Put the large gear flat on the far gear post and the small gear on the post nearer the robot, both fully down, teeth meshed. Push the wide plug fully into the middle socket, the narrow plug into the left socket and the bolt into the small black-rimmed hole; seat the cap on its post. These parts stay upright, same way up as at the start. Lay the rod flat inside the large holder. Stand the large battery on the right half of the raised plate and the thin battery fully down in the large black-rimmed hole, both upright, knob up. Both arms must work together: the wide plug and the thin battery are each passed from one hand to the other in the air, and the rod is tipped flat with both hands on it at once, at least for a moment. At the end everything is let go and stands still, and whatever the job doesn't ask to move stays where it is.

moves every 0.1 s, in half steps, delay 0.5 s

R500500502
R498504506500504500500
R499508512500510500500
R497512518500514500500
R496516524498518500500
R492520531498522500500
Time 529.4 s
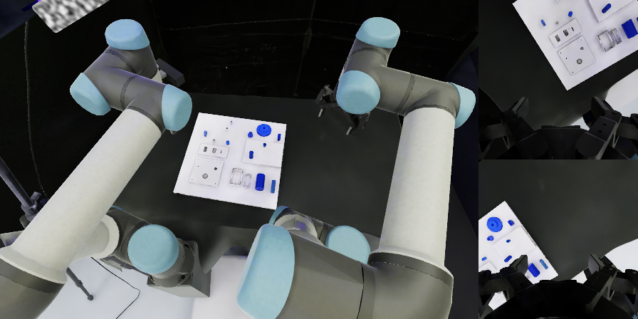C559 R566660375499600501573501432085 L442659377501600501574500433085

R491524537498528500500
R489528543500532500500
R486532547500536500500
R484536549498538500500
R480540552498540500500
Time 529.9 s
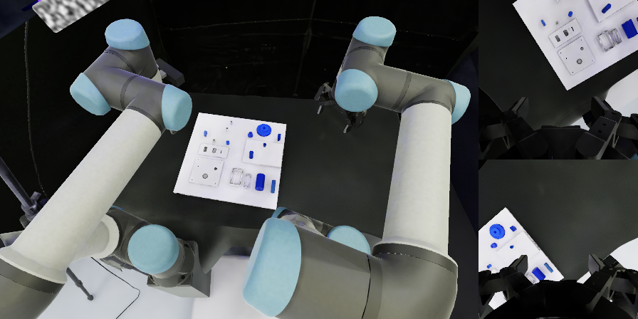C559 R565661379499600501566501425085 L442659377501600501574500433085

R476546554498542500500
R472550554500544500500
R468554555498546500500
R466556555498546500500
R462560553498548500500
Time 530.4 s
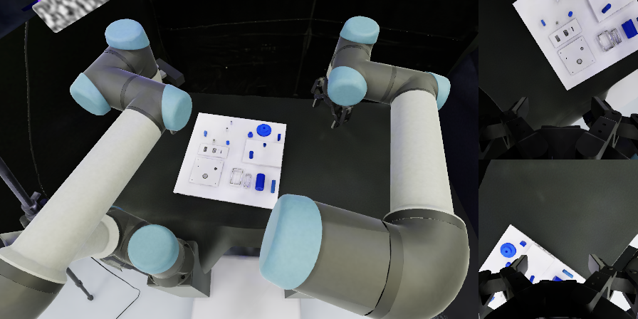C559 R562668389499600500544501410085 L442659377501600501574500433085

R458562552500550500500
R456566550500550500500
R454568546498548500500
R451570544498548500500
R447570540498548500500
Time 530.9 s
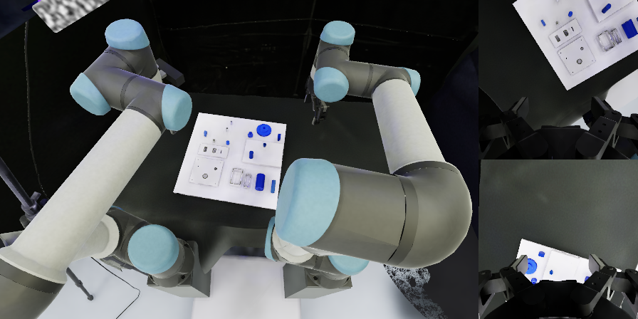C559 R556680402499600500510500401085 L442659377501600501574500433085

R447570536500548500500
R448570530498546498500
R448570526498544498500
R449568520498542500500
R451566518500540500500
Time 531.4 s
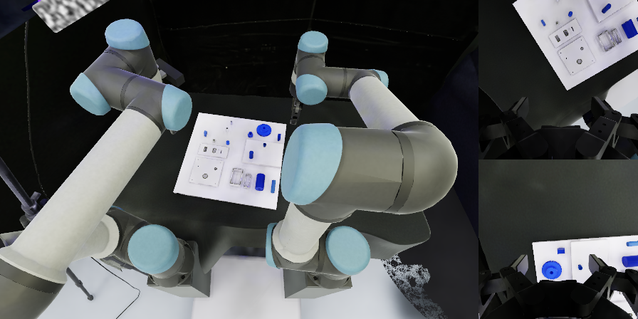C559 R545694413499600500472500404085 L442659377501600501574500433085

R455562514500536500500
R457558510498534500500
R460552507498530500500
R464548505498526500500
R470542502500522500500
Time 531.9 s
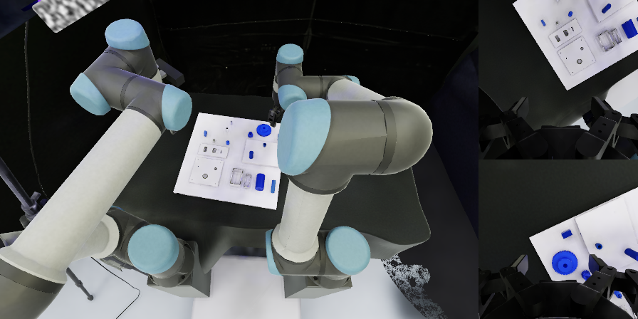C559 R533710420500600500440500420085 L442659377501600501574500433085

R476534500500518500500
R482524499500514500500
R490516499498508498500
R496510498
R498506496
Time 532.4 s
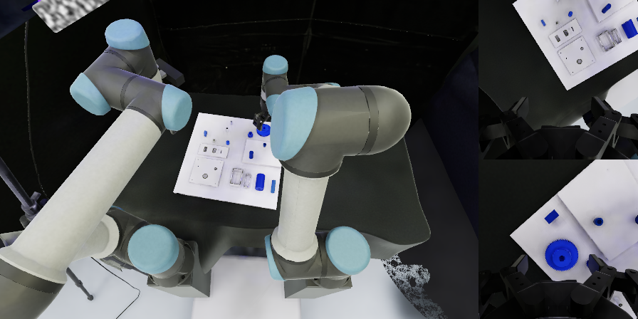C559 R524721423500600500423500437085 L442659377501600501574500433085

R500504496
R500504496
R500504496
R500504496
R500504496
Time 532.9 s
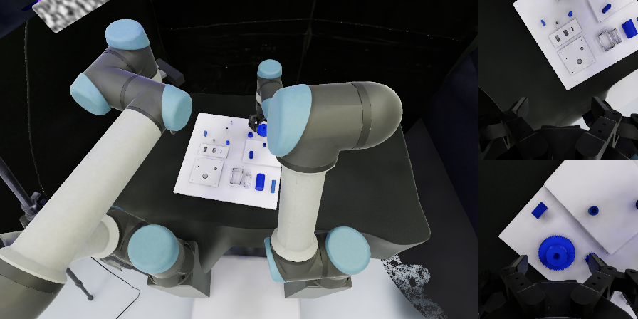C559 R521725423500600500418500443085 L442659377501600501574500433085

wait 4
R502500502500500500461
R502500504500500500461
R504500506502500500464
R502500506502500500479
R502502506502500500495
R502504504
R502504504
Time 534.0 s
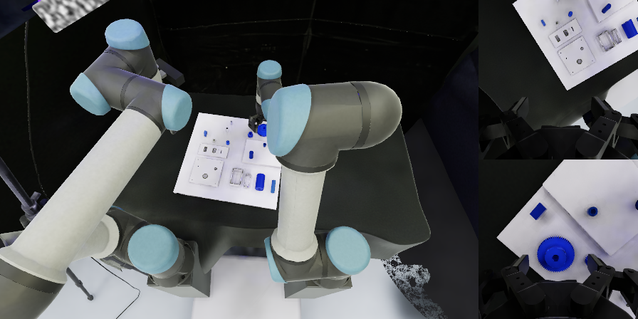C559 R521725423500600500418500443074 L442659377501600501574500433085

R500504502
R500504502
R500504502
R502504502
R502504502
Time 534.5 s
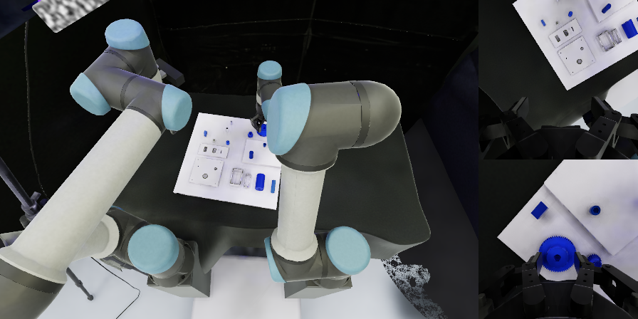C559 R522726423500600500418500443046 L442659377501600501574500433085

R502506502
R500504502
hold
hold
hold
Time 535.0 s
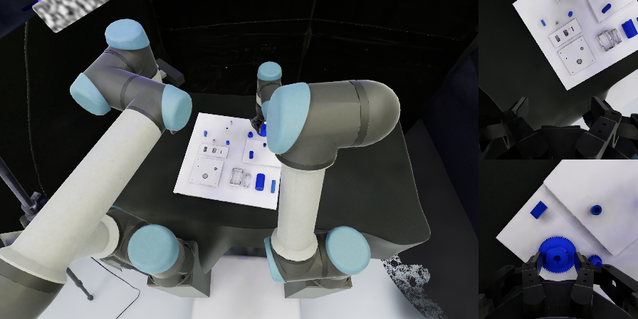C559 R522727423500600500418501443046 L442659377501600501574500433085

hold
R502500502500500500460
R502500502500500500460
R500500502500500500460
R500500500500500500469
R500500500500500500469
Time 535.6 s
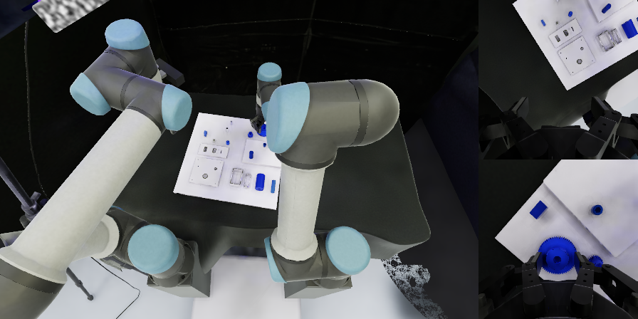C559 R522728424500600500418501443046 L442659377501600501574500433085

R500500500500500500469
hold
hold
hold
hold
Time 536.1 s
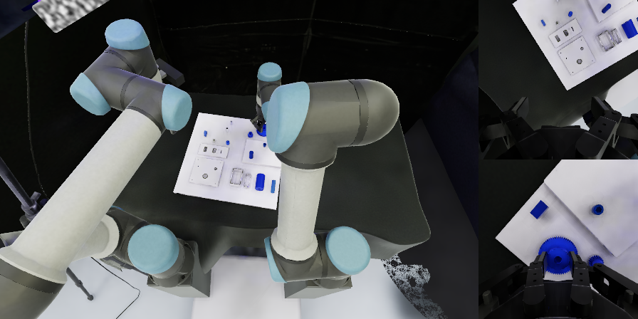C559 R522728424500600500418501443031 L442659377501600501574500433085

R500488500
R500476500
R500466500
R500464502
R500472502
R500482502
R500490502
R500492502
R500492502
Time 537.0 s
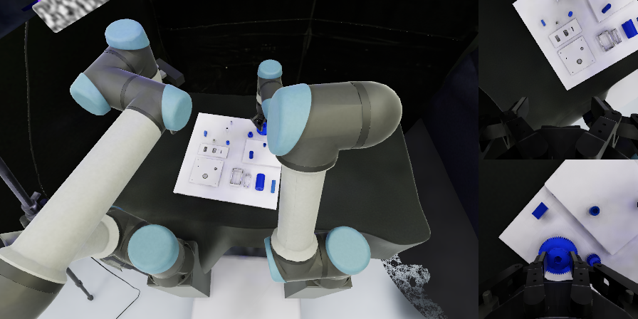C559 R522725423501600500418500443031 L442659377501600501574500433085

R500496502
hold
hold
hold
R461496519
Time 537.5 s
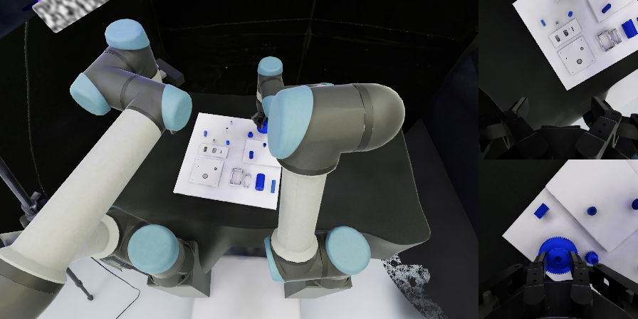C559 R522722423501600500418500443031 L442659377501600501574500433085

R370494549
R283496564
R289502547
R383506518
R466506501
R500508496
R500506496
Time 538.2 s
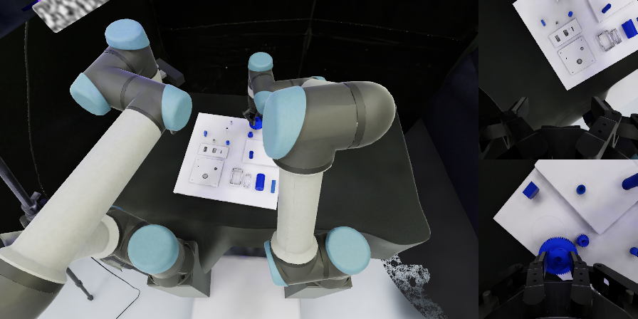C559 R508720429500600501418501443031 L442659377501600501574500433085

R500506498
R500506498
R500504498
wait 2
R500504498
R500508498
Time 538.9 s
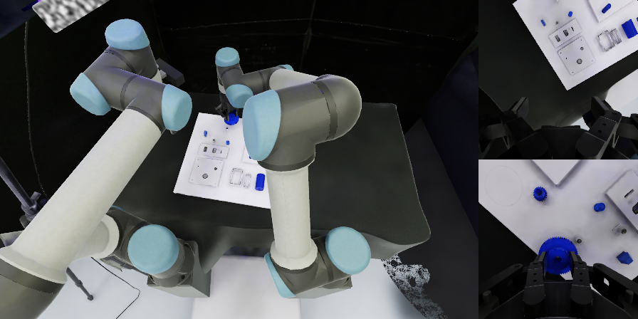C559 R488721433500600501418501443031 L442659377501600501574500433085

R500512500
R498512500
R498510500
R500506500
R500506500
R500506500
R500506500
R500506500
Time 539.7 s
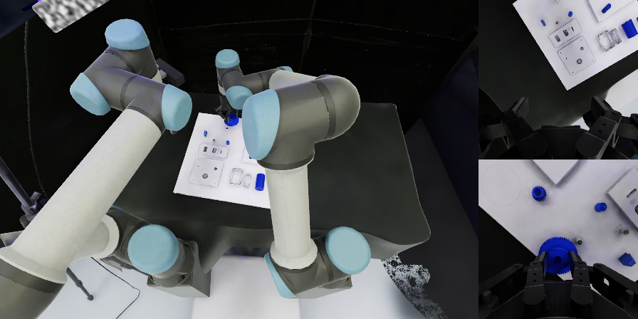C559 R488722433501600500418501443031 L442659377501600501574500433085

R500506500
R500508500
R500510500
R500510500
R500508500
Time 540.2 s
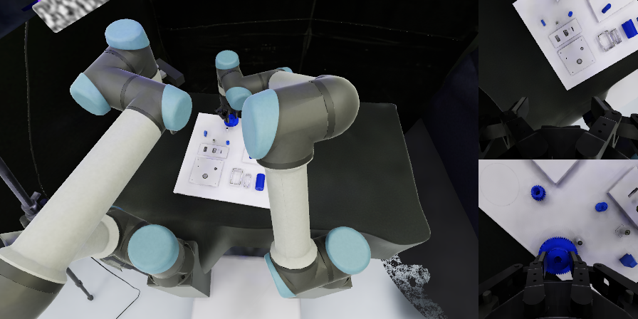C559 R488723433501600500418501443031 L442659377501600501574500433085

R500508500
R500508500
R500508500
R500506500
R500508500
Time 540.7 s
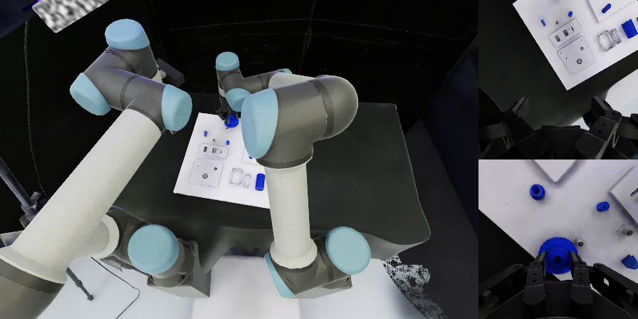C559 R488725433501600500418501443031 L442659377501600501574500433085

R500508500
R500508500
R500506500
R500508500
R500508500
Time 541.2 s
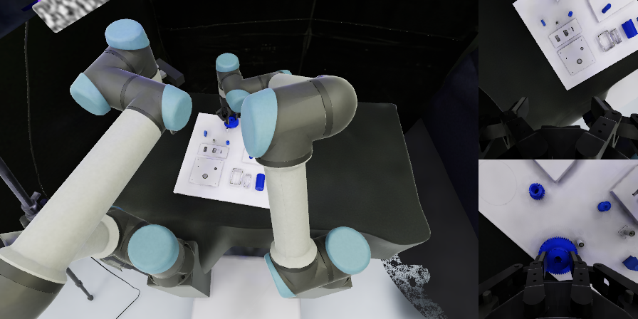C559 R488726433501600500418501443031 L442659377501600501574500433085

R500506500
hold
hold
hold
hold
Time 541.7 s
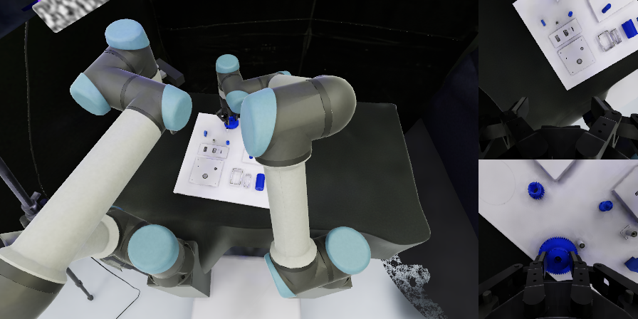C559 R488727433501600500418501443031 L442659377501600501574500433085

R500500500500500500514
R500500500500500500512
R500500500500500500512
R500500500500500500505
hold
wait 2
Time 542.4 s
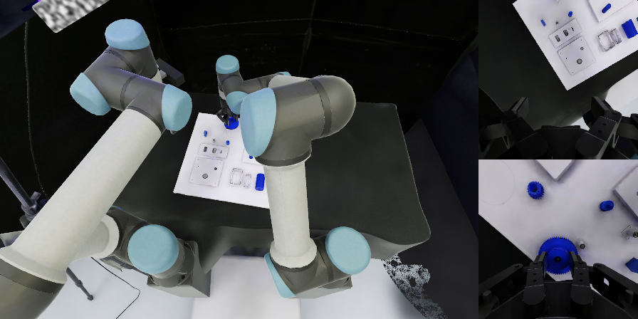C559 R488728433501600500418501443034 L442659377501600501574500433085

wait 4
R500488500
R500476500
R500470500
R500478502
R500486502
R500490502
R500490502
R500492502
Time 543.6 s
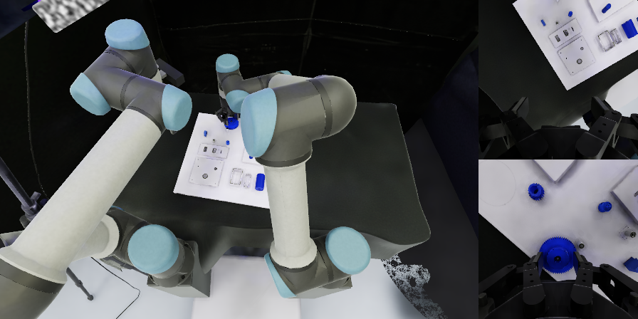C559 R488726433501600500418501443043 L442659377501600501574500433085

R500492502
R500494502
R500496502
hold
hold
hold
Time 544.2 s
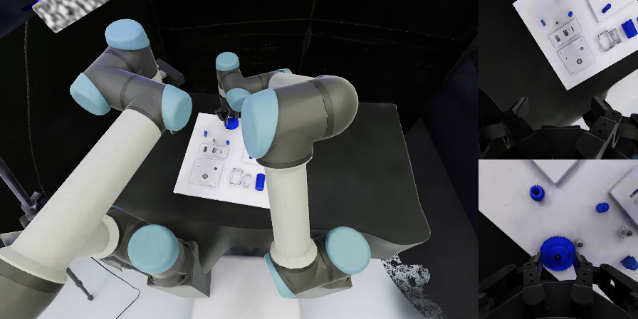C559 R488725433501600500418501443043 L442659377501600501574500433085

R525498484500512500500
R582498443500536502500
R626500403500558502500
R615504406500554500500
R560502449500530500500
R515502487500508500500
hold
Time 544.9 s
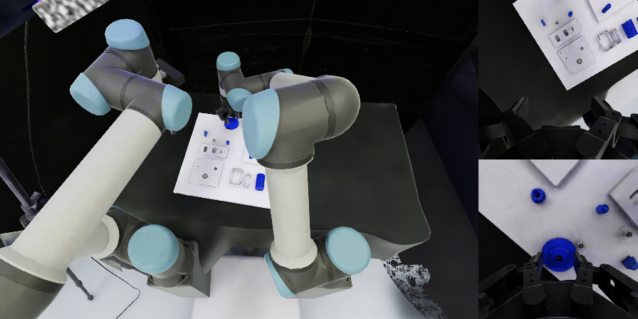C559 R491724431501600500415501447043 L442659377501600501574500433085

hold
hold
hold
R500504498500500500485
R502508498500500500485
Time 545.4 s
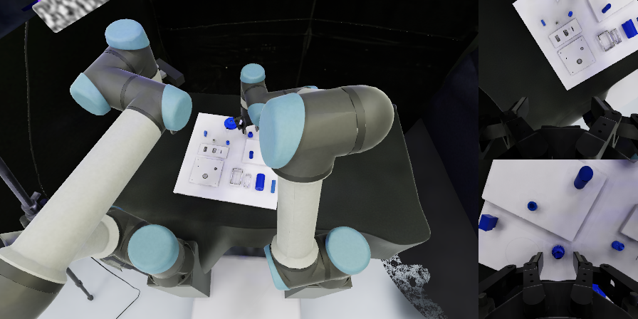C559 R507724418500600500404500472043 L442659377501600501574500433085

R502508498500500500488
R500508500
R500508498
R500510498
R500508498
R500510500
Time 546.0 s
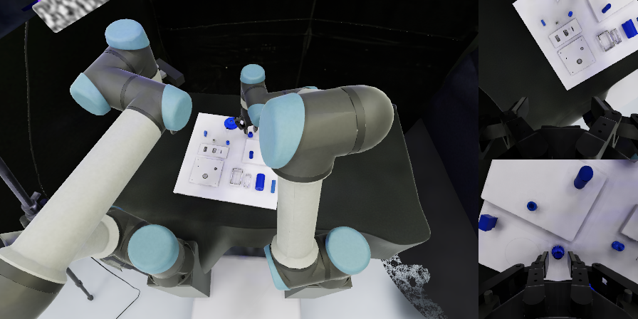C559 R507725418500600500404500472028 L442659377501600501574500433085

R500510498
R500510498
R500510498
R500510498
R500512498
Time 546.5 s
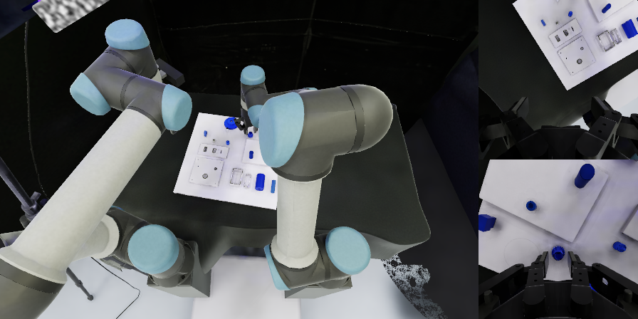C559 R507725418500600501404500472029 L442659377501600501574500433085

R500510498
R500508498
R502506498
R502506498
R500504498
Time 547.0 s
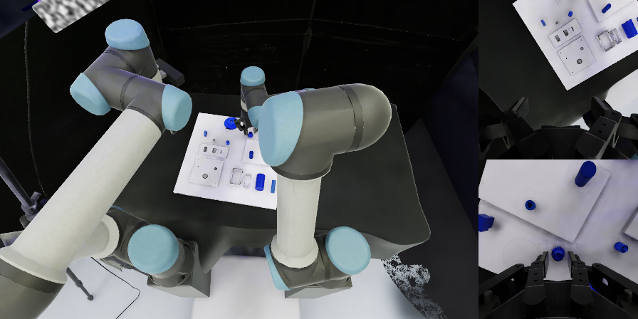C559 R507727418500600501404500472029 L442659377501600501574500433085

hold
hold
hold
hold
R500500500500500500472
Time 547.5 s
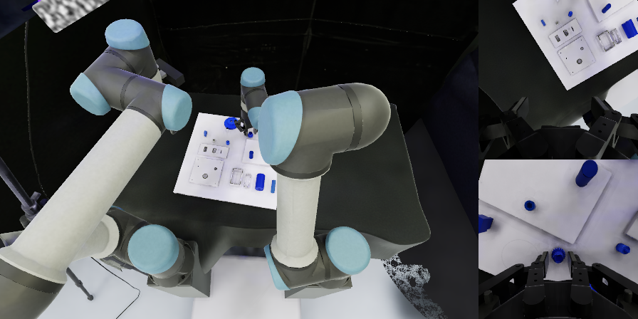C559 R507728418500600500404500472029 L442659377501600501574500433085

R500500500500500500472
R500500500500500500475
R500500500500500500487
R500500500500500500487
R500500500500500500487
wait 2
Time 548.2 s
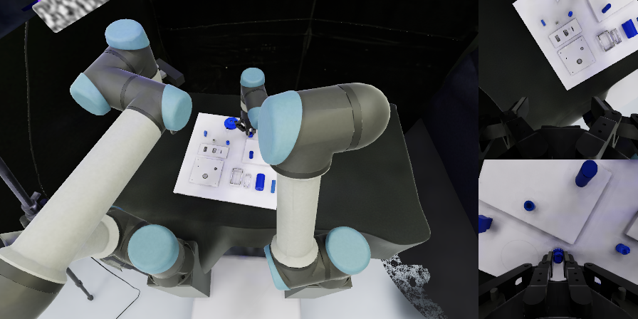C559 R507728418500600500404500472013 L442659377501600501574500433085

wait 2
R500492500
R500484500
R500484500
R500490502
R500494502
R500494502
R500494502
R500494504
R500494502
R500496502
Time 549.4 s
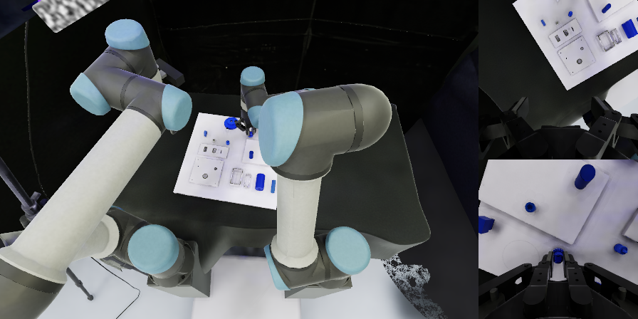C559 R507726417500600500404500472014 L442659377501600501574500433085

hold
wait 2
R471494512500502500490
R406480534500510500490
R345468545500516500490
R350474534500516500490
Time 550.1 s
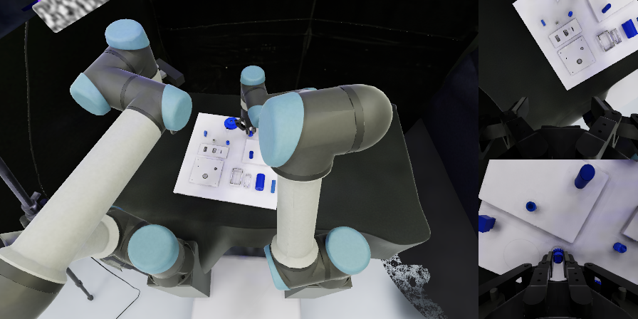C559 R507726418500600500404500472014 L442659377501600501574500433085

R417488513500508500490
R476502502
R500506498
R500504500
R500504498
R500504498
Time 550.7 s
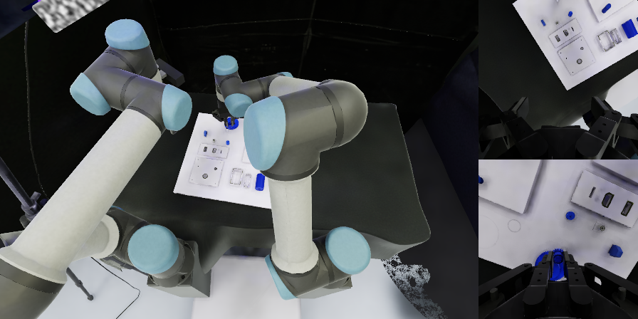C559 R485720424500600501402500479014 L442659377501600501574500433085

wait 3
R500504500500494500490
R500506500500488500490
R500510500500490500490
R500512498
R500510498
R500508498
R500506500
R500506500
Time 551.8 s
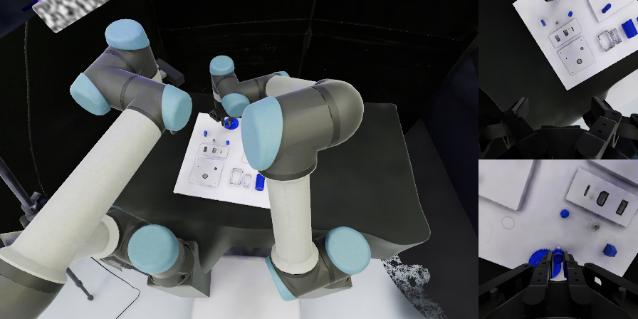C559 R483721425500600501403500476014 L442659377501600501574500433085

R500506500
R500506500
R500506498
R500508498
R500510498
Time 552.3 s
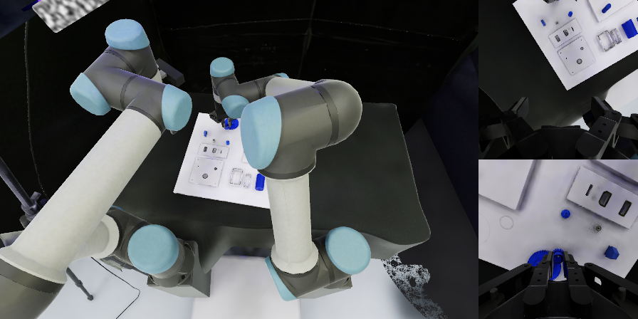C559 R483723424500600501403500475014 L442659377501600501574500433085

R500510500
R500508500
R500508498
R500508498
R500508498
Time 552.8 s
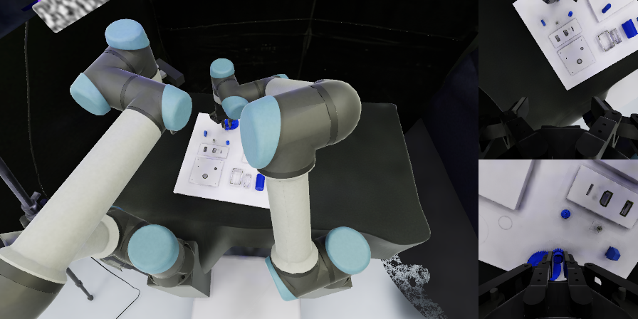C559 R483724424500600501403500475014 L442659377501600501574500433085

R500506500
R500506500
R500508500
R500508500
R500508498
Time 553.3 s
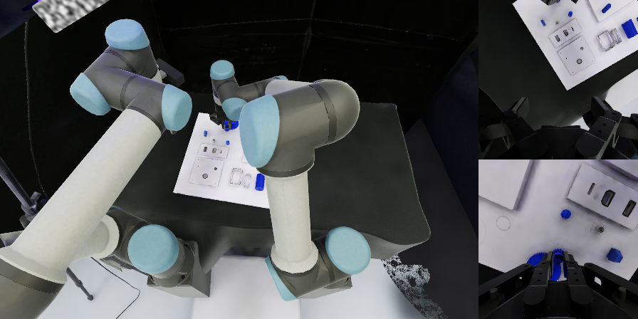C559 R483725424500600501403500475014 L442659377501600501574500433085

R500506498
R500506500
R500506500
R500504500
hold
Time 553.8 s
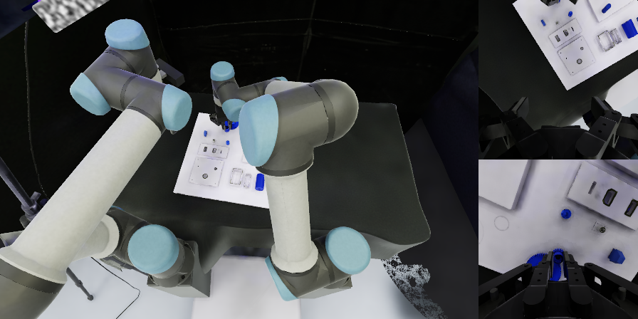C559 R483727425500600501403500475014 L442659377501600501574500433085

hold
hold
R500502500500500500514
R500500500500500500512
R502500500500500500512
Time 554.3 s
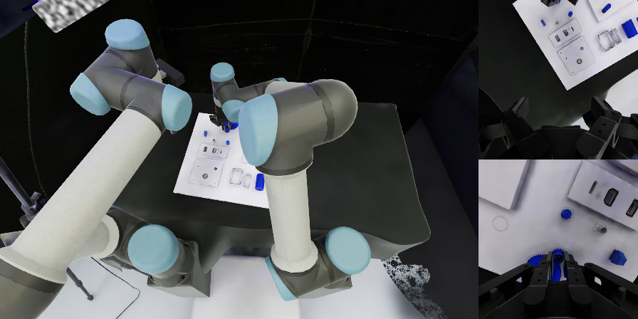C559 R483728424500600501403500475014 L442659377501600501574500433085

hold
hold
hold
hold
hold
hold
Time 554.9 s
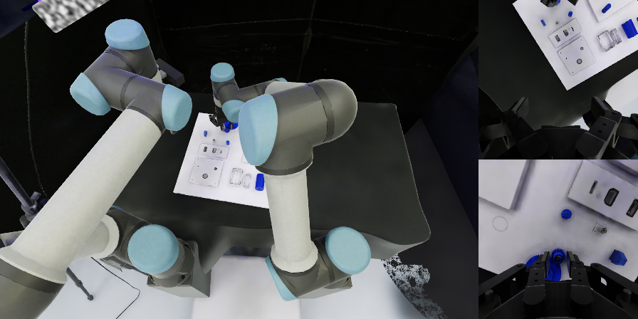C559 R483728424500600501403500475026 L442659377501600501574500433085

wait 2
R500486500
R500476500
R500466500
R498470500
R498472502
R498484502
R498490502
R498496502
R498496502
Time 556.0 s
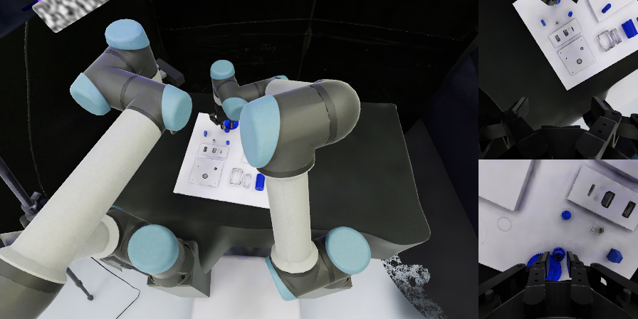C559 R483724424500600500403500475025 L442659377501600501574500433085

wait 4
R519498492500498500500
R568496474500496500500
R628496447500492498500
R666500420500490500500
R667504404500490500500
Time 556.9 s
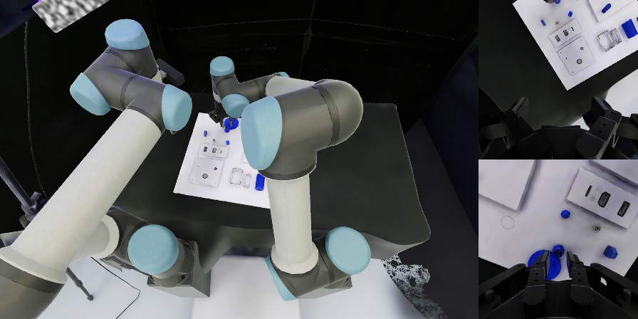C559 R483722424500600501403500475025 L442659377501600501574500433085

R640508402500490500500
R591508430500494500500
R541506464
R509502493
R500502500
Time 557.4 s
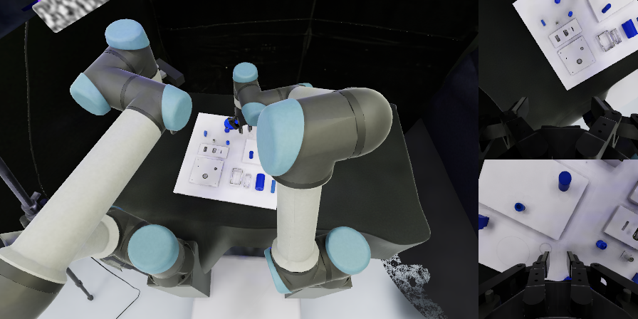C559 R506721414500600500404500470025 L442659377501600501574500433085

hold
hold
hold
R502506498
R502508498
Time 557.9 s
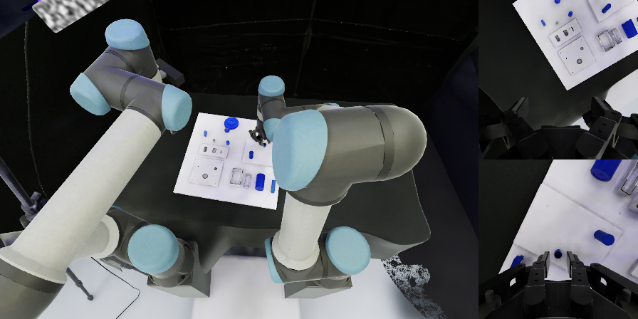C559 R521722403500600500406500467025 L442659377501600501574500433085

R500510498
R500510500
R500510500
R500510498
R500510498
R500510498
R500510498
R500510498
R500510498
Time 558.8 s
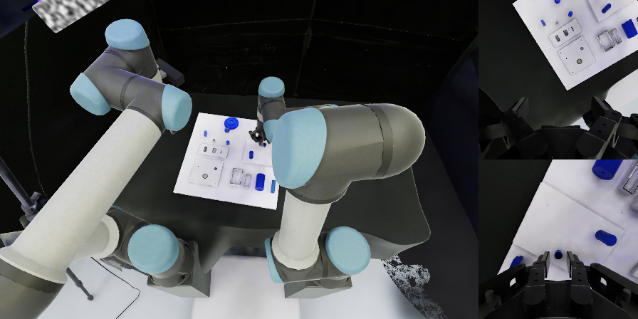C559 R521723403500600501406500467025 L442659377501600501574500433085

R500510498
R500510498
R500510498
R500508498
R500506498
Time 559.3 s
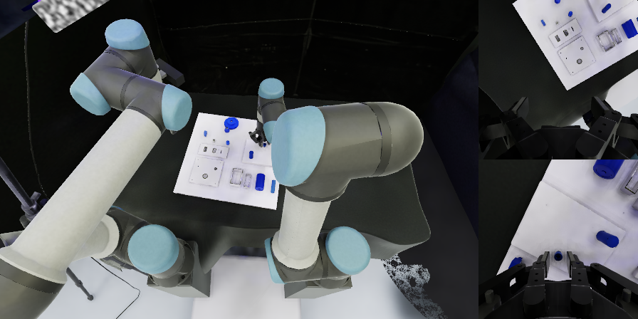C559 R521725403500600501406500467025 L442659377501600501574500433085

R500506498
R500506498
hold
hold
hold
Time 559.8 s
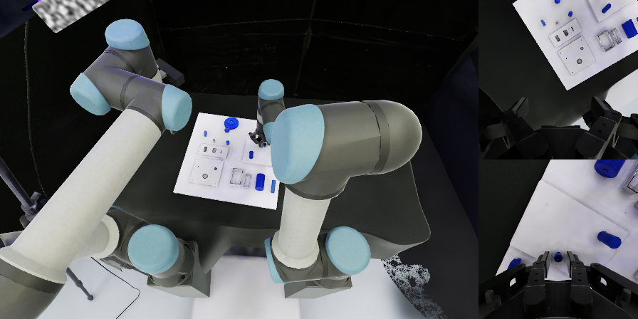C559 R521726403500600501406500467025 L442659377501600501574500433085

R500500500500500500475
R500500500500500500475
R500500500500500500478
R500500500500500500489
R500500500500500500489
R500500500500500500489
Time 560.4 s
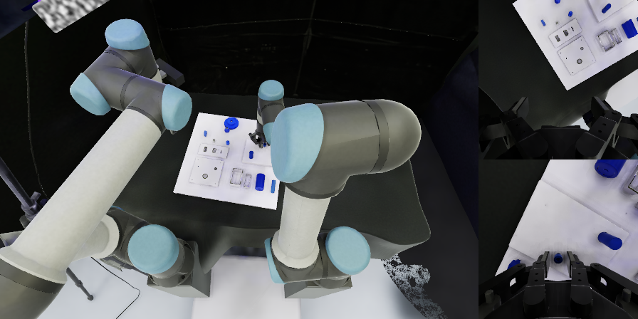C559 R521726403500600500406500467024 L442659377501600501574500433085

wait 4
R500488500
R500476500
R500466500
R500464500
R500472502
R500484502
R500492504
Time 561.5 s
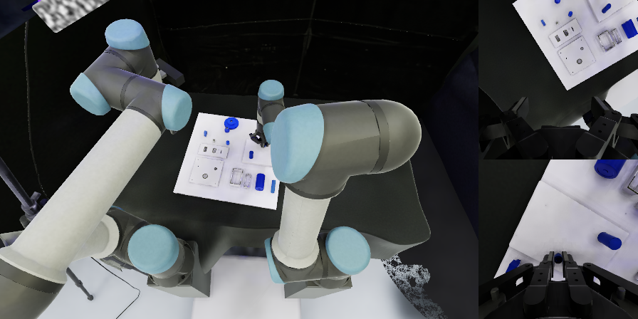C559 R521726402500600500406500467011 L442659377501600501574500433085

R500494502
R500494502
R500494502
R500494502
R500496502
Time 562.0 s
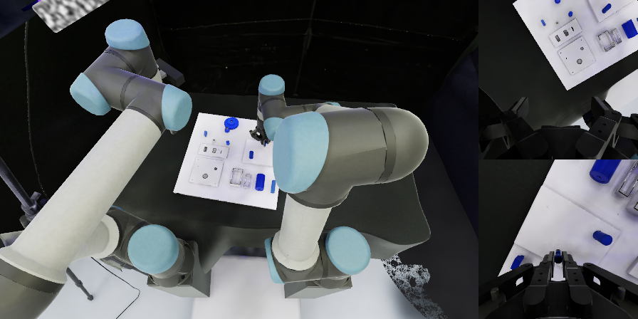C559 R521721402500600500406500467011 L442659377501600501574500433085

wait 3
R478500496
R420502476
R345504449
R294508415
R286510391
R316512385
R377510414
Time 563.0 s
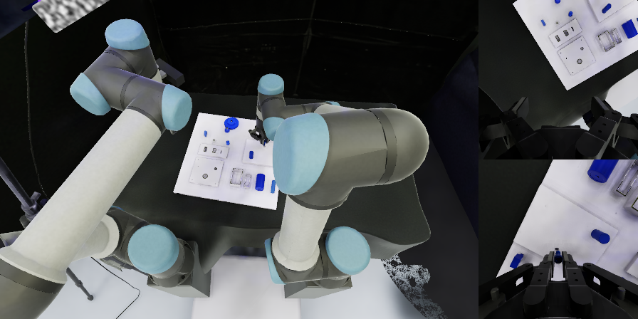C559 R518720402500600500406500467011 L442659377501600501574500433085

R444508456
R487504489
R502504500
R502504500
R500504500
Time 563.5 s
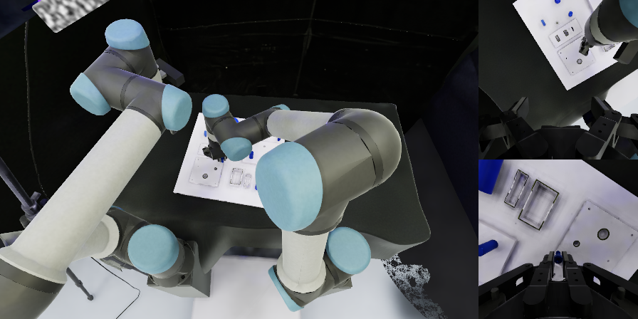C559 R477721382500600501406500467011 L442659377501600501574500433085

R500504498
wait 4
R502504500
R502506498
R502508498
R500508500
R500510500
R500508500
R500506500
R500504500
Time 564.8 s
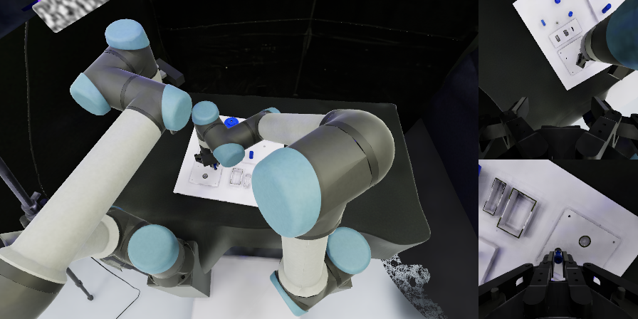C559 R473722378500600500406500467011 L442659377501600501574500433085

R500506500
R500506500
R500506500
R500506498
R502506498
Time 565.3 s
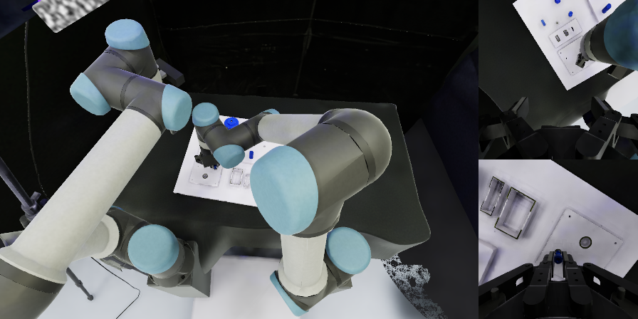C559 R473724378500600500406500467011 L442659377501600501574500433085

R502506498
R500506500
R500508500
R500508500
R500506500
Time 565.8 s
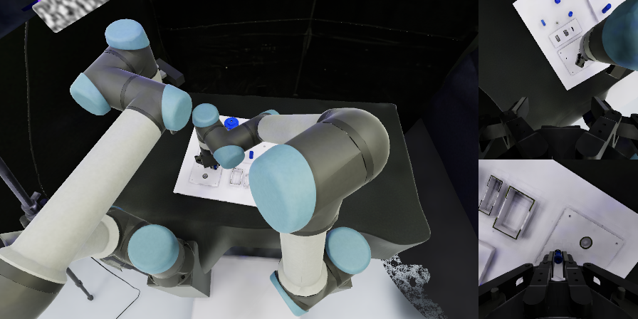C559 R473725378500600500406500467011 L442659377501600501574500433085

R500504500
hold
hold
hold
hold
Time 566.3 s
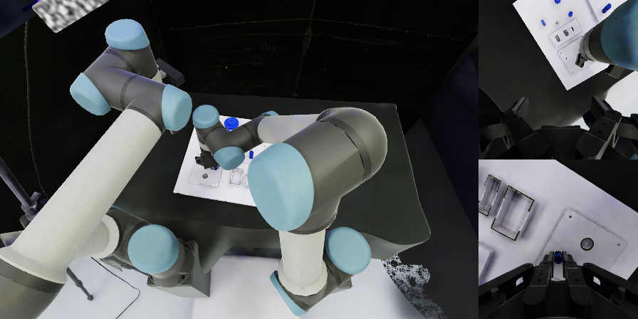C559 R473726378500600500406500467011 L442659377501600501574500433085

R500502500500500500515
R500502500500500500515
R500500500500500500515
R500500500500500500505
hold
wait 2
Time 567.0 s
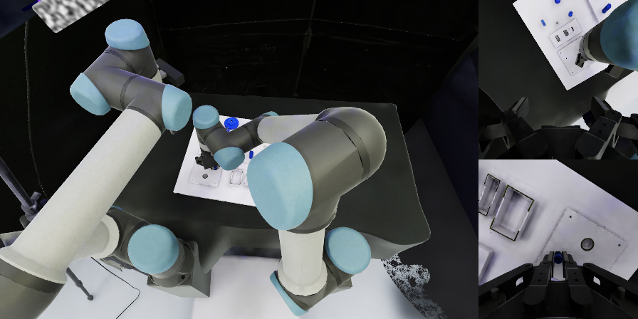C559 R473727378500600500406500467016 L442659377501600501574500433085

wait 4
R500488500
R500476500
R500466500
R498464500
R498472502
R498484502
R498494502
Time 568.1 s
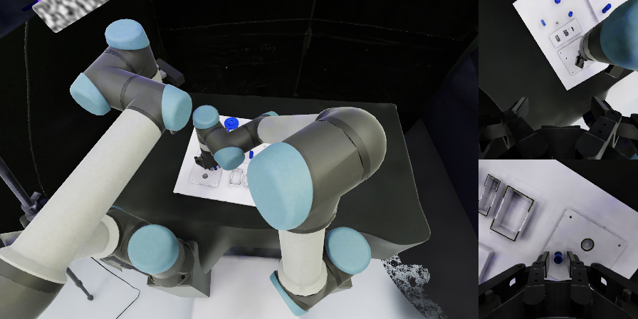C559 R473726378500600500406500467026 L442659377501600501574500433085

R498494502
R498494502
R498494502
hold
hold
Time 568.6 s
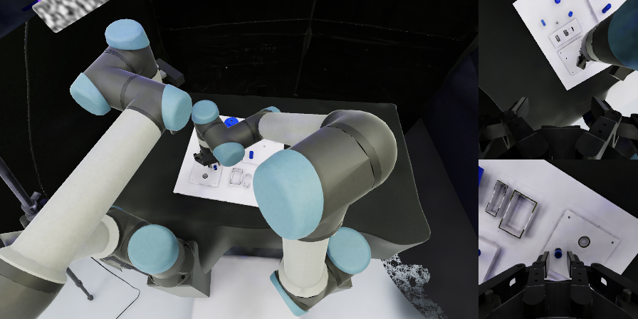C559 R473721378500600500406500467026 L442659377501600501574500433085

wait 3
R506502505502502500500
R520506522506506502500
R542512545512512503500
R566516565517518507500
R589518577523522506500
R609518583527526506500
R623514584530528504500
R637510577530530504500
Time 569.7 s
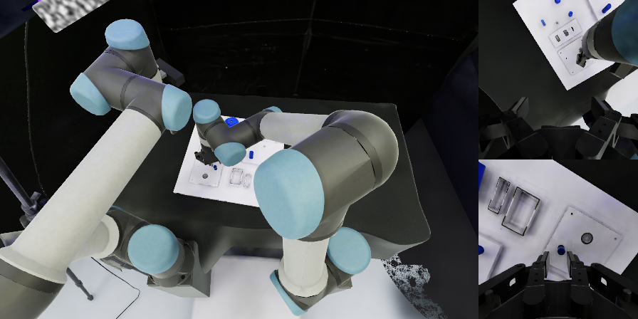C559 R475721381500600503405500469026 L442659377501600501574500433085

R642504567532532501500
R645500552530532500500
R638494539530530500500
R626492524526526498500
R605490513522522496500
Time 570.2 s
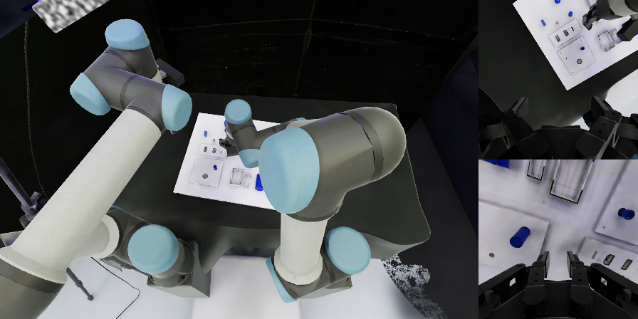C559 R497724398497597523401500489026 L442659377501600501574500433085

R581492505516518497500
R550494502510510497500
R524500498
R508502497
R504504498
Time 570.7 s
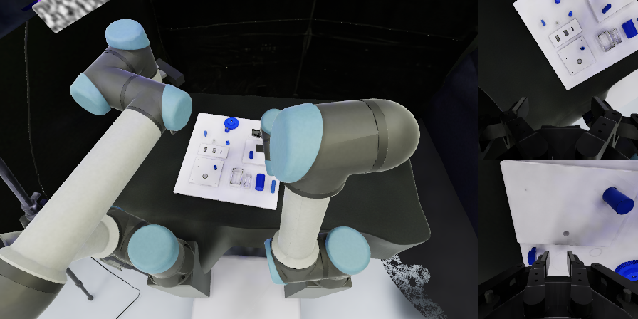C559 R527723409505589545401500512026 L442659377501600501574500433085

R502504498
R502504498
R502504498
hold
hold
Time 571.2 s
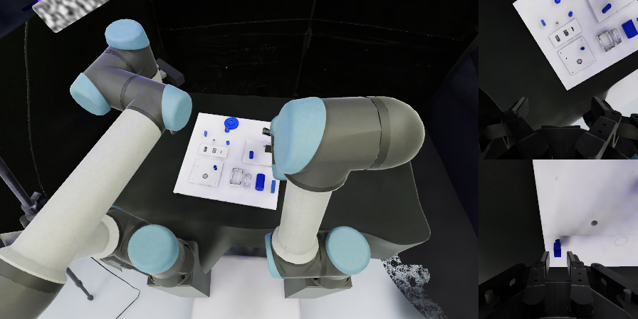C559 R536721410510586550402500519026 L442659377501600501574500433085

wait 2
L502502502500502500500
L508504505498508498500
L519510512496516496500
L530516520496524494500
L540522527495532492500
L549526532493540491500
L557532535491546487500
L563536539493550485500
L568542541495554482500
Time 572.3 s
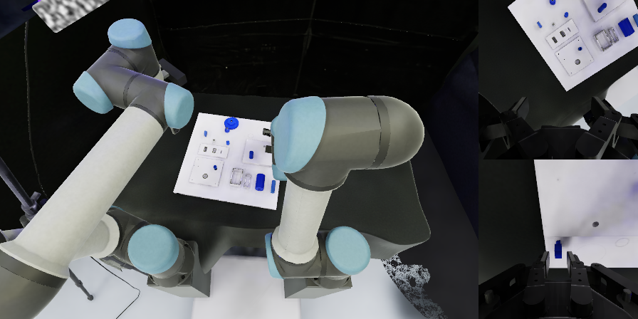C559 R536722409510586550402500518026 L444660378502600500570498428085

L572546540494558480500
L574550540494560478500
L576552540496560476500
L576556540498560476500
L575558538500560474500
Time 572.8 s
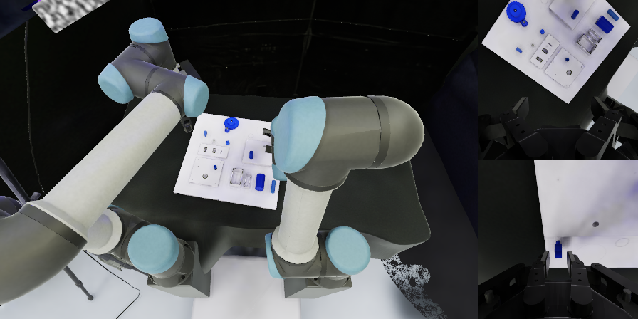C559 R536722409510586550402500518026 L456668386510599492542488410085

L573560534500558474500
L569558532502556474500
L565558529502552474500
L560556525502550474500
L554552520502544474500
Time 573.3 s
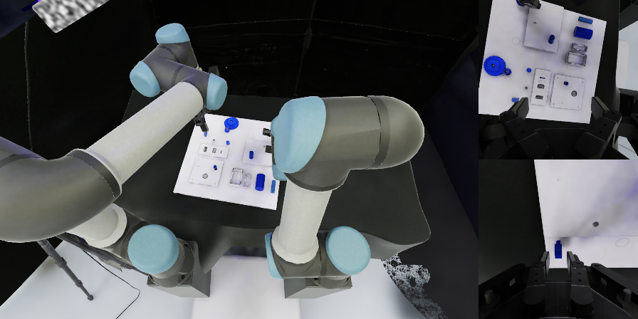C559 R536722409510586550402500518026 L472680394521596481493482402085

L548546518504538478500
L541542515504532480500
L533534513505526484500
L525526508503520486500
L517514507501512492500
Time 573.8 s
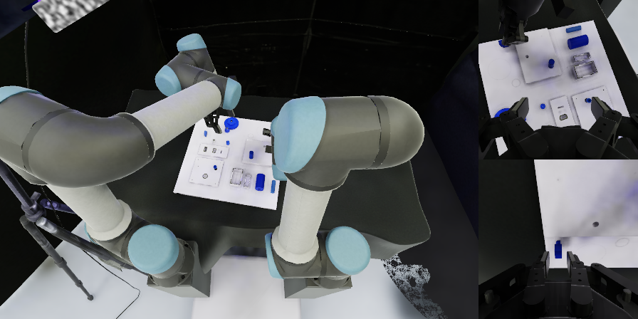C559 R536722409510586550402500518026 L487693401531591471450489414085

L508508503500506496500
L504502504
hold
hold
hold
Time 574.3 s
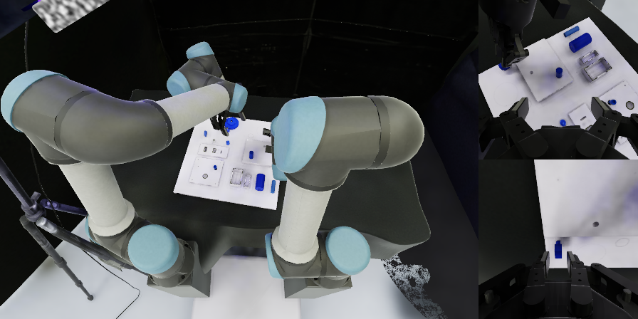C559 R536722409510586550402500518026 L494701403536587466432499427085

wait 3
R500504500
R500510500
R500514500
R500514500
R500512500
R500510498
R500510498
R500508500
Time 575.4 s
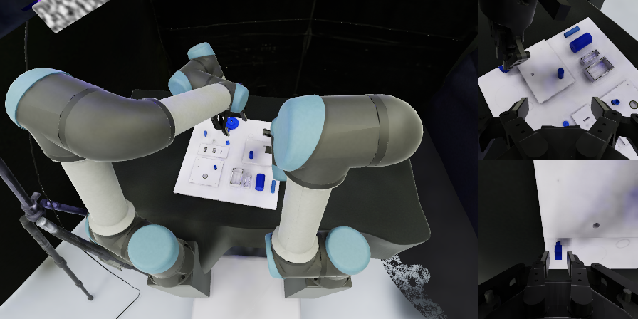C559 R536723409510586550402500518026 L495702404536586465431500428085

R500508500
R500506500500498500500
R500506500
R500506502
R498506500
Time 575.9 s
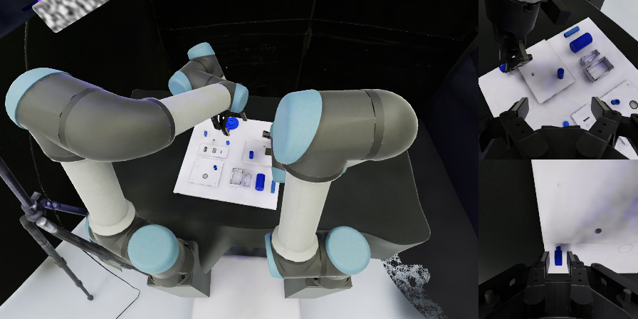C559 R536725409510586550402500518026 L495702404536586465431500428085

R498504500
R498504500
R500504502
R500506502
R500506500
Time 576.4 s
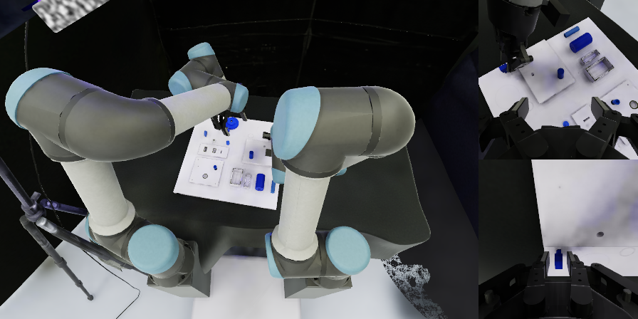C559 R536727409509586550402501518026 L495702404536586465431500428085

R498506500
R498504500
hold
hold
hold
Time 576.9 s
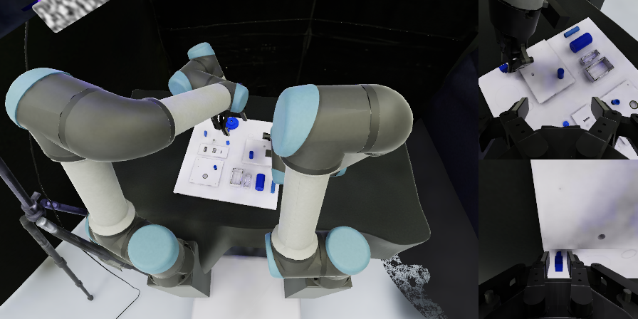C559 R536728409509586550402501518026 L495702404536586465431500428085

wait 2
R498500502500500502474
R500500502500500502474
R500500500500500500477
R500500500500500500490
R500500500500500500489
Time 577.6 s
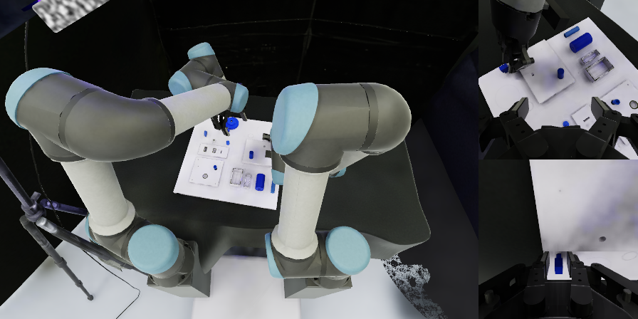C559 R536729409509586550402501518026 L495702404536586465431500428085

R500500500500500500489
hold
hold
hold
hold
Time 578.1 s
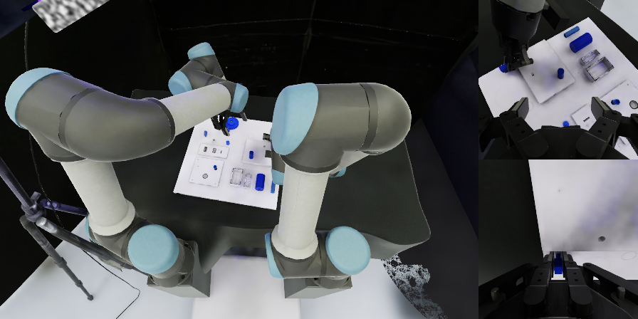C559 R536729409509586550402500517011 L495702404536586465431500428085

R500488500
R500476500
R500478502
R500490502
hold
hold
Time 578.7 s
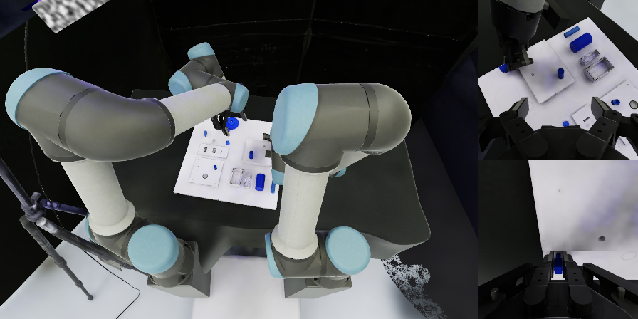C559 R536729409509586550402500517011 L495702404536586465431500428085

hold
R496496498498496500490
R482492497498484500490
R463486495496470500490
R445480490494456498490
R432472483494444498490
R422464478496434498490
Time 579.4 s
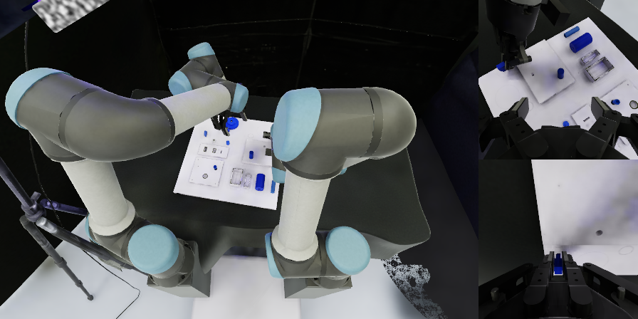C559 R536726409509586549402500517011 L495702404536586465431500428085

R415458473498430500490
R413454469500430502490
R417452467502432504490
R427454466504438504490
R437458467506446503490
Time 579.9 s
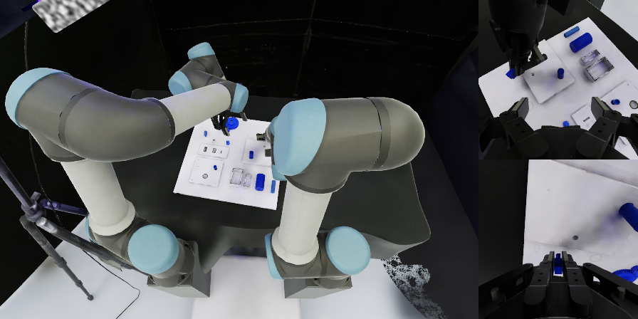C559 R525722407495588546401501487011 L495702404536586465431500428085

R452466474506458503490
R468476483504474502490
R485488493502488500490
R496494498
hold
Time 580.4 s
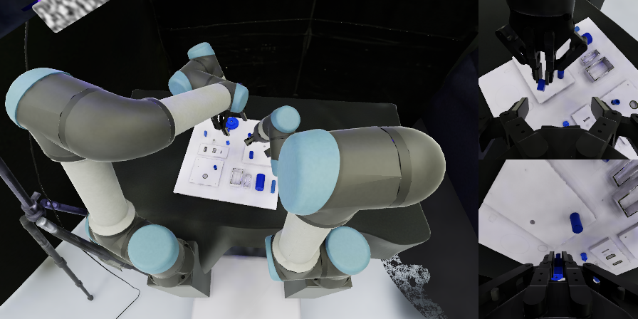C559 R507713400470588538420499439011 L495702404536586465431500428085

hold
hold
L502504498500500500460
L504508498500500500460
L506512496500500500460
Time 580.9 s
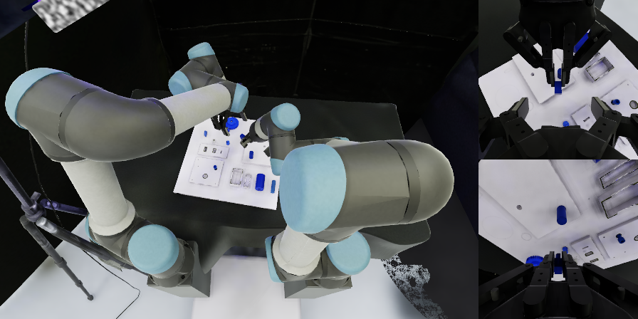C559 R502709397464587534431500428011 L495702404536586465431500428085

L504512496500500500460
L503510494500500500475
L504510496500500500485
L504510496
L502510496
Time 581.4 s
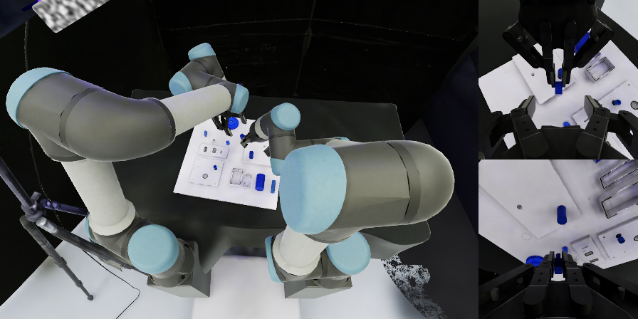C559 R502709397464587535431500428011 L496702404536586465431500428059

L502508494
L502508494
L502508496
L500508496
L500508496
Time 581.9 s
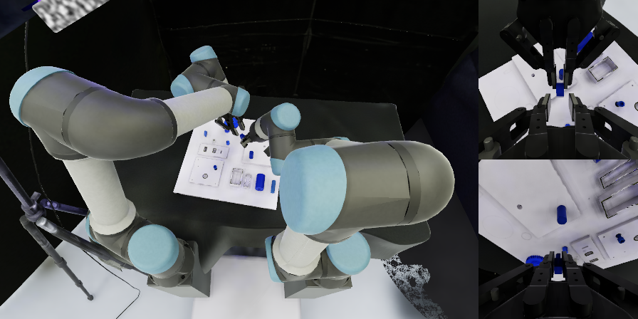C559 R502709397464587535431500428011 L497704403537587466430501428026

L500508496
L502508496
L502508496
L502508496
L502508496
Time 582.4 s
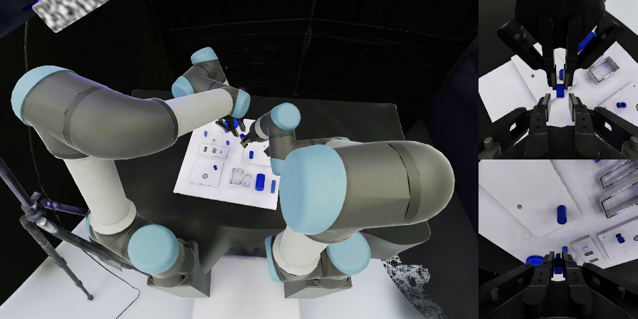C559 R502709397464587535431500428011 L497705403537587466430501428026

L502508496
L500506496
L498504496
L498502496
L498502496
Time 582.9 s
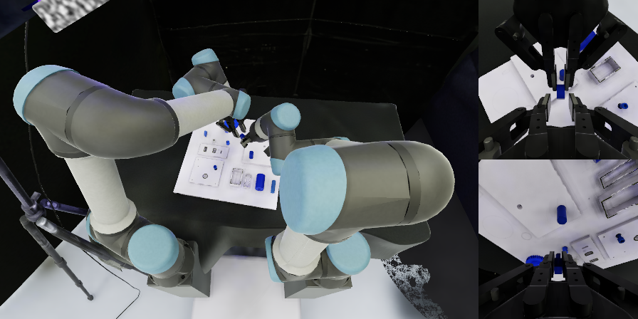C559 R502709397464587535431500428011 L498707403537587466430501428026

hold
hold
hold
hold
L500498500500500500474
L500498500500500500474
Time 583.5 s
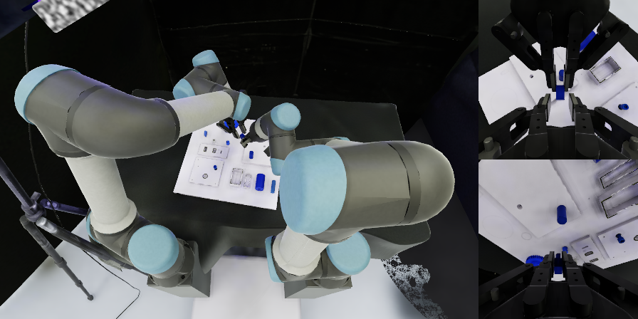C559 R502709397464587535431500428011 L498707402536586465431501428026

L500498500500500500476
L500498500500500500490
L500498500500500500489
L500498500500500500489
hold
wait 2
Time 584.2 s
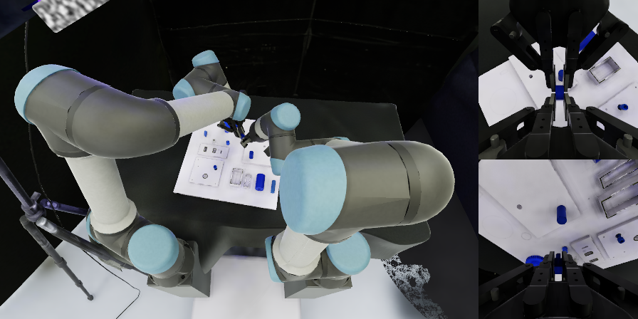C559 R502709397464587534431500428011 L498707402536586465431500428011

hold
hold
hold
hold
hold
R500500500500500500517
R500500500500500500517
R500500500500500500517
R500500500500502500507
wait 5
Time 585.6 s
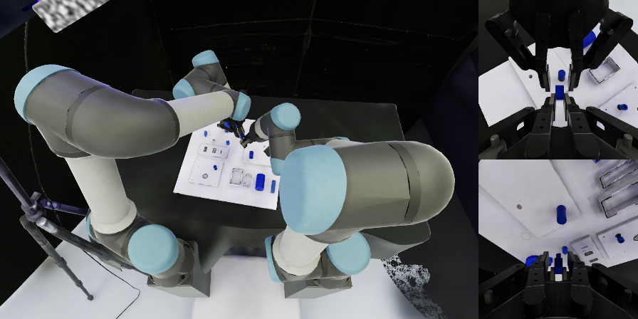C559 R502709397464587534431500428028 L498707402536586465431500428011

hold
hold
R506490496
R509480491
R511476489
R505488494
R502496496
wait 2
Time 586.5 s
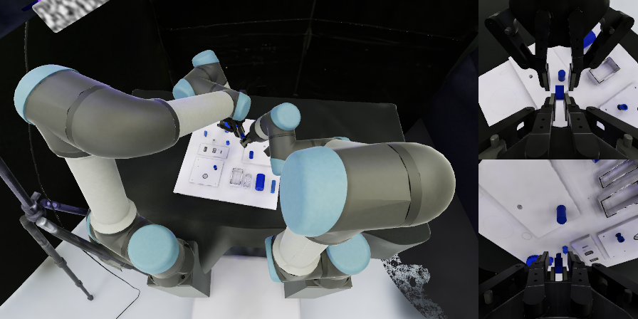C559 R502708397464587535430500428028 L498707402536586465431500428011

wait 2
R504504496498502500500
R509510489492508501500
R518520478484520499500
R529528467476532498500
R538536455472544496500
R546540446467550495500
R549542438465556493500
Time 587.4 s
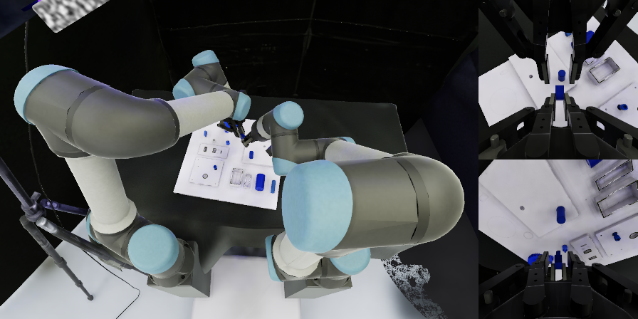C559 R504706395464587534430499429028 L498707402536586465431500428011

R553540433465558491500
R552538429467560487500
R552534429469558485500
R549530432473554484500
R545524436477548486500
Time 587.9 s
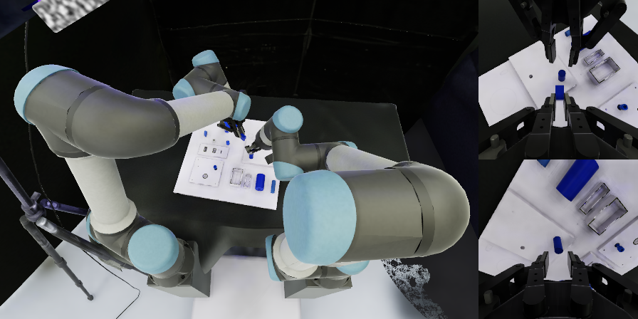C559 R511713386475594525412489453028 L498707402536586465431500428011

R538518447483542487500
R531512459487532489500
R520508474493520493500
R509504487496508496500
R502502496
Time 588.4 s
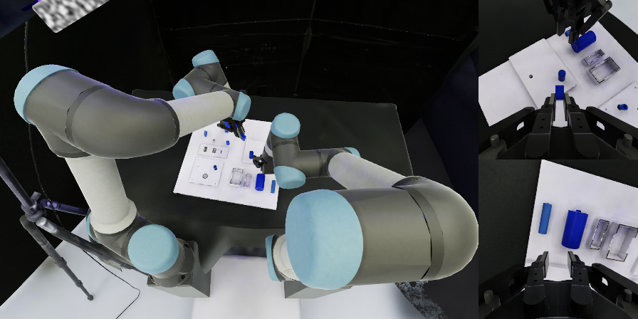C559 R523721370493599507400493499028 L498707402536586465431500428011

hold
hold
hold
L498504500500502500490
L492508501502508502490
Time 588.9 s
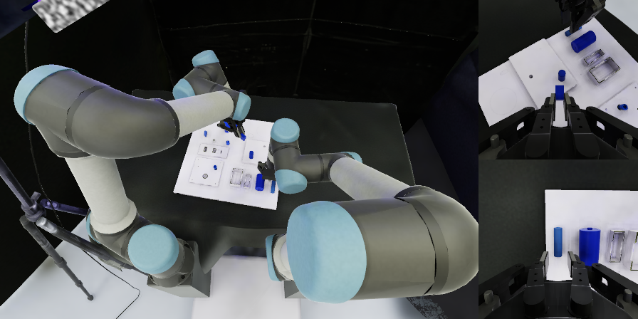C559 R528724363500600500401500517028 L498707402536586465431500428011

L484518501504518504490
L474526502504530506490
L466534501504538506490
L458538501504546506490
L452540500504550504490
L446540500502556504490
L444538499498558504490
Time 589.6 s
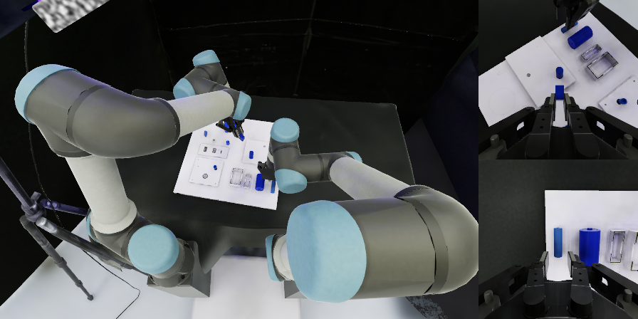C559 R528724363500600500401500517028 L496709402533588465426501433011

L444536497496558504490
L446532496494556502490
L448528496492552501490
L454524498492548501490
L460520497492540501490
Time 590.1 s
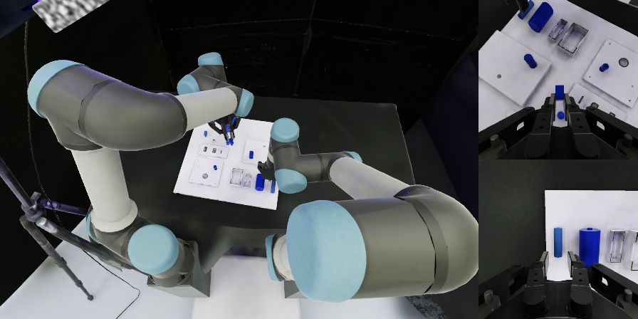C559 R528724363500600500401500517028 L486716403516590459406501466011

L470516498492530501490
L480512498494518500490
L490508499496508500490
L494506497
L496506498
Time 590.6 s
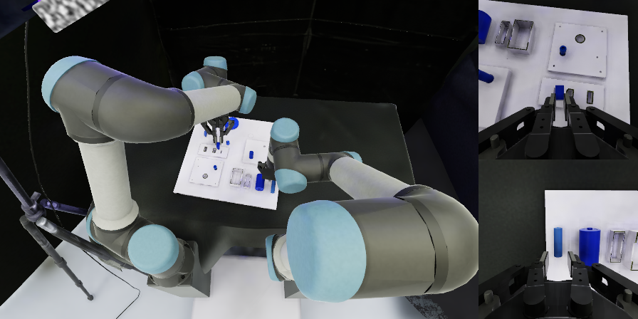C559 R528724363500600500401500517028 L475721402496588453400500508011

L496506496
L496506496
L496506496
L498504498
L498504498
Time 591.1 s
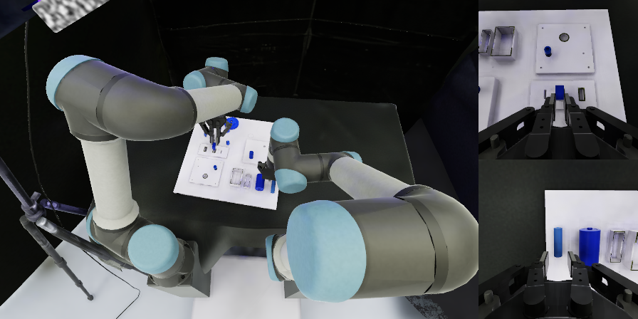C559 R528724363500600500401500517028 L472722403491587452402501519011

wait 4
L500502500
L498504500
L498506500
L500506500
L500506500
L500506500
L500506500
L502506500
L500506500
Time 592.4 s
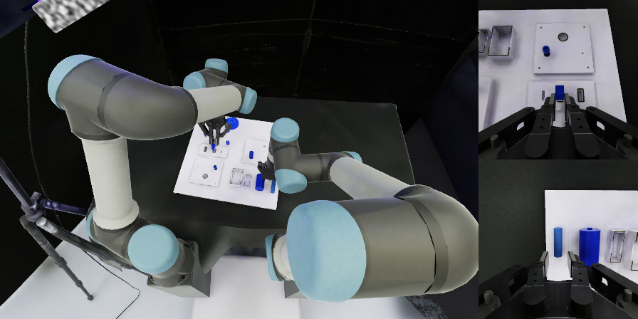C559 R528724363500600500401500517028 L472723402491587451402500519011

L500506498
L500506498
L502506498
L502504500
L502504500
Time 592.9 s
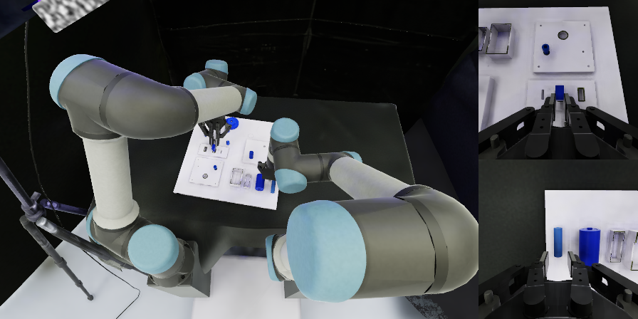C559 R528724363500600500401500517028 L472724403491587451402500519011

L502504500
hold
hold
hold
hold
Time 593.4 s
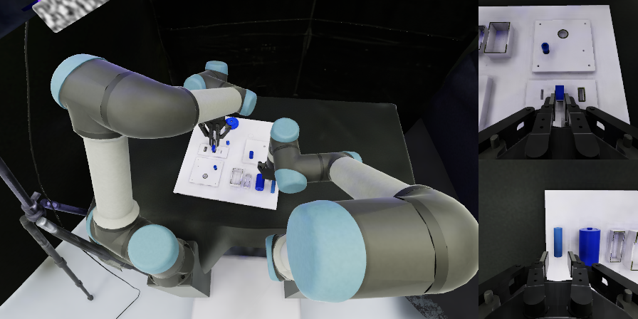C559 R528724363500600500401500517028 L472725402491587451402500519011

hold
L502504500
L502506500
L502506500
L500504498
L500506498
L500504500
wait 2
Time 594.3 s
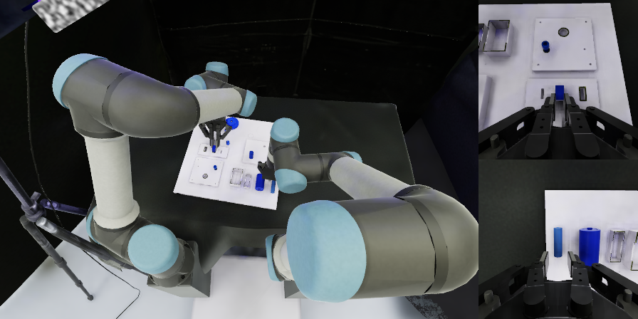C559 R528724363500600500401500517028 L472727402491587451402500519011

hold
hold
L500500500500500500514
L500500500500500500512
L500500500500500500512
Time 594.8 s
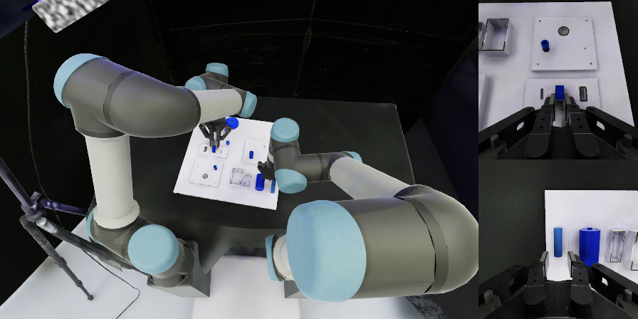C559 R528724363500600500401500517028 L472728402491587451402500519011

hold
hold
hold
hold
hold
hold
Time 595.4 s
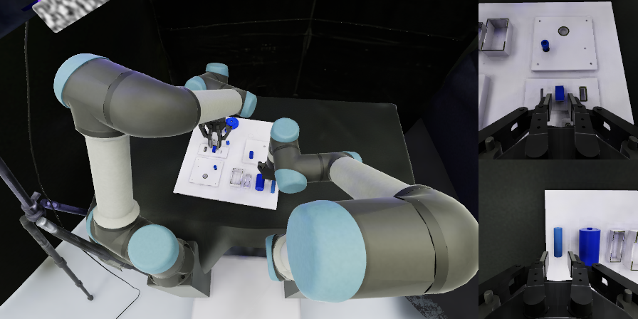C559 R528724363500600500401500517028 L472728402491587451402500519023

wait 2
L500488500
L500476500
L502470502
L502470502
L502480502
L502488502
L502494502
L502494502
L500496502
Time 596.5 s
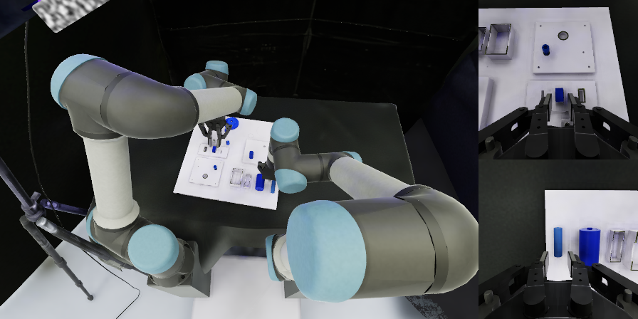C559 R528724363500600500401500517028 L472724402491586451402500519023

hold
hold
hold
L490496525
L464490577
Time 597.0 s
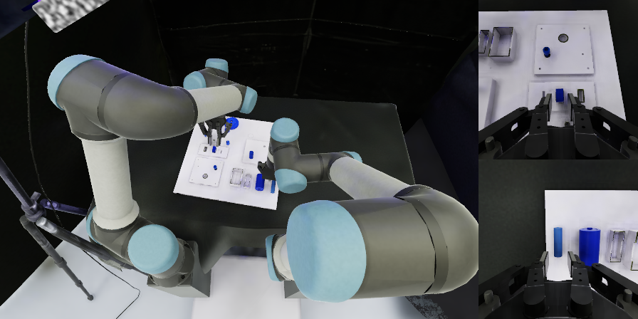C559 R528724363500600500401500517028 L472723402491587451402500519023

L436488622
L433492610
L461500557
L487506513
L498508498
L498508498
L498508498
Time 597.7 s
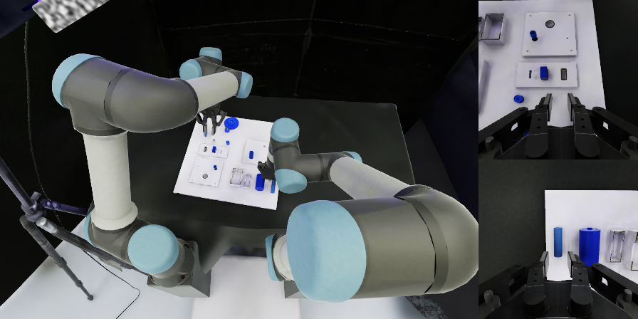C559 R528724363500600500401500517028 L465720417491587452402500519023

L498508498
L498504498
hold
hold
hold
L498506498
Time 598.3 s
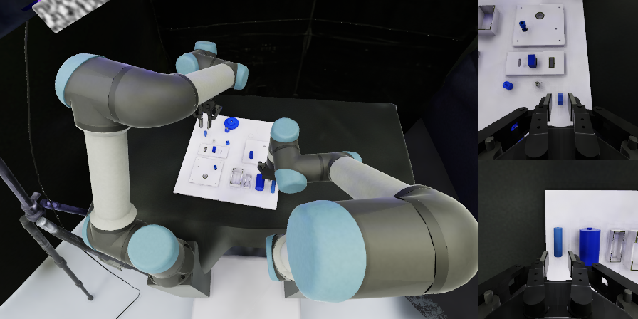C559 R528724363500600500401500517028 L462720421491587452402500519023

L498510498
L500514500
L500512500
L500512500
L500510498
L500510498
L500510498
L500508500
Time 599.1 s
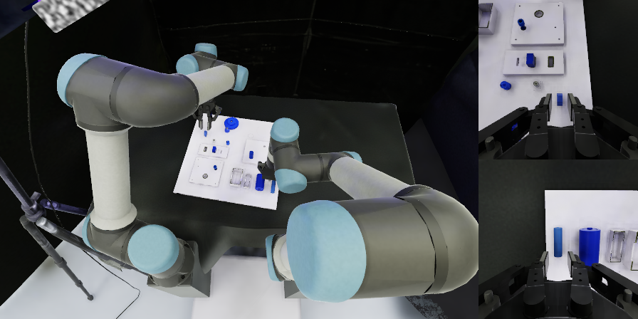C559 R528724363500600500401500517028 L462722421491587451402500519023

L500508500
L500506498
L500508498
L500508498
L500508500
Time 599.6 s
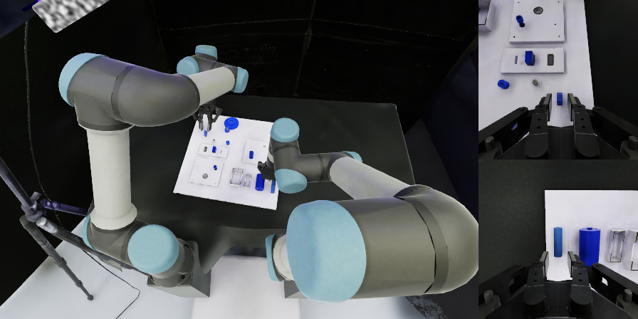C559 R528724363500600500401500517028 L462724421491587451402500519023

L500506500
L500506500
L500506500
L500508498
L500508498
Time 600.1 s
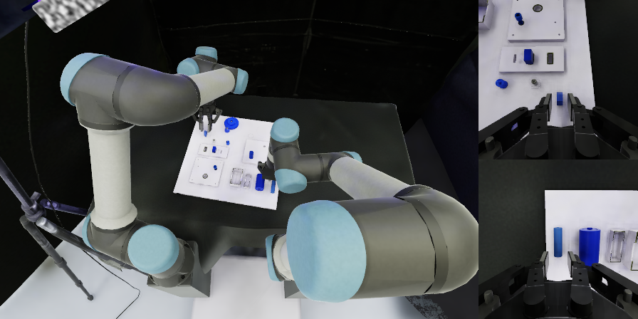C559 R528724363500600500401500517028 L462725421491587451402500519023

L500504498
hold
hold
hold
L500502500500500500477
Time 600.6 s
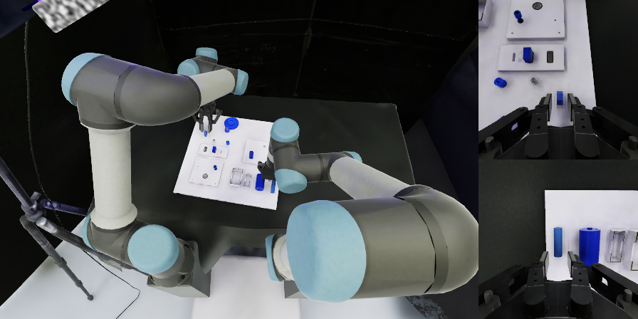C559 R528724363500600500401500517028 L462726421491587451402500519023

L500500500500500500477
L500500500500500500479
L500500500500500500493
L500500500500500500492
L500500500500500500492
hold
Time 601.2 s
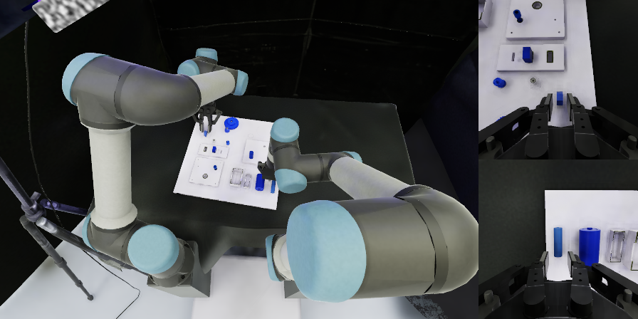C559 R528724363500600500401500517028 L462727421491587451402500519014

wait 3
L500492500
L500484500
L500484500
L500490502
L500494504
L500494504
L500496502
hold
hold
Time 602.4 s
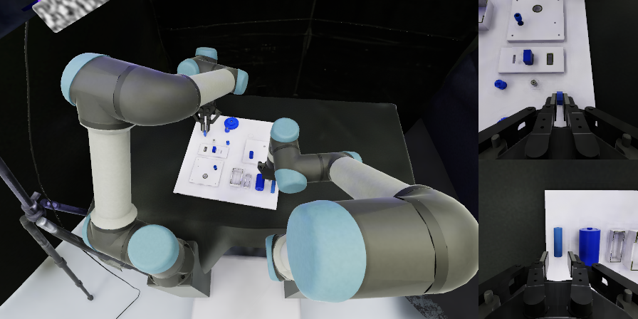C559 R528724363500600500401500517028 L462726421491586451402500519008

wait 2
L502492478
L506482427
L506474381
L505478385
L501490438
L503498482
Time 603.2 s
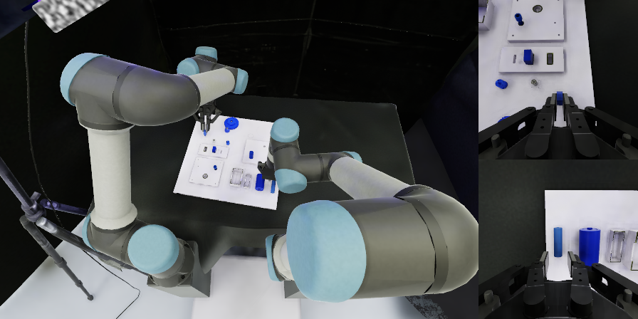C559 R528724363500600500401500517028 L462725421491587451402500519008

hold
hold
hold
hold
L500506498
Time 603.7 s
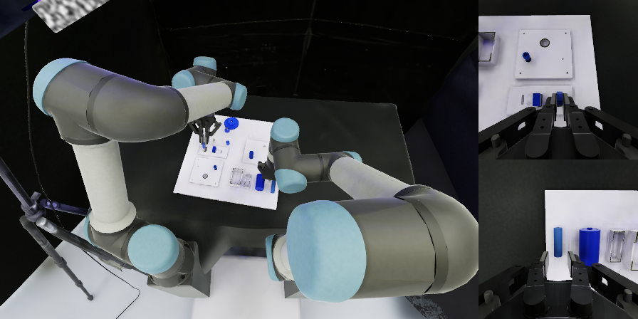C559 R528724363500600500401500517028 L462721402491587451402500519008

L500510498
L500512498
L500510500
L500510498
L500510498
L500510498
L500510498
L498510498
L498510498
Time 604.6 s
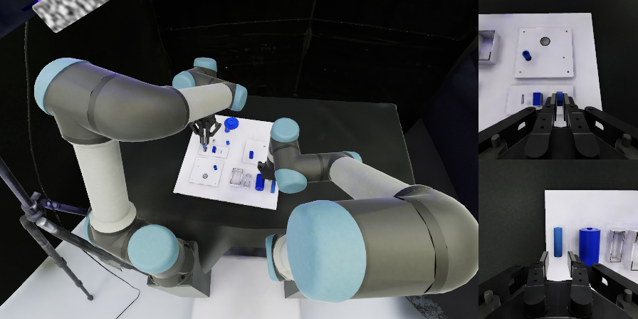C559 R528724363500600500401500517028 L462722403491587452402500519008

L498510498
L500510498
L498510496
L498510496
L498510496
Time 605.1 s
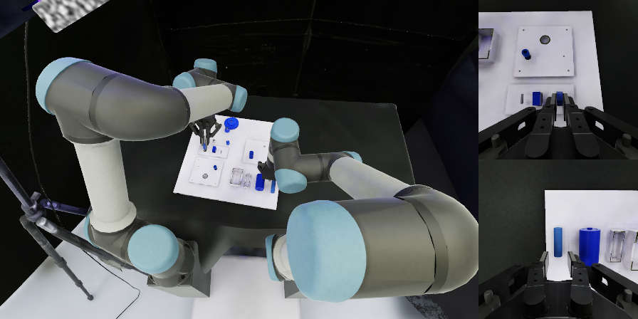C559 R528724363500600500401500517028 L463723403491587452402500519008

L500510498
L500508498
L500508498
L500506498
L500506498
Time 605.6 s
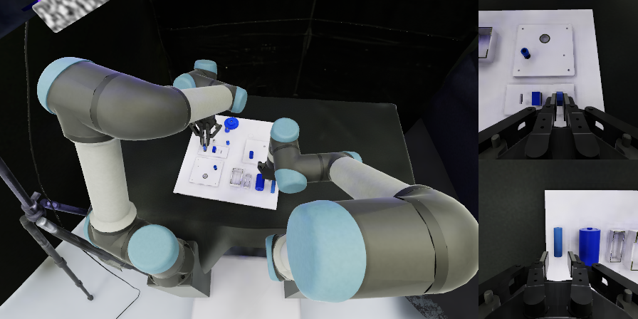C559 R528724363500600500401500517028 L463724403491587452402500519008

L500506498
L498506498
L500500500
L500500500
L500494502
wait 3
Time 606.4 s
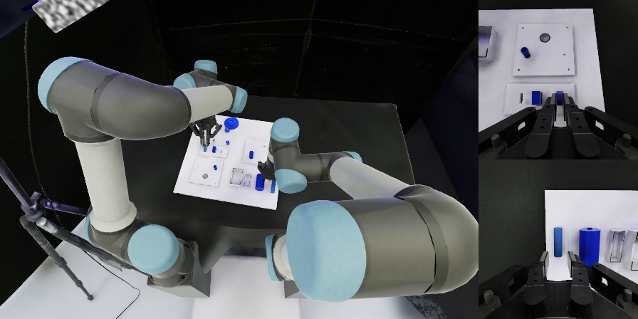C559 R528724363500600500401500517028 L463725403491587451402500519008

L500492500
L500484500
L500486500
L500492502
hold
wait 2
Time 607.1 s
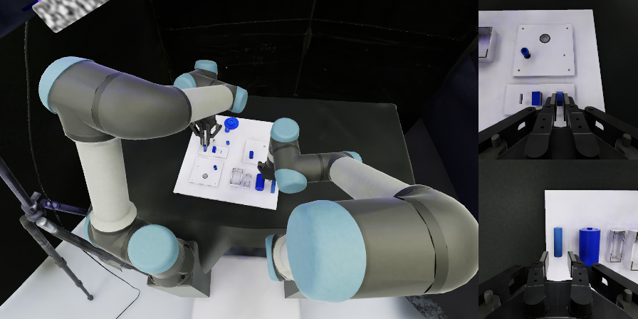C559 R528724363500600500401500517028 L463724402491587451402500519008

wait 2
L498500498
L498502498
L498504498
L498506500
L498508498
L498510498
L498510496
L498512496
L498512496
L498512498
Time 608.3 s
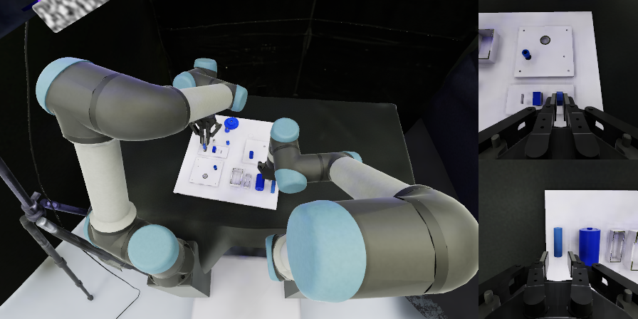C559 R528724363500600500401500517028 L463723403491587451402500519008

L498512496
L500512496
L500510496
L500510496
L500510496
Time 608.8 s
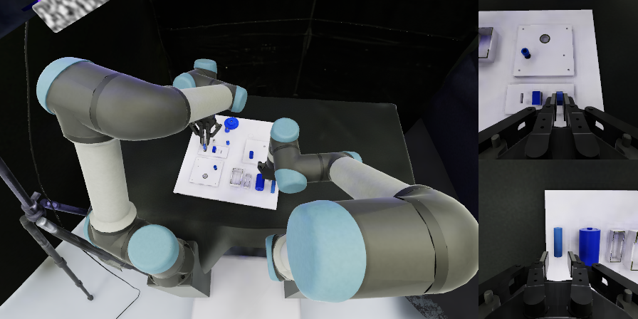C559 R528724363500600500401500517028 L463724403491587452402500519008

L500510496
L500506498
hold
hold
hold
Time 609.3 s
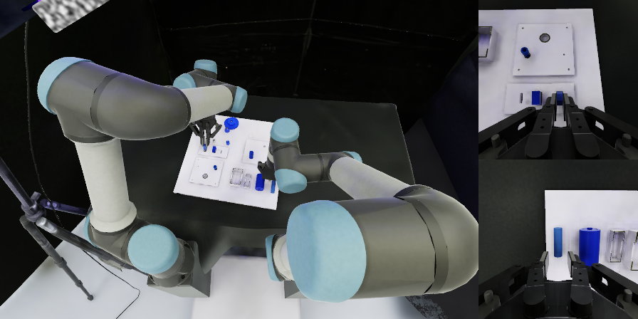C559 R528724363500600500401500517028 L463724403491587452402500519008

hold
L500498500
L500494500
L500494500
L500496500
hold
L500498502
L500500500
hold
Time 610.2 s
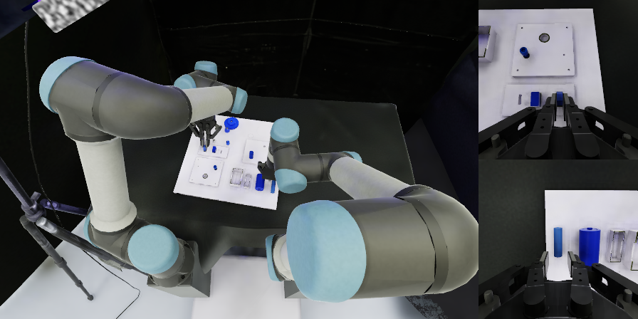C559 R528724363500600500401500517028 L462725402491587451402500519008

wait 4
L500502502
L500504502
L500506500
L500506500
L500508500
L500508500
L500508500
L500506500
L500506500
L500504500
L500504500
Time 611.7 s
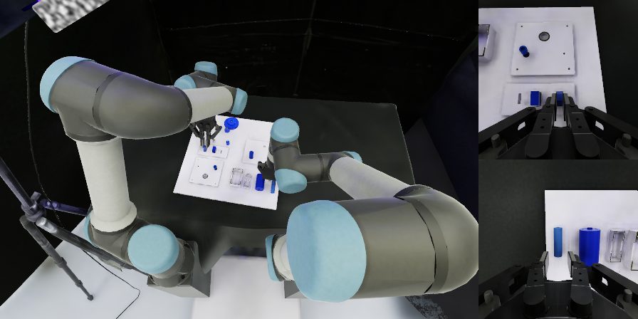C559 R528724363500600500401500517028 L463726402491587451402500519008

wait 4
L500500500502500500514
L500500500502500500511
L500500500502500500511
hold
hold
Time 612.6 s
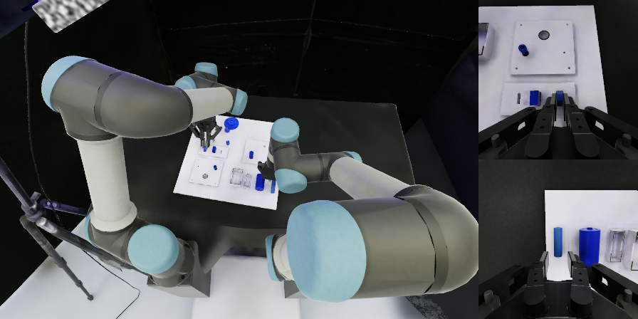C559 R528724363500600500401500517028 L463727402491587451402500519008

hold
hold
hold
hold
hold
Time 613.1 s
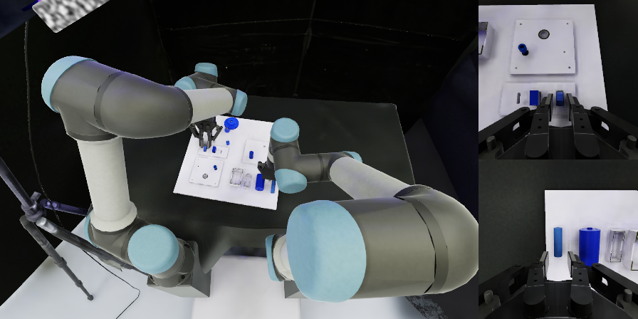C559 R528724363500600500401500517028 L463727402491587452402500519020

hold
L500488500
L500476500
L500466500
L500470500500500500508
L500476502500500500508
L500486502500500500506
L502492502
L502496502
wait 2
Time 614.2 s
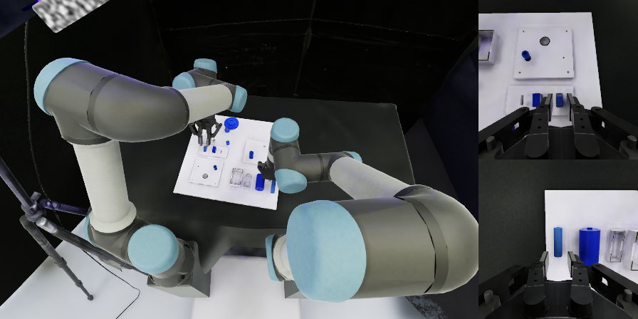C559 R528724363500600500401500517028 L462722402491587452402500519024

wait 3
L544504520
L630512549
L667518554498500500500
L613514531
L535508505
L500506498
L498506498
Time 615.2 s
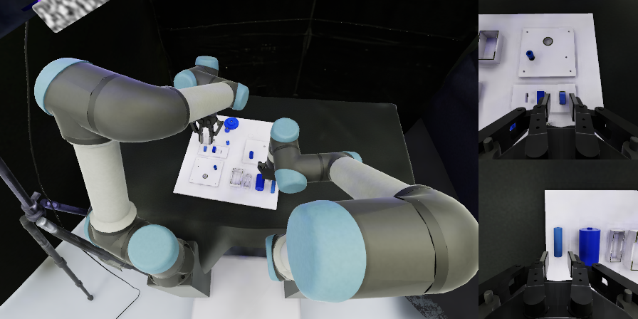C559 R528724363500600500401500517028 L467721404491587452402500519027

L498506498
L498506498
L500504498
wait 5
L500506500
L500510500
L500512500
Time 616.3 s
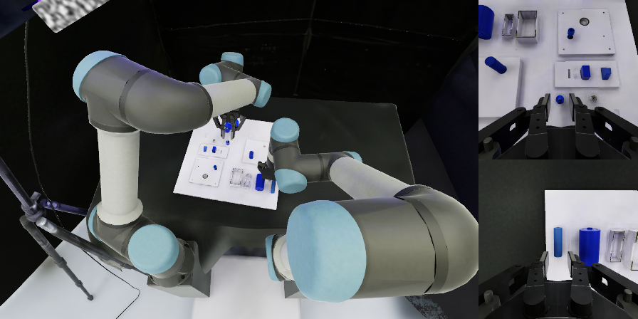C559 R528724363500600500401500517028 L485723410491587451402500519027

L500510500
L500510500
L500508500
L498508500
L500506500
L500506500
L500506500
L500506500
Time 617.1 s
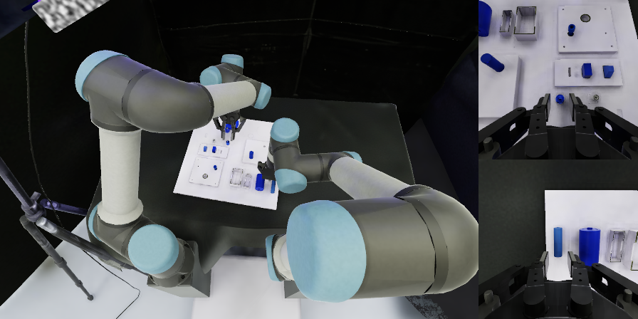C559 R528724363500600500401500517028 L485725410491587451402500519027

L500506500
L500506500
L498506498
L498506498
L500506500
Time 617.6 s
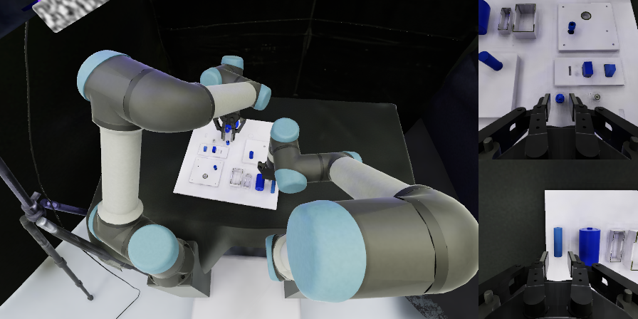C559 R528724363500600500401500517028 L485726410491587451402500519027

L500506502
L500506500
hold
hold
hold
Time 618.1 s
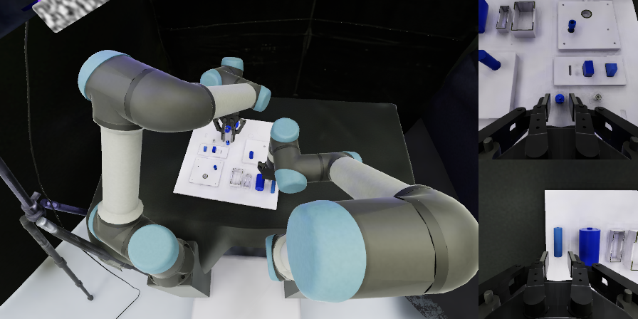C559 R528724363500600500401500517028 L485728410491587451402500519027

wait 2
L500500502500500500473
L500500502500500500473
L500500500500500500475
L500500500500500500489
L500500500500500500488
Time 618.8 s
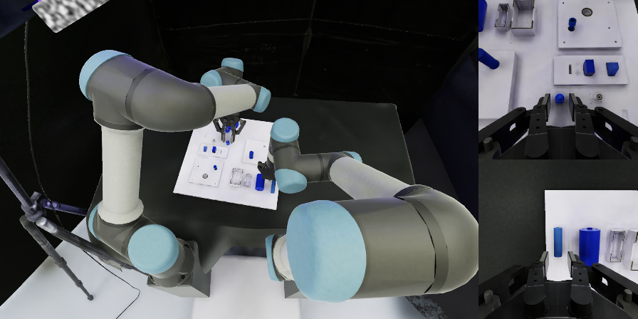C559 R528724363500600500401500517028 L485729410491587451402500519027

L500500500500500500488
L500500500500500500488
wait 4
L500492500
L500484500
L500484500
L500488502
L502494504
L502494504
L502494502
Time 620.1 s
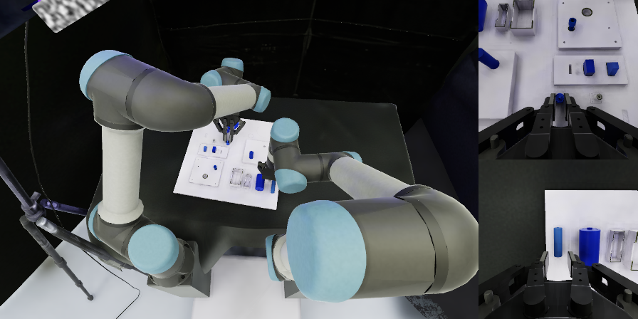C559 R528724363500600500401500517028 L485728410491587451402500519012

L500494502
L500496502
hold
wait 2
L470488506
L417472515
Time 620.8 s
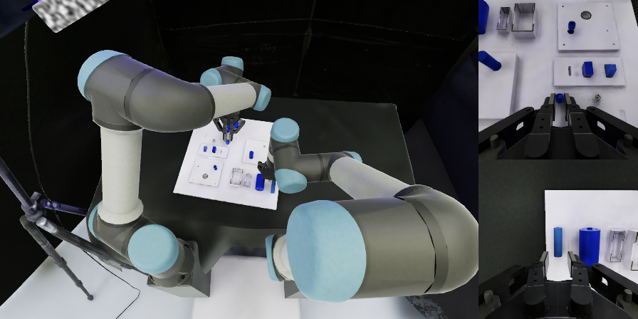C559 R528724363500600500401500517028 L485727410491587451402500519012

L395466517
L431480510
L476494500
L498502496
L498502498
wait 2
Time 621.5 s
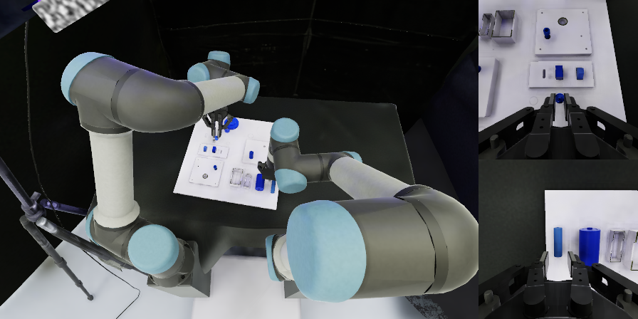C559 R528724363500600500401500517028 L472723412491587451402500519012

hold
L498504498
L498506498
L500508498
L500508500
L500510500
L500510500
L500508500
L500508498
L500508498
L500510498
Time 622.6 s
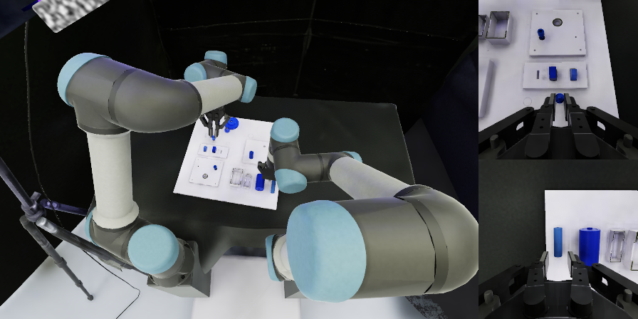C559 R528724363500600500401500517028 L471723412491587451402500519012

L500508500
L500508500
L500508500
L500510500
L500510500
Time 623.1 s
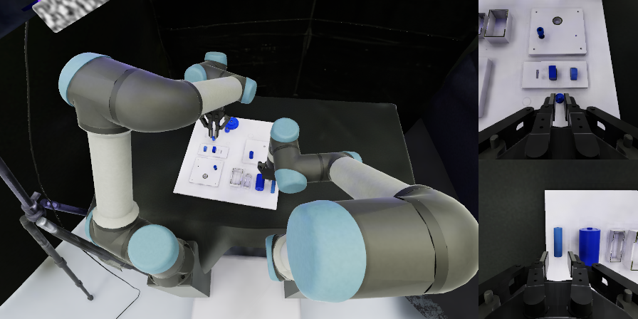C559 R528724363500600500401500517028 L471724412491587451402500519012

L500510500
L500508500
L500506498
hold
hold
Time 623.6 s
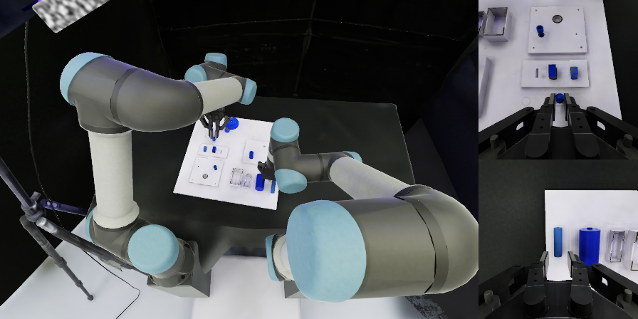C559 R528724363500600500401500517028 L471725412491587451402500519012

hold
hold
hold
L500500500500500500516
L500500500500500500516
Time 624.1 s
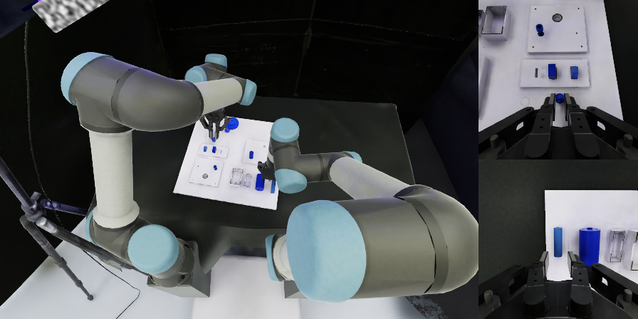C559 R528724363500600500401500517028 L471726412491587451402500519012

L500500500500500500516
L500500500500500500507
hold
hold
hold
hold
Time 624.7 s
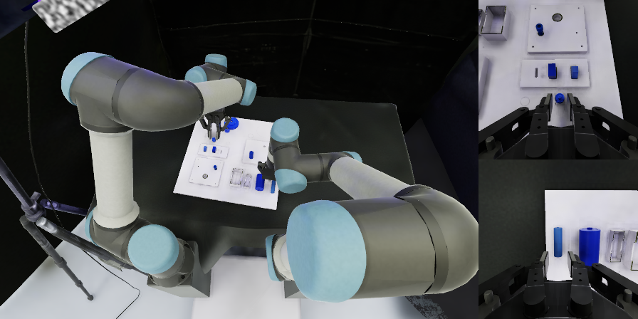C559 R528724363500600500401500517028 L471726412491587451402500519025

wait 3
L500488500
L500476500
L500466502
L502462502
L502470504
L502480504
L502490504
L502492504
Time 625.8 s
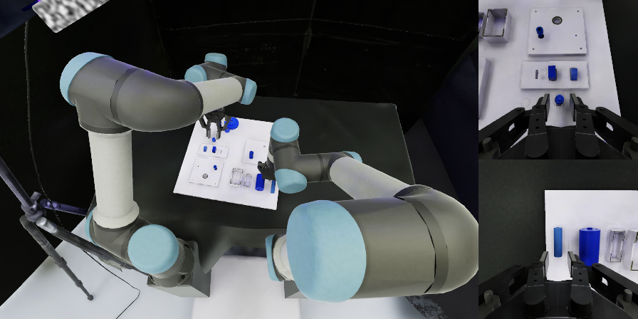C559 R528724363500600500401500517028 L471724412491587451402500519029

L500492504
L500494502
L500496502
hold
hold
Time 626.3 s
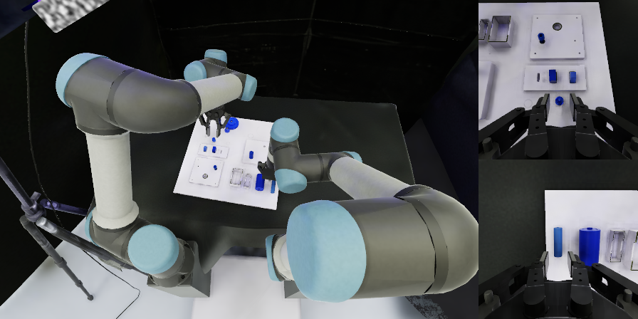C559 R528724363500600500401500517028 L471721412490586451402500519029

hold
hold
L502498494500496498500
L510496479496486494500
L521492460491474491500
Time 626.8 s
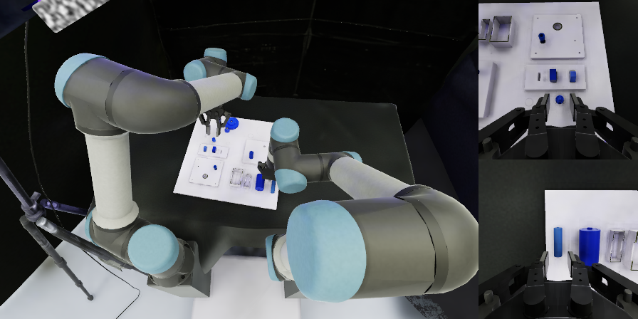C559 R528724363500600500401500517028 L471720412491587451402500519029

L533488443485460485500
L542480430480450480500
L550468426476442476500
L554456425472436476500
L555446431468434475500
L555438437464434475500
L550432450464438473500
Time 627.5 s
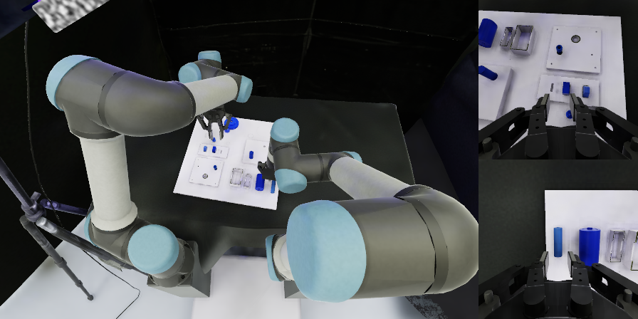C559 R528724363500600500401500517028 L475718405506584445400508501029

L543430458462444475500
L532434469466452477500
L522442478468460481500
L515454487477470484500
L507472493485482489500
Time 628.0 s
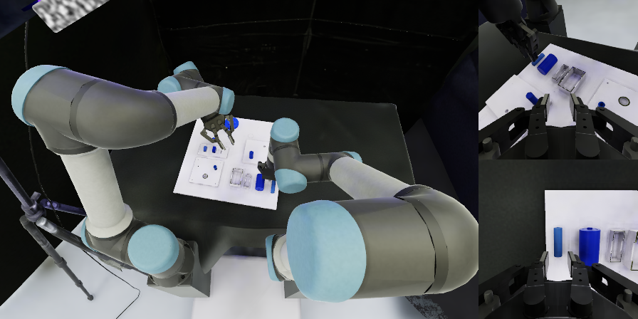C559 R528724363500600500401500517028 L488707389550564442416520449029

L504488496494492495500
hold
hold
hold
hold
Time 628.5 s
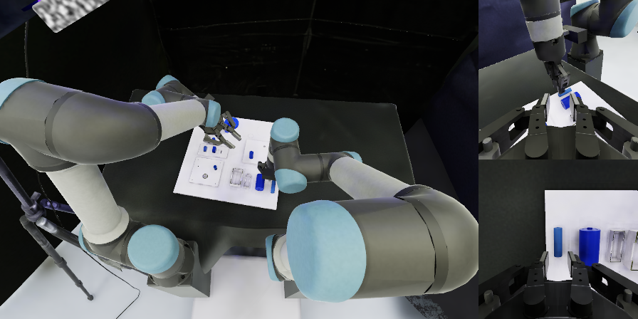C559 R528724363500600500401500517028 L494693383577540451441516421029

R500504500
R500510500
R500514500
R500514500
R500512500
R500510498
R500510498
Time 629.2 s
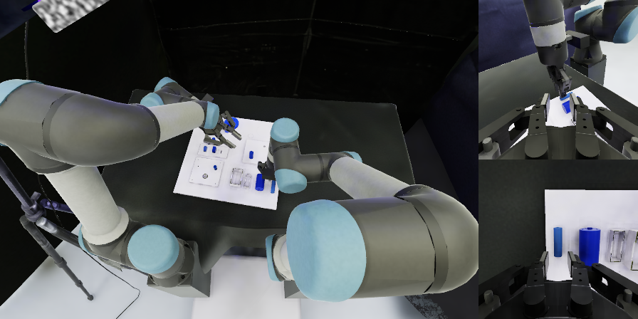C559 R528724363500600500401500517028 L494692383579538452443515419029

R500510498
R500510498
R500508498
R500508498
R500508498
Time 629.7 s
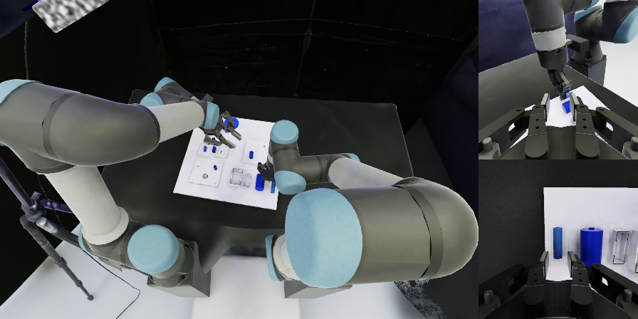C559 R528726363500600500401500517028 L494692383579538452443515419029

R500508498
R500506498
R500506498
R500508498
R500508498
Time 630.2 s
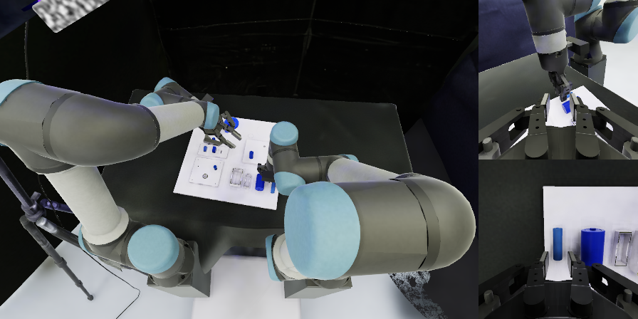C559 R528728363500600500401500517028 L494692383579538452443515419029

R500508498
R500506498
R500506498
R500504498
R500504498
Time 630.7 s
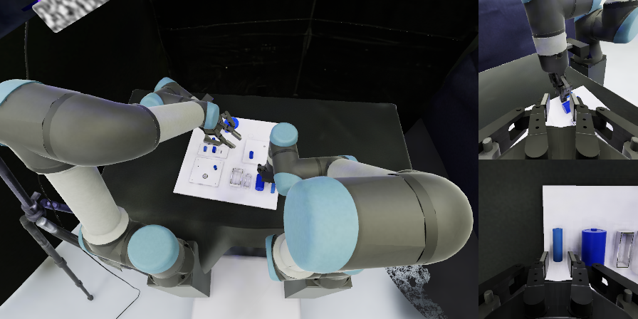C559 R528729363500600500401500517028 L494692383579538452443515419029

hold
hold
hold
hold
R500500498500500500472
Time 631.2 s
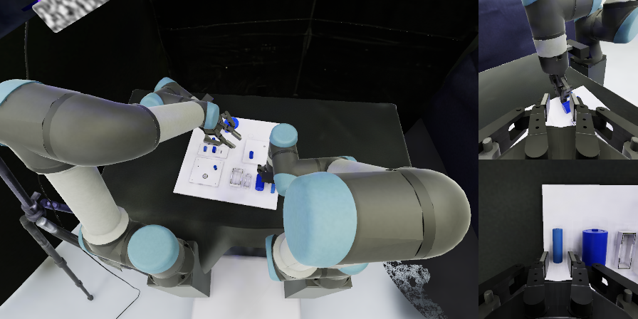C559 R528730363500600500401500517028 L494692383579538452443515419029

R500500500500500500472
R500500500500500500475
R500500500500502500487
R502496498500502500487
R500498500500500500487
R500496500
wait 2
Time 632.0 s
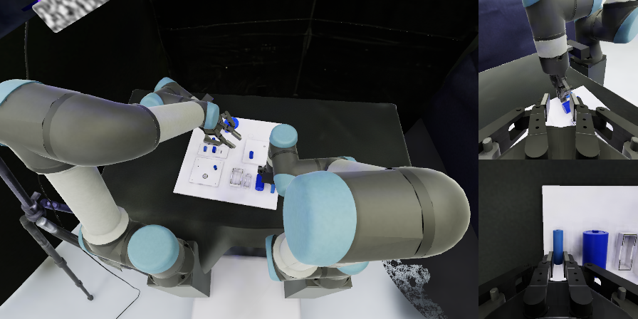C559 R528730363500600500401500517013 L494692383579538452443515419029

hold
R500486500
R500474500
R500466502
R500466502
R500466502
R500470502
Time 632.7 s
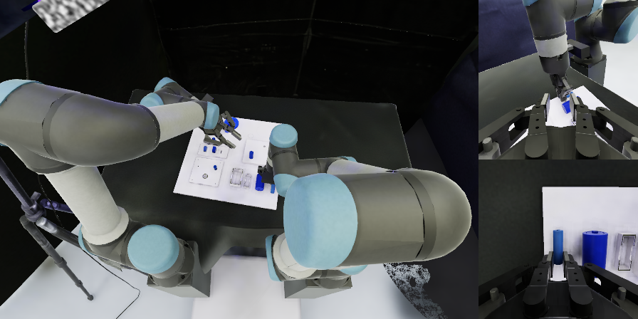C559 R528730363500600500402500517013 L494692383579538452443515419029

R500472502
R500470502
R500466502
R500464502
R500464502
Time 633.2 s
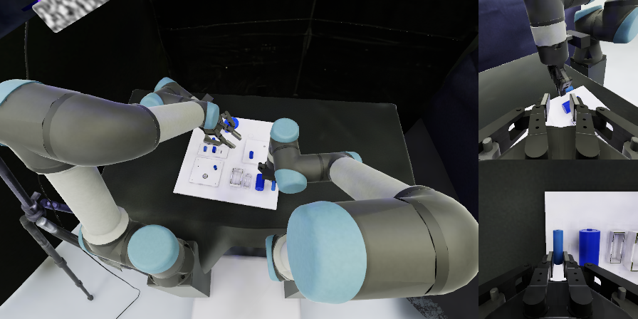C559 R528723363500600500402500517013 L494692383579538452443515419029

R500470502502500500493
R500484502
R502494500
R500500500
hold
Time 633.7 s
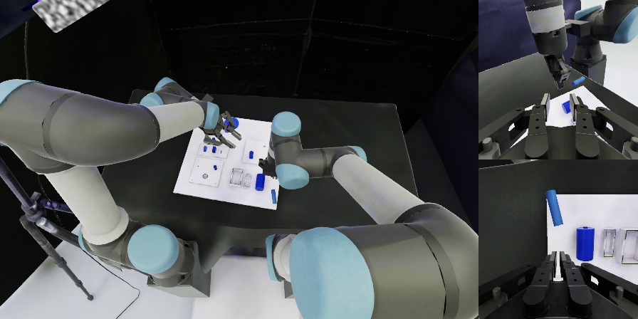C559 R528716363500600500402500517004 L494692383579538452443515419029

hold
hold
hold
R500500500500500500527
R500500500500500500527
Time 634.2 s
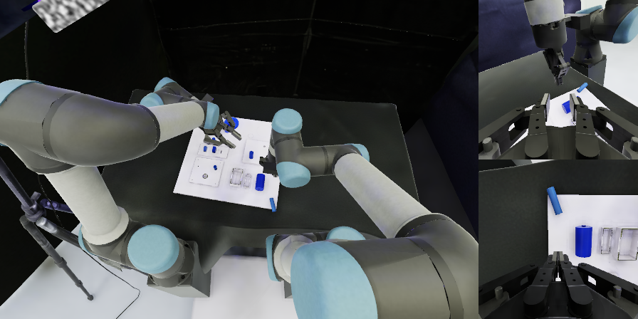C559 R528713363500600500402500517001 L494692383579538452443515419029

R500500500500500500525
R500500500500500500512
hold
hold
hold
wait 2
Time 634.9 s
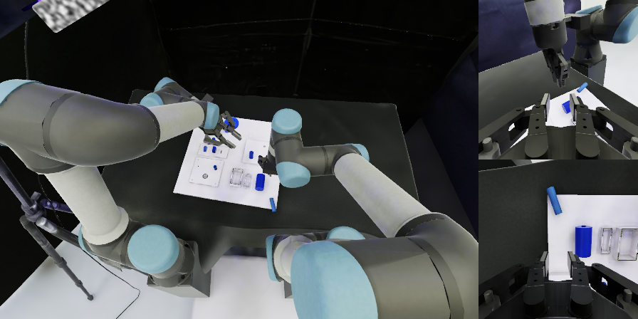C559 R528713363500600500402500517028 L494692383579538452443515419029

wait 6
R496516480500488500500
R486552433500462500500
R479580389500436500500
R481574395500440500500
R491538445500468500500
R499510486500492500500
hold
hold
hold
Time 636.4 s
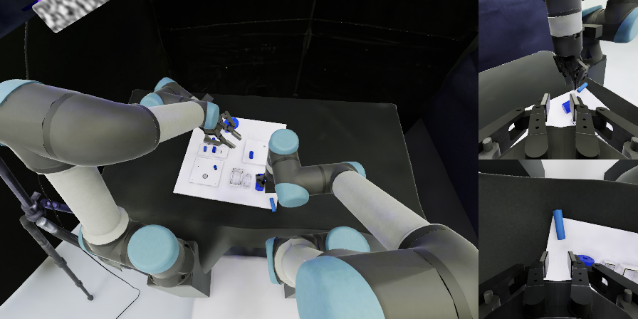C559 R525723350500600500400500492028 L494692383579538452443515419029

R498502500
R498506500
R500508500
R500508500
R500508500
R500508500
R500508498
R500506498
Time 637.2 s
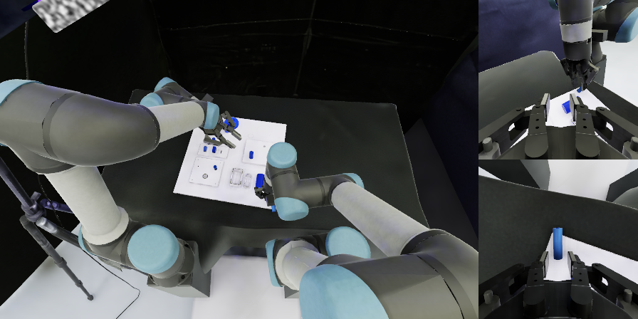C559 R525727346500600500401500484028 L494692383579538452443515419029

R500506498
R500508500
R500508498
R500508498
R500506498
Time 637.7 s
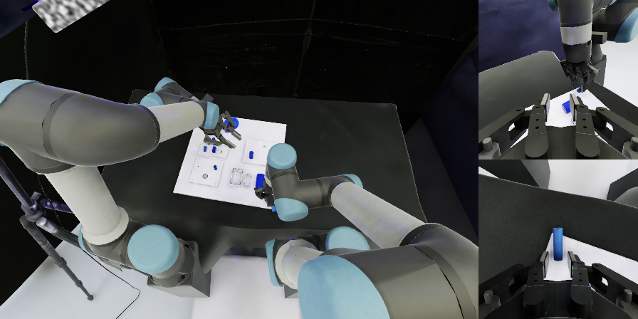C559 R525728346500600500401500484028 L494692383579538452443515419029

R500508500
R500508498
R500506498
hold
hold
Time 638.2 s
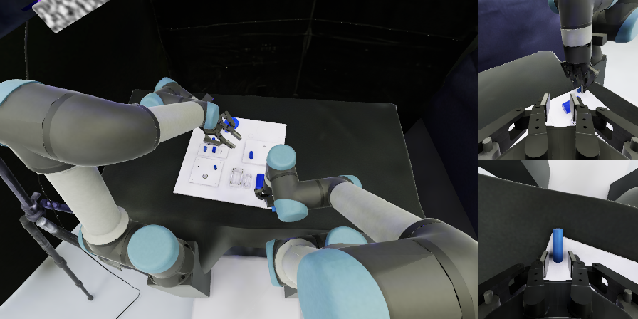C559 R525729346500600500401500484028 L494692383579538452443515419029

hold
hold
R500500500500498500472
R500500500500498500472
R500500500500498500475
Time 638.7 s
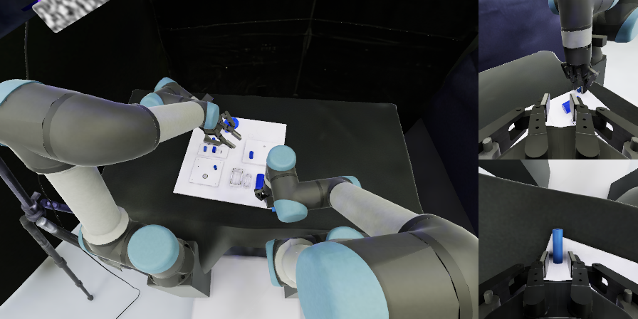C559 R525730346500600500401500484028 L494692383579538452443515419029

R500500500500500500487
R500500500500500500487
R500500500500500500487
hold
hold
hold
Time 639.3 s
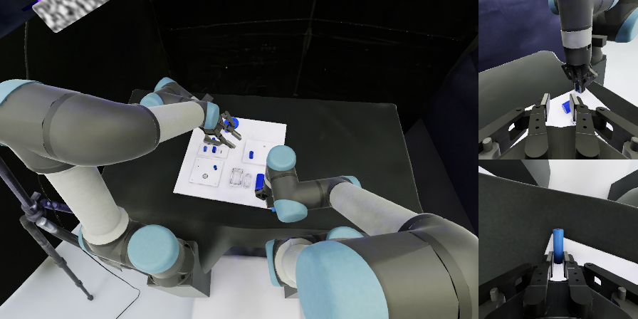C559 R525730346500600500401500483013 L494692383579538452443515419029

hold
R500488500
R500476500
R500466500
R500474502
R500486502
R500496502
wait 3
R498500500498502502490
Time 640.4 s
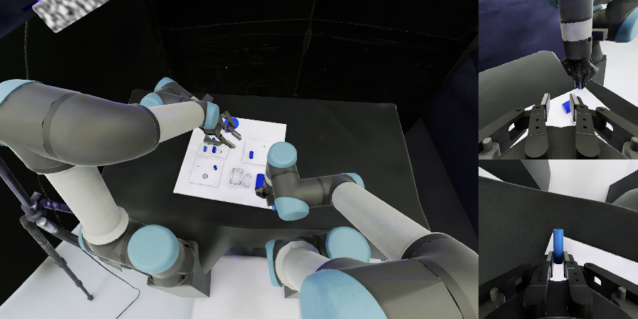C559 R525726345500600500401500483013 L494692383579538452443515419029

R488504495489512509490
R473510488478524520490
R457512484464540531490
R445506484455552540490
R433492493447564544490
R428476508442574549490
R428458530436582551490
R434442556432586554490
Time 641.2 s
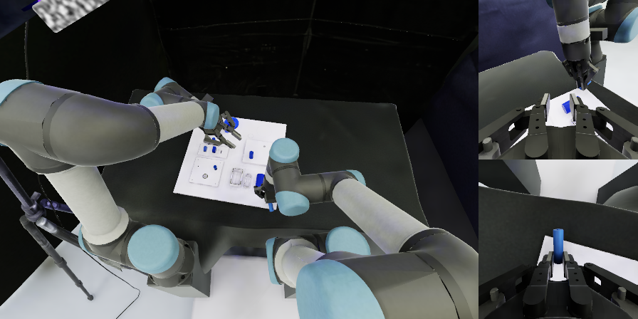C559 R521726344492599491401491493013 L494692383579538452443515419029

R446430581432588552490
R466426601434586550490
R489430613438582547490
R508438616443572543490
R521450605453562536490
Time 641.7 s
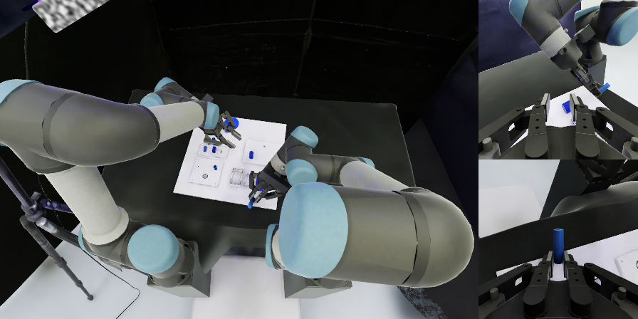C559 R506722345445577469422467554013 L494692383579538452443515419029

R523462584464546527490
R519478555477530518490
R508492525489512507490
R502500506
hold
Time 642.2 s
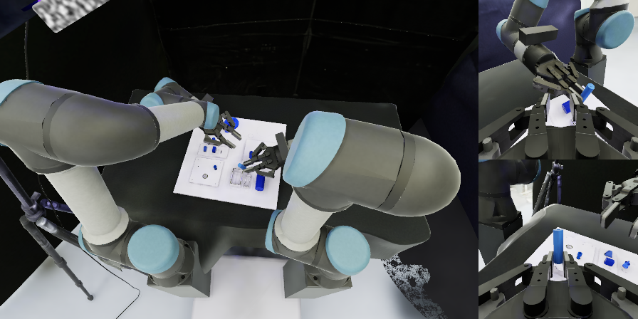C559 R501706369407536489484487598013 L494692383579538452443515419029

hold
hold
L504504498
L508506495
L511508491
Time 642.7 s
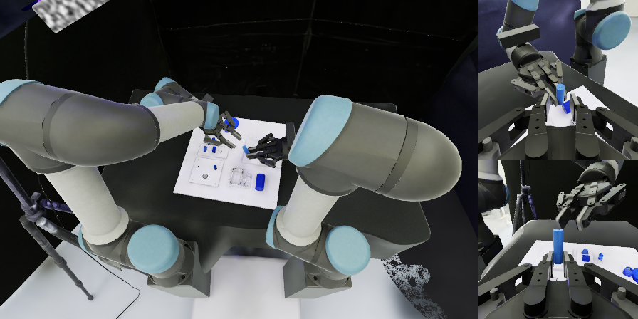C559 R504702378404526501501500600013 L494692383579538452443515419029

L511508491
L511506491
L511506493
L509506493
L509506493
L507506493
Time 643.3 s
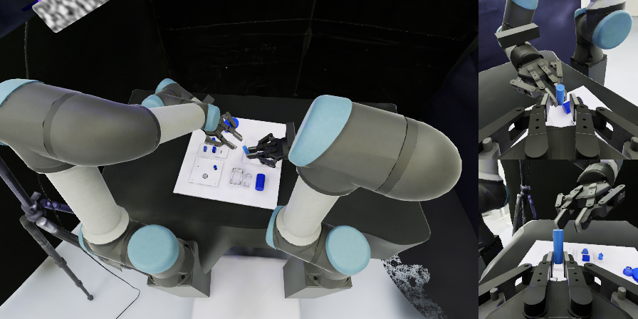C559 R504702378404526501501500600013 L496693382579538452443515419029

L507506493
L507504493
L507504493
L505504494
L506504496
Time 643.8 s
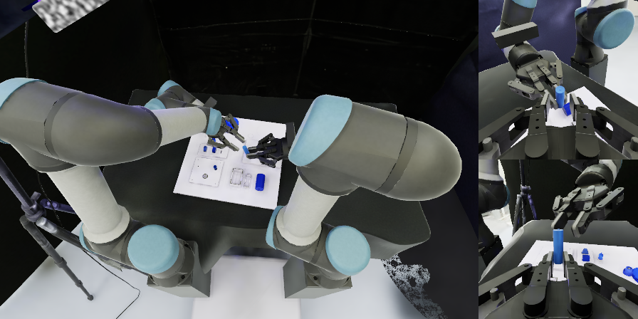C559 R504702378404526501502500600013 L497694381579538452443516419029

L506504496
L506504496
L505506494
L505506494
L507506493
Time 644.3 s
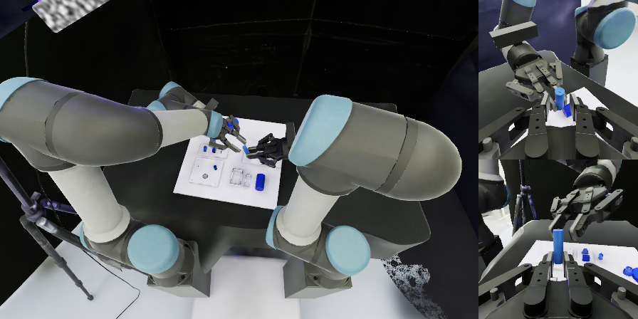C559 R504702378404526501502500600013 L499694380579538452443515419029

L506506496
L506506496
L504506496
L504504496
L502504498
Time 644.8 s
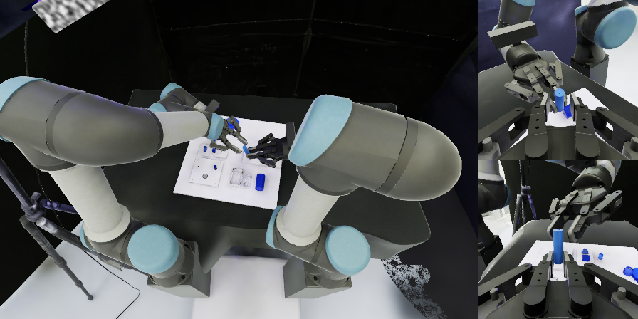C559 R504702378404526501502500600013 L499695379579538452443516419029

L502504498
L502504498
hold
hold
hold
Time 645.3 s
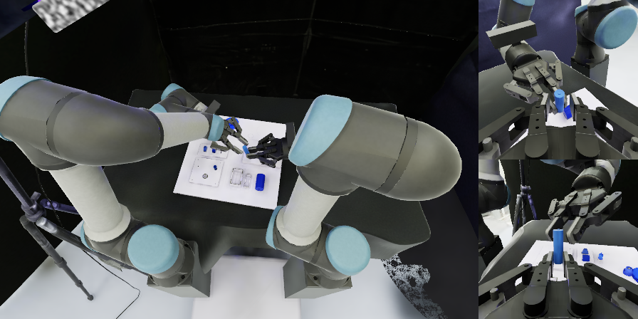C559 R504702378404526501502500600013 L500695379579538452443516419029

L500500500500500500472
L500500500500500500472
L500500500500500500474
L500500500500500500488
L500500500500500500487
L500500500500500500487
hold
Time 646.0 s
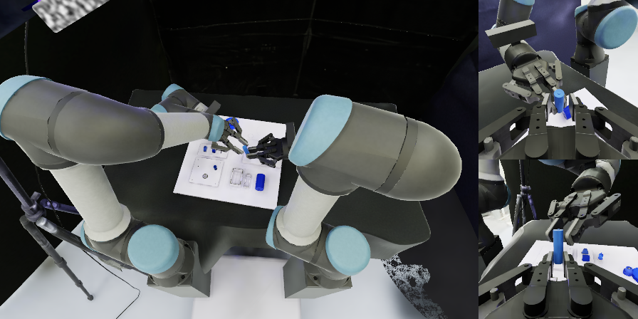C559 R504702378404526501501500600013 L500696379579538452443515419019

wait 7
R500500500500500500516
R500500500500500500516
R500500500500500500516
R500500500500500500506
hold
hold
hold
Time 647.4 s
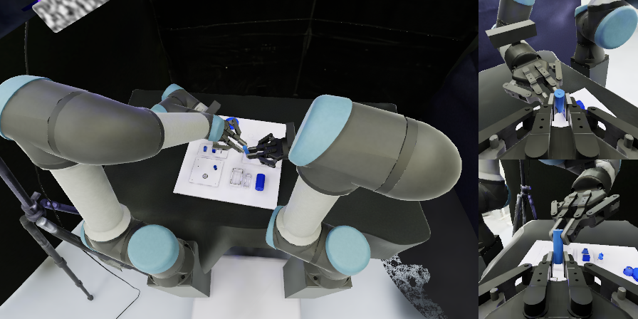C559 R504702378404526501501500600018 L500696379579538452443515419013

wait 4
R504498500
R508498499
R510496501
R508496499
R508496499
R506498500
R506498500
R506498500
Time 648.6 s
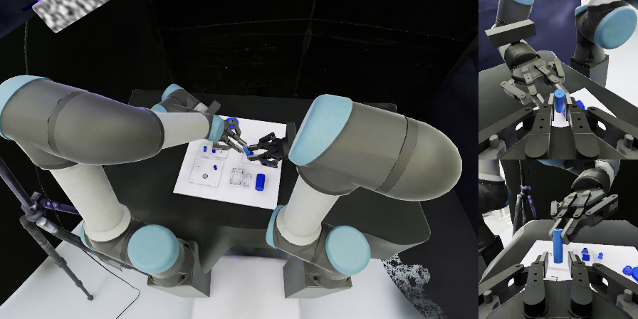C559 R505702378404526501502501600029 L500696379579538452443515419013

R506496500
R506496500
R504496500
R506498500
R506498500
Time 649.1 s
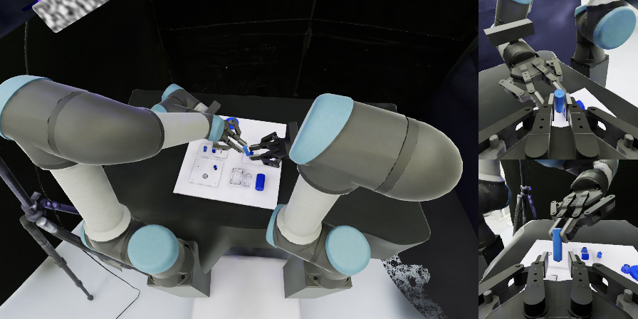C559 R507702378404526501502501600029 L500696379579538452443515419013

R506496498
R504496498
R504496500
R504498500
hold
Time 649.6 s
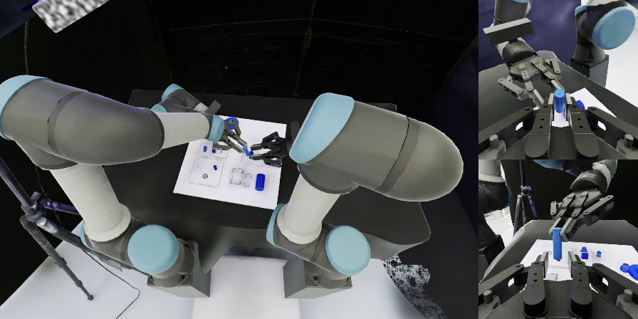C559 R508701378404526501502501600029 L500696379579538452443515419013

hold
hold
hold
R500502500502496498500
R498514502501486488500
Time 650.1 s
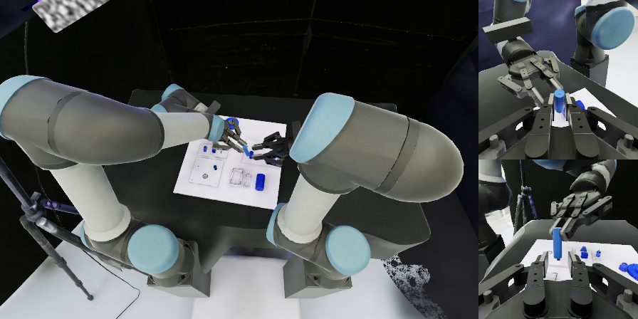C559 R509701378404526501502501600029 L500696379579538452443515419013

R497532506502474474500
R497548516503466460500
R500556530506466451500
R504554546508470447500
R502548554510476449500
R500536554511484457500
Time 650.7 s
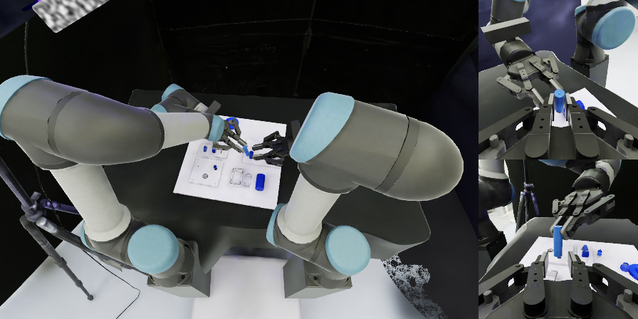C559 R509702378405531497496500600029 L500696379579538452443515419013

R499524540508492473500
R498510520503498488500
R498504504
hold
hold
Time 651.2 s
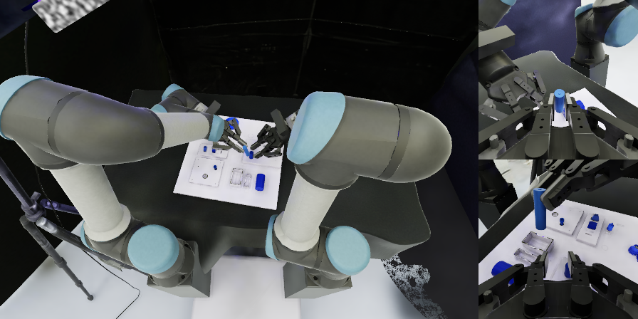C559 R510714387426564479473500596029 L500696379579538452443515419013

hold
L498506498502502502490
L490524497505510508490
L477548492509522515490
L463568489514534521490
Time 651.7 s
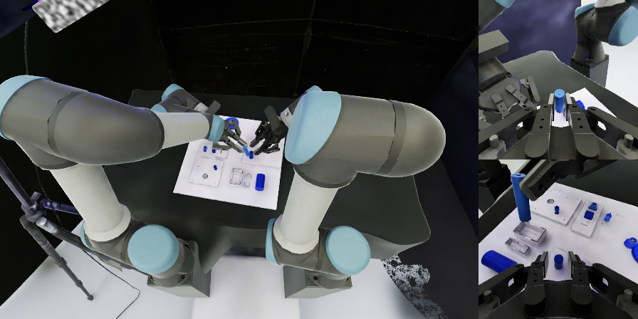C559 R509716390433571479470500595029 L500696379579538452443515419013

L446578482516546525490
L430578482516556525490
L416568479512564523490
L406554482508568519490
L403538486501570516490
L405524492497568510490
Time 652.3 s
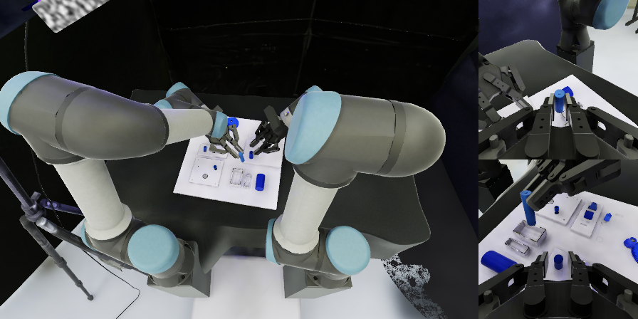C559 R509716391433571479470500596029 L495705377567548443430513430013

L416512499495560506490
L434504501494546504490
L460500505496528502490
L484500503498512500490
L498500502
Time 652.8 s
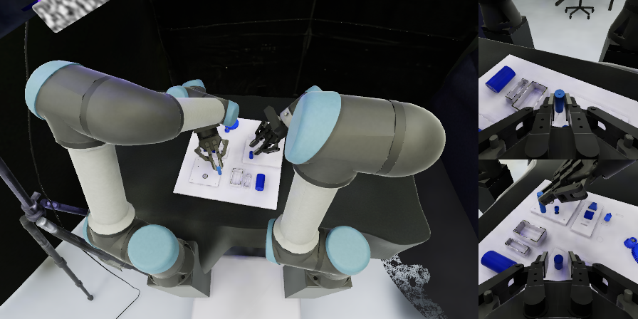C559 R509716390433571479470500596029 L475718372522560423403503475013

hold
hold
hold
L500502502
L500504502
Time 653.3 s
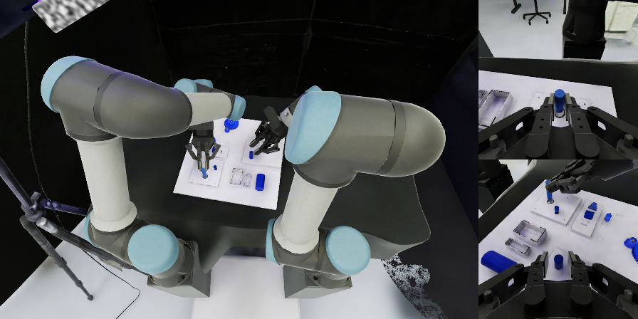C559 R509716390433571479470500596029 L464719372499558418400500502013

L500506502
L500508502
L500510500
L500508500
L500506500
L500504500
L500506500
L500506500
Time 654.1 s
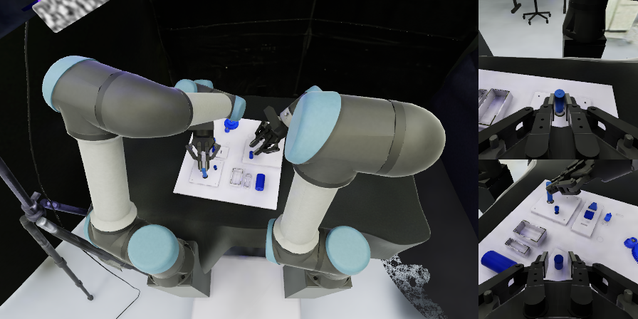C559 R509716390433571479470500596029 L464720372499558418400500502013

L498506500
L498506498
L498506498
L500508498
L500508500
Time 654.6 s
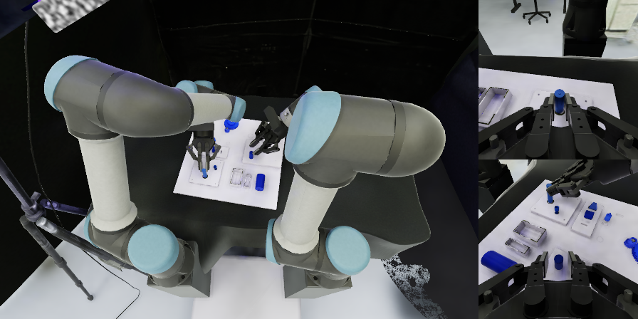C559 R509716390433571479471500596029 L464721372499558418400500502013

L500508500
L498506498
L498506498
L498506498
L500504500
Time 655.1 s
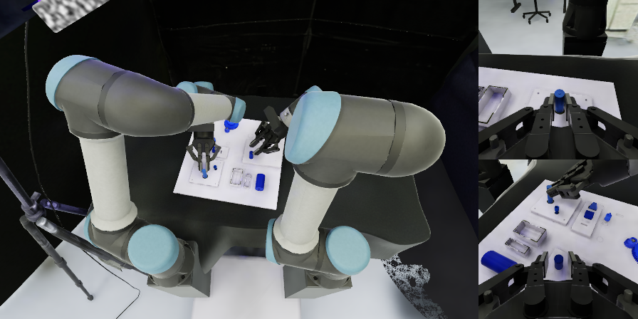C559 R509716390433571479471500596029 L464722372499558418400500502013

hold
hold
hold
L498502500500500500516
L498502500500500500516
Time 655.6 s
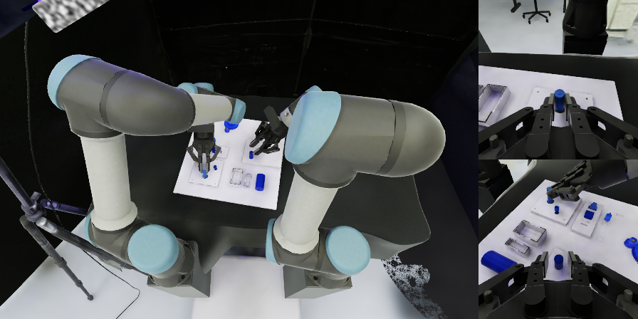C559 R509716390433571479471500596029 L464723372499558418400500502013

L500502500500500500516
L500500500500500500507
hold
hold
hold
hold
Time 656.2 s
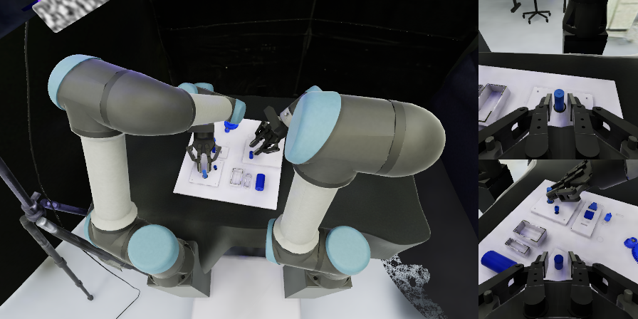C559 R509716390433571479471500596029 L464723372499558418400500502026

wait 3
L500488500
L500476500
L500466500
L500464502
L500474502
L502486504
L502494504
L502496504
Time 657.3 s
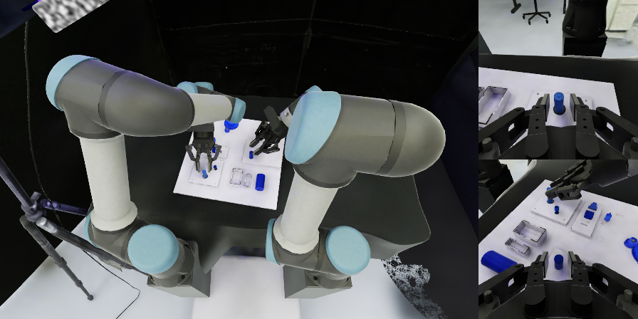C559 R509716390433571479471500596029 L464721372499557418400500502029

L500496502
L502496502
hold
hold
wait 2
L504496500496496498500
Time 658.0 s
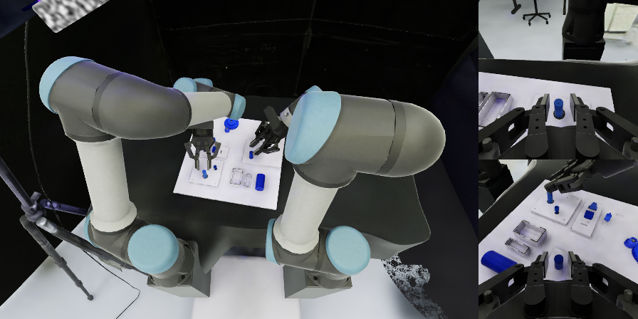C559 R509716390433571479471500596029 L463718372499557418400500502029

L518490495488490495500
L537478489473478488500
L557468491460466483500
L573460504454454480500
L582458523452444480500
L584458545452438482500
L580466566455436486500
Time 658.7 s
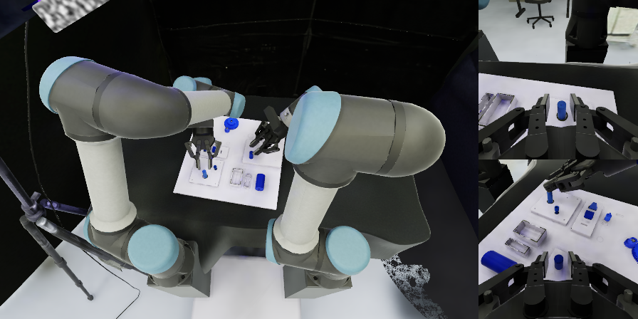C559 R509716390433571479471500596029 L466716372503554416400502498029

L569478581461440489500
L555490582467446495500
L538500571476458498500
L522504548484472499500
L508506523492488499500
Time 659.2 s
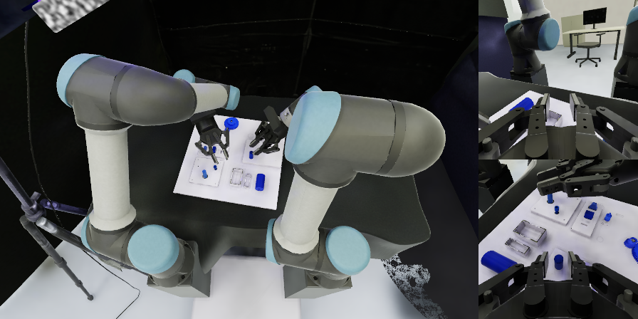C559 R509716390433571479471500596029 L483706376545519413411509456029

L500506506
L498508500
L498506500
L498506498
L500504498
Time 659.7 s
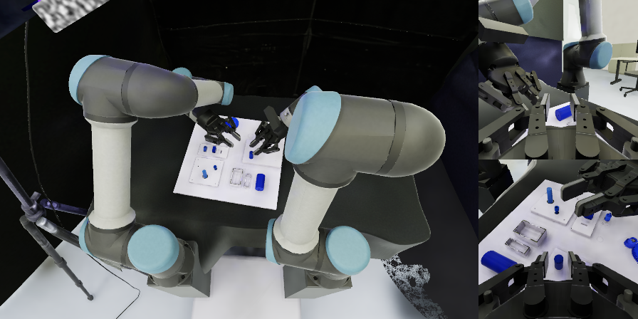C559 R509716390433571479471500596029 L493703391572501431431501428029

hold
hold
hold
hold
R500506500
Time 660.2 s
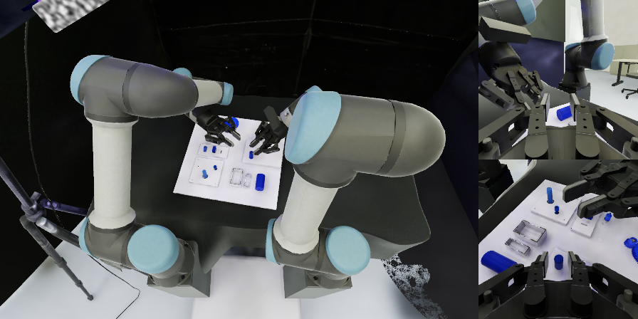C559 R509716390433571479471500596029 L493703392573500431431500427029

R500512500
R500518500
R500516500
R500514500
R500512500
R500512500
R500510500
R500510500
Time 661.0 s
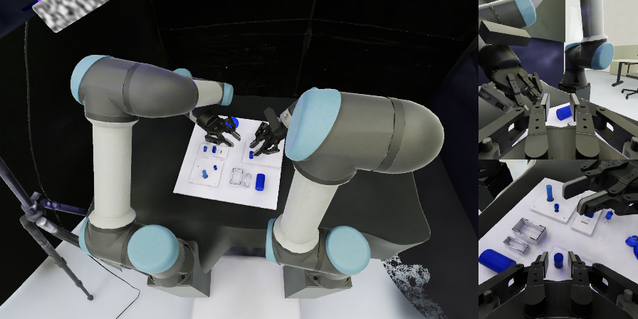C559 R509718390433571479471500596029 L493704391573500431431500427029

R500508500
R500508500
R500508500
R500508500
R500506500
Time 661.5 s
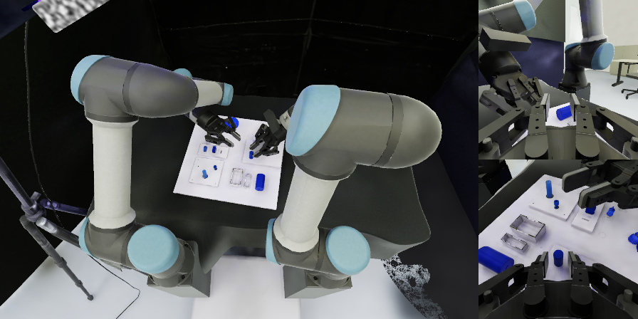C559 R509720391433571479471500596029 L493704391573500431431500427029

R500506500
R500506500
R500506500
R500506500
R500506498
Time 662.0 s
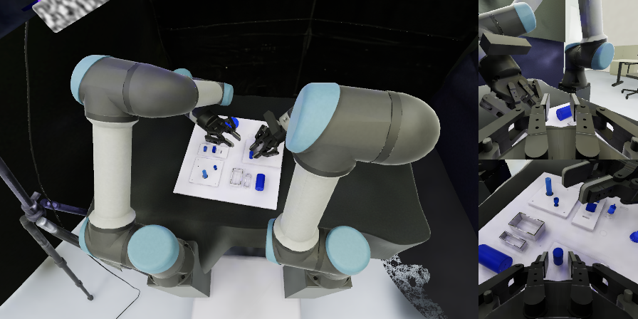C559 R509722391433571479471500596029 L493704391573500431431500427029

R500506498
R500506500
R500506500
hold
hold
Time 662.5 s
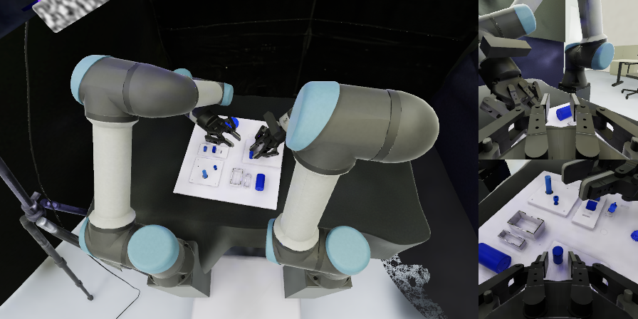C559 R509723391433571479471500596029 L493704391573500431431500427029

hold
hold
R500500500500500500471
R500500500500500500471
R500500500500500500474
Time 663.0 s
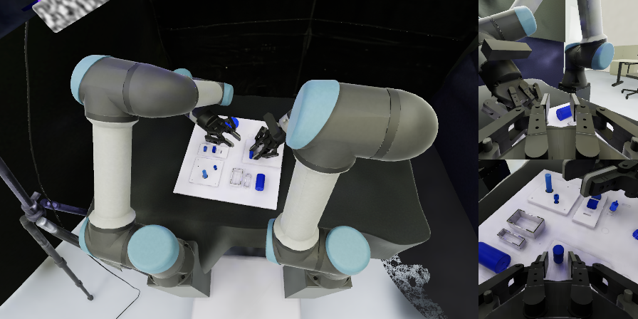C559 R509724391433571479471500596029 L493704391573500431431500427029

R500500500500500500486
R500500500500500500486
R500500500500500500486
hold
hold
hold
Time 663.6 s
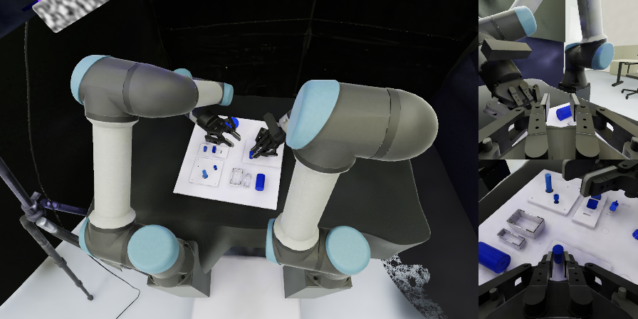C559 R509724391433571479471500596014 L493704391573500431431500427029

hold
R500488500
R500476500
R500466500
R500472502
R500484502
R500494502
R500496502
R500496502
R500496502
hold
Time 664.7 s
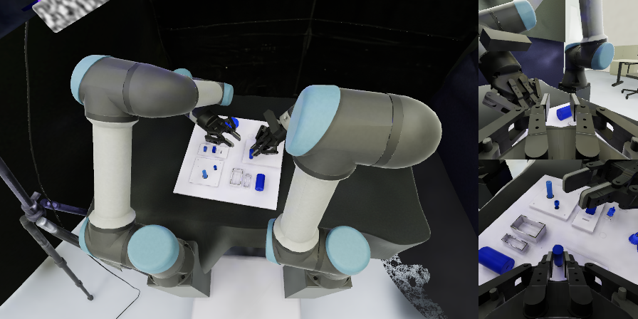C559 R509720390433571479471500596014 L493704391573500431431500427029

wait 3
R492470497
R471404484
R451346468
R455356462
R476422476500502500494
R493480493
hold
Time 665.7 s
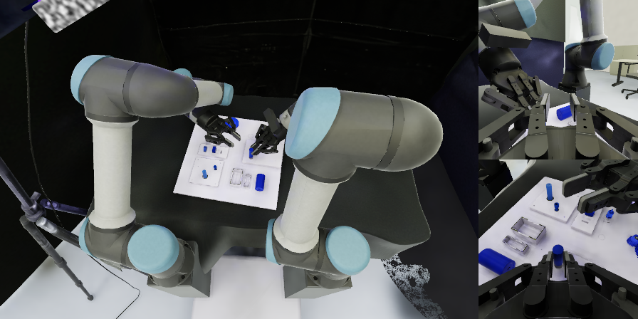C559 R508716390433571479470500596014 L493704391573500431431500427029

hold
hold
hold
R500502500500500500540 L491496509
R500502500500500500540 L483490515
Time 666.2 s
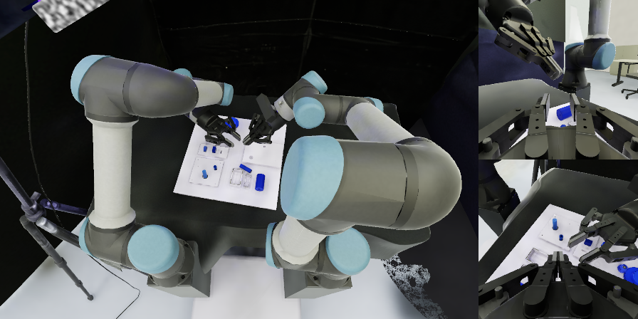C559 R502695385433571480471500596001 L493704391573500431431500427029

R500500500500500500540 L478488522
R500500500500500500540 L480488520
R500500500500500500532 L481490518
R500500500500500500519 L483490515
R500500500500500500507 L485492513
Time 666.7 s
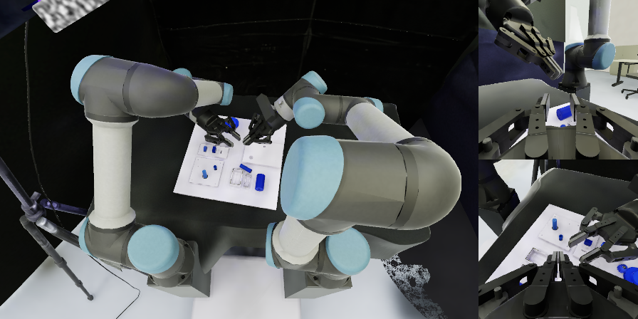C559 R502696385433571480471500596010 L492703392573500431431500427029

L485492513
L487492513
L487492513
L489492511
L489494509
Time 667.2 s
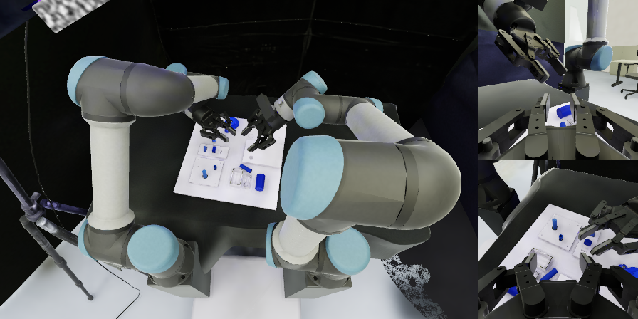C559 R502696385433571480471500596060 L489701396573500431431500427029

L489494509
L491496509
L491494509
L493496509
L493494507
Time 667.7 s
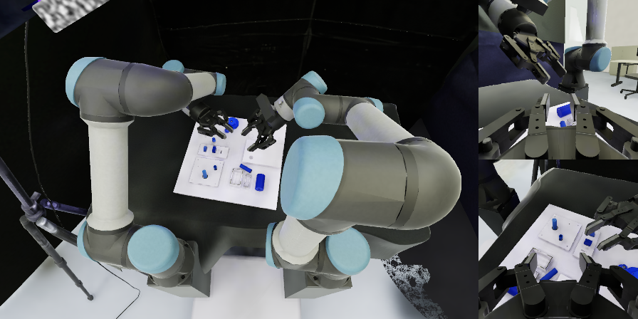C559 R502696385433571480471500596060 L486700398573500431431500427029

L493496507
L493496507
L493496507
L495496506
L492496505
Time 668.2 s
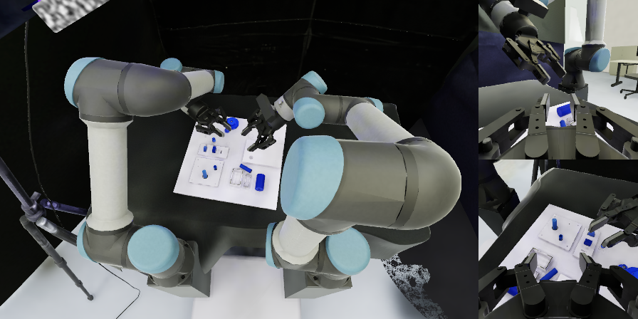C559 R502696385433571480471500596060 L485699399573500431431500427029

L493496507
L492496505
L495496506
L494496504
L495494506
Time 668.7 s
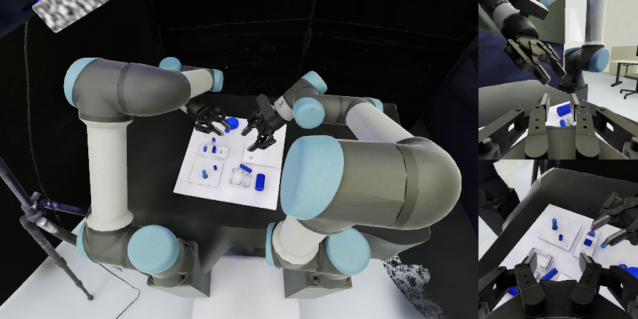C559 R502696385433571480471500596060 L484698400573500431431500427029

L492496505
L494496504
L496498502
L498498502
L498498502
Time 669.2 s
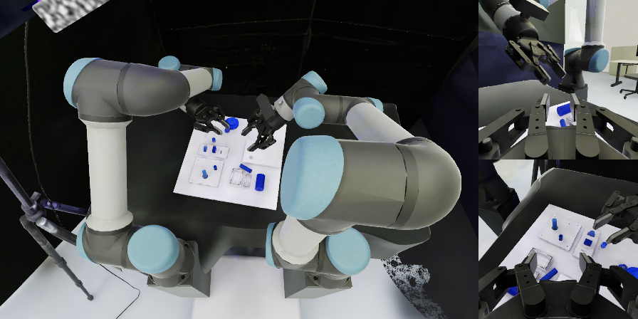C559 R502696385433571480471500596060 L483698401573500431431500427029

L498498502
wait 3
R500510496502494496500
R497538482509482485500
R496574470519464468500
R497602464530448453500
R502610470538440445500
R504604478541438442500
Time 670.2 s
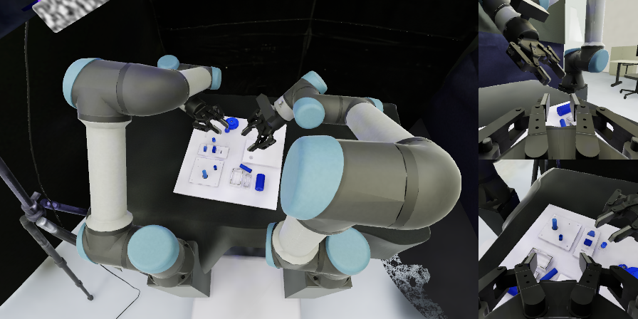C559 R502696385433571480471500596060 L482697402573500431431500427029

R505586490544442446500
R504562500542450452500
R502538506535462463500
R500520504524476476500
R500510502511488489500
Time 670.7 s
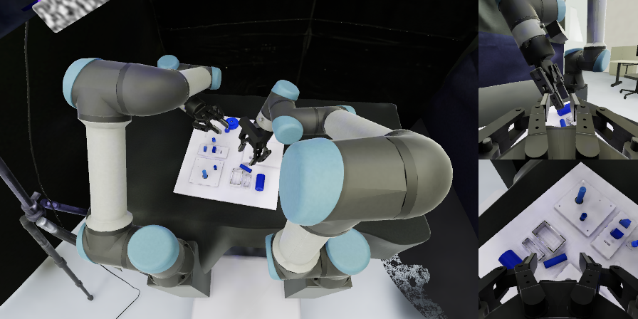C559 R502714379466592479440496580060 L482697402573500431431500427029

hold
hold
hold
hold
R500504500
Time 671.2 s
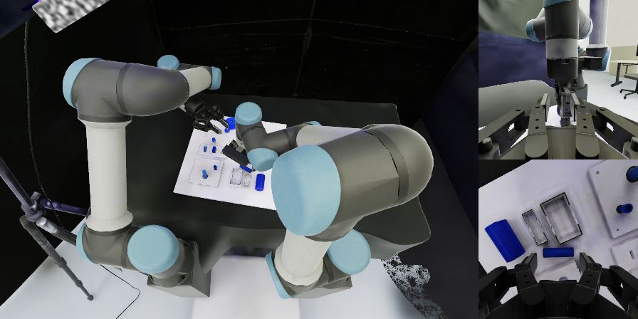C559 R502725379499600500418499557060 L482697402573500431431500427029

R500508500
R500510500
R500510500
R500508500
R500508498
R500506498
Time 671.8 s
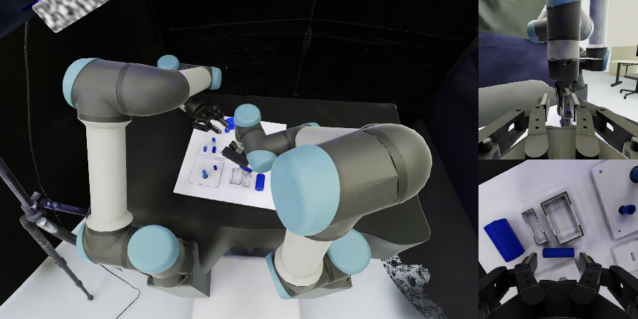C559 R502726379500600501417500556060 L482697402573500431431500427029

R500508500
R500506500
R500506500
R500506500
R500506500
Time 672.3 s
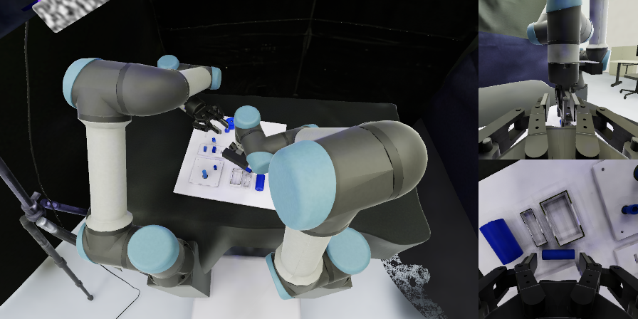C559 R502728379500600501417500556060 L482697402573500431431500427029

R500506500
R500506500
R500506500
R500506498
R500506498
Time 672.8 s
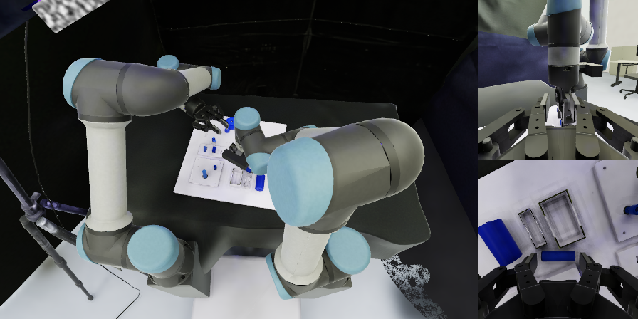C559 R502729379500600501417500556060 L482697402573500431431500427029

R500504500
hold
hold
hold
hold
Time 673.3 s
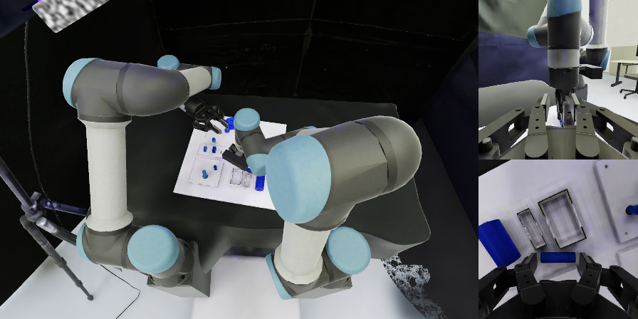C559 R502731379500600501417500556060 L482697402573500431431500427029

R500500500500500500460
R500500500500500500460
R500500500500500500460
R500500500500500500460
R500500500500500500460
R500500500500500500460
hold
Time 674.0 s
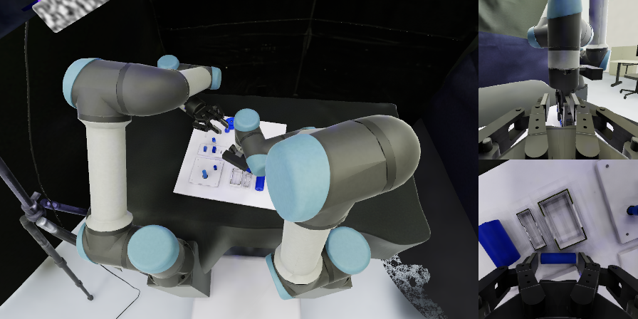C559 R502731379500600501417500556051 L482697402573500431431500427029

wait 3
R500488500
R500476500
R500466500
R500466502
R498464502
R498464502
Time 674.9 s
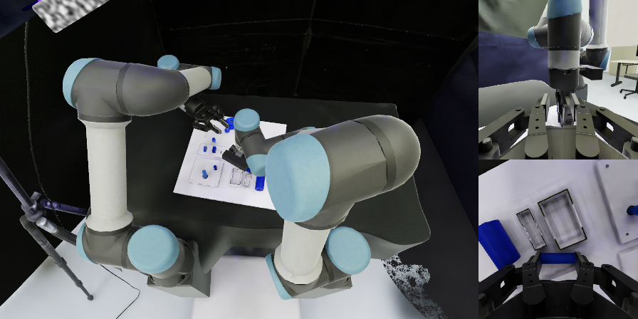C559 R502731379500600501417500556045 L482697402573500431431500427029

R500466502
R500466502
R500464502
R498462502
R500462502
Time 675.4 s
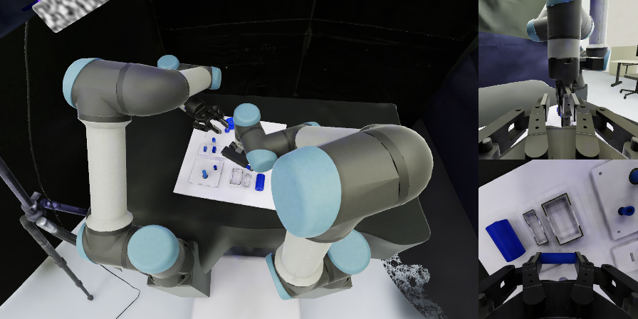C559 R502725378500600500417500556045 L482697402573500431431500427029

R500462502
R500462500
R498466502
R498478502
R500488502
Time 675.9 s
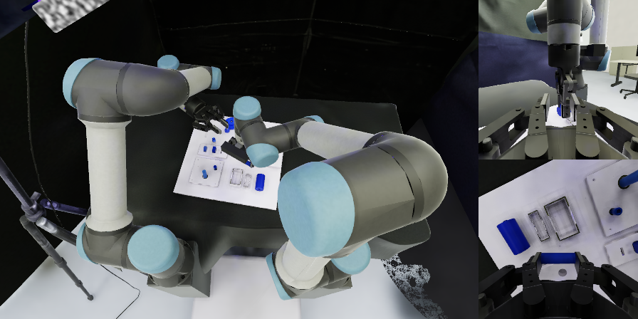C559 R502717378500600500417500556045 L482697402573500431431500427029

R500494500
R500496500
hold
hold
hold
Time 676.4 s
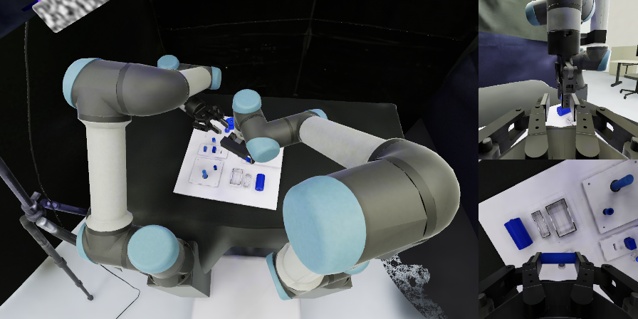C559 R502712379500600500417500556045 L482697402573500431431500427029

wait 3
R502504496496502500490
R503514486486510503490
R504530472473520508490
R505542457457534514490
R501546444445544517490
R497538436433556520490
R491526435425566520490
R483508441417574521490
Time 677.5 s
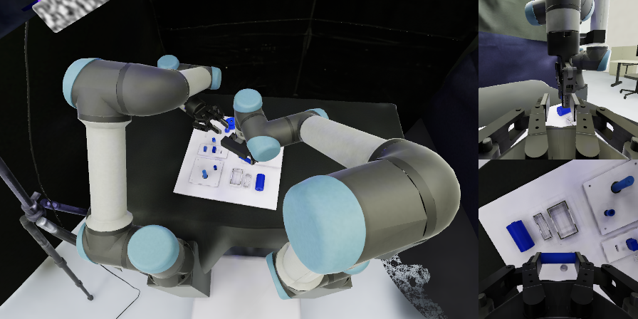C559 R502713377499600495419502559045 L482697402573500431431500427029

R476488456413582521490
R470468478409586521490
R470454506407590520490
R477448536405588518490
R487446561407584516490
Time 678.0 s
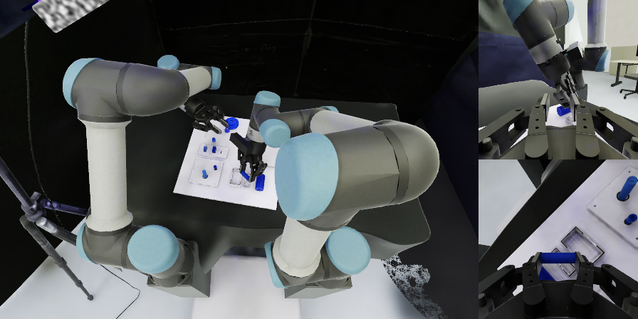C559 R502720363475585454446527580045 L482697402573500431431500427029

R498450578411578513490
R509460588419572513490
R519472589429562512490
R523482580441552511490
R523488564454538508490
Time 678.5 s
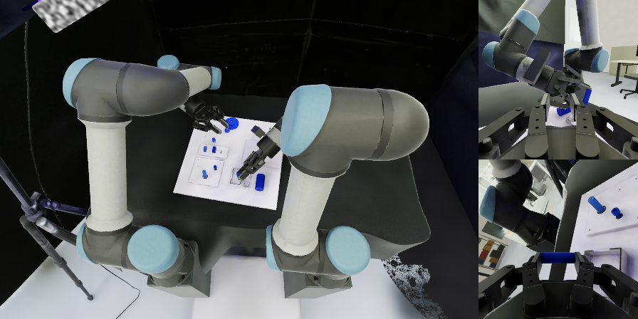C559 R496711362426536444491578562045 L482697402573500431431500427029

R515496541470524504490
R507500517486510501490
R502502506
hold
hold
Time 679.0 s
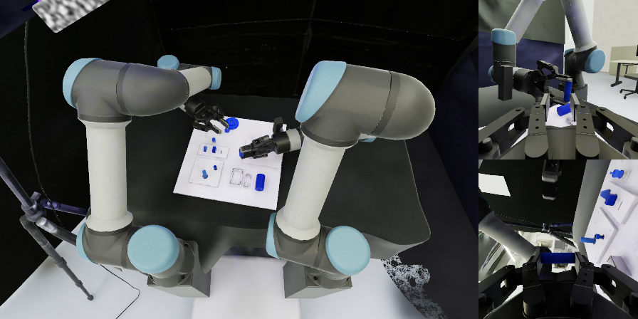C559 R499703380403503477501600510045 L482697402573500431431500427029

hold
hold
L530512475
L582532427
L600538403
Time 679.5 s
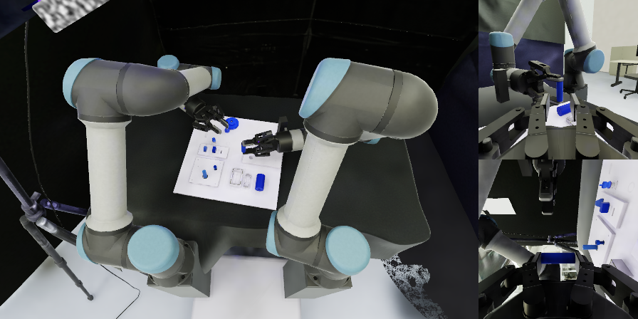C559 R500703384401500484500600501045 L482697402573500431431500427029

L565522434
L518504480
hold
hold
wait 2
L506498496
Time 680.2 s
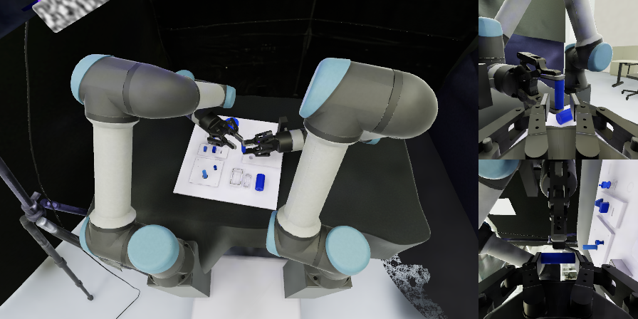C559 R500703384401500484500600500045 L496703389573500432432500427029

L507498493
L509498491
L509498493
L509500491
L507500493
L505500494
L505500494
L505500494
L505500494
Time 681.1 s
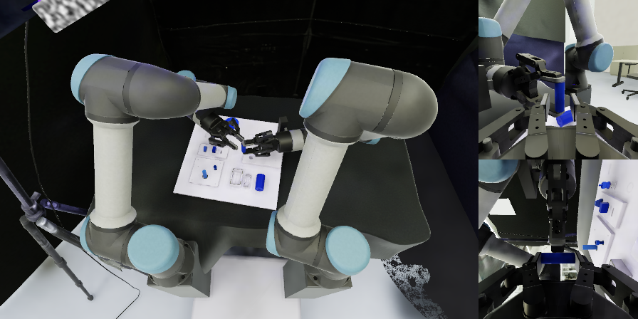C559 R500703384401500484500600500045 L497703388573500432432500427029

L505498494
L505500494
L506500496
L506500496
L505500494
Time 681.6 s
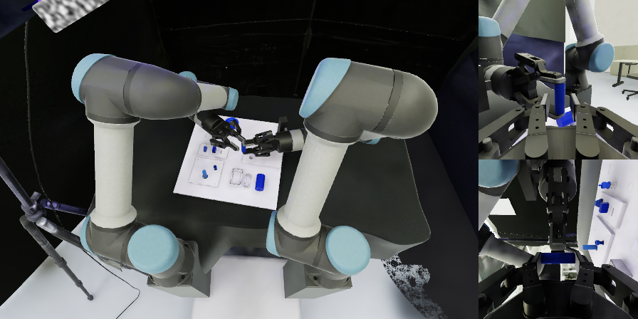C559 R500703384401500484500600500045 L498703387573500432432500427029

L505500494
L505500494
L505500494
L504500496
L504500496
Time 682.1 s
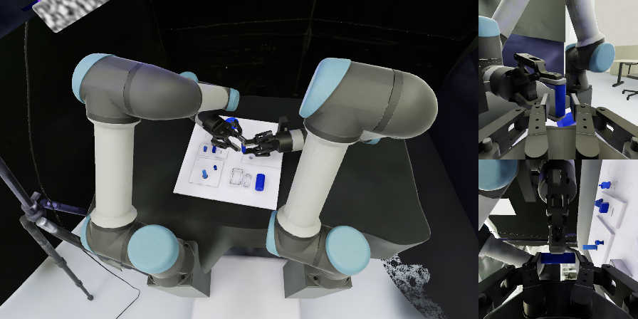C559 R500703384401500484500600500045 L499703386573500432432500427029

hold
hold
hold
hold
L500500500502500500471
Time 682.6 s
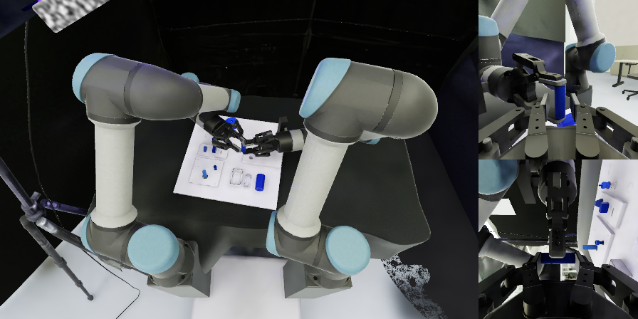C559 R500703384401500484500600500045 L500703385573500432432500427029

L500500500502500500471
L500500500500500500473
L500500500500500500486
L500500500500500500486
L500500500500500500486
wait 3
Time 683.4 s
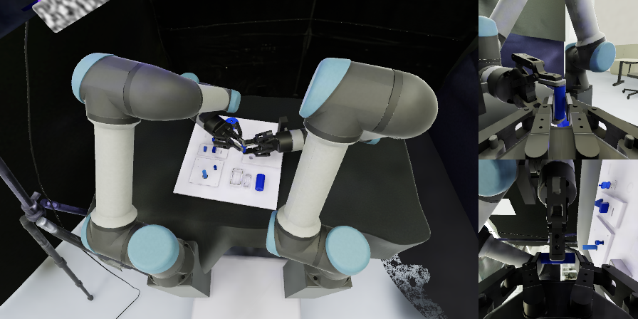C559 R500703384401500484500600500046 L500703385573500431431501427014

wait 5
R500502500514500503490 L500500500512500503490
R500502500529500506490 L500500500526500504490
R500500498539500507490 L500498500537500507490
R500498498539500505490 L500498500539500507490
R500498498537500505490 L500498498539500507490
R500500498539498505490 L500498498539500505490
R498498498539498507490 L500498498537500505490
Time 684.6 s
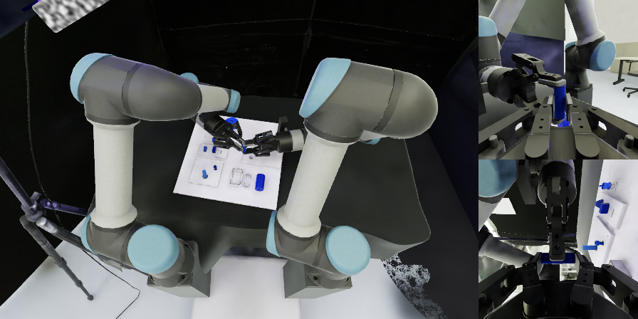C559 R500703384401500485499600505045 L500703385573504432432503427014

R498498498539498507490 L500498498537500505490
R500498498539500507490 L500498498537500507490
R500500498539500507490 L500500498539500507490
R500500498539500507490 L500500498539500507490
R498500498539500505490 L500498498539500505490
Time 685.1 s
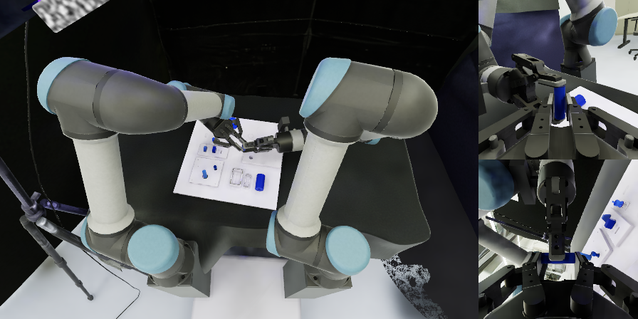C559 R500703384401500484495594534045 L500702385572527436431522431014

R498498498537500505490 L500498498537500505490
R498498498539500505490 L500498498537500505490
R500498498539500507490 L500498500537500507490
R500498498539500507490 L500498498539500507490
R500498498539498507490 L500498498539500505490
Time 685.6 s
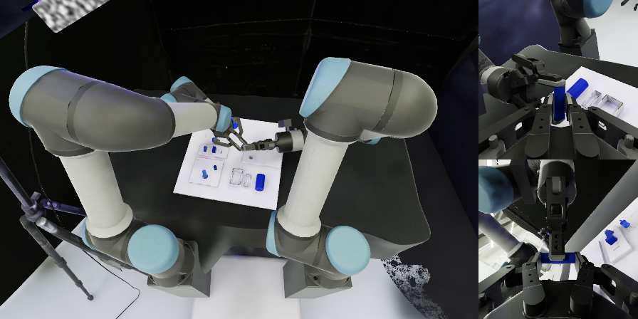C559 R500703384401500484491579560045 L500702384570548448429538440014

R498500498539498507490 L500500498539500505490
R498500498539500505490 L500500500537498505490
R500500498539500505490 L500500498537498507490
R500498498539500505490 L500498498539500505490
R500498498539498507490 L500498498539500505490
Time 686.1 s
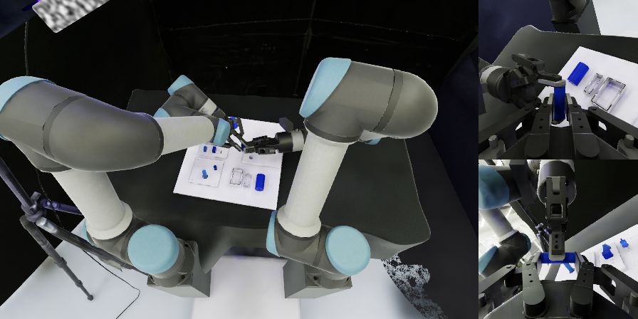C559 R500703384401500485488558580045 L500702384567565464427550453014

R498498500539500507490 L500498500539500505490
R498498498539500507490 L500498498537498505490
R498498498539500507490 L500500498537500507490
R500498498537498507490 L500500498537500505490
R500498498524500504490 L502500500524500504490
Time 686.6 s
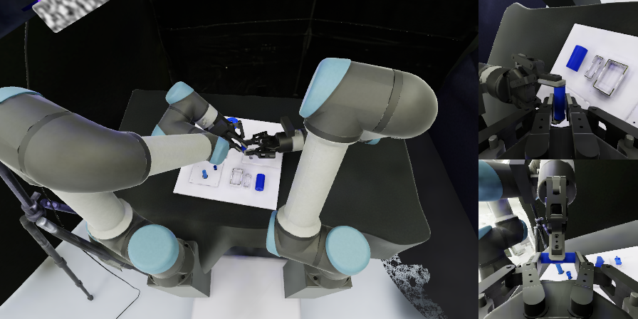C559 R500703384401501484485531594045 L500702384564575485425558470014

R500498498510500501490 L500500498510500501490
hold
hold
hold
hold
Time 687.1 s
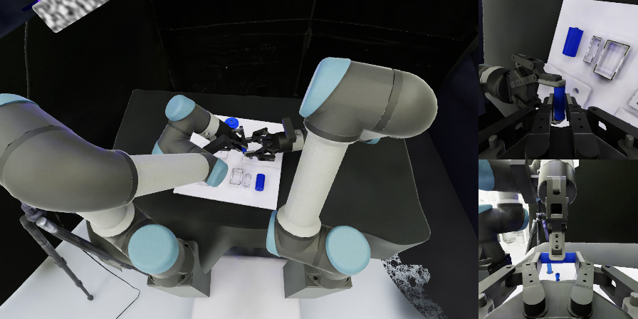C559 R500703384401500484484502599045 L500702384561579508422561487014

R498498498502500500515
R498498498500500500515
R498500498500500500515
R500500500500498500508
hold
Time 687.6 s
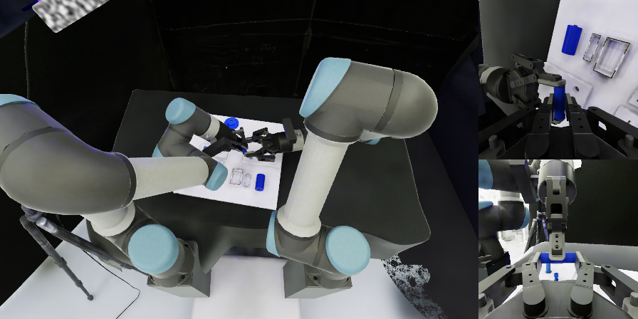C559 R500703384401500485485500599045 L500702384560579509422561488014

hold
hold
hold
hold
hold
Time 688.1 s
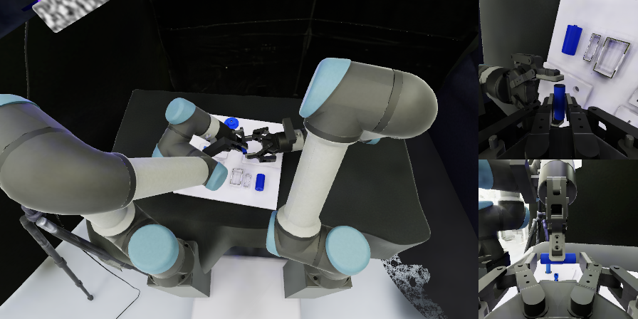C559 R500703384401500484484500599060 L500702384560579509422561488014

hold
R510494501
R520488502
R528482504
R529482506
R529480506
R529480506
R529480506
R520486504
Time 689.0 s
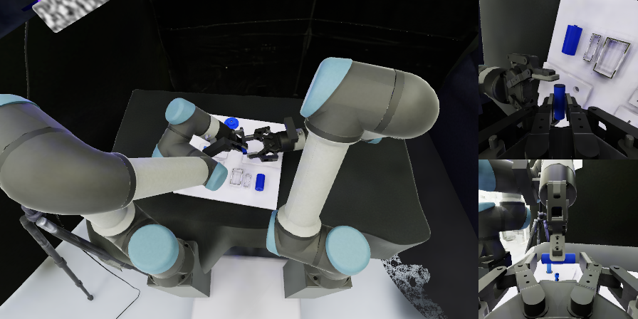C559 R502702384401500484484500599060 L500702384560579509422561488014

R510492503
R502496502
hold
hold
hold
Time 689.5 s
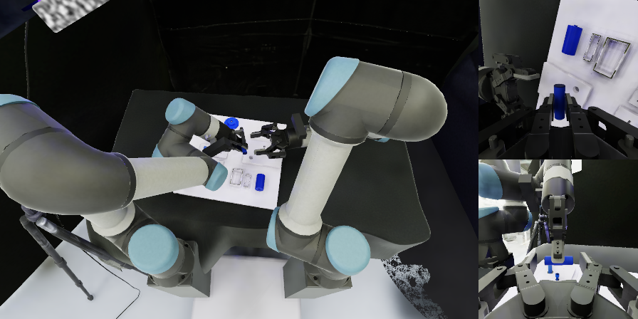C559 R508698385401500484484500599060 L500702384560579509422561488014

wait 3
L500488500
L500476500
L500466500
L502464502
L502464502
L502470502
L502470502
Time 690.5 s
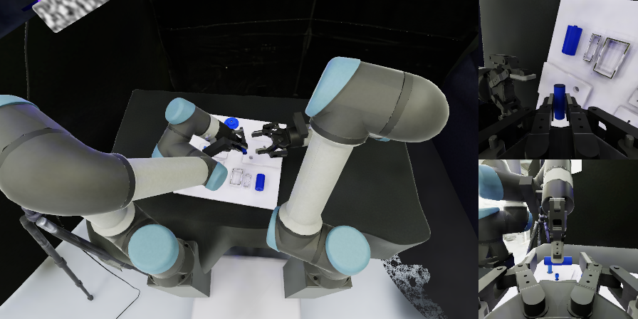C559 R509697385401500484484500599060 L500701384560579509422561488014

L502468502
L502464502
L502464502
L502464504
L502468502
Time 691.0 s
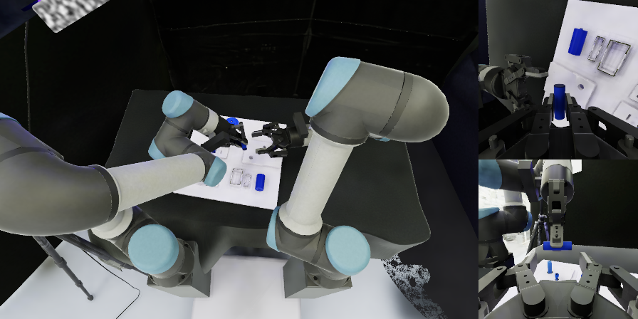C559 R509697385401500484484500599060 L500695383560579509422561488014

L502480502
L502492502
L502498502
L502498502
hold
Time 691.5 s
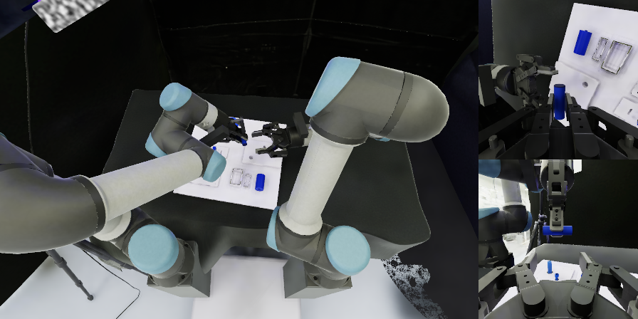C559 R509697385401500484484500599060 L500687383560579509422561488014

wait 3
L502508496500502504490
L503532486497506518490
L503560468497514536490
L496582452496522552490
L485584443499530562490
L471574444501534566490
L466556451503536562490
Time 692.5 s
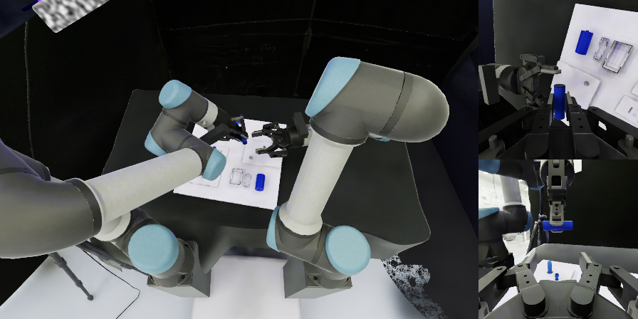C559 R509697385401500484484500599060 L500687383559580509421560489014

L467538463504532552490
L478518478505522534490
L491506491503510516490
hold
hold
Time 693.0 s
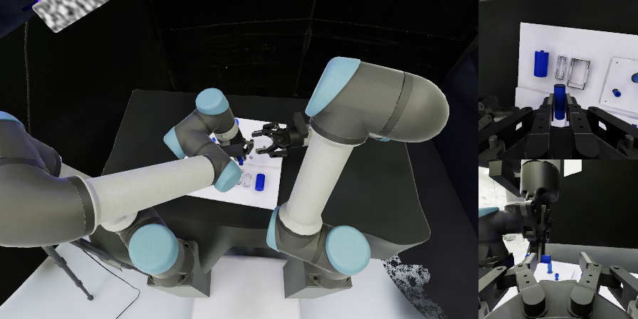C559 R509697385401500484484500599060 L497704372520598500402520506014

hold
hold
L500512500
L500524500
L500534500
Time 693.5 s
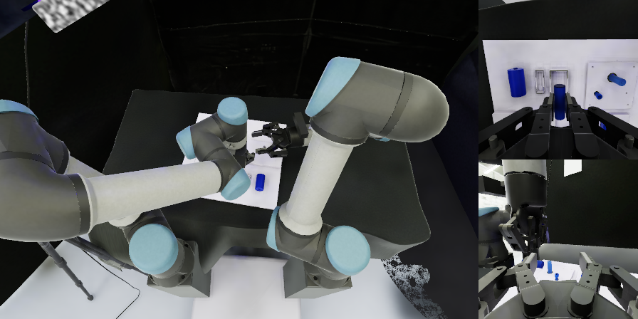C559 R509697385401500484484500599060 L493708368500600500402500519014

L498534500
L498534500
L498532498
L498530498
L496526498
L496524498
L496522498
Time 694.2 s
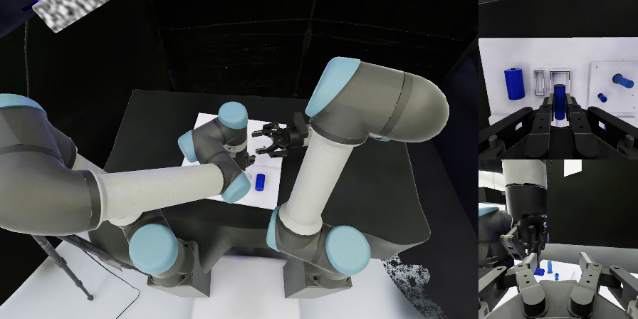C559 R509697385401500484484500599060 L494713368500600501402500519014

L496522498
L496520498
L496518498
L496516498
L496516498
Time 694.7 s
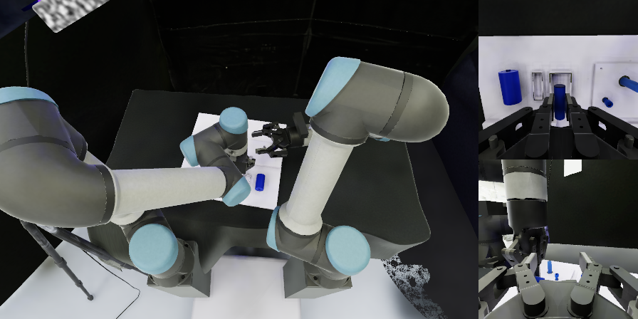C559 R509697385401500484484500599060 L494718368500600501402500519014

L496514498
L496514498
L496512498
L496512498
L496510498
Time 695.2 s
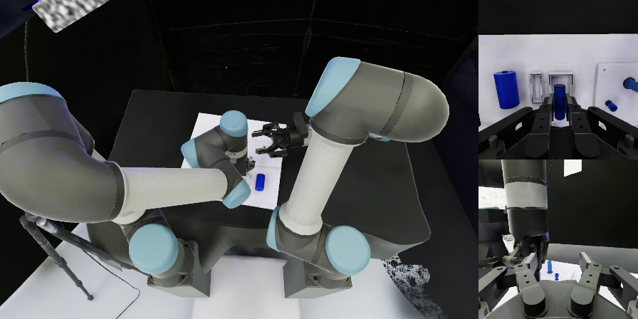C559 R509697385401500484484500599060 L494721369500600501402500519014

L494510497
L494510497
L496512498
L496510498
L496510498
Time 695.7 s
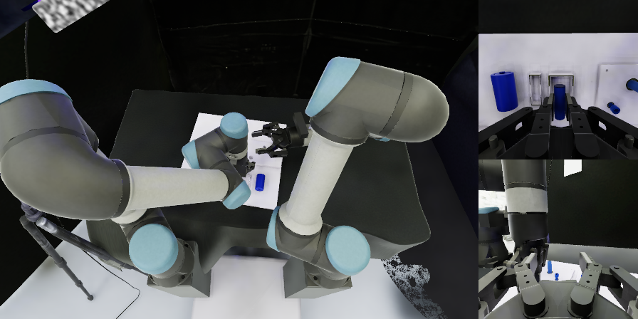C559 R509697385401500484484500599060 L494723369500600501402500519014

L496510498
L496510498
L496510498
L496508498
L496508498
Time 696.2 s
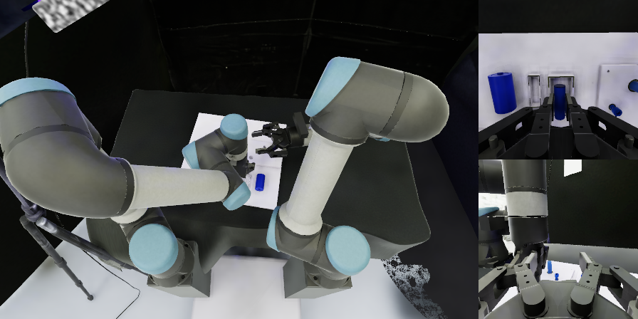C559 R509697385401500484484500599060 L494724368500600501402500519014

L496506498
L496506498
L496504498
L496504498
L496504498
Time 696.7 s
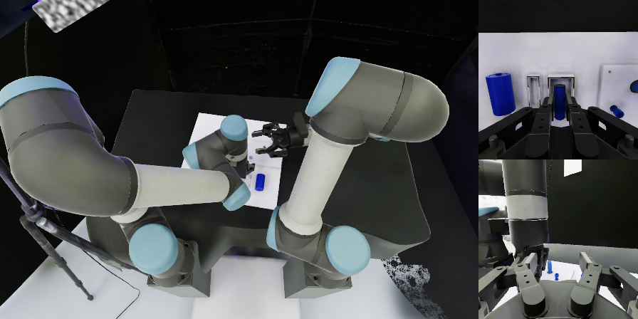C559 R509697385401500484484500599060 L494726369500600501402500519014

hold
hold
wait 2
L500500500500500500514
L500500500500500500510
L500500500502500500510
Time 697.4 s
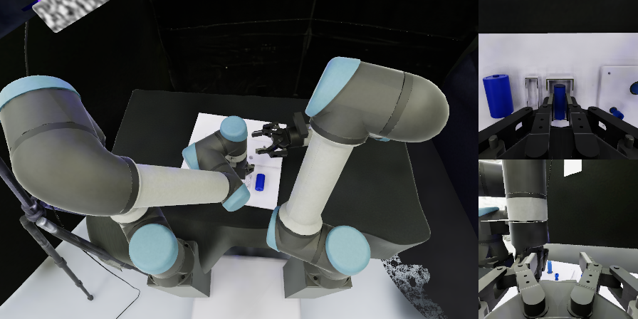C559 R509697385401500484484500599060 L493726368500600501402500519014

hold
hold
hold
hold
hold
hold
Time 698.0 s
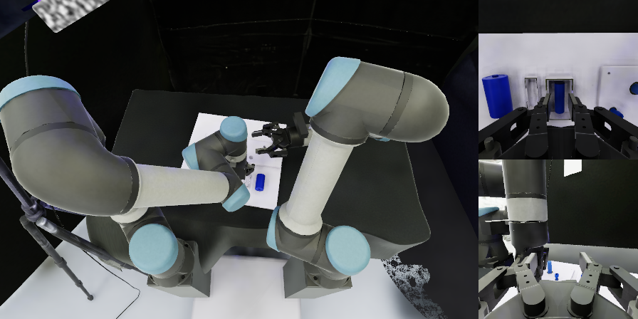C559 R509697385401500484484500599060 L493727368500600501402500519024

hold
hold
L502490500
L500484500
L500486500
L500494502
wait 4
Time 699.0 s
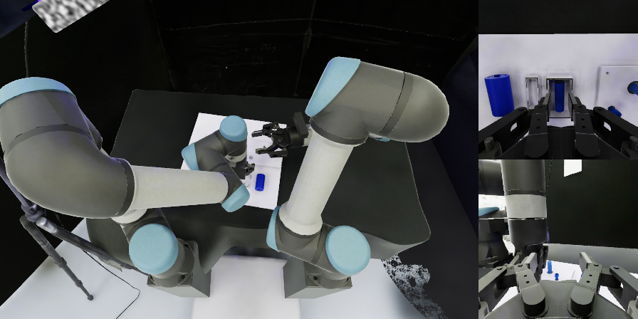C559 R509697385401500484484500599060 L493725368500600501402500519024

L489492507
L458474524
L415448543
L374426553
L345412547
L334408532
L340414511
L369430497
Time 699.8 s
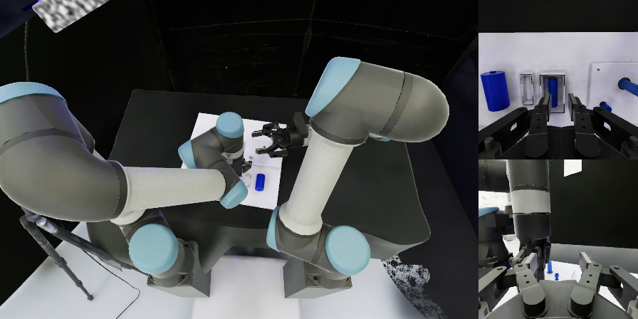C559 R509697385401500484484500599060 L489722371500600501402500519024

L415454491
L461478495
L492494499
hold
hold
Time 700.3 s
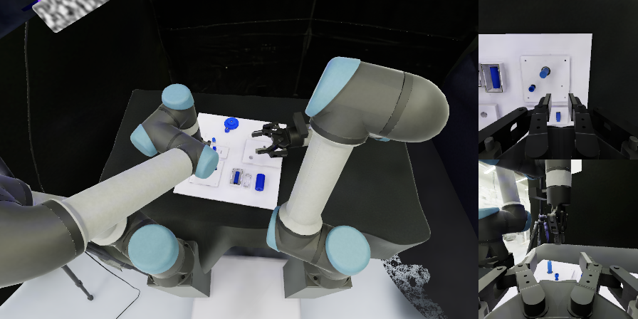C559 R509697385401500484484500599060 L454703378500600501402499519024

hold
R498502494
R493504483506494498500
R483510463511484493500
R475518444517474489500
R472526428521466484500
R473534416524460480500
R476544408530456475500
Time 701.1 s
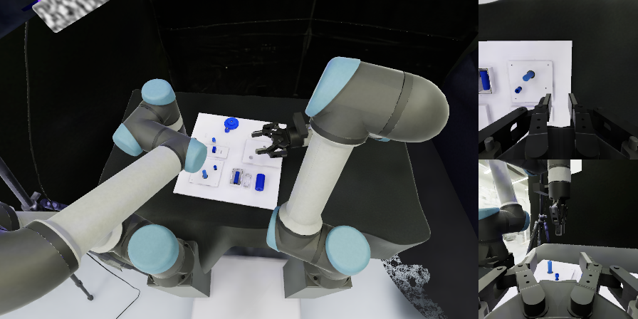C559 R509698385401500484484499599060 L447699377500600501402500519024

R482552403534452471500
R490560404537450467500
R501566414541448463500
R512570427545450458500
R521568444549452456500
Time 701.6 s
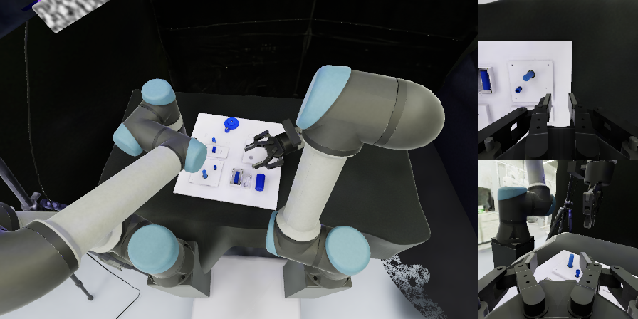C559 R504703371409516462460487591060 L447699377500600501402500519024

R527564462553456456500
R530554479557460455500
R530542498559466457500
R529526512559470459500
R526512524559476463500
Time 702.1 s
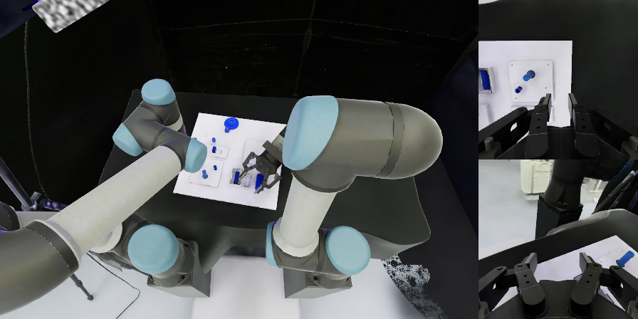C559 R503717351439554443424479561060 L447699377500600501402500519024

R523498530559482467500
R519486533558486473500
R515476531552490478500
R510470527549492482500
R506468524541496487500
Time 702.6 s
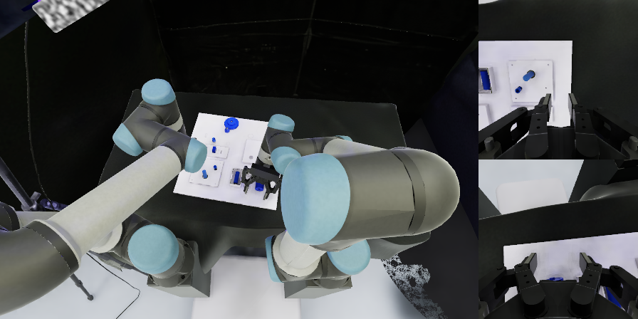C559 R510728350479591465405489528060 L447699377500600501402500519024

R503470518535498491500
R503476514526500494500
R500484506516500497500
R500494502506500498500
hold
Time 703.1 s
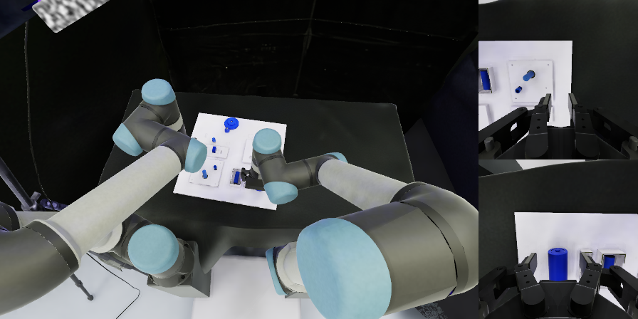C559 R514723357499600506401499516060 L447699377500600501402500519024

hold
hold
hold
R500508498500500500486
R500516498500500500486
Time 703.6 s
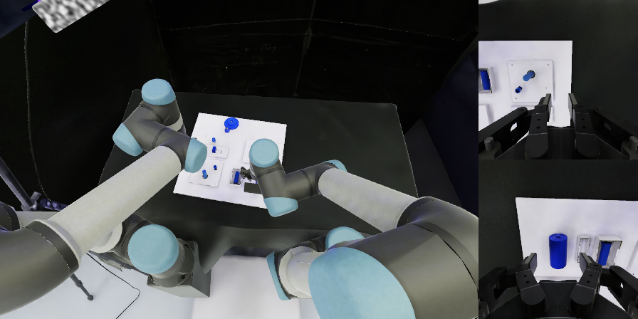C559 R514719359503598521401500515060 L447699377500600501402500519024

R500520500500500500489
R500518500
R500512500
R500512498
R500512498
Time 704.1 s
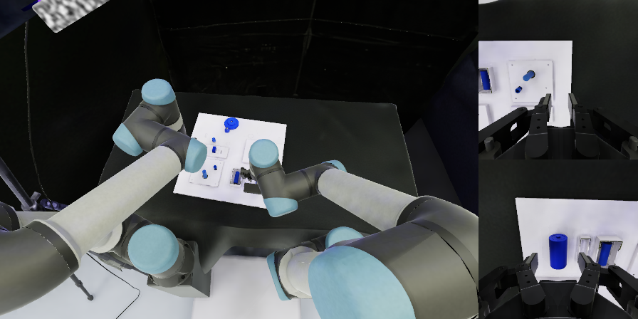C559 R514720359503598521401500515052 L447699377500600501402500519024

R500514498
R500512498
R502512498
R502510498
R502510500
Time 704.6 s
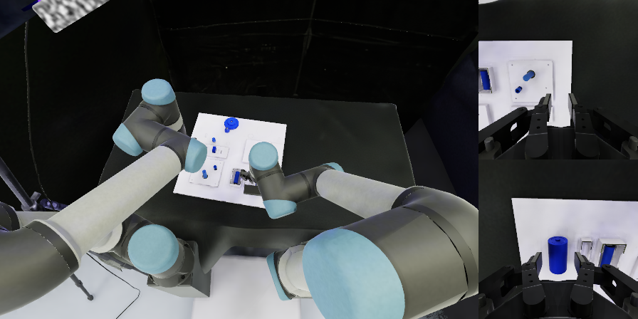C559 R514723360503598521401500515046 L447699377500600501402500519024

R500508500
R500508498
R500508498
R500508498
R502508500
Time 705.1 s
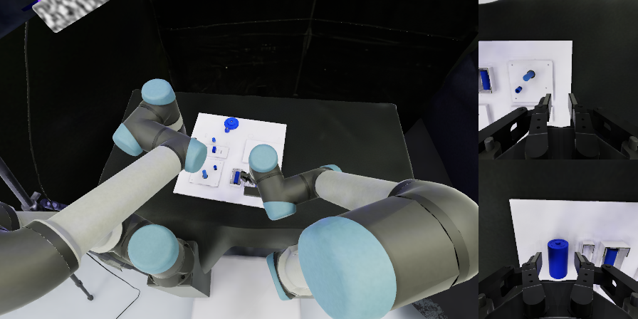C559 R514725359503598521401500515046 L447699377500600501402500519024

R502508498
R502508498
R500508498
R500508500
R500508498
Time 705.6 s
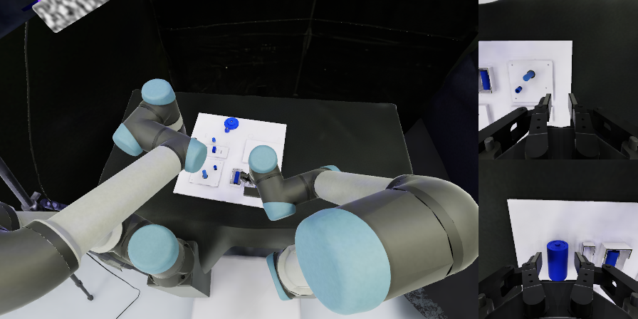C559 R514726360503598521401500515046 L447699377500600501402500519024

R500508498
R502506498
R502504498
hold
hold
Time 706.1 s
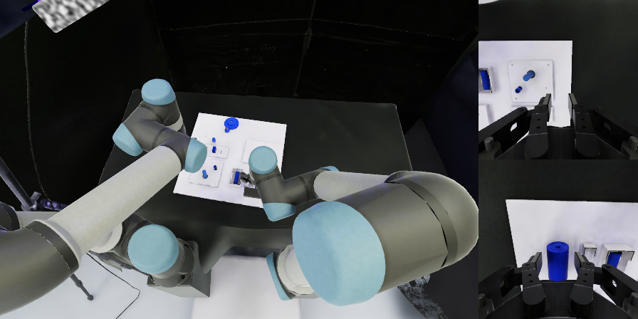C559 R514727360503598521401500515046 L447699377500600501402500519024

hold
R500502500500500500460
R500502500500500500460
R500500500500500500460
R500498498498500500470
R500498500500500500470
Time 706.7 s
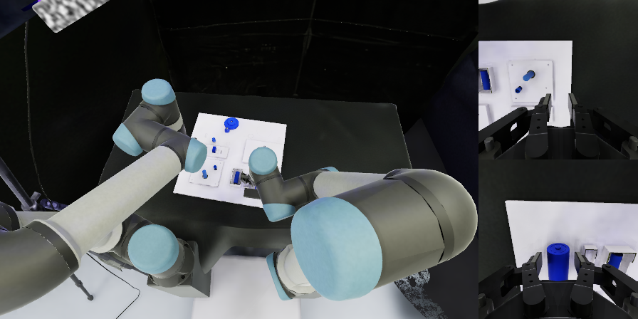C559 R514728359503598521401500515046 L447699377500600501402500519024

R500498500500500500470
hold
hold
hold
hold
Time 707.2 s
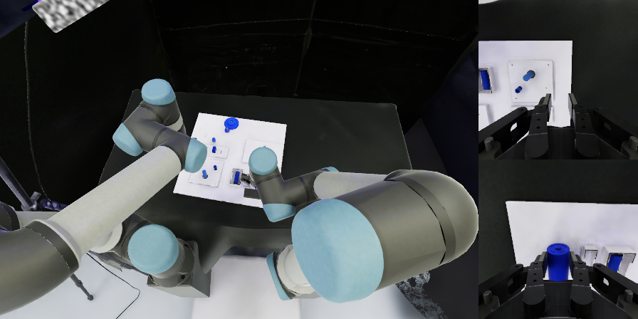C559 R514728359503598521401500515030 L447699377500600501402500519024

R500488502
R500476500
R500466502
R498466500
R498466502
R498466500
R500470502
R500470502
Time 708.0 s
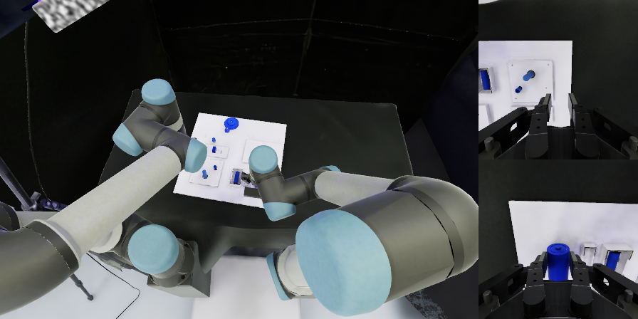C559 R515725359503598521401500515030 L447699377500600501402500519024

R500468502
R500466500
R500466500
R500466502
R498464502
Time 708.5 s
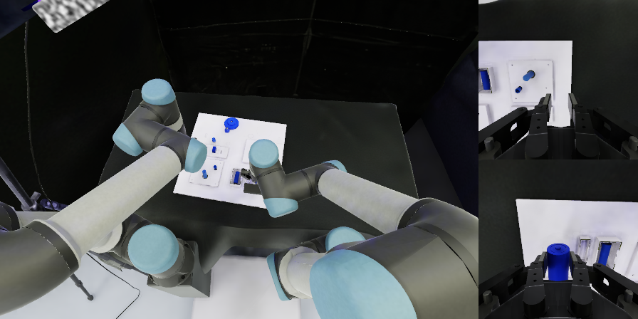C559 R514718359503598521401500515030 L447699377500600501402500519024

R498470502
R500482500
R500494500
hold
hold
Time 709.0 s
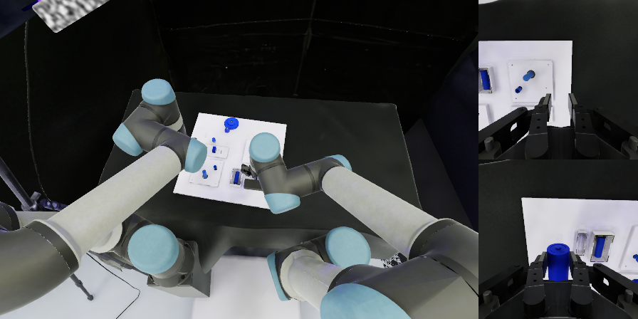C559 R515711359503598521401500515030 L447699377500600501402500519024

hold
R500502502496500500490
R502512504486504503490
R502526506472506506490
R504540506459512509490
R505544508447516516490
R507544509438522523490
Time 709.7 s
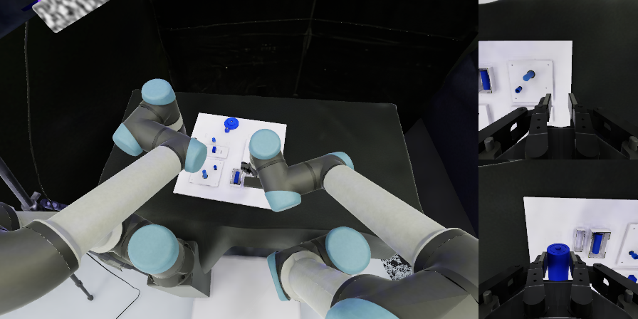C559 R514708359503598521401500515030 L447699377500600501402500519024

R505538514432528532490
R506528520429534538490
R505514532429542544490
R508502546432548548490
R513492561436554549490
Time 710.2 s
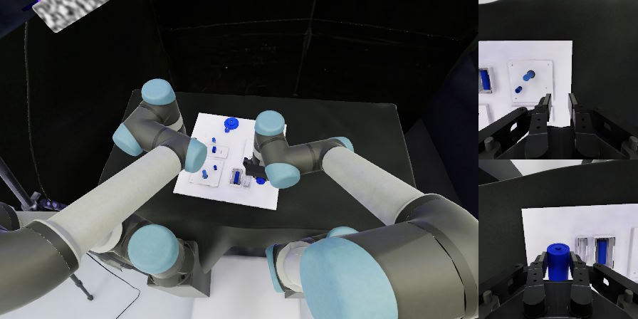C559 R515715360496600492403498524030 L447699377500600501402500519024

R522486576442558549490
R531482588448560548490
R542484593453558544490
R548486590461552539490
R549490578468544531490
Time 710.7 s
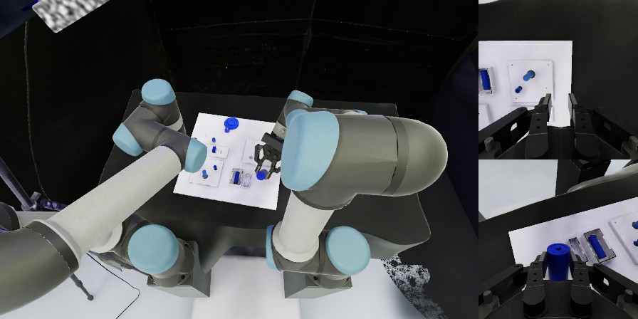C559 R516719367456574450418490557030 L447699377500600501402500519024

R541494561478534524490
R527498538485522515490
R511502517495510506490
R502502504
hold
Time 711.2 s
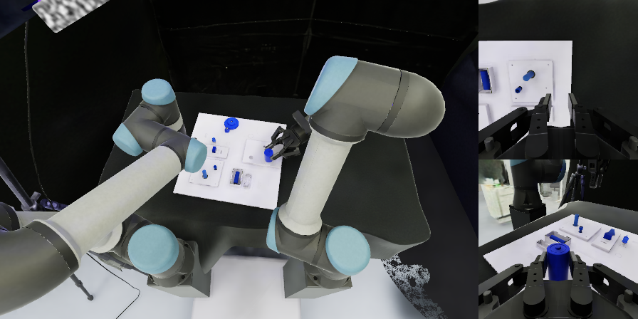C559 R525715387415532458455496589030 L447699377500600501402500519024

hold
hold
R500504500
R500508500
R502510500
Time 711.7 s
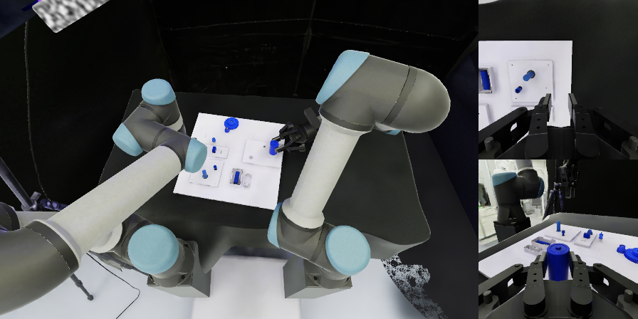C559 R529715393408522468467500594030 L447699377500600501402500519024

R500510500
R500508500
R500508500
R500508498
R500510498
R500508498
R500508500
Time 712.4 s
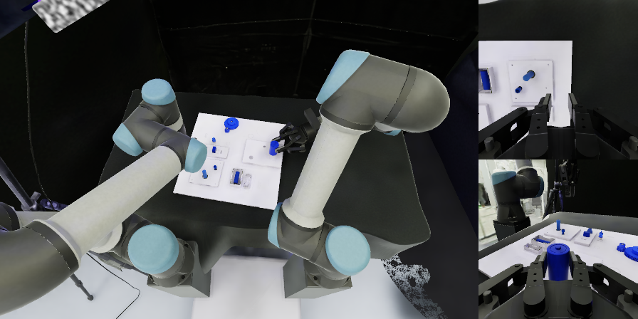C559 R529716393408522468467500594030 L447699377500600501402500519024

R500508500
R500508500
R500508498
R500508498
R500508498
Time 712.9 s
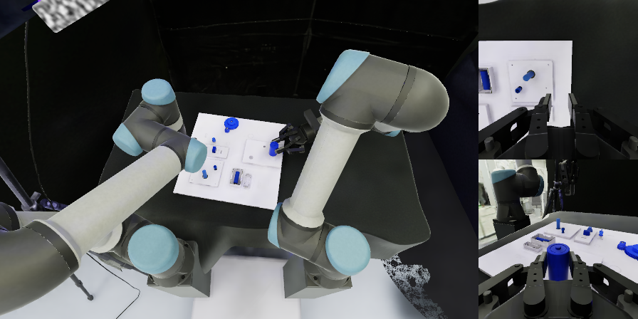C559 R529717393408522468467500594030 L447699377500600501402500519024

R500508500
R500506500
R500504500
hold
hold
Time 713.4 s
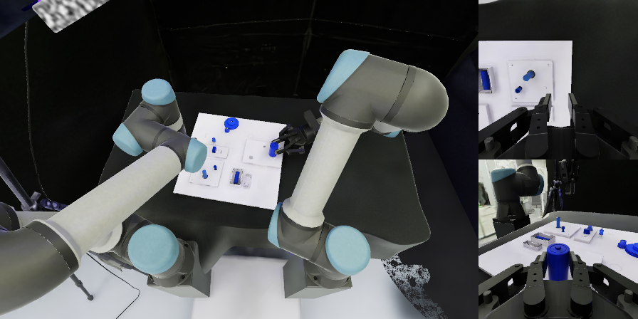C559 R529718393408522468467500594030 L447699377500600501402500519024

R500502500500500500518
R500502500500500498518
R500500500500500498518
R500500498500500500511
hold
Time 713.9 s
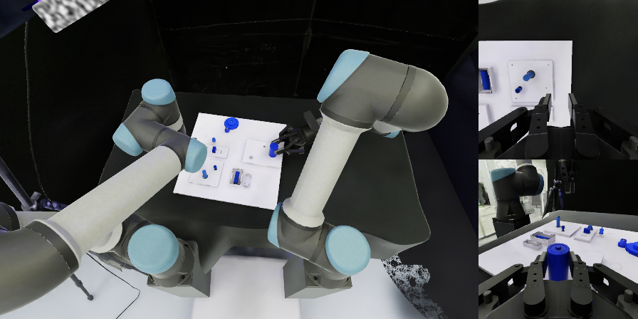C559 R529719393408522468467500594030 L447699377500600501402500519024

hold
hold
hold
hold
hold
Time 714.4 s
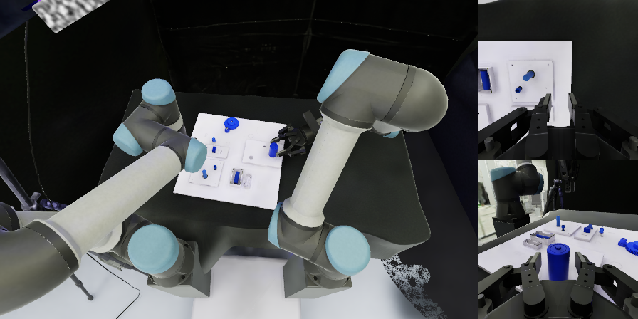C559 R529719393408522468467500594048 L447699377500600501402500519024

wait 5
R506484505502498494500
R523442514506498481500
R540390521513498465500
R550356520518500452500
R543358513516502453500
R530398504511502467500
R514450501505502484500
R504488502
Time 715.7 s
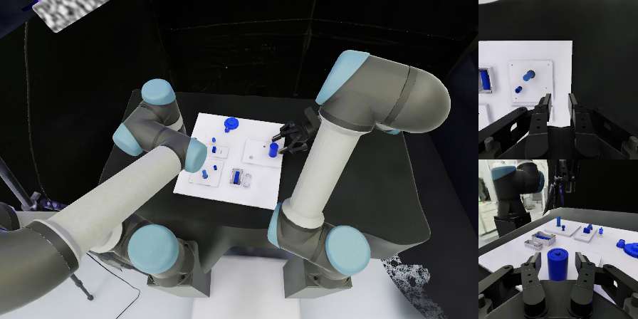C559 R532713395410529468466500594048 L447699377500600501402500519024

R502500502
hold
hold
hold
hold
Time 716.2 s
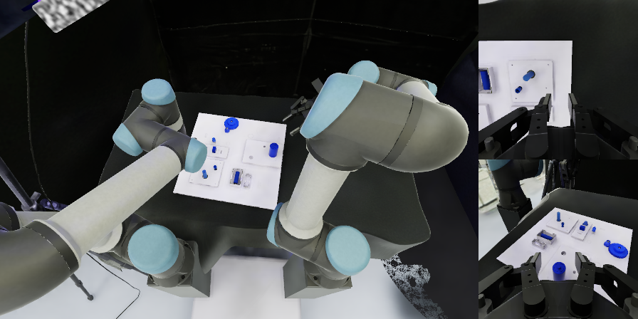C559 R539690396421554472467500594048 L447699377500600501402500519024

hold
hold
hold
hold
hold
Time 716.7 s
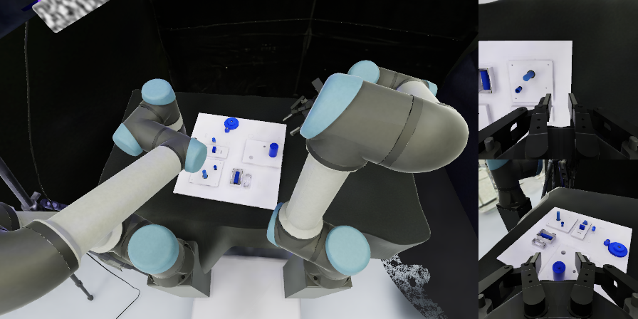C559 R539690396421554472467500595048 L447699377500600501402500519024

hold
hold
hold
hold
hold
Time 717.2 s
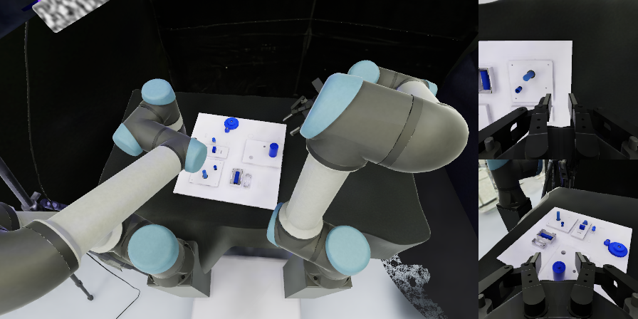C559 R539690396421554472467500595048 L447699377500600501402500519024

done
